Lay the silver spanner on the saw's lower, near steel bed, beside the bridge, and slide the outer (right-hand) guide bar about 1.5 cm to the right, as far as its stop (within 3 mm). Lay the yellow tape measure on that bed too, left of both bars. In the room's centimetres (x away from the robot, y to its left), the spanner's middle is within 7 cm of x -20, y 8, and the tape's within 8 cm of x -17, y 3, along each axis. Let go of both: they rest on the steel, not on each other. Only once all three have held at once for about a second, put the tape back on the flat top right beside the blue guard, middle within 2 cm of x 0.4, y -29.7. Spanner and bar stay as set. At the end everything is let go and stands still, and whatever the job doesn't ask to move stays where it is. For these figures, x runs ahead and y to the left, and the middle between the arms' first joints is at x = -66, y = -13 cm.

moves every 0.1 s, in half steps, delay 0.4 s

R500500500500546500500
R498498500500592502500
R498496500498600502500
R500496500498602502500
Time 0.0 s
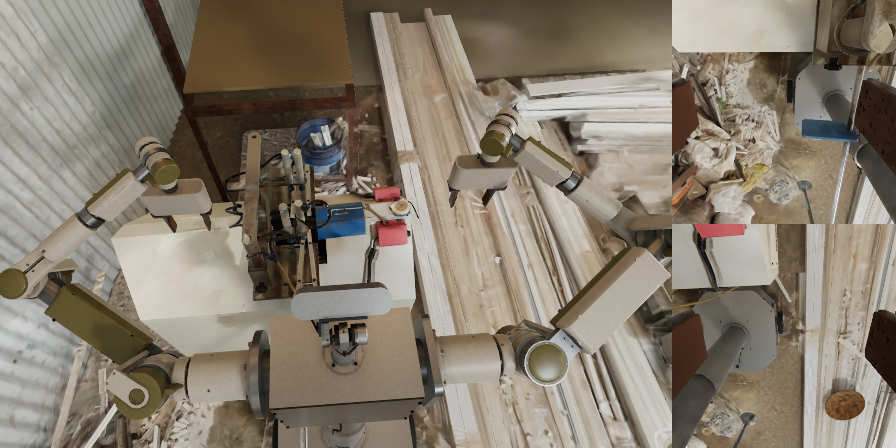C558 R593733412498600501600501505084 L405735392498600500600502509084

R500498500500600502500
R500498500500600502500
R498496500500602502500
R498496500498602500500
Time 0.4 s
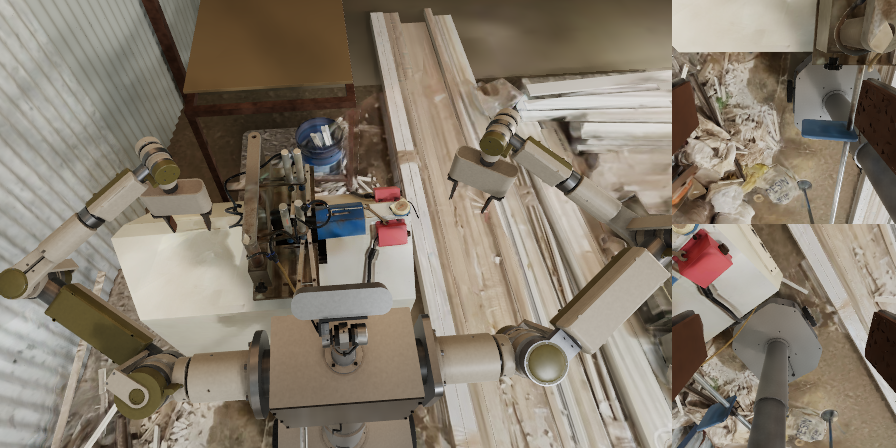C558 R593733413498600501575502434084 L405735392498600500600502509084

R498496500498600500500
R498496500500600502500
R500498500500600502500
R500498500500600502500
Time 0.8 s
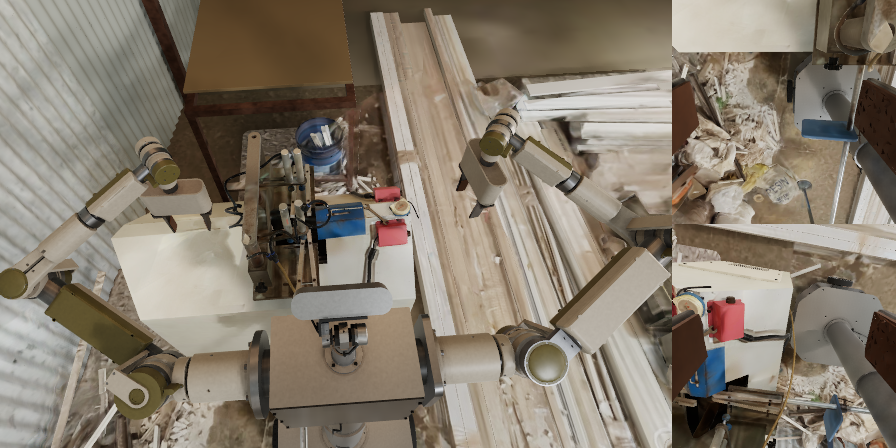C558 R593733413498600501515501401084 L405735392498600500600502509084

R498496500500600502500
R500496500500600502500
R500498500498600502500
R498498500498600502500
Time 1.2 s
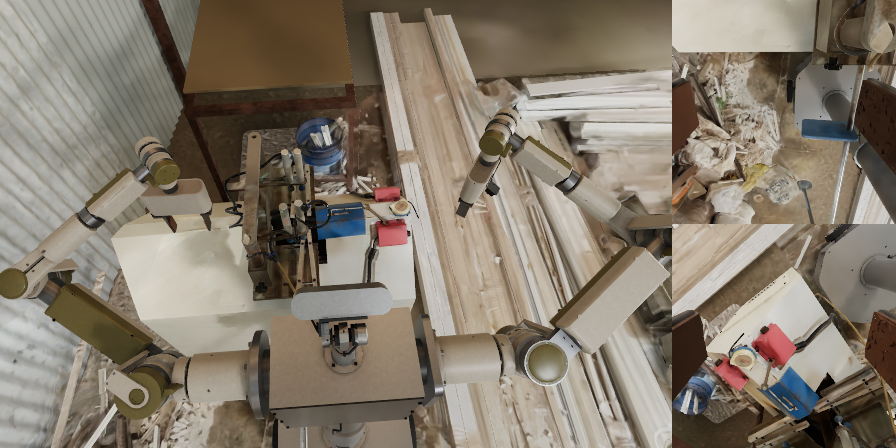C558 R593733413498600501431500427084 L405735392498600500600502509084

R498496500500600500500
R500496500500600500500
R498496500500556502500
R498498500500508502500
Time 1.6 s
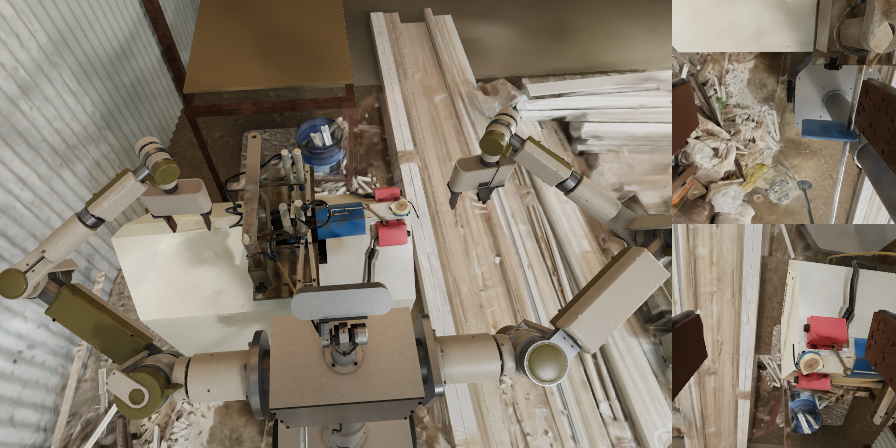C558 R593733412498600501400498498084 L405735392498600500600502509084

hold
hold
R500496500
R500496500
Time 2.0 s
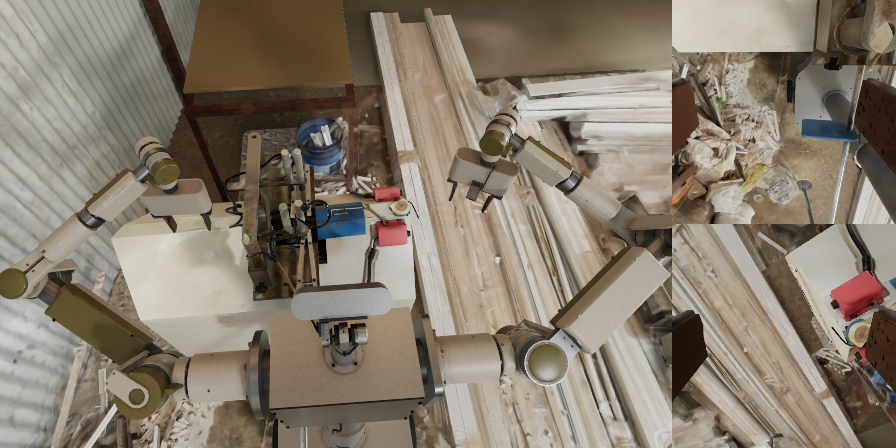C558 R593733412498600501409498541084 L405735392498600500600502509084

hold
R498500506502502498500
R496506526502506496500
R496516552503512492500
R492528572505516486500
R487540589507518485500
R482552601509520483500
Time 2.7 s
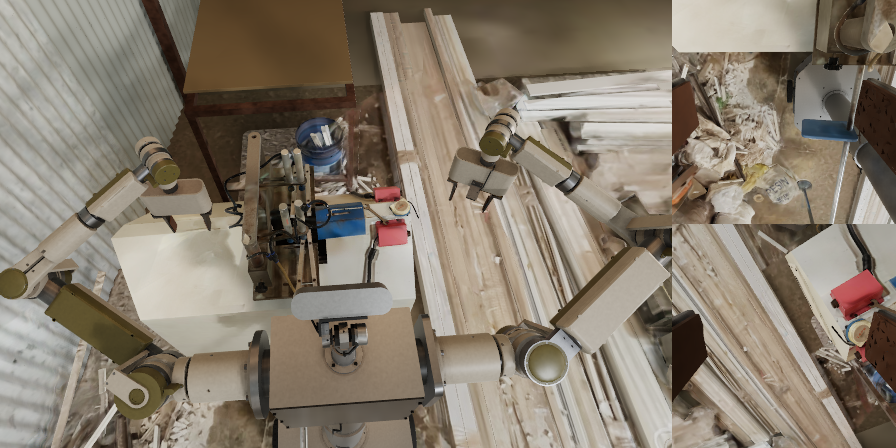C558 R593734415499600502410499543084 L405735392498600500600502509084

R477564606510522479500
R471578604510522475500
R464590599512522473500
R460596591516522473500
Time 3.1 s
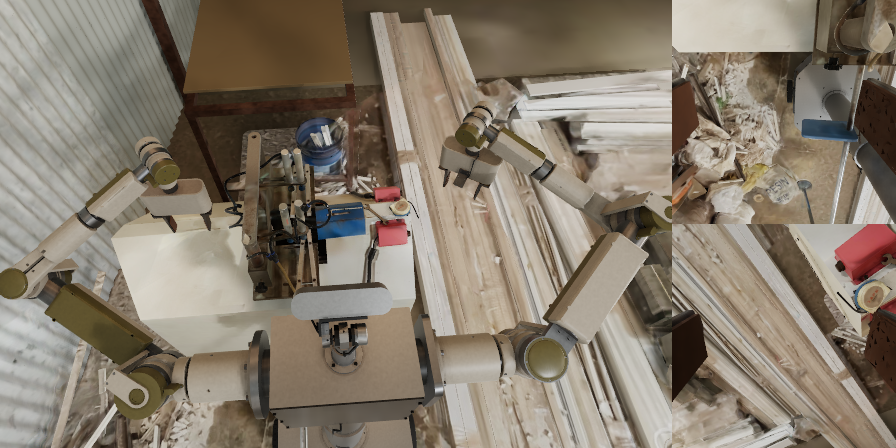C558 R591742434512599507417506556084 L405735392498600500600502509084

R453602578516520473500
R447606560516516473500
R444604543516514473500
R438598527516510473500
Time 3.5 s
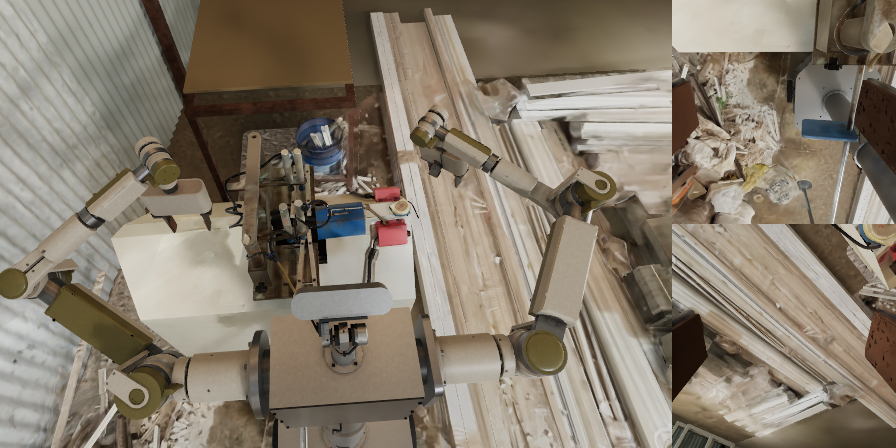C558 R585760457533593514431514571084 L405735392498600500600502509084

R439592511516508475500
R440582497516506479500
R443572489516504481500
R449556486513502483500
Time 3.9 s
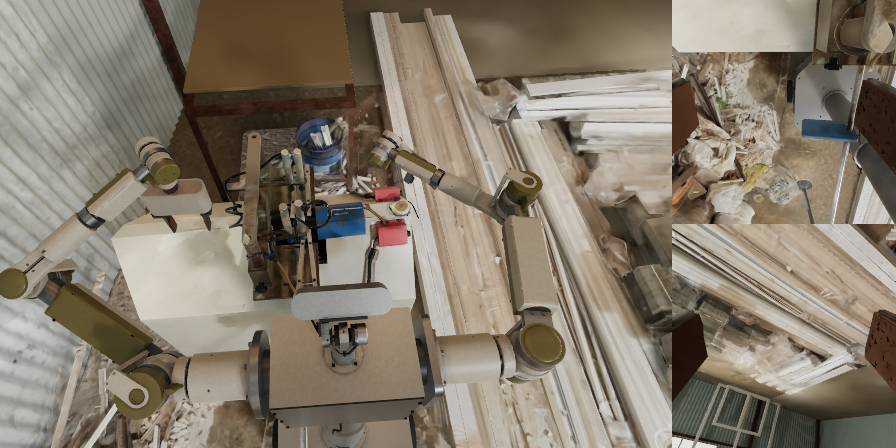C558 R575781468554582521443517581084 L405735392498600500600502509084

R457544482509502487500
R467530483507502491500
R481516490504500496500
R490506497
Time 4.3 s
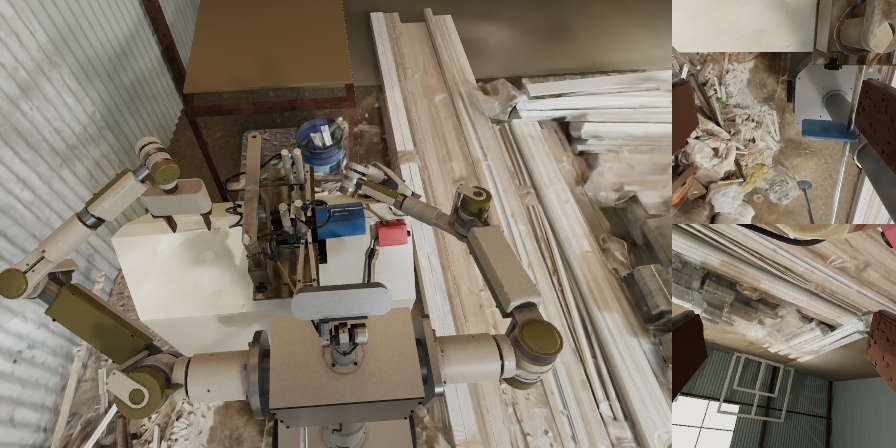C558 R565794467565571527448515584084 L405735392498600500600502509084

hold
hold
hold
hold
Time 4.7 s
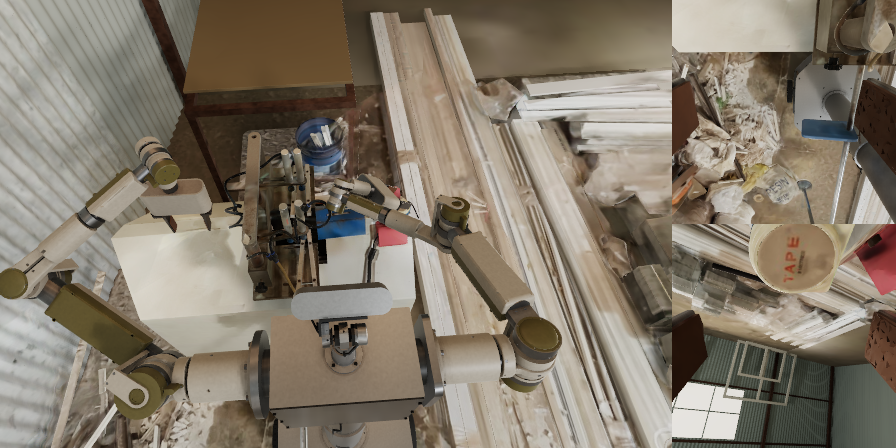C558 R559800464569566530449515585084 L405735392498600500600502509084

R504510500500504504500
R508522503497508508500
R508526503497508510500
R508526503497508510500
R508520501497506508500
R506520501
R504524502498502502500
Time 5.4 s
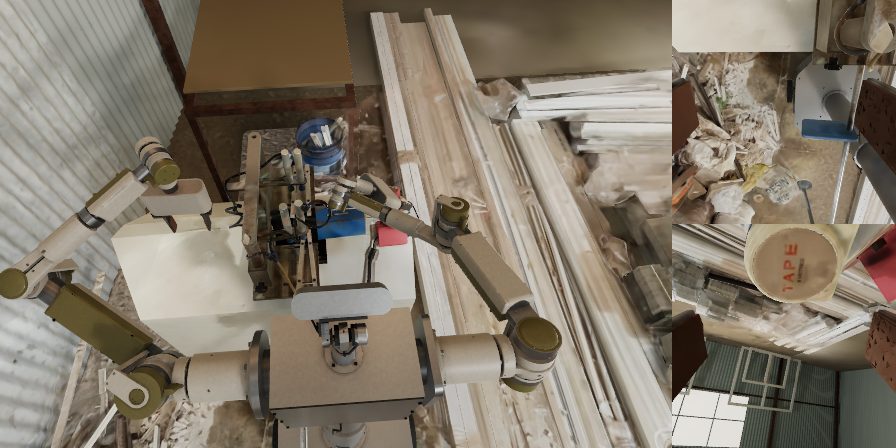C558 R561804465567570525453513587084 L405735392498600500600502509084

R504526500
R504528500500502502500
R504528500
R502516500
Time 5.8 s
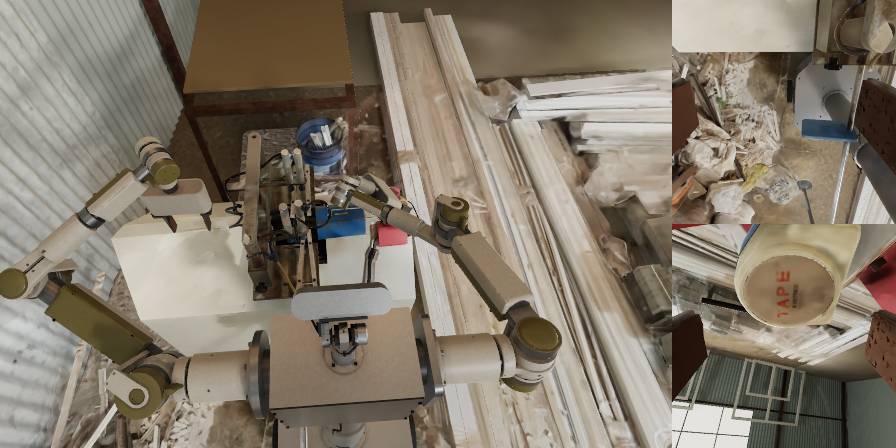C558 R563809466565573522456512589084 L405735392498600500600502509084

R500512500
R500514500
R500508498500500500463
R498502500500500500463
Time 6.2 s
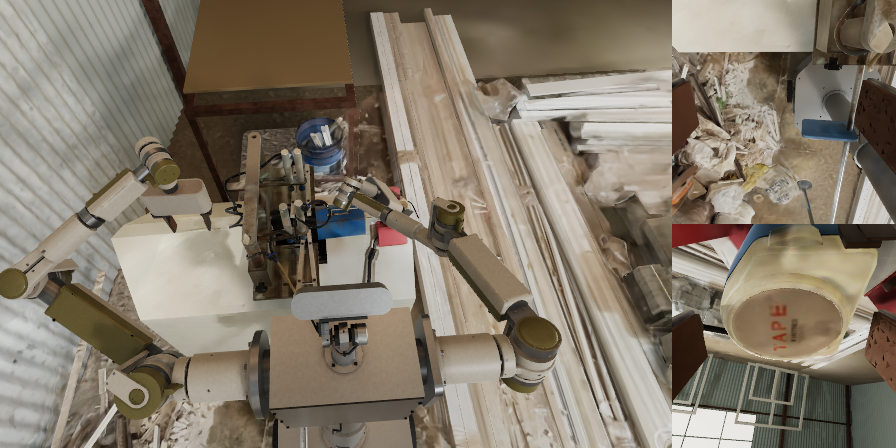C558 R563814466564574522456512589084 L405735392498600500600502509084

R500500500500500500484
R500498500500500500488
R500500500500500500488
R500500500500500500488
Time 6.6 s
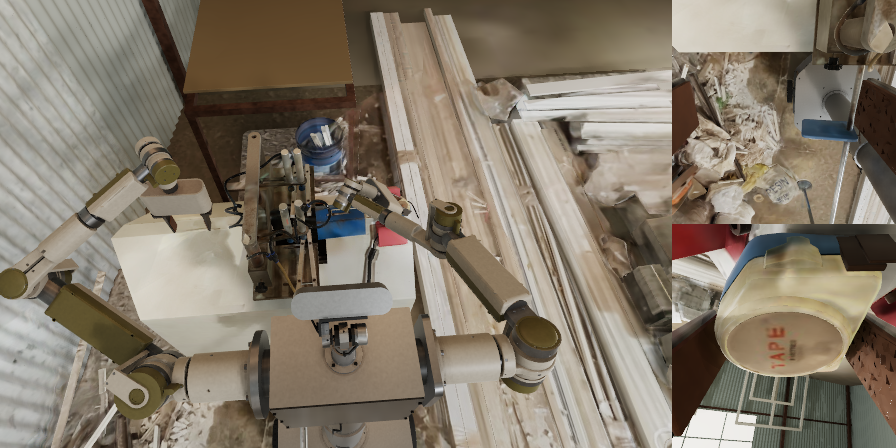C558 R563816466564574522456512589060 L405735392498600500600502509084

R500470500
R500440500
R494448501500486502490
R490466499502472504490
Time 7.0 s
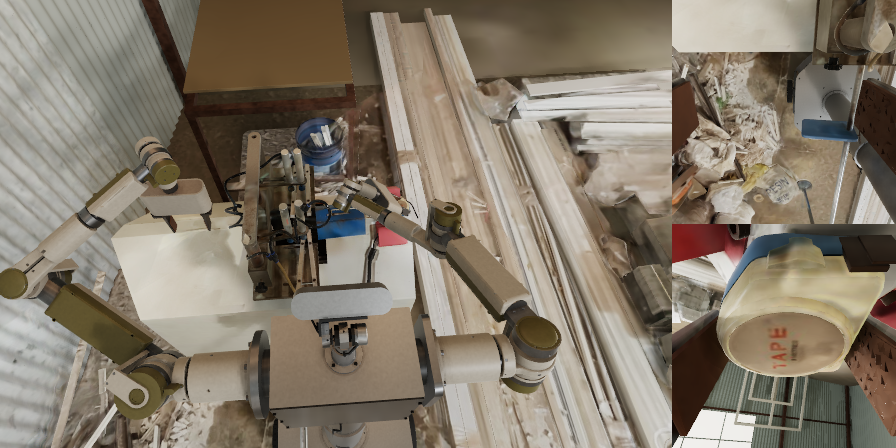C558 R563816466564574522456512589060 L405735392498600500600502509084

R494480498502466504490
R494488496500464504490
R495490494500464502490
R493490493502464502490
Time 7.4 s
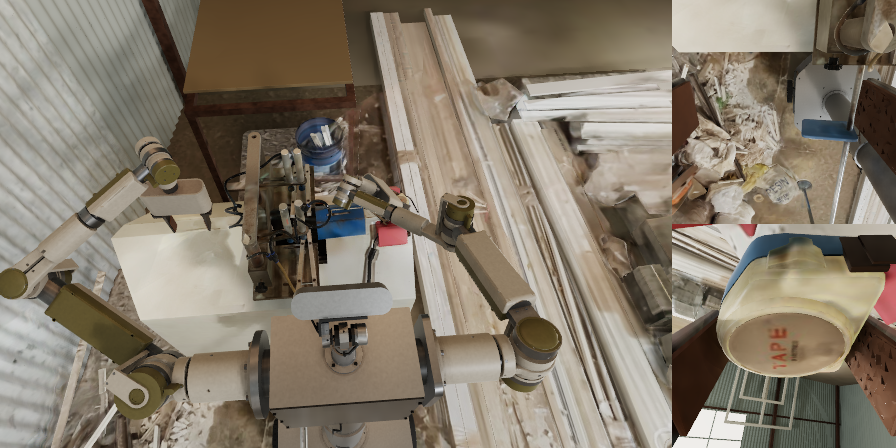C558 R560806465560575528446512583060 L405735392498600500600502509084

R491492493502464504490
R493492493500464504490
R493490493500466504490
R491490493502464504490
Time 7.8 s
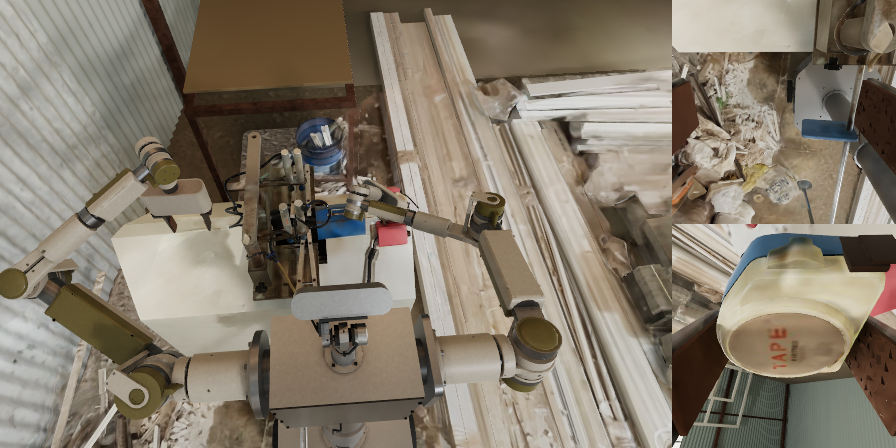C558 R558803464548576544425509565060 L405735392498600500600502509084

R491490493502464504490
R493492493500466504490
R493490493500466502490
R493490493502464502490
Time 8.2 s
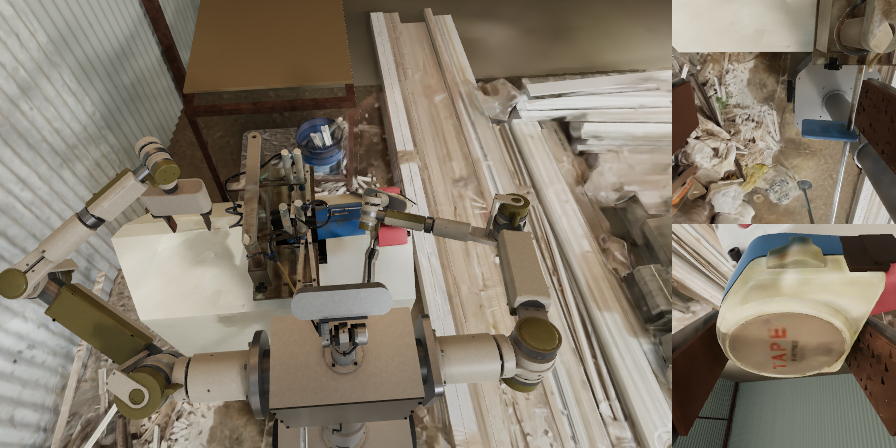C558 R554801462531577556409506541060 L405735392498600500600502509084

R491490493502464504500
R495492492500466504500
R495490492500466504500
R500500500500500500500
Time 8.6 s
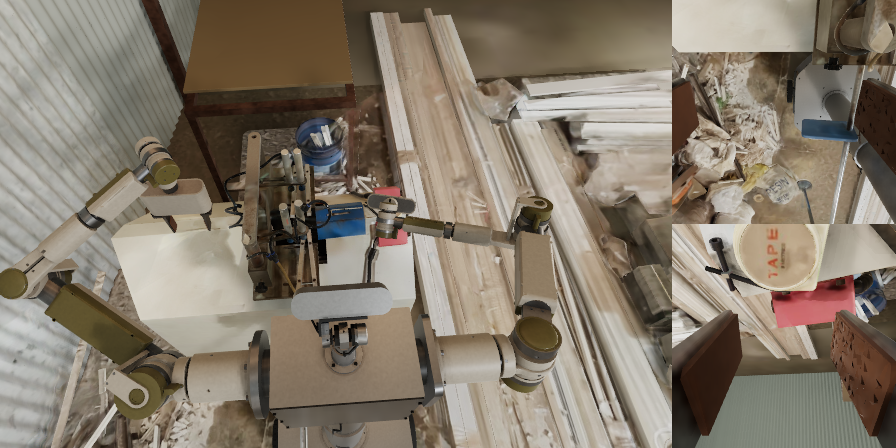C558 R551799461512577563401503514047 L405735392498600500600502509084

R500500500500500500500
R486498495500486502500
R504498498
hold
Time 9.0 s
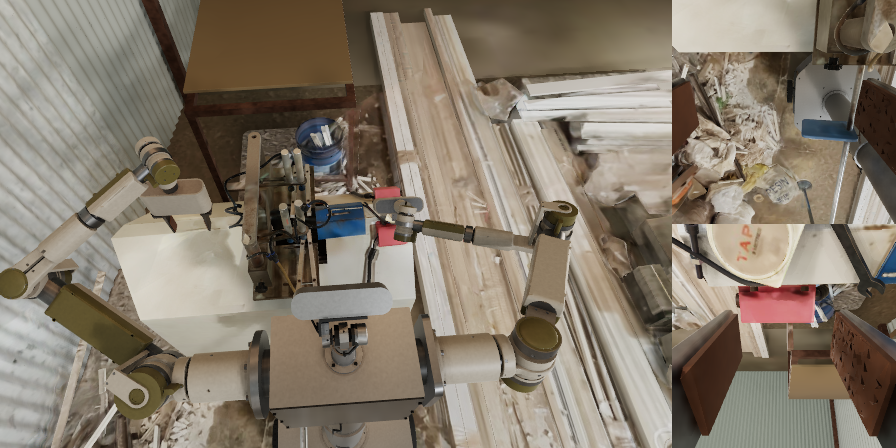C558 R552798460501577563400502499047 L405735392498600500600502509084

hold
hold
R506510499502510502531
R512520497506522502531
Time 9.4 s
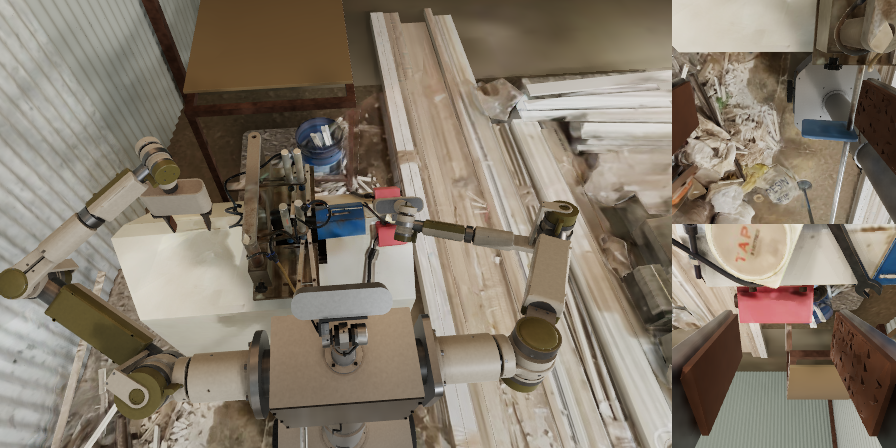C558 R549798459496577563400501492047 L405735392498600500600502509084

R511526493506522502511
R509526493504520504500
R513526493504522504500
R511524493506522502500
R504514496502512500500
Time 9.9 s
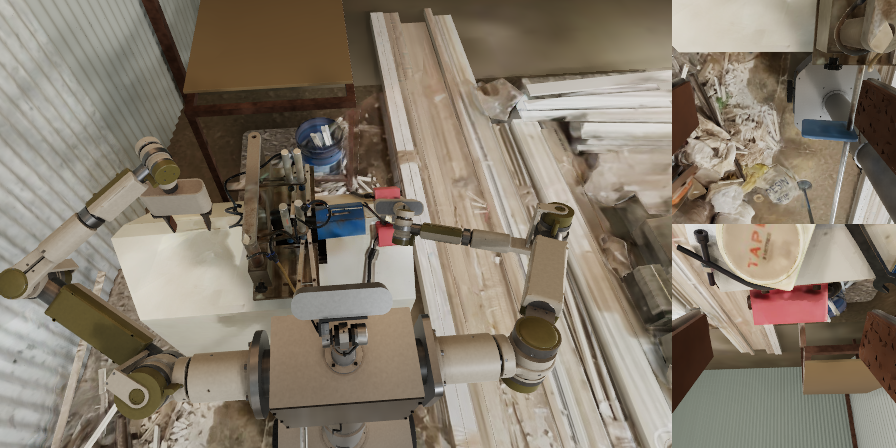C558 R551801459503575566400499505078 L405735392498600500600502509084

R502514500500506500500
R504520502502508502500
R504522500502508502500
R504518500502508500500
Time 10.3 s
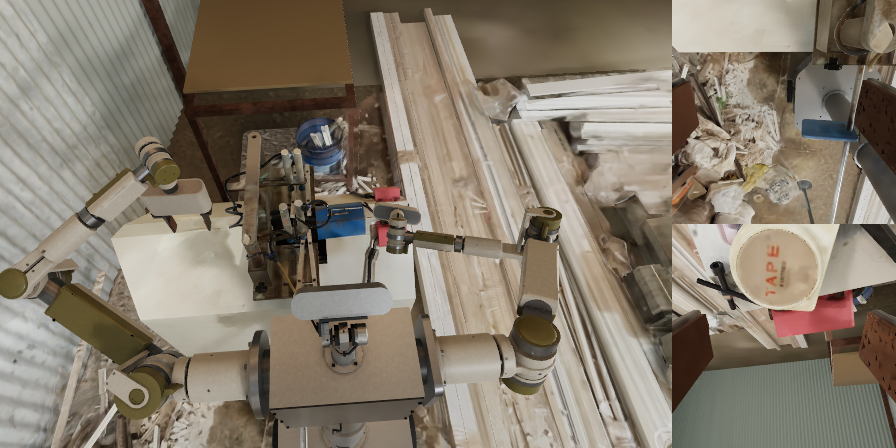C558 R554806458511573567402497519078 L405735392498600500600502509084

R504516500502506500500
R502516500500504502500
R504514500500506502500
R502508500
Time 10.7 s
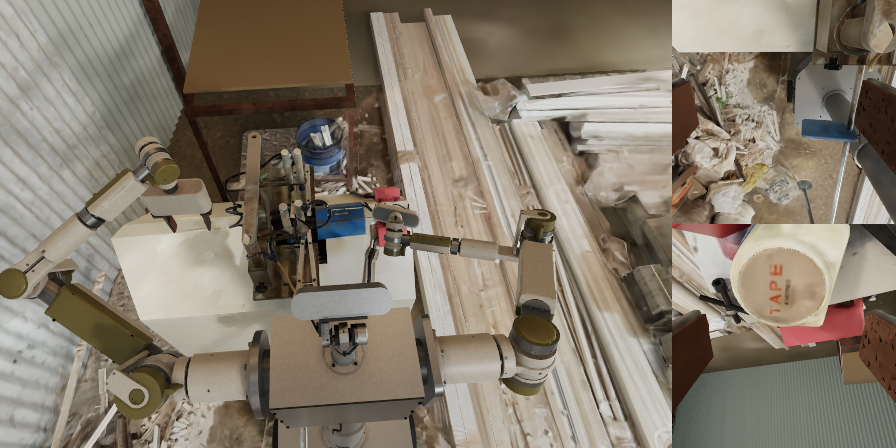C558 R555809458514572568403496525078 L405735392498600500600502509084

R498508502
R500508502
R502508502
R500510502
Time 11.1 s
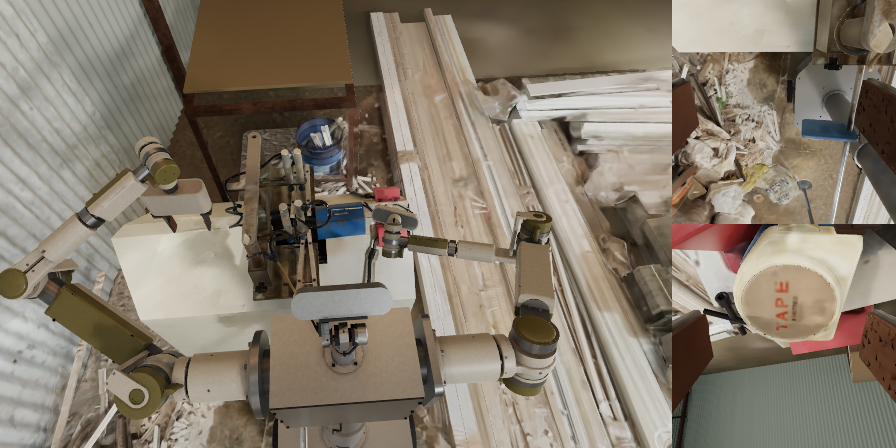C558 R555812458516572567404495528078 L405735392498600500600502509084

R500508502
R500508502
R500506502
R500506502
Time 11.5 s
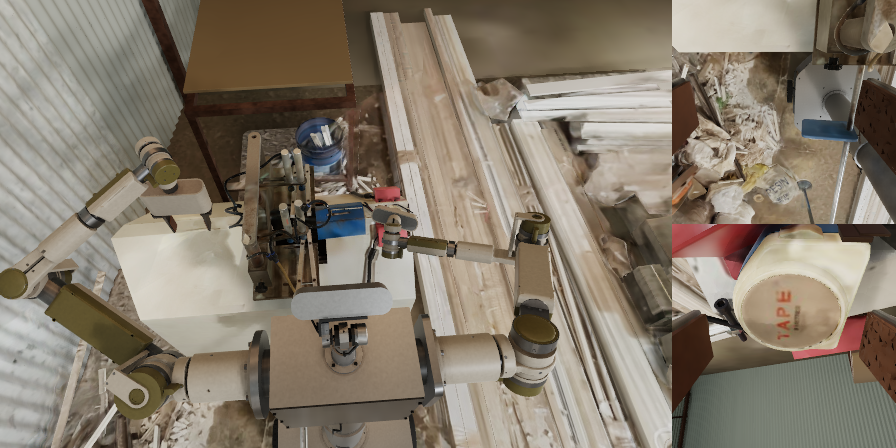C558 R556814459516572567404495528078 L405735392498600500600502509084

R500504502
R500504502
R500504500
R500504500
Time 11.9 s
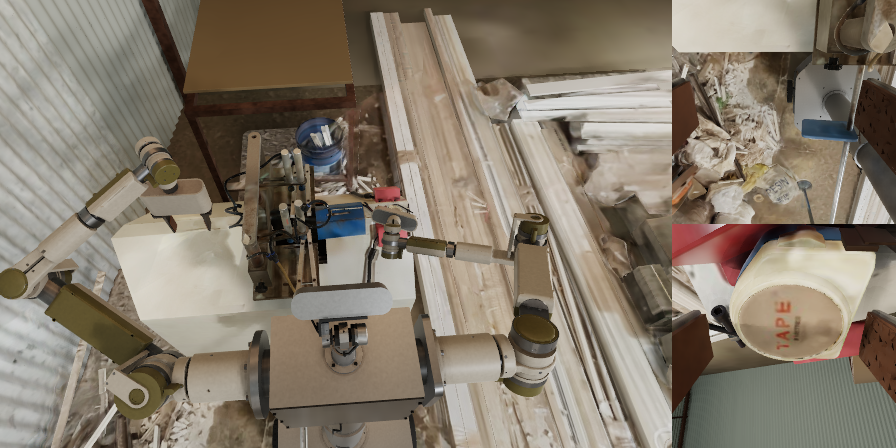C558 R556815460516572567404495529078 L405735392498600500600502509084

R500504502
R502504502
R500504502
R500506500
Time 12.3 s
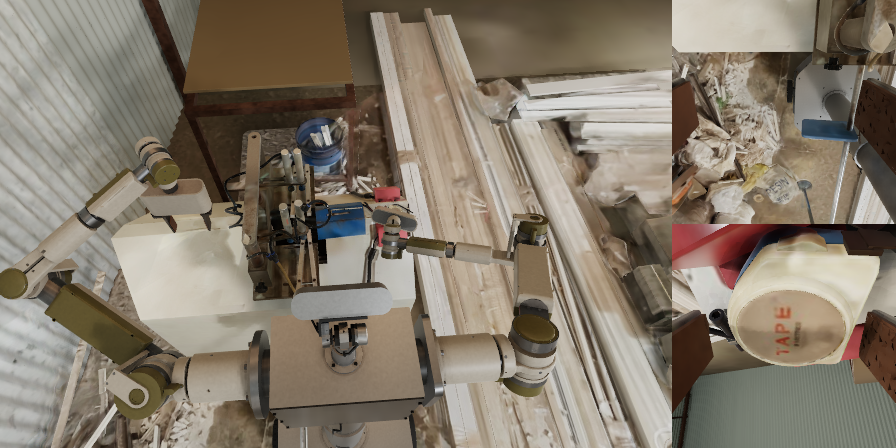C558 R556816460516572567404495529078 L405735392498600500600502509084

R500506500
R500504502
R500504502
hold
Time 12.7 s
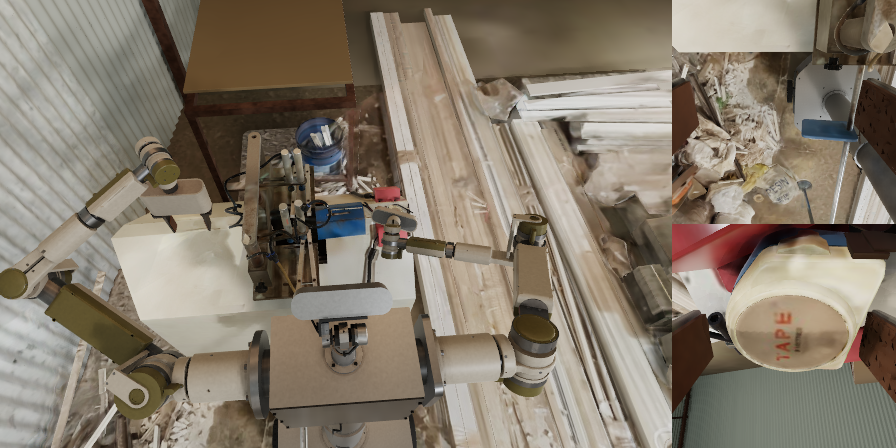C558 R556816460516572567404495529078 L405735392498600500600502509084

hold
hold
hold
R498502500
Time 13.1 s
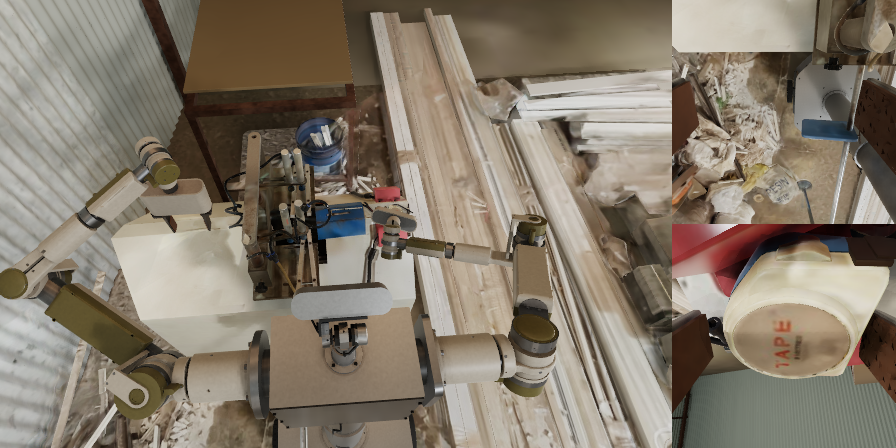C558 R556817460516572567404495529078 L405735392498600500600502509084

R498504498
R498504498
R498504500
R498504500
hold
R498500500500500500469
R500500500500500500469
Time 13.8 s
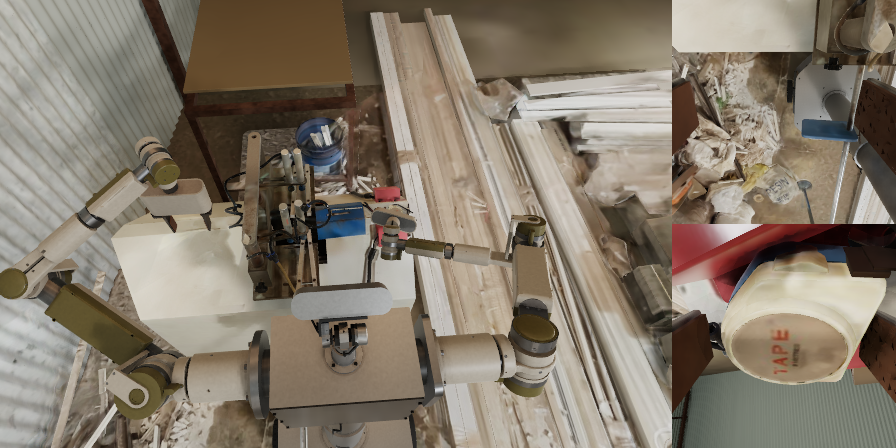C558 R555818460516572567404495528078 L405735392498600500600502509084

R500500500500500500487
R500500500500500500487
R500500500500500500487
hold
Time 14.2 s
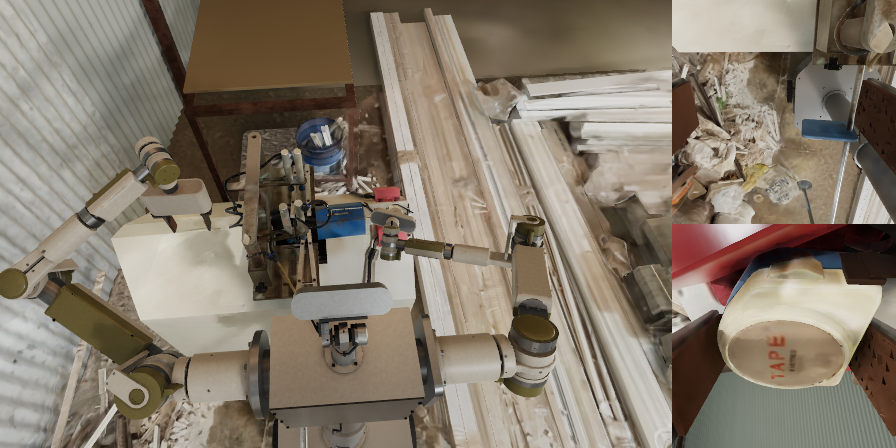C558 R555818460516572567404495528060 L405735392498600500600502509084

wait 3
R500494500
R500486500
R500482500
R500480500
R500464500
R500448502
R488452497502484500490
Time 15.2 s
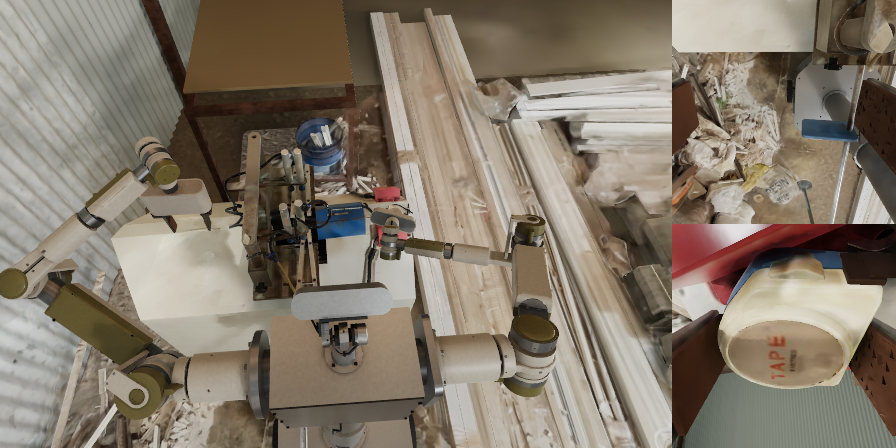C558 R555817460516573567404495528060 L405735392498600500600502509084

R479462490502470498490
R483474489500466498490
R481480488500464498490
R485482489502464498490
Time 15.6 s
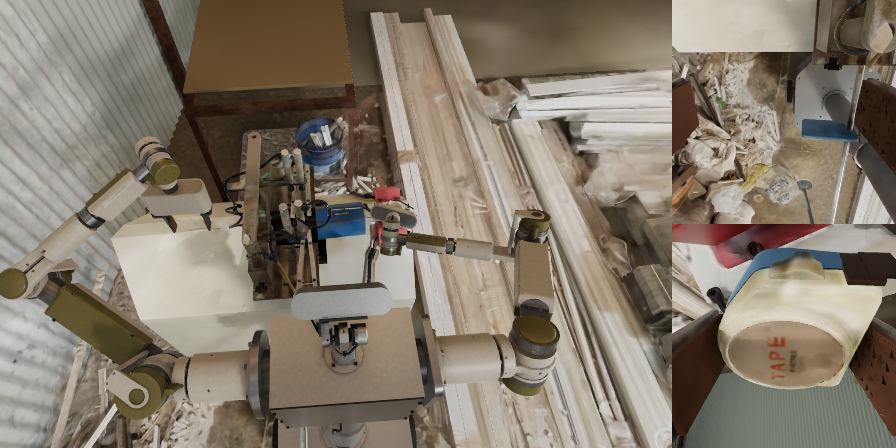C558 R553808459512572568403494523060 L405735392498600500600502509084

R483484487502464500490
R483484487500466498490
R483482489500464498490
R481482488500464498490
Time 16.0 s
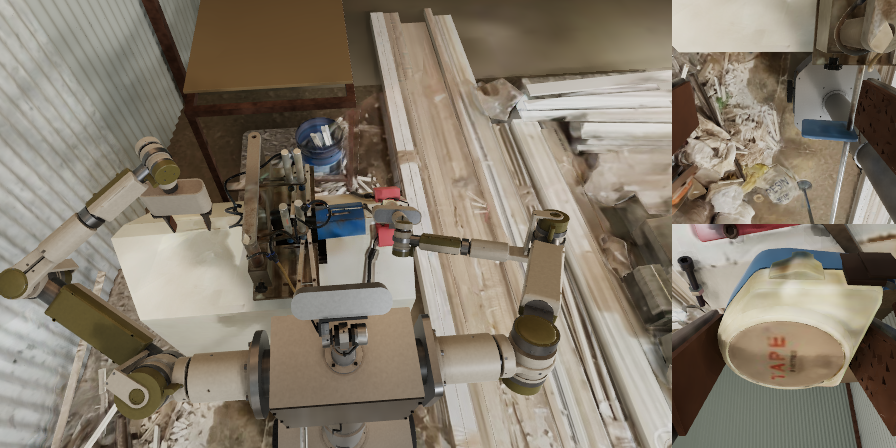C558 R548803457493572569400496495060 L405735392498600500600502509084

R483484489500466498490
R481484486502464500490
R483484489502464500490
R483484489500466498490
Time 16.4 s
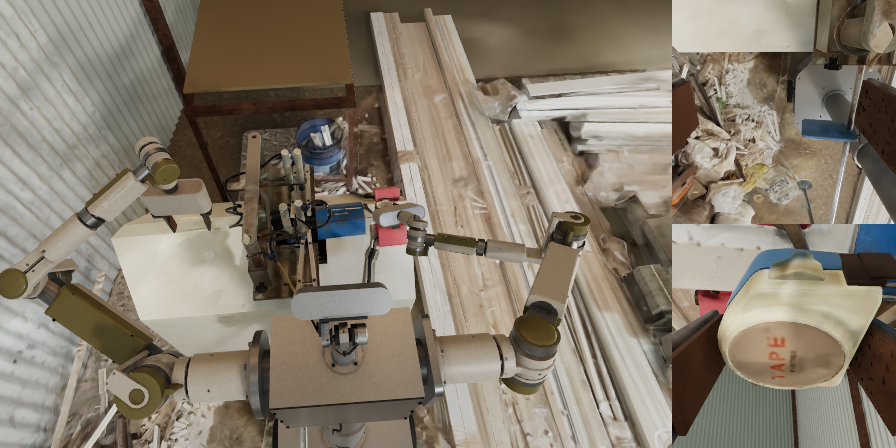C558 R543800454475572565406497467060 L405735392498600500600502509084

R481482488500466498490
R479480488500464500490
R481482488500464500490
R490488495500482500490
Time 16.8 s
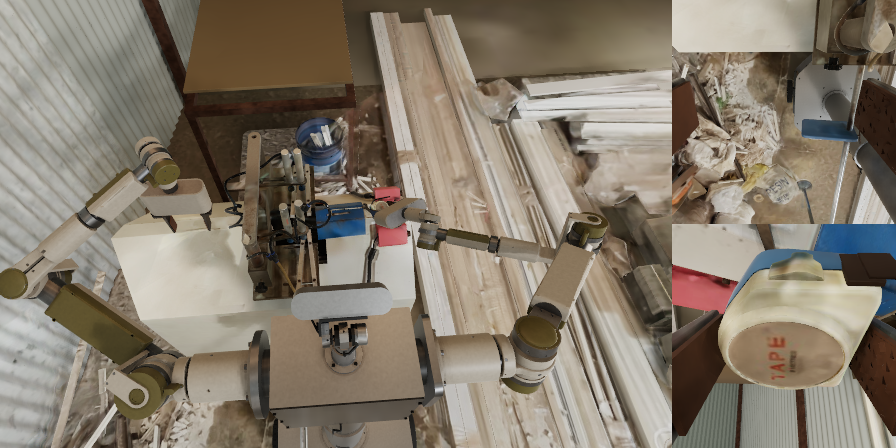C558 R538796450457571556419498441060 L405735392498600500600502509084

hold
hold
hold
hold
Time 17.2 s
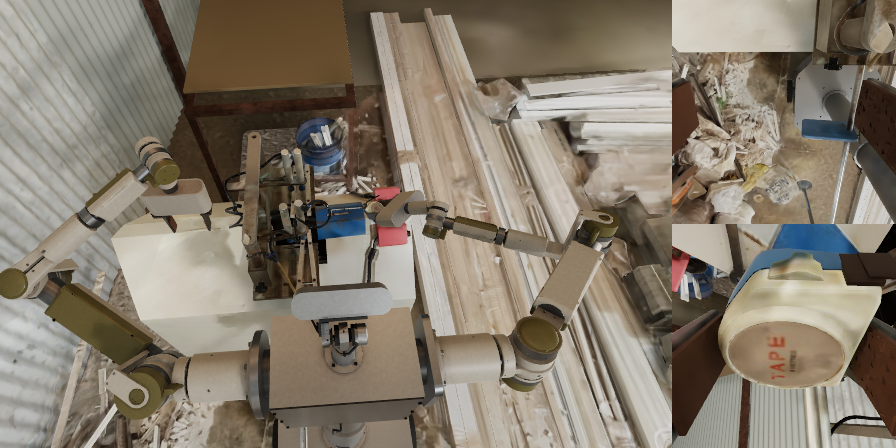C558 R533793447446571544435498424060 L405735392498600500600502509084

R494504498500498498490
R479516492500492496490
R455532484498484496490
R432546474496476496490
R415554465496470496490
R400560453496466496490
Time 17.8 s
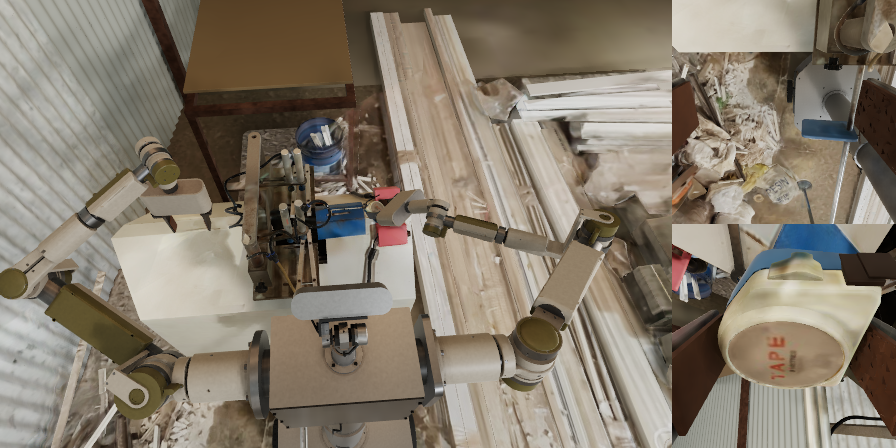C558 R532794448446572544436500423060 L405735392498600500600502509084

R386562442496464496490
R377562432496462498490
R372556421496458500490
R375548413498460502490
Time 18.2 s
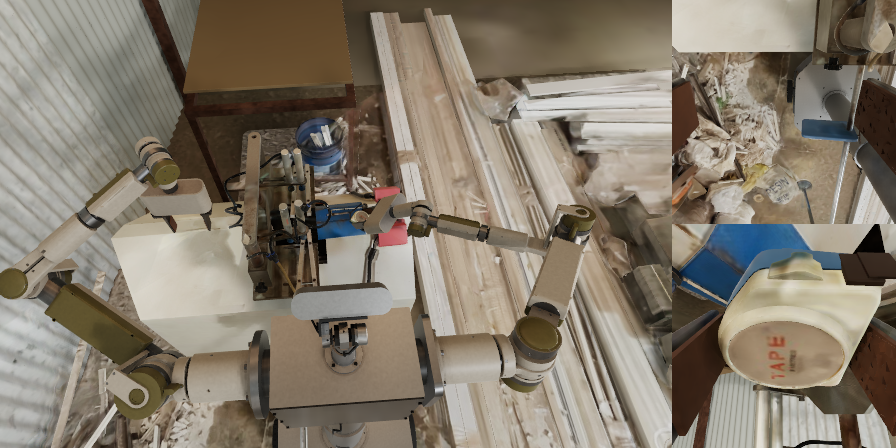C558 R515805441441575530455500411060 L405735392498600500600502509084

R379542410498462506490
R389534412498464506490
R402524420499470506490
R418516429499476506490
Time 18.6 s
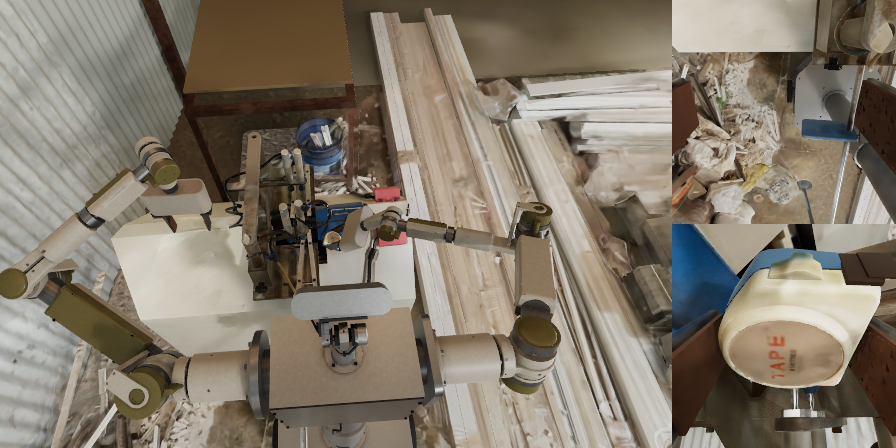C558 R489817425436576510483499401060 L405735392498600500600502509084

R440510447499482506490
R464504469500490504490
R487502487
R498500496
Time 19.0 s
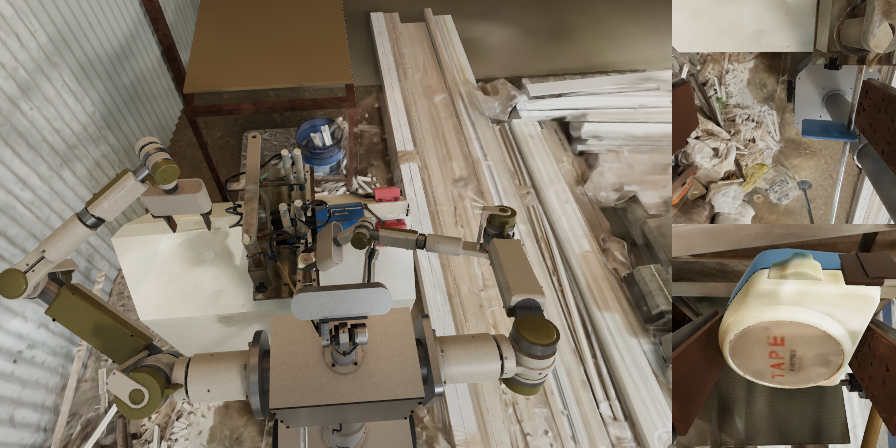C558 R468823408432573494507498400060 L405735392498600500600502509084

hold
hold
hold
R488502503
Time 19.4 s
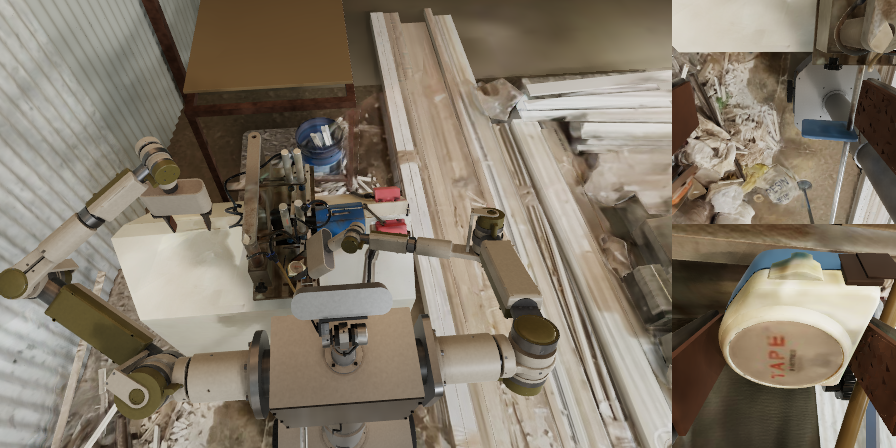C558 R464824404431572491511498401060 L405735392498600500600502509084

R476502504502500498490
R472500504
R472500504
R472500502502500498490
R472500504
R476500502
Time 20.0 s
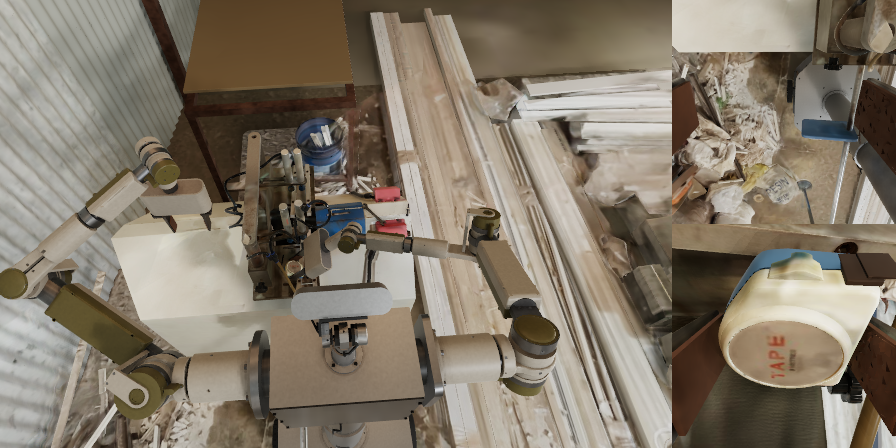C558 R460824405432572491511499401060 L405735392498600500600502509084

R486512501
R492524495
R496528496
R496522496
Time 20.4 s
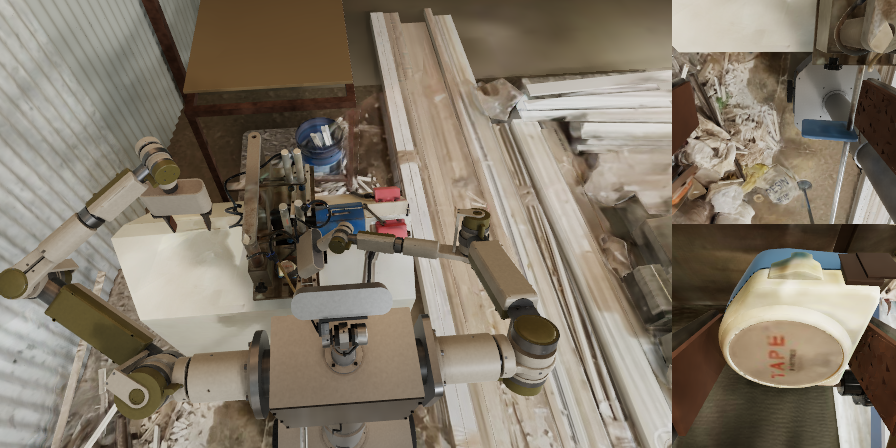C558 R455825405432573492511499401060 L405735392498600500600502509084

R498516498
R498514500
R498508500500500500514
R500502498500500500512
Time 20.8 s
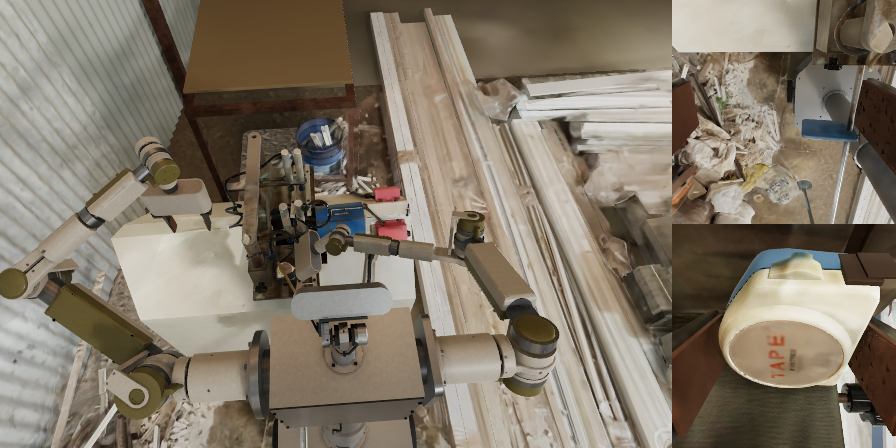C558 R454829405432573492511499401060 L405735392498600500600502509084

R500500500500500500505
hold
hold
hold
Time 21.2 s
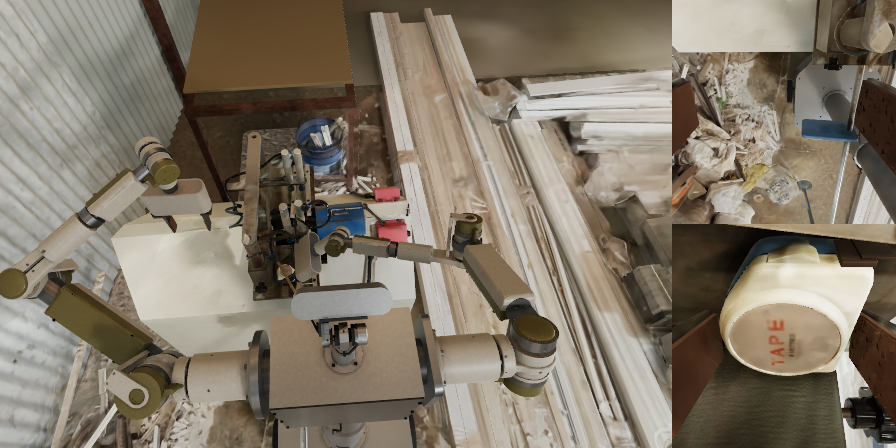C558 R454831405432573492511499401073 L405735392498600500600502509084

R536472503
R572446508
R580444501502502498460
R575450486501504494460
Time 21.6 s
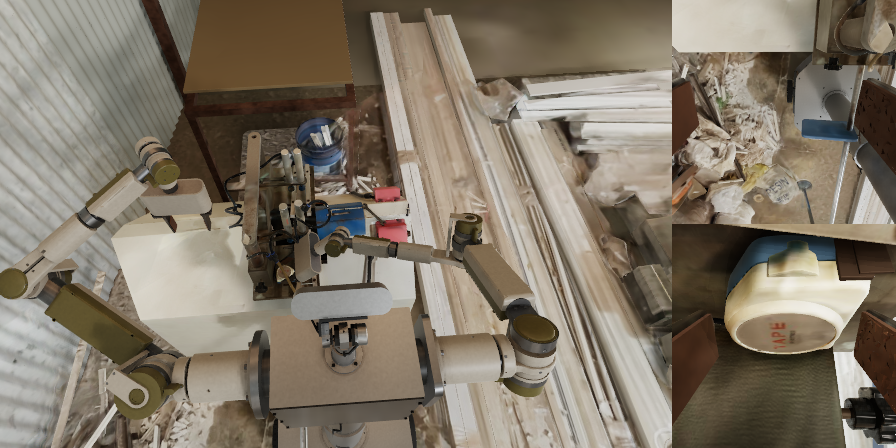C558 R454831405432573492511499401072 L405735392498600500600502509084

R552464480501508484462
R528472478502512476480
R514474471502510474495
R510476471502510474500
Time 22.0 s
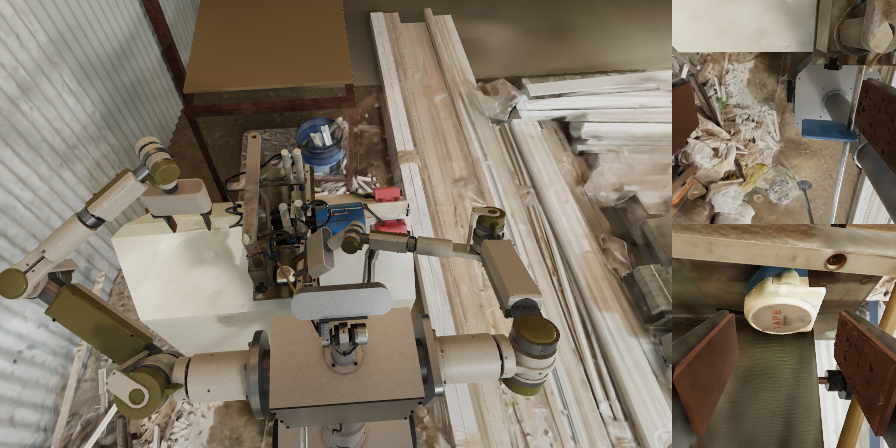C558 R468820403434574492510498401032 L405735392498600500600502509084

R508476471502512476500
R508478471502512476500
R501486484503506486500
R496494496
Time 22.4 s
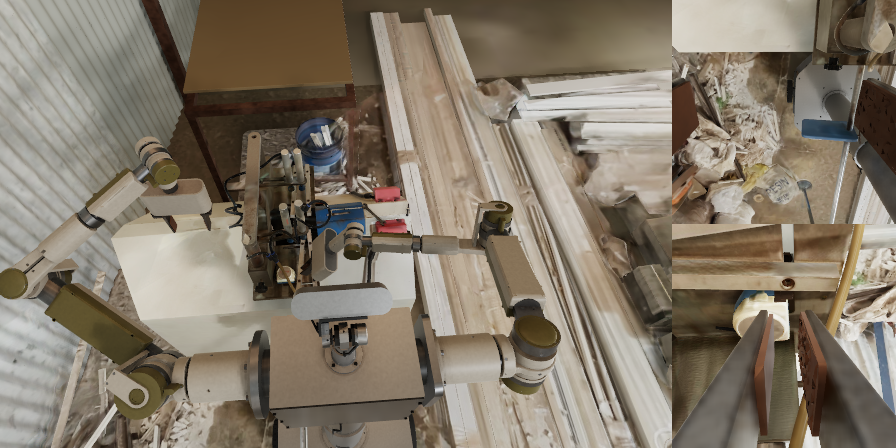C558 R474815398450586498500498400012 L405735392498600500600502509084

hold
hold
hold
hold
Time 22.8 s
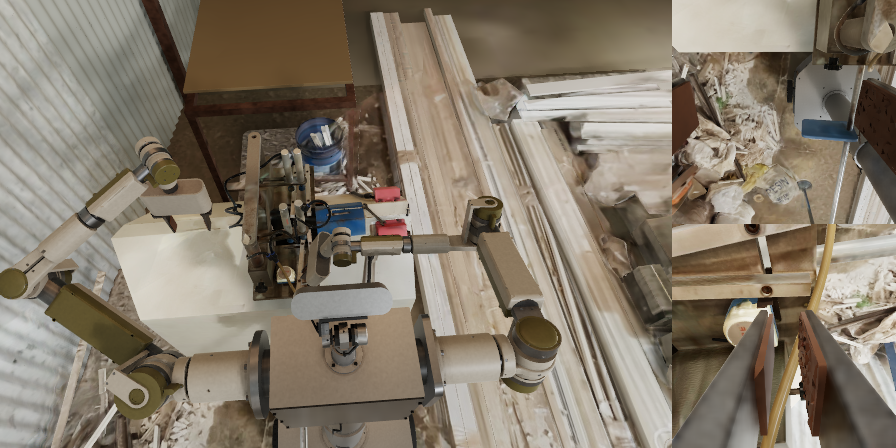C558 R474812393459591502495500400012 L405735392498600500600502509084

R500512500
R500524502
R500528500
R500528500
R498526498
R500526498
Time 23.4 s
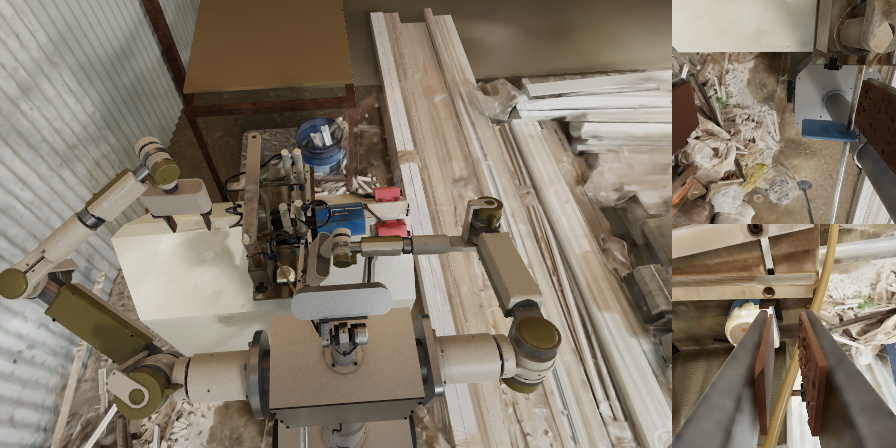C558 R475813394459591503495501400012 L405735392498600500600502509084

R500528500
R500528500498500500500
R500528498
R500526498
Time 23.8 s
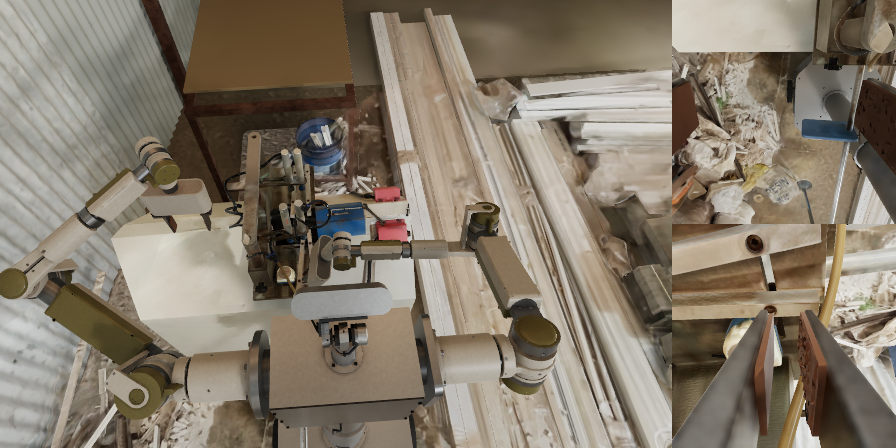C558 R475820394460591503494500400012 L405735392498600500600502509084

R500526498
R500528500
R500530500
R500528498
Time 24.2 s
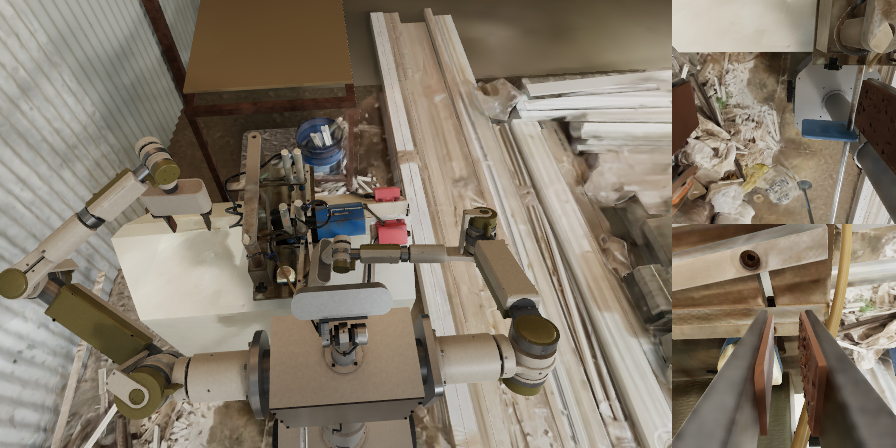C558 R475826395460591502494500400012 L405735392498600500600502509084

R502522498
R504516498
R512508501
R520502502
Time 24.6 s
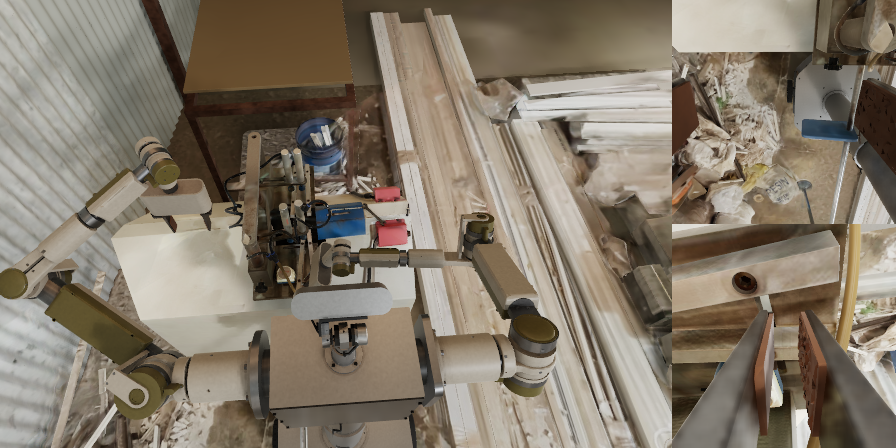C558 R475832395460591502494500400012 L405735392498600500600502509084

R522502504
R520502504
R518500503
R516500503
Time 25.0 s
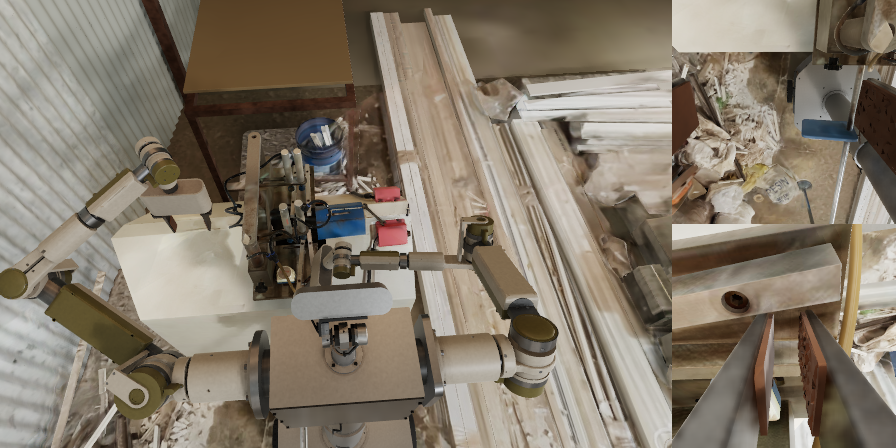C558 R477833394459591502495500400012 L405735392498600500600502509084

R508500501
hold
R494496499
R484490499
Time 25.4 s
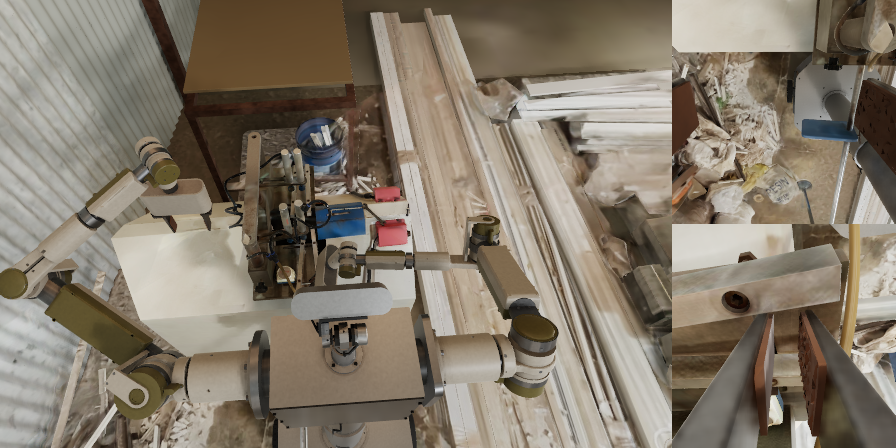C558 R479833395459591502495500400012 L405735392498600500600502509084

R490468499
R498450502
R518446524500508500516
R538450545498516498516
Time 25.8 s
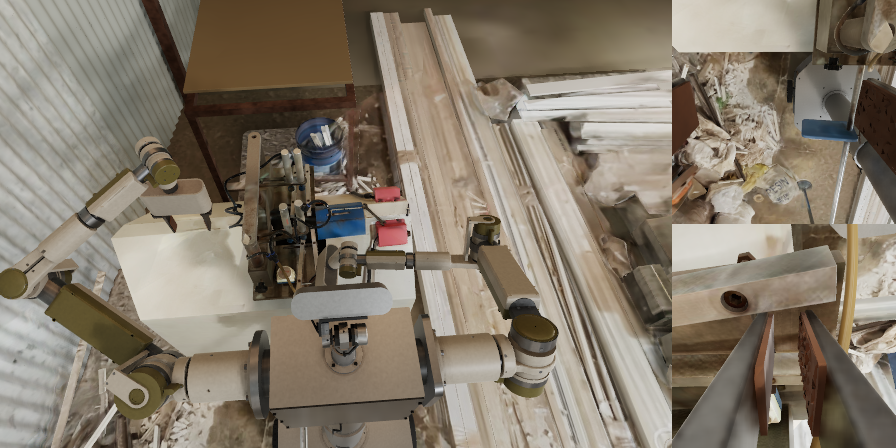C558 R480833395459591501495499400012 L405735392498600500600502509084

R548452554498520496500
R547452556500520496500
R549454556500520498500
R547454556500520498500
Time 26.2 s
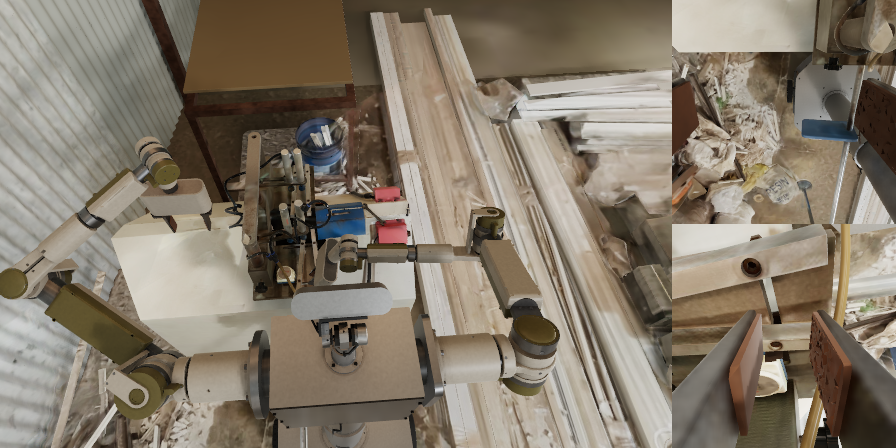C558 R483822399460592503489498401028 L405735392498600500600502509084

R527474534500510498500
R507492511
hold
hold
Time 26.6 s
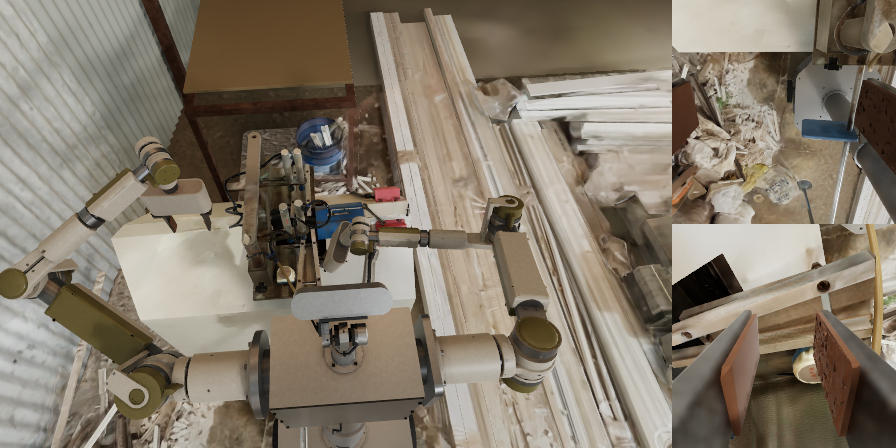C558 R493813411464593508473498404028 L405735392498600500600502509084

hold
R519506532500510498500
R573516606499532492500
R638524676495556488500
R680520700495566490500
R682508674497560492500
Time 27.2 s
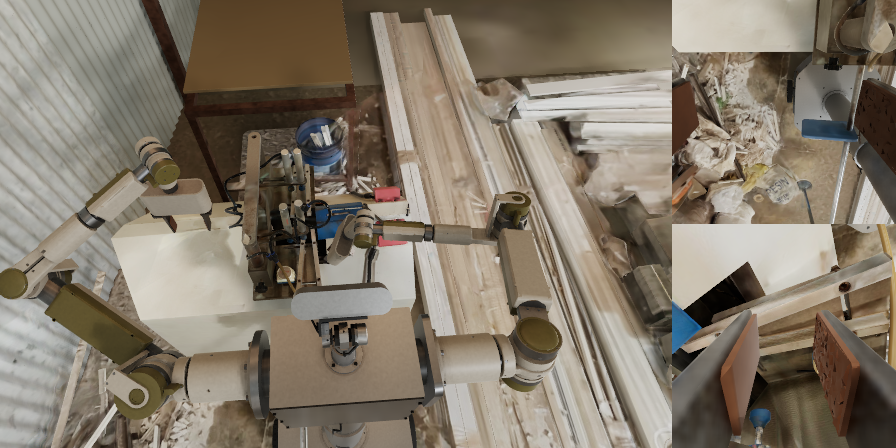C558 R495812413464593509470498405028 L405735392498600500600502509084

R629502609499542494500
R553500543500516498500
R507498507
hold
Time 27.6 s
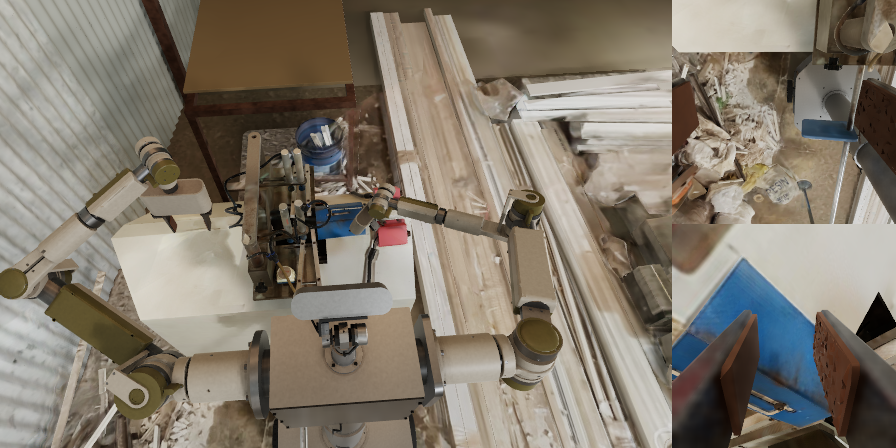C558 R525816448477596518436499423028 L405735392498600500600502509084

hold
hold
R500502500
R500504502
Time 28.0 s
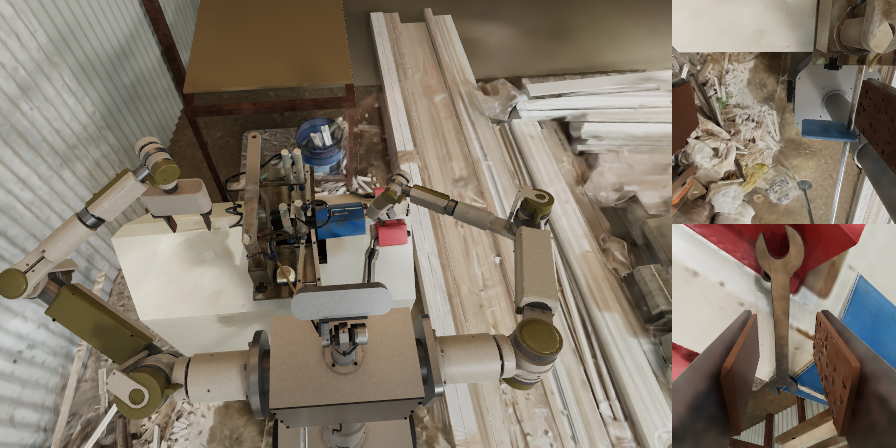C558 R537817458481596520426500432028 L405735392498600500600502509084

R502506502
R500506500
R500504500
R502504502
R502504502
R500504500
R500504500
R500506500
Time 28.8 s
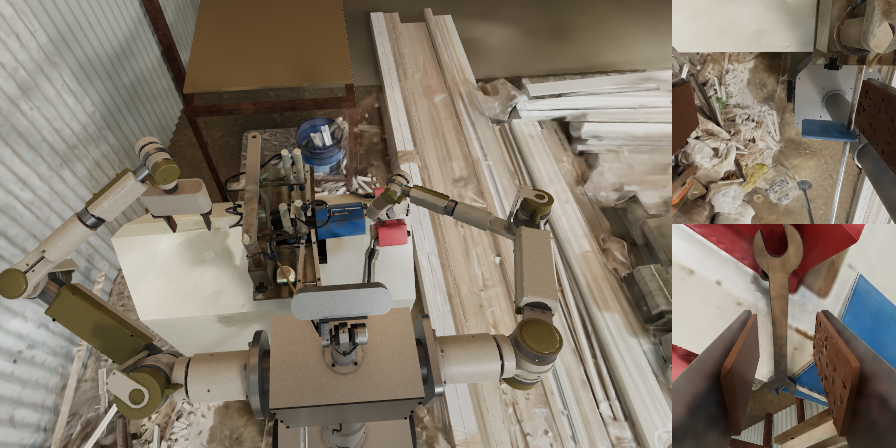C558 R537817458481596520426499432028 L405735392498600500600502509084

R500506500
R500504500
R500504500
R500504500
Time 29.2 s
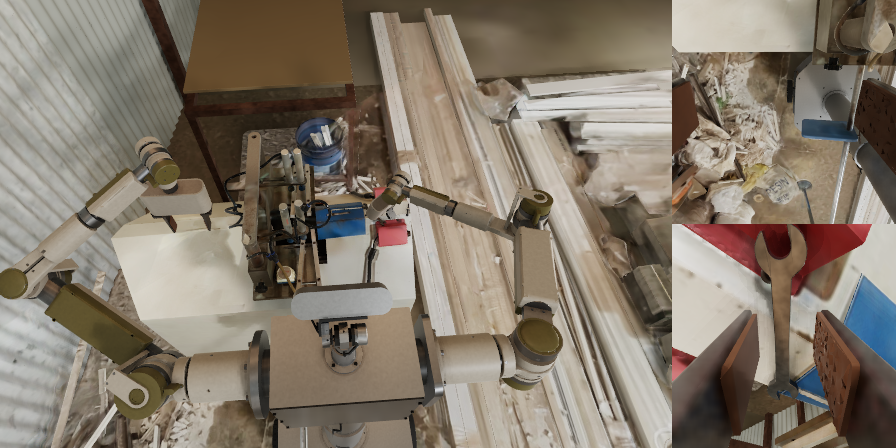C558 R537818458481596520426499432028 L405735392498600500600502509084

R500506500
hold
hold
R500504500
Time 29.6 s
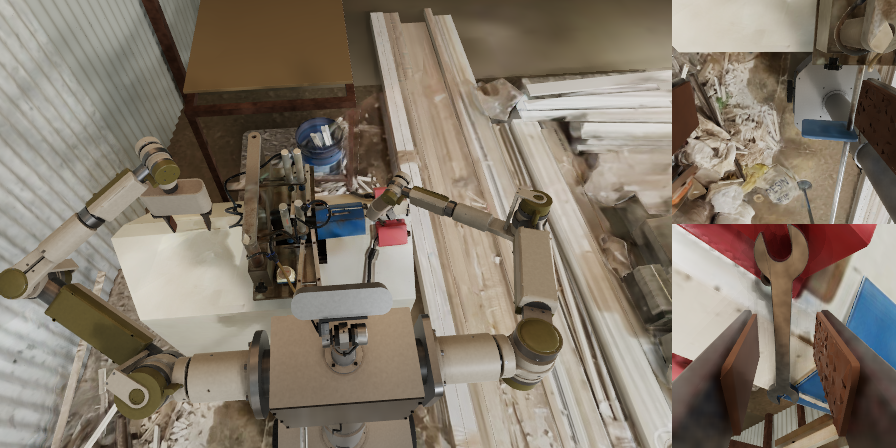C558 R537819458481596520426499432028 L405735392498600500600502509084

R500506500
R500504500
R500504500
R500504500
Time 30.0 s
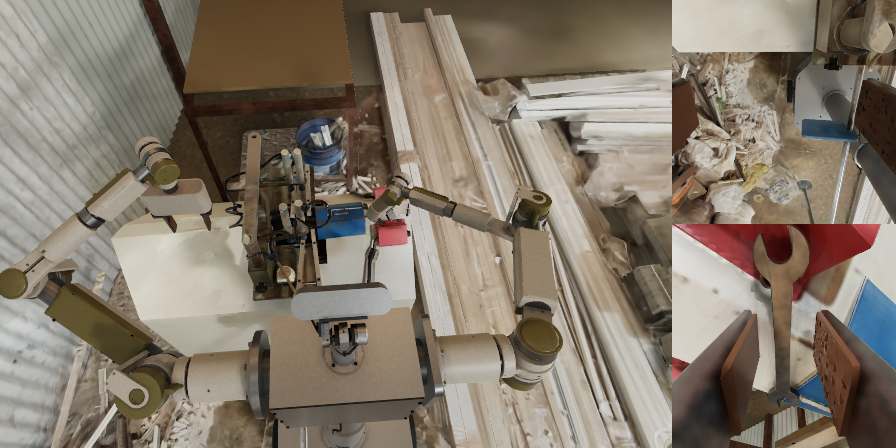C558 R537820458481596520426499432028 L405735392498600500600502509084

R500500500
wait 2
R502498498
R500496496
hold
R500500500500500500479
R500500502500500500479
hold
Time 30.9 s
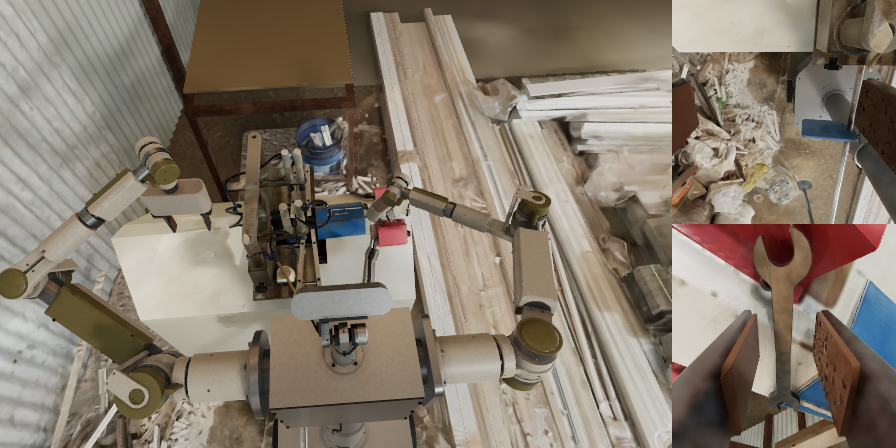C558 R537820458481596520427499432028 L405735392498600500600502509084

hold
hold
R500472500
R500444500
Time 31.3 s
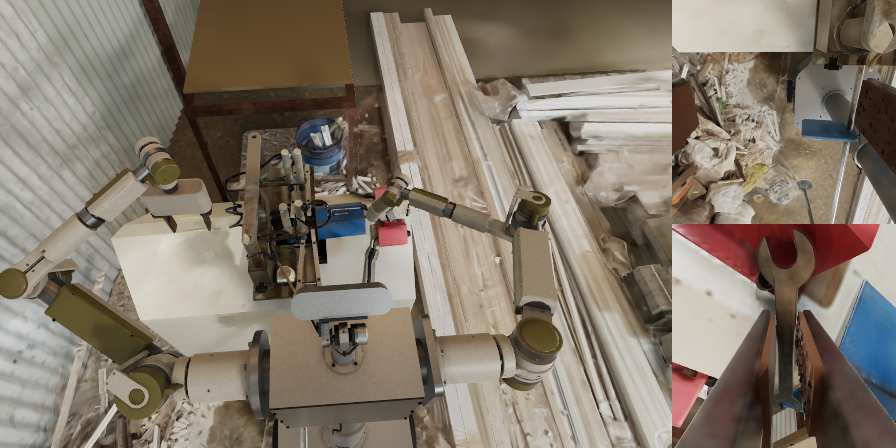C558 R537820458481596520427500432010 L405735392498600500600502509084

R502438472502500502500
R505442442503500506500
R510448431503500506500
R512450429503502506500
R508452426503500508500
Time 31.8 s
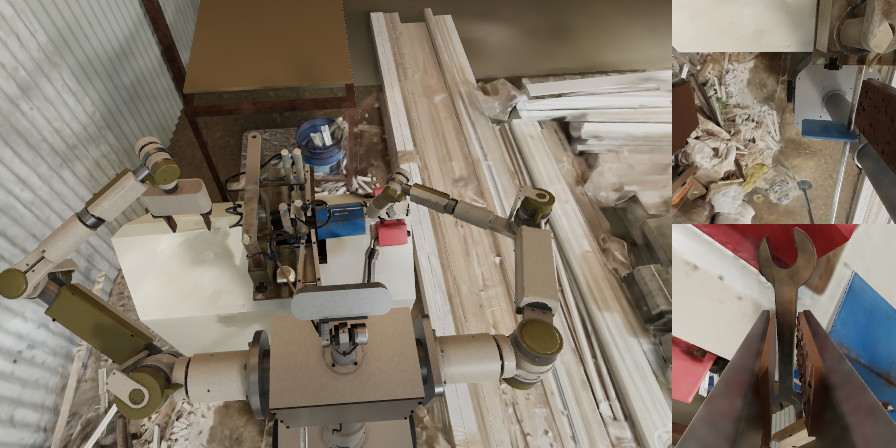C558 R536812455480596520427499432010 L405735392498600500600502509084

R508452428503500506500
R508452426503500506500
R508450426503500508500
R507472460
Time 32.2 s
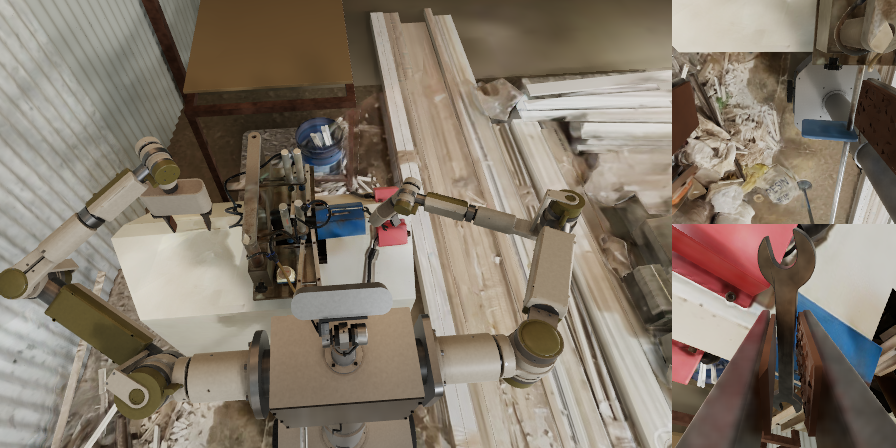C558 R538802441476595522427497432010 L405735392498600500600502509084

R504494494
hold
hold
R492506501
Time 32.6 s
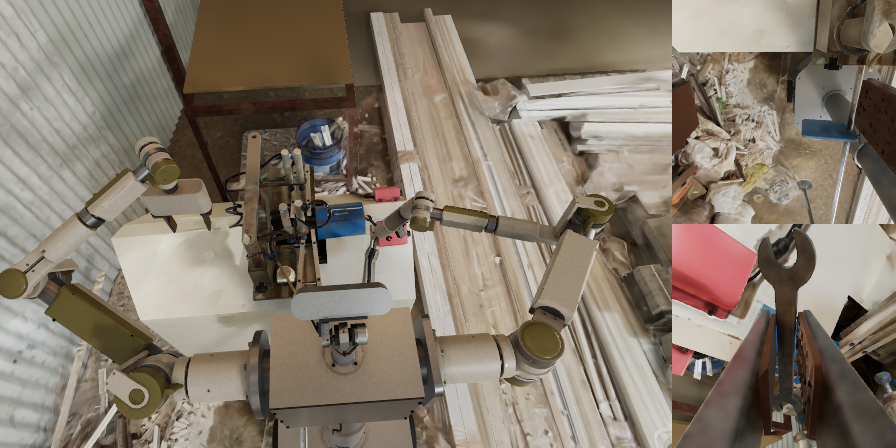C558 R539793425471593524427494432010 L405735392498600500600502509084

R470522503502500500500
R441546505506500501500
R410566496506498502500
R383578484505498506500
R362582468505498510500
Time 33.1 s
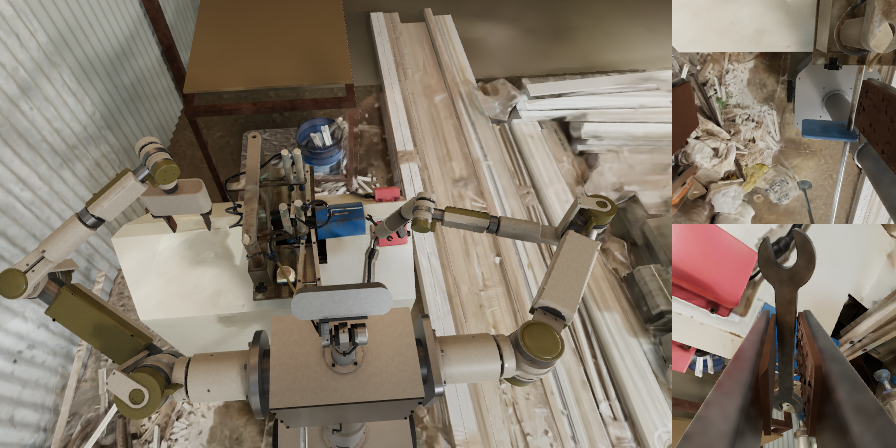C558 R538793426471592525426495432010 L405735392498600500600502509084

R348580449505498512500
R337570432505498514500
R340554422504496518500
R352540417502496520500
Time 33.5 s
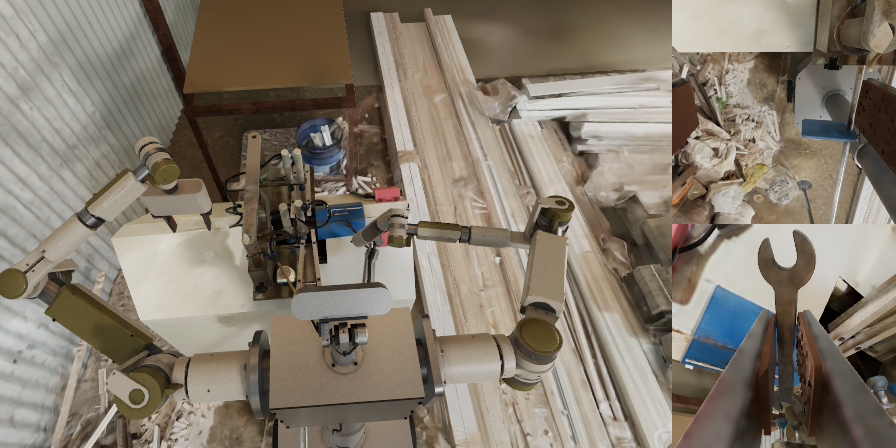C558 R514809425467589531427496432010 L405735392498600500600502509084

R374526421501498516500
R403514436499500512500
R441504459499500508500
R477500482
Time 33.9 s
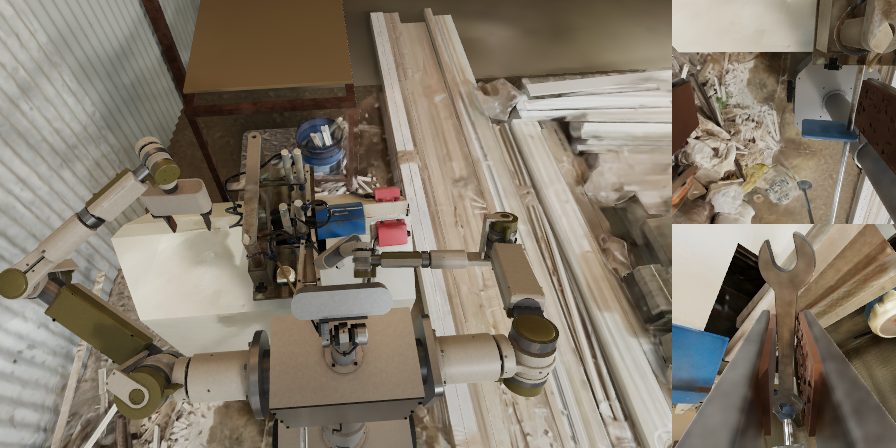C558 R481820411455583534428489431010 L405735392498600500600502509084

R496500496
hold
hold
hold
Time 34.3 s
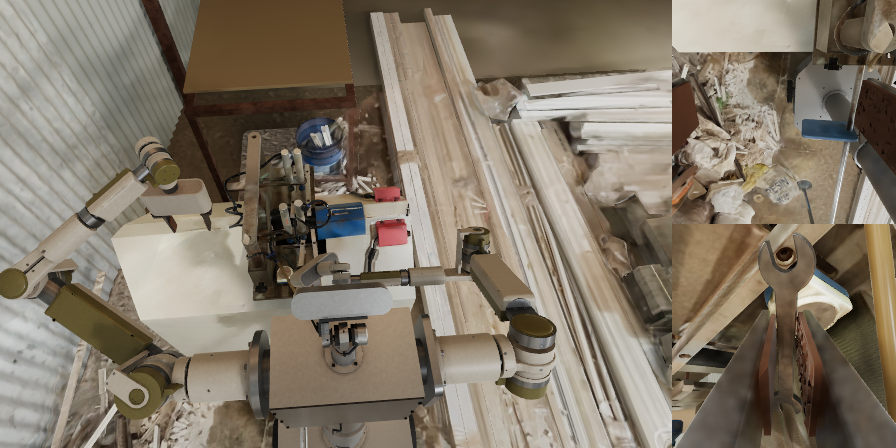C558 R466822401449580533430484431010 L405735392498600500600502509084

R495502510
R490504521
R490504525
R488504525
R490502519
R492502519
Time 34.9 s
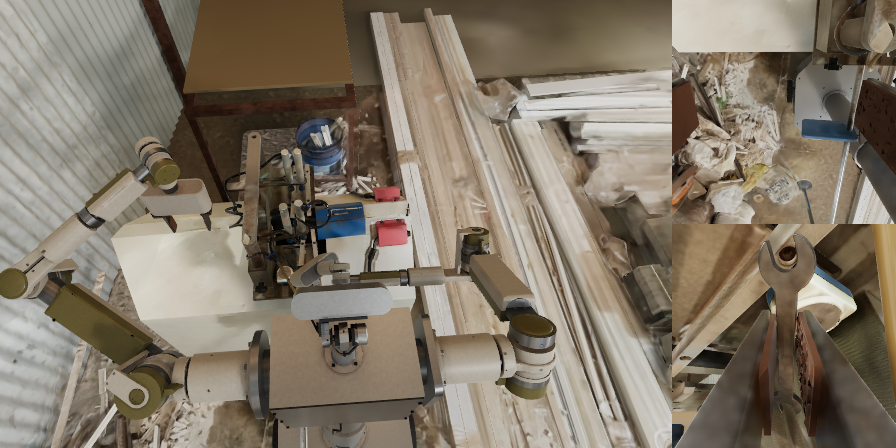C558 R466823404450580534429484432010 L405735392498600500600502509084

R490504523
R488504525
R488504525
R493502517
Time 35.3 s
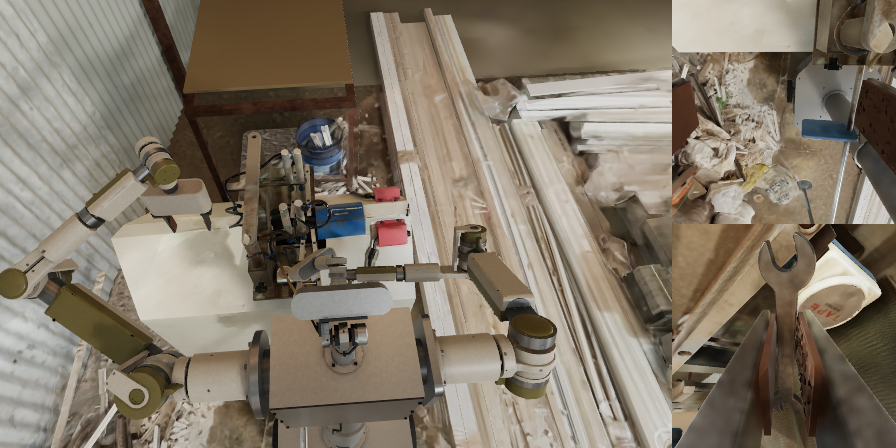C558 R464824409450580534429484432010 L405735392498600500600502509084

R491502517
R486502523
R486504525
R486504523
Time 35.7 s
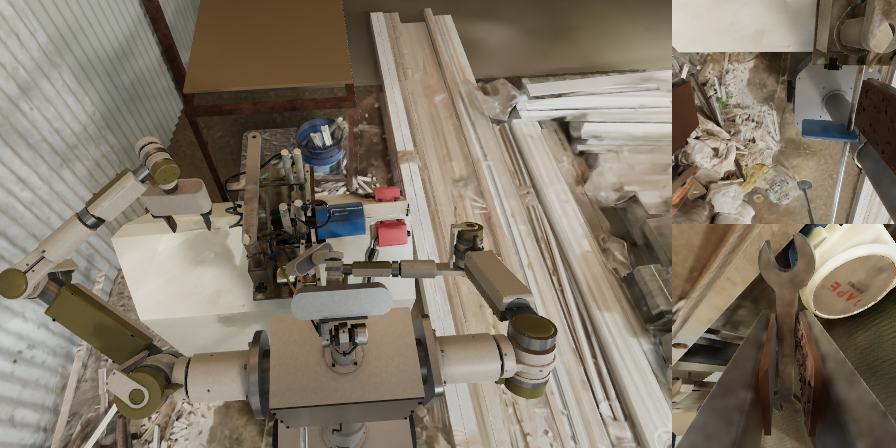C558 R462825413450580534429484432010 L405735392498600500600502509084

R488502521
R489506513
R487512509
R492518505
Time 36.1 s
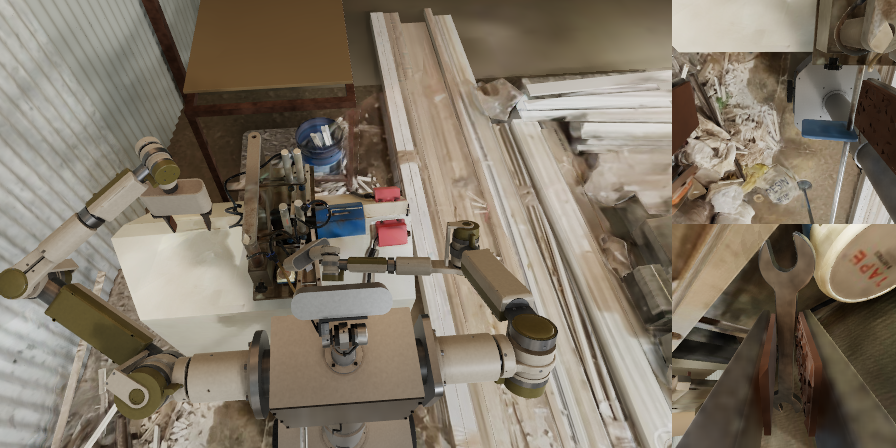C558 R459826418450580534429484432010 L405735392498600500600502509084

R496520502
R498520500
R498518498
R500514498
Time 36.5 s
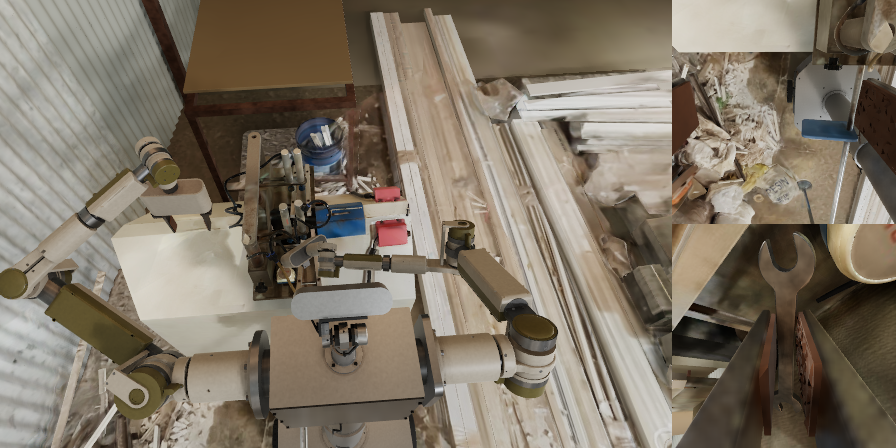C558 R457827421450580534429484432010 L405735392498600500600502509084

R500512500
R500506500500500502510
R500502498500500502510
hold
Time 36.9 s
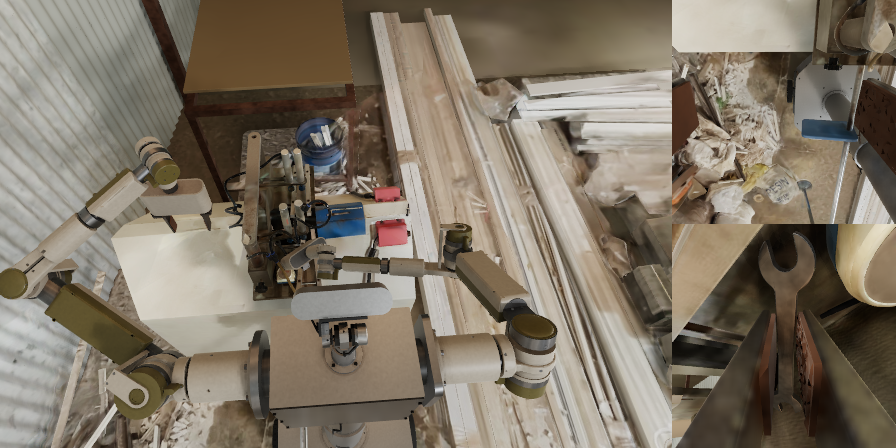C558 R457831421450580534429484432010 L405735392498600500600502509084

hold
hold
hold
hold
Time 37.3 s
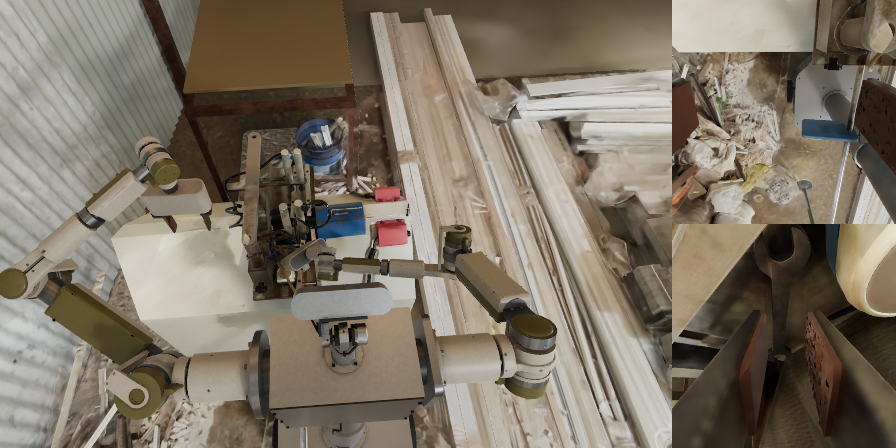C558 R456832421449579534429484431019 L405735392498600500600502509084

hold
R508476501
R516452497
R519462494504490500500
R519480488506480502500
R521488486506478502500
R512494495504488500500
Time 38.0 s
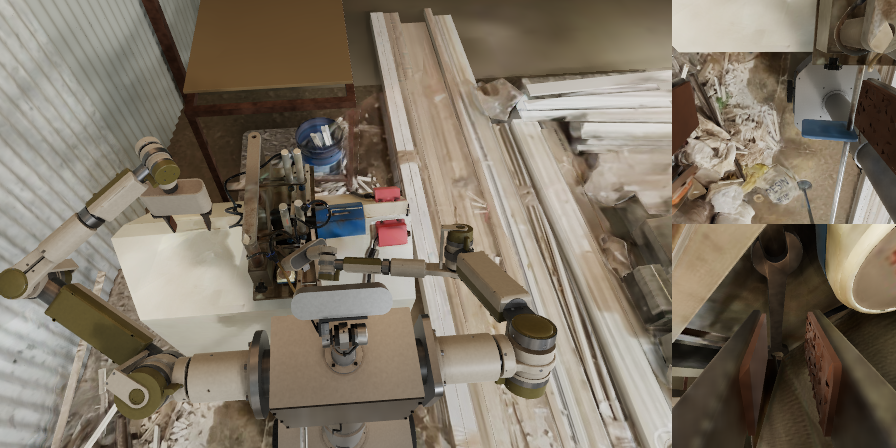C558 R458828420449579533429484431019 L405735392498600500600502509084

R513494493502488502500
R515490485504478502500
R519488488506478502500
R519488486506478502500
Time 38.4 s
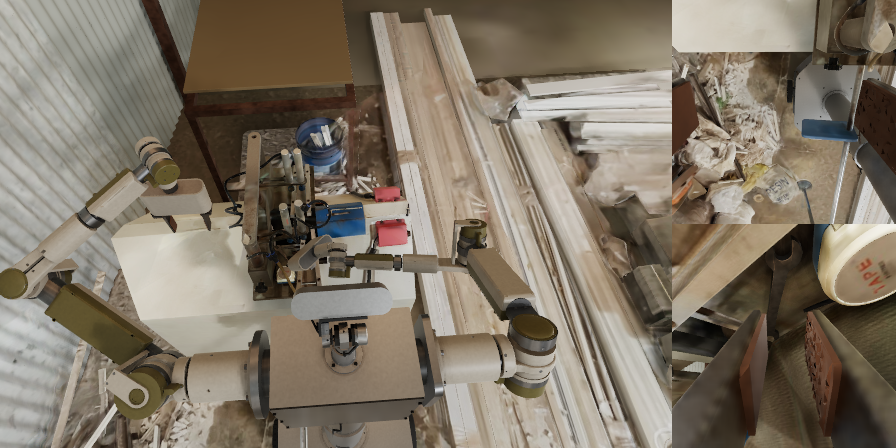C558 R462825418444578529439486422019 L405735392498600500600502509084

R517488483506476502500
R515490487504478502500
R517486487504474502500
R519482486508468505500
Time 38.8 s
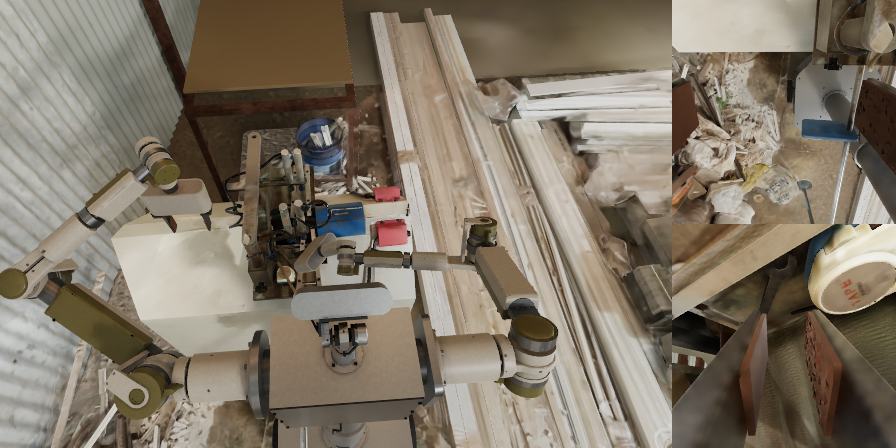C558 R464822414438575522454488412019 L405735392498600500600502509084

R517482487508468505540
R517484485506468502540
R513480487508468505533
R511480489508468505515
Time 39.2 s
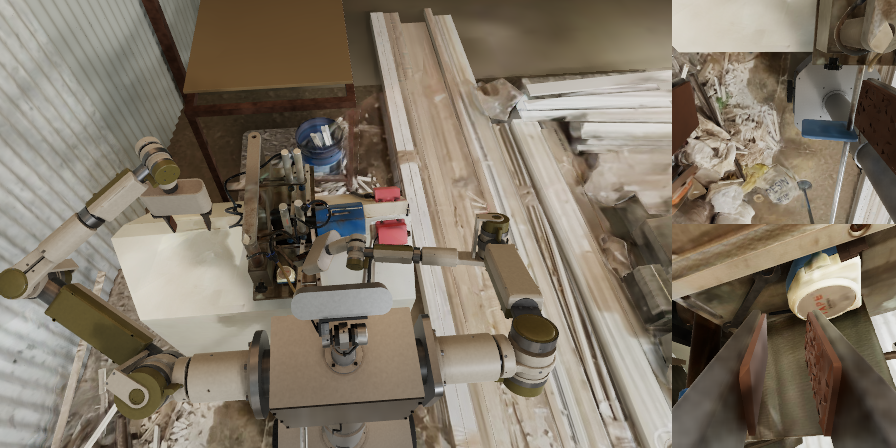C558 R468819410432573511475491404019 L405735392498600500600502509084

R509480489506466502500
R509480491508466505500
R502488496504484502500
hold
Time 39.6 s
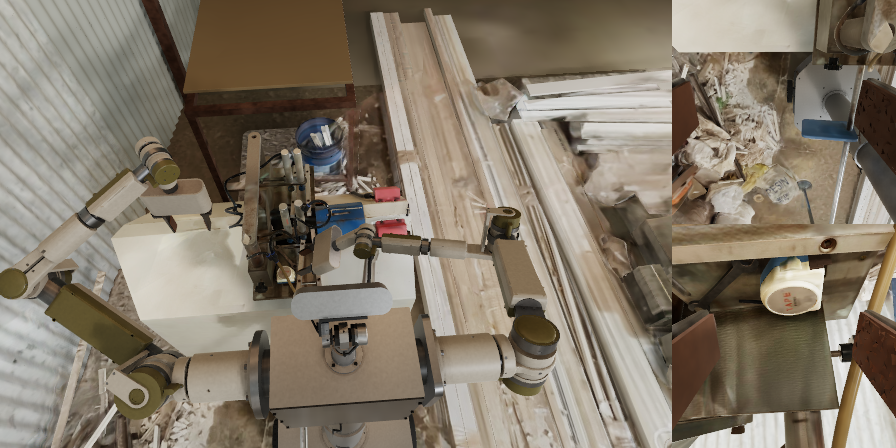C558 R470815406429570496501496400074 L405735392498600500600502509084

hold
hold
hold
R494508501
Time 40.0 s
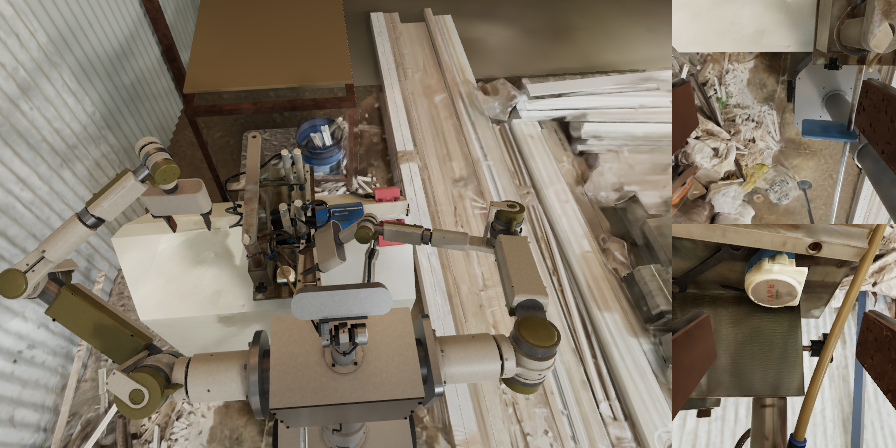C558 R472813405429569489515499401074 L405735392498600500600502509084

R486518501
R482522498500502500500
R480520498
R480520498
R482522498500502500500
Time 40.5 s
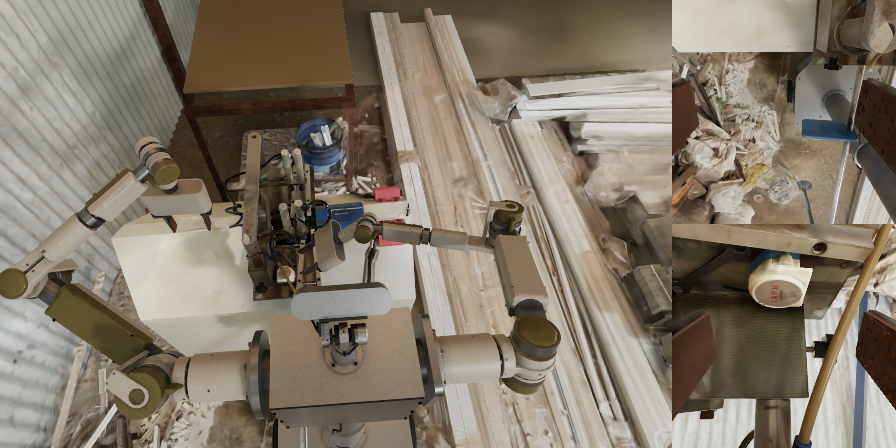C558 R471814406429570489515499401074 L405735392498600500600502509084

R486516497
R486516497
R482520498500502500500
R480522498
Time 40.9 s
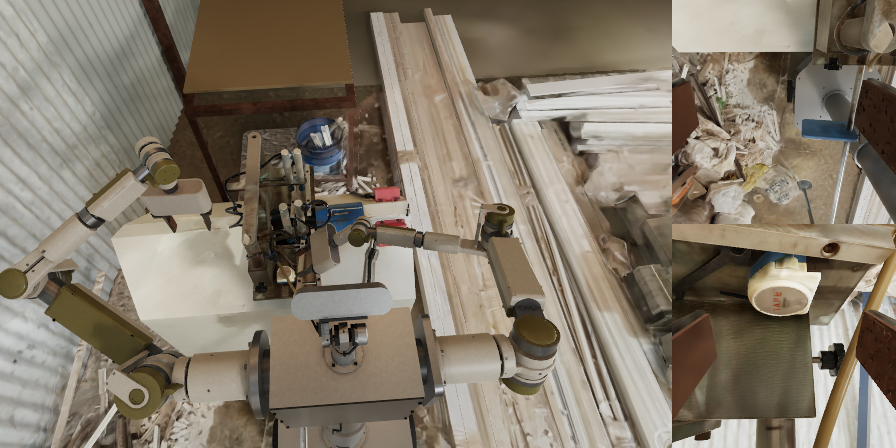C558 R467819406429570490514500401074 L405735392498600500600502509084

R482520497
R482518497500502498500
R484518499
R484516499
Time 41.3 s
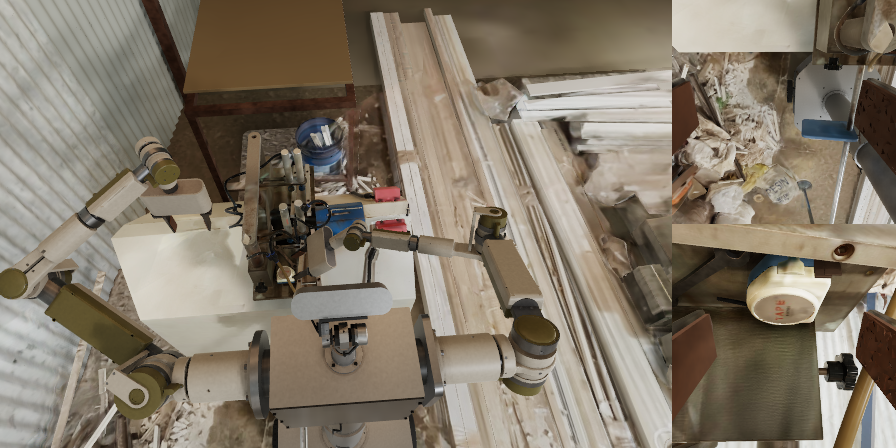C558 R463823406429570491512500401074 L405735392498600500600502509084

R490510499
R492508497
R490510497
R488510497
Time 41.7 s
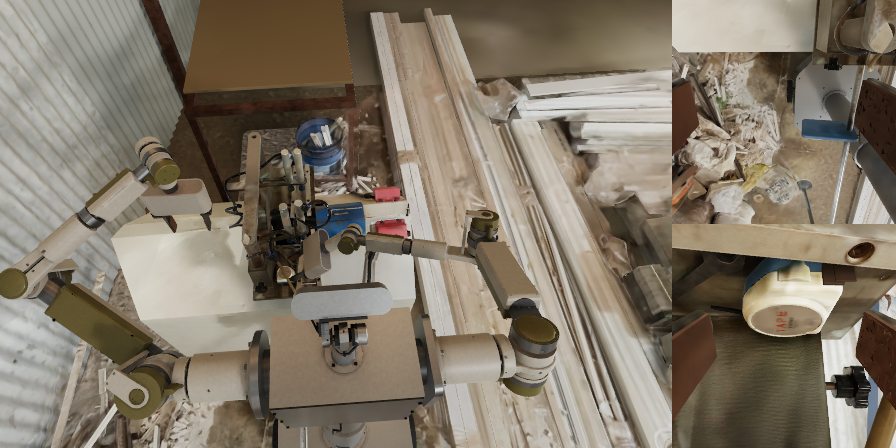C558 R460827406430571492511500401074 L405735392498600500600502509084

R490510497
R490508497
R492508497
R492506497
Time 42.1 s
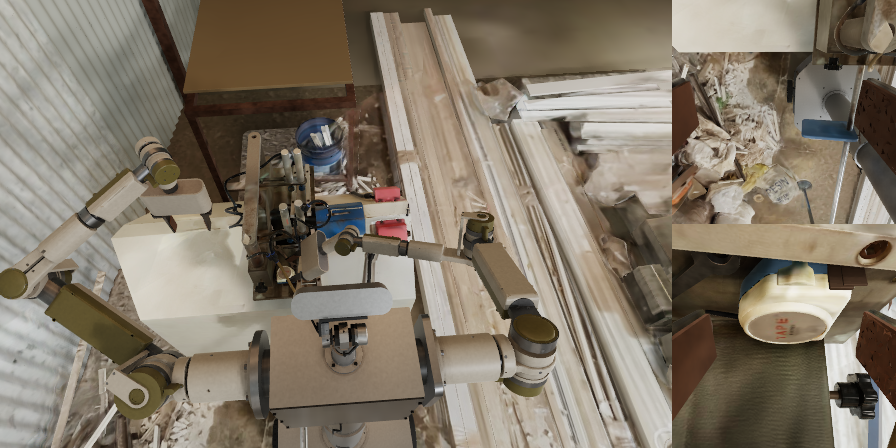C558 R458829406430570492511500401074 L405735392498600500600502509084

R492506497
R494506498
R496506500
R494504499
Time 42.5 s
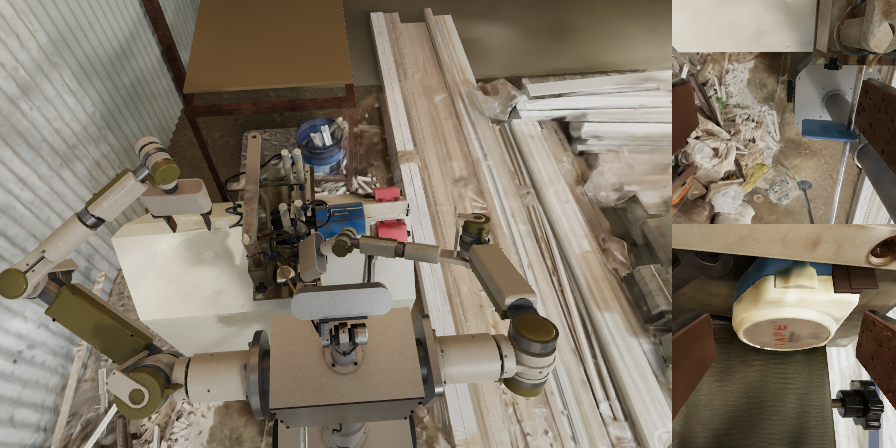C558 R456830405430570492511500401074 L405735392498600500600502509084

R494504498
R496504498
R496502500
R496504500
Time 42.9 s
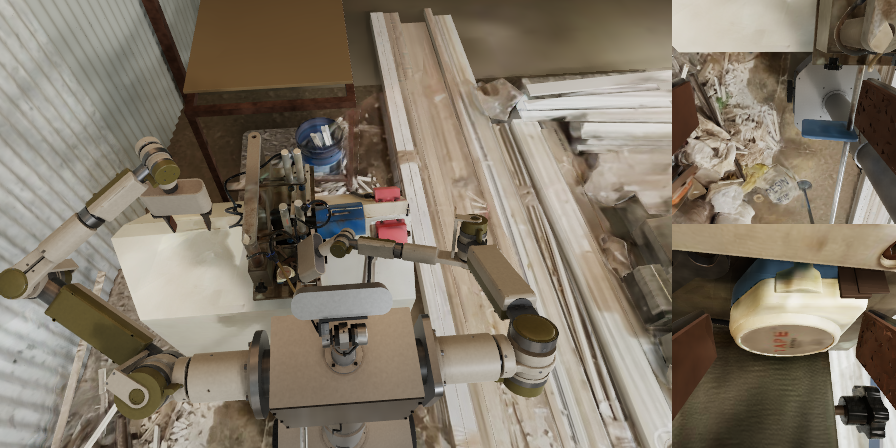C558 R455831405430571492511500401074 L405735392498600500600502509084

R496504498
hold
R498502500
R498504500
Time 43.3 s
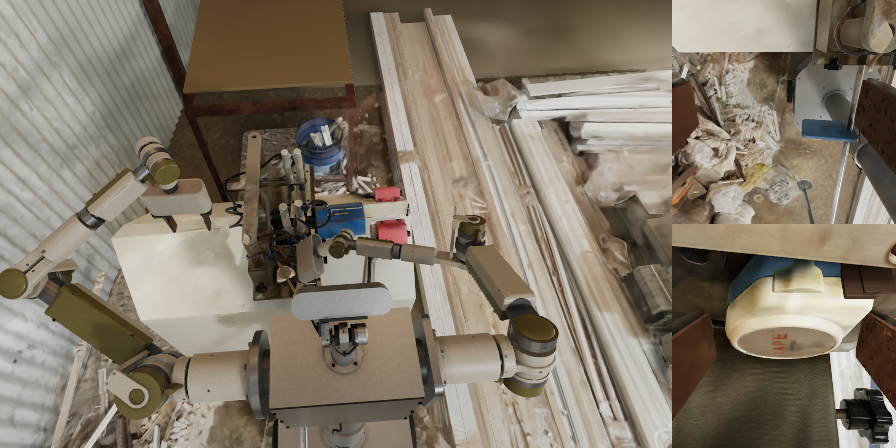C558 R454832405430570492511500401074 L405735392498600500600502509084

R498504500
R496504500
R496504500
R496502498
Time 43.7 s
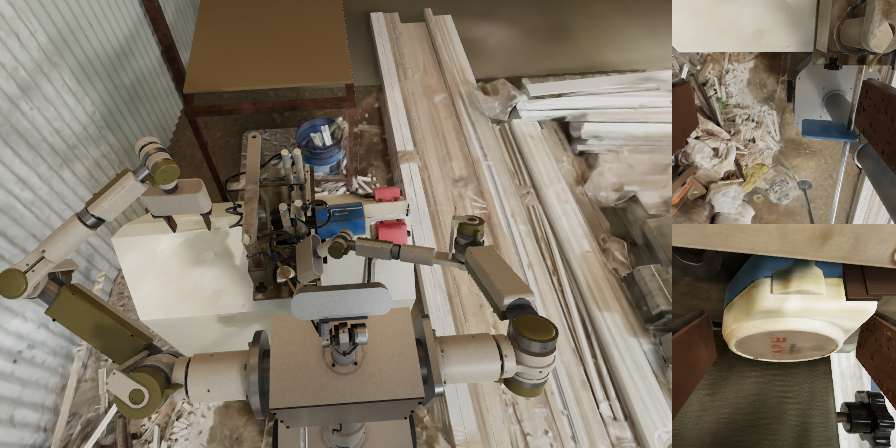C558 R454833405430570492511500401074 L405735392498600500600502509084

R498502500
hold
hold
hold
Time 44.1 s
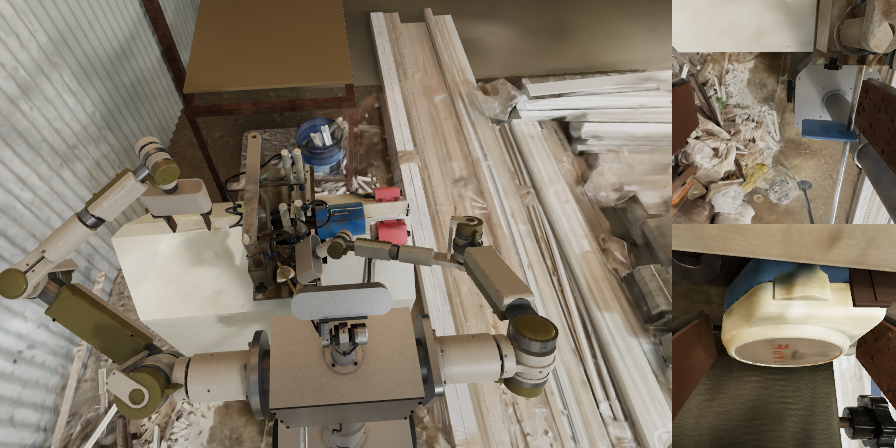C558 R453833405430571492511500401074 L405735392498600500600502509084

hold
R498502498500500500488
R498502500500500500488
R500502500500500500482
R500500500500500500485
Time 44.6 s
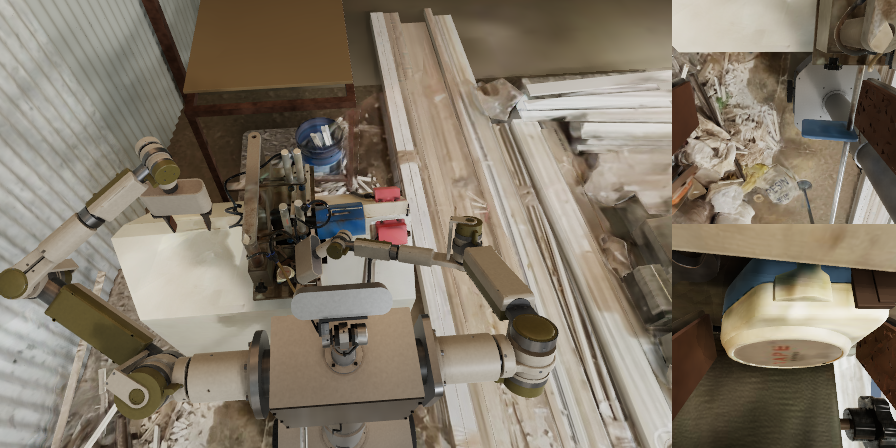C558 R453834405430571492511500401074 L405735392498600500600502509084

R500500500500500500488
R500500500500500500488
R500500500500500500488
R502474502
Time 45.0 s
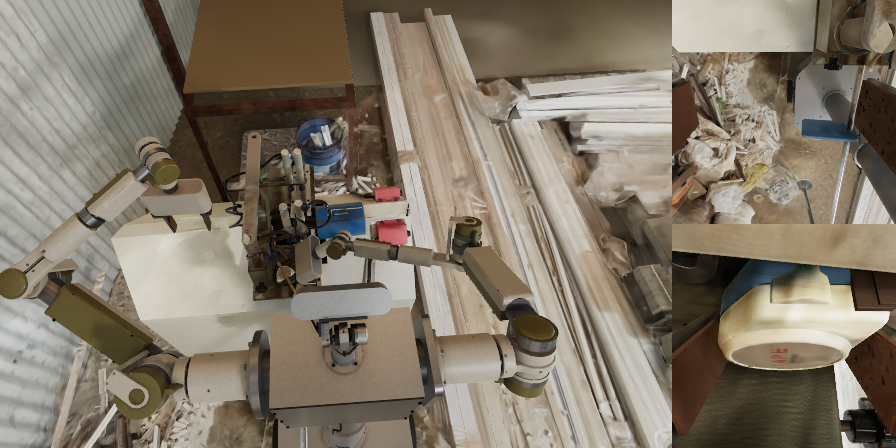C558 R453834405429570492511500401060 L405735392498600500600502509084

R504446504
R538440507
R572442506
R583446517
R582448525
R582448531500504500490
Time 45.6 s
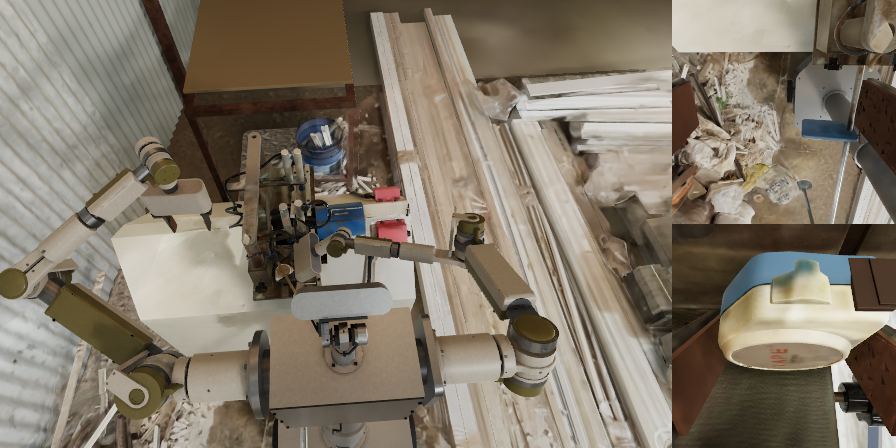C558 R455825404429570491512499401060 L405735392498600500600502509084

R581448535
R579448535
R579448535
R581448535
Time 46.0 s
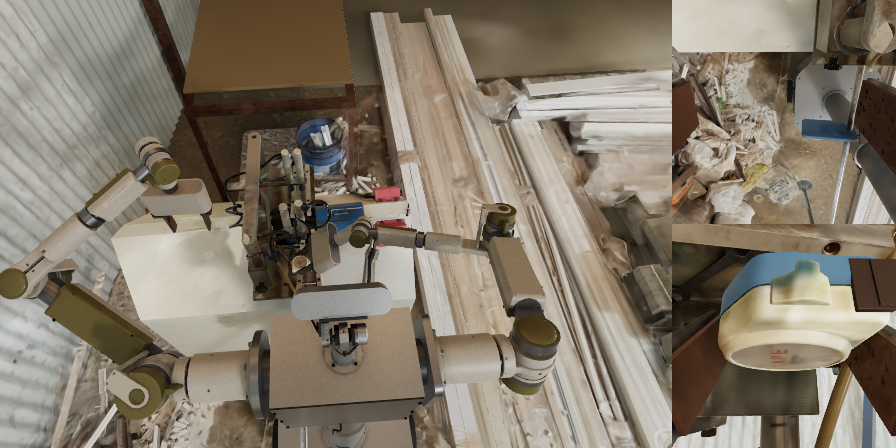C558 R470815407429570491512500401060 L405735392498600500600502509084

R581446535502504500490
R546468522
R513492509
hold
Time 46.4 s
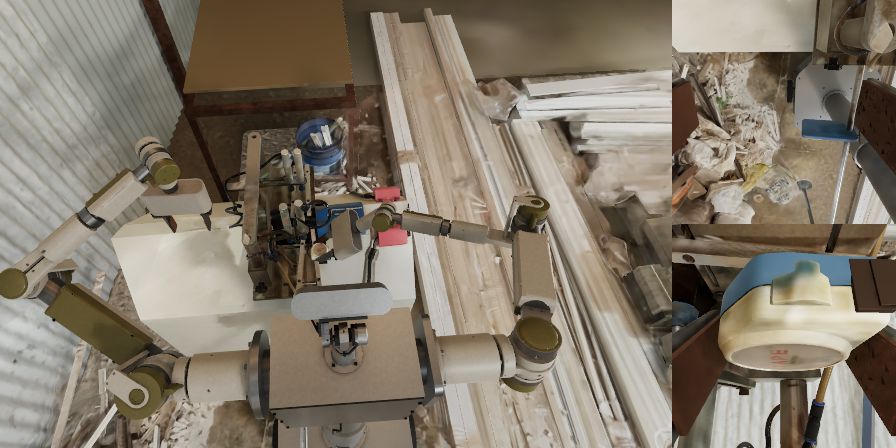C558 R487804414429570492511499401060 L405735392498600500600502509084

hold
hold
R505504510
R519516536498502498490
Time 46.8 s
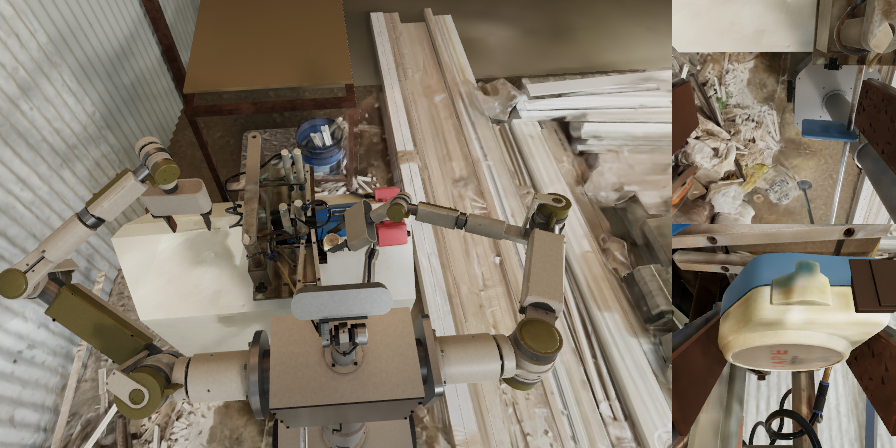C558 R496799418429570494509500400060 L405735392498600500600502509084

R537528567499504494490
R554536593499506494490
R567538606498508496490
R581538611498508498490
R587532610498508500490
R588524604500508502490
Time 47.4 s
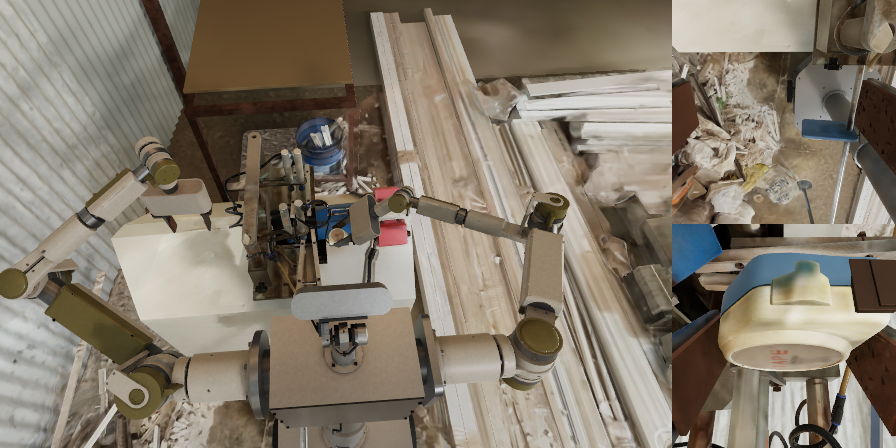C558 R503804430431572495507499400060 L405735392498600500600502509084

R579516589502508504490
R570510574502508504490
R554506553502506504490
R532502531
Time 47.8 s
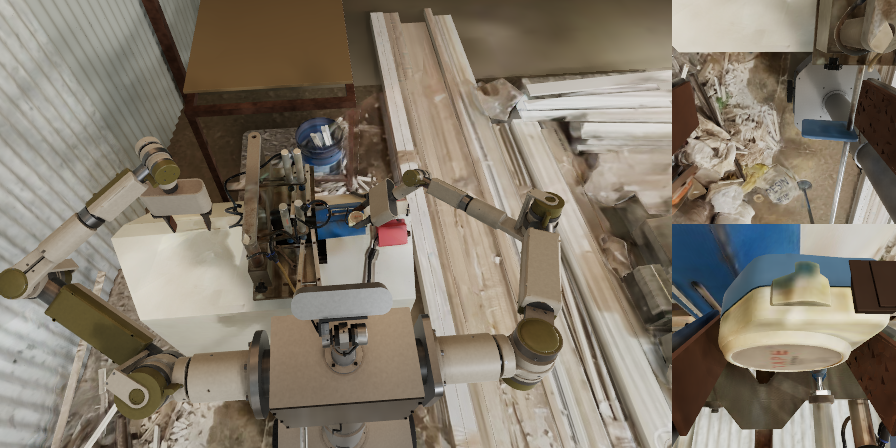C558 R522811453431573498502499400060 L405735392498600500600502509084

R511500511
hold
hold
hold
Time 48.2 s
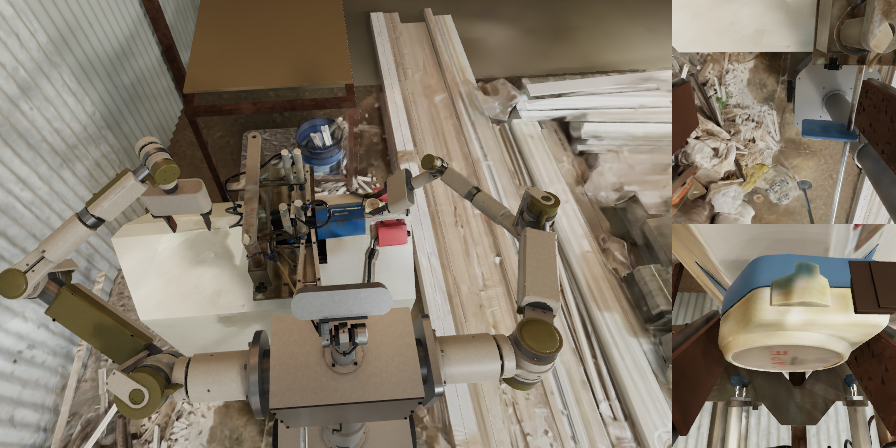C558 R533812465429571501498500400060 L405735392498600500600502509084

hold
R500504500
R500508500
R500508500
R500508500
R500506500
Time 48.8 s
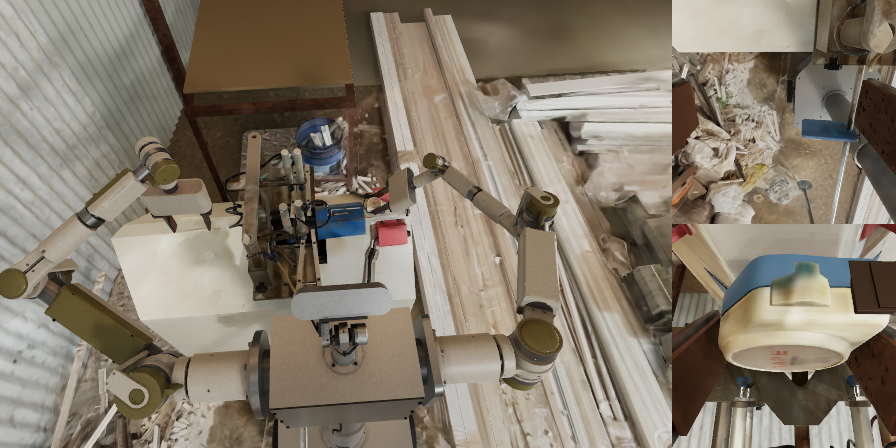C558 R534812465429571501498500400060 L405735392498600500600502509084

R500506500
R500506500
R498506498
R498504498
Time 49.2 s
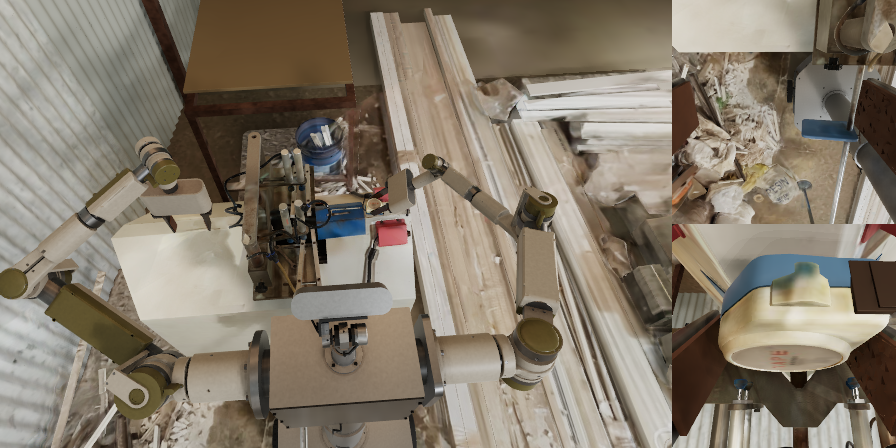C558 R533814465429571501498500400060 L405735392498600500600502509084

R500504500
R500506500
R500506500
R500506500
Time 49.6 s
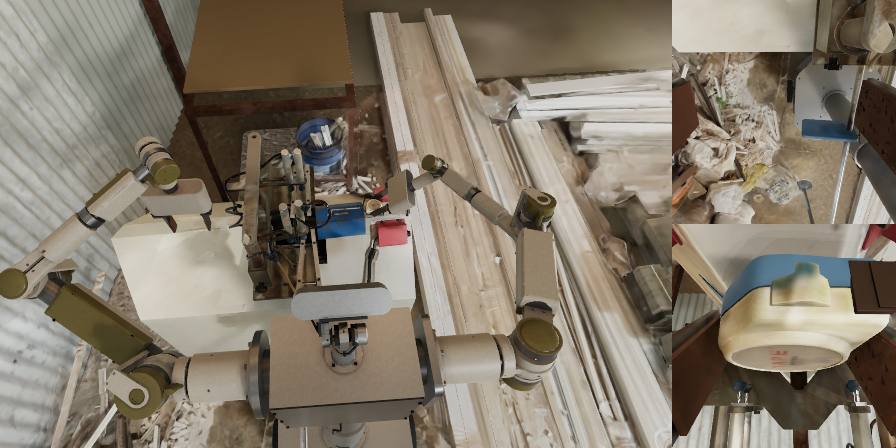C558 R533815465429571501498500400060 L405735392498600500600502509084

R500504500
R500504500
R500504500
R500504500
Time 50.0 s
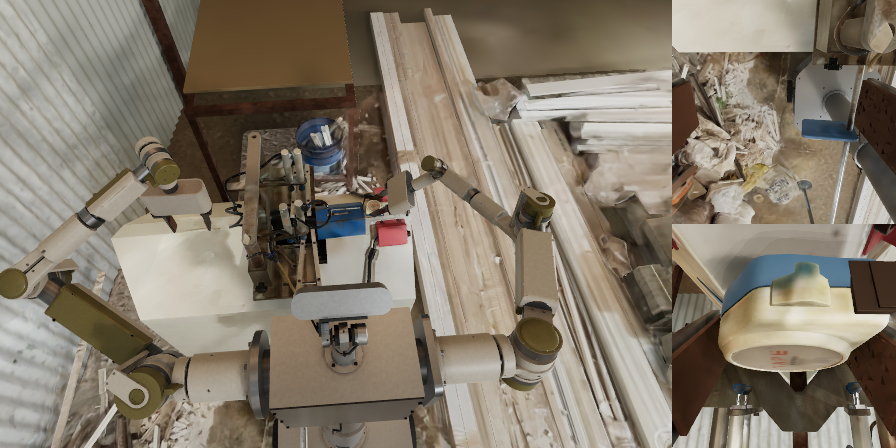C558 R533816465429571501498500400060 L405735392498600500600502509084

hold
hold
hold
hold
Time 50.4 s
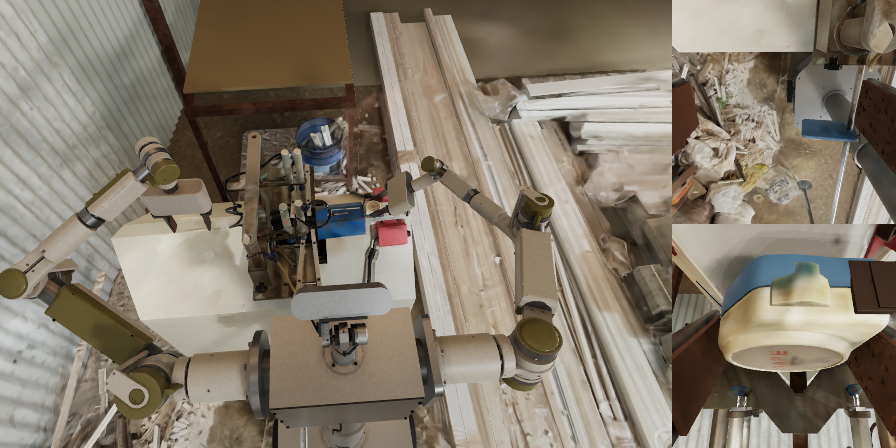C558 R533817465429571501498500400060 L405735392498600500600502509084

R500500500500500502521
R500500500500500502521
R500502500500500500509
hold
hold
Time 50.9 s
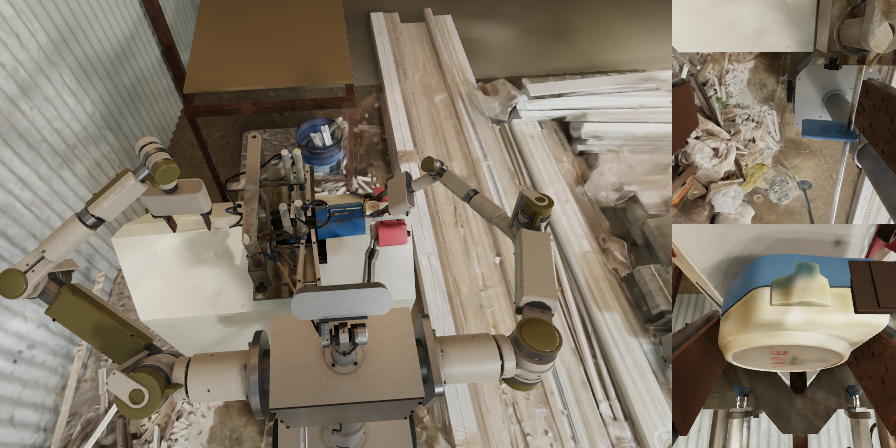C558 R533817465429570501499500400070 L405735392498600500600502509084

hold
R528470500
R556440503
R562424505
R556420501
R552418496
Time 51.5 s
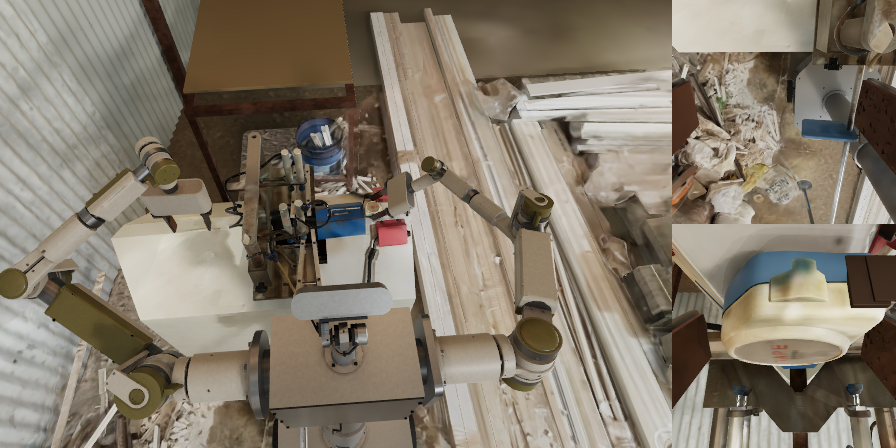C558 R534816464429570500500500400080 L405735392498600500600502509084

R551416494
R530452499
R510488503
hold
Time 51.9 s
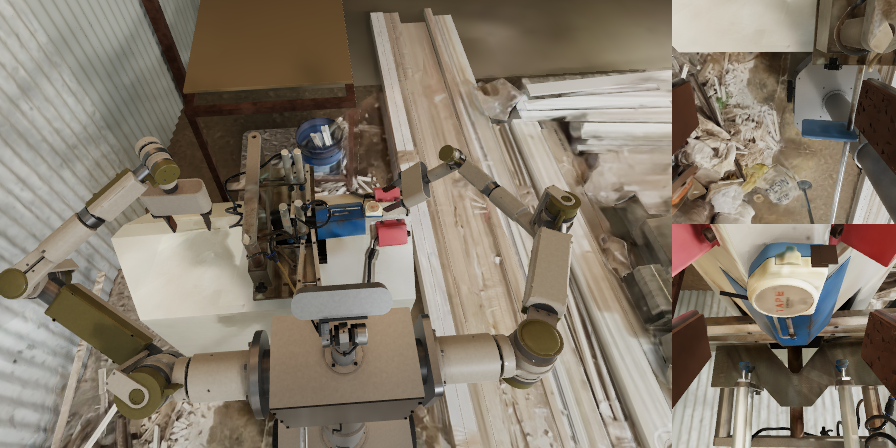C558 R545801464429570501499500400080 L405735392498600500600502509084

hold
hold
hold
hold
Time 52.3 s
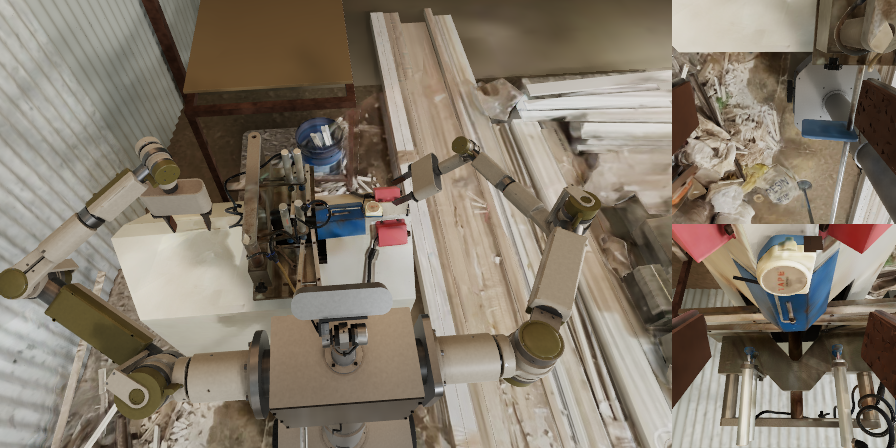C558 R551792464429570501498501400080 L405735392498600500600502509084

hold
hold
hold
hold
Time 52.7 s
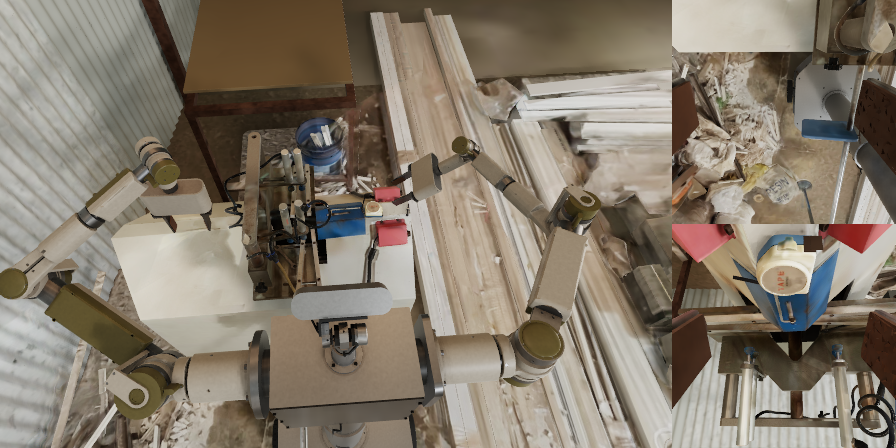C558 R551792464429570501499501400080 L405735392498600500600502509084

hold
hold
hold
hold
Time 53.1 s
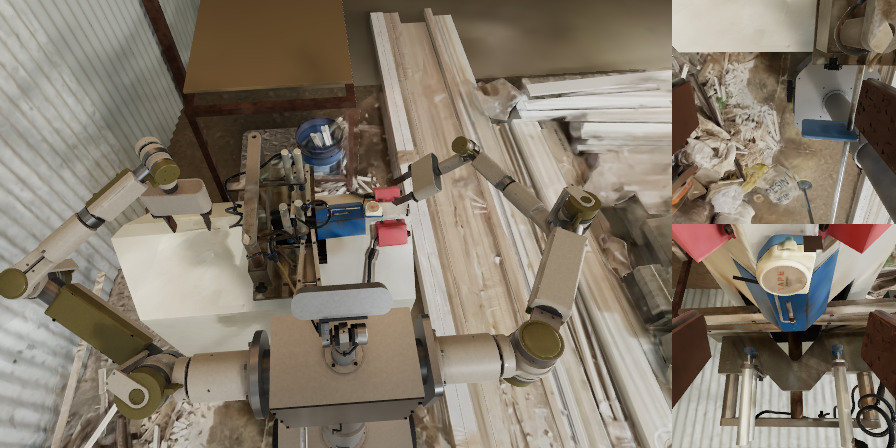C558 R551792464429570501498500400080 L405735392498600500600502509084

done
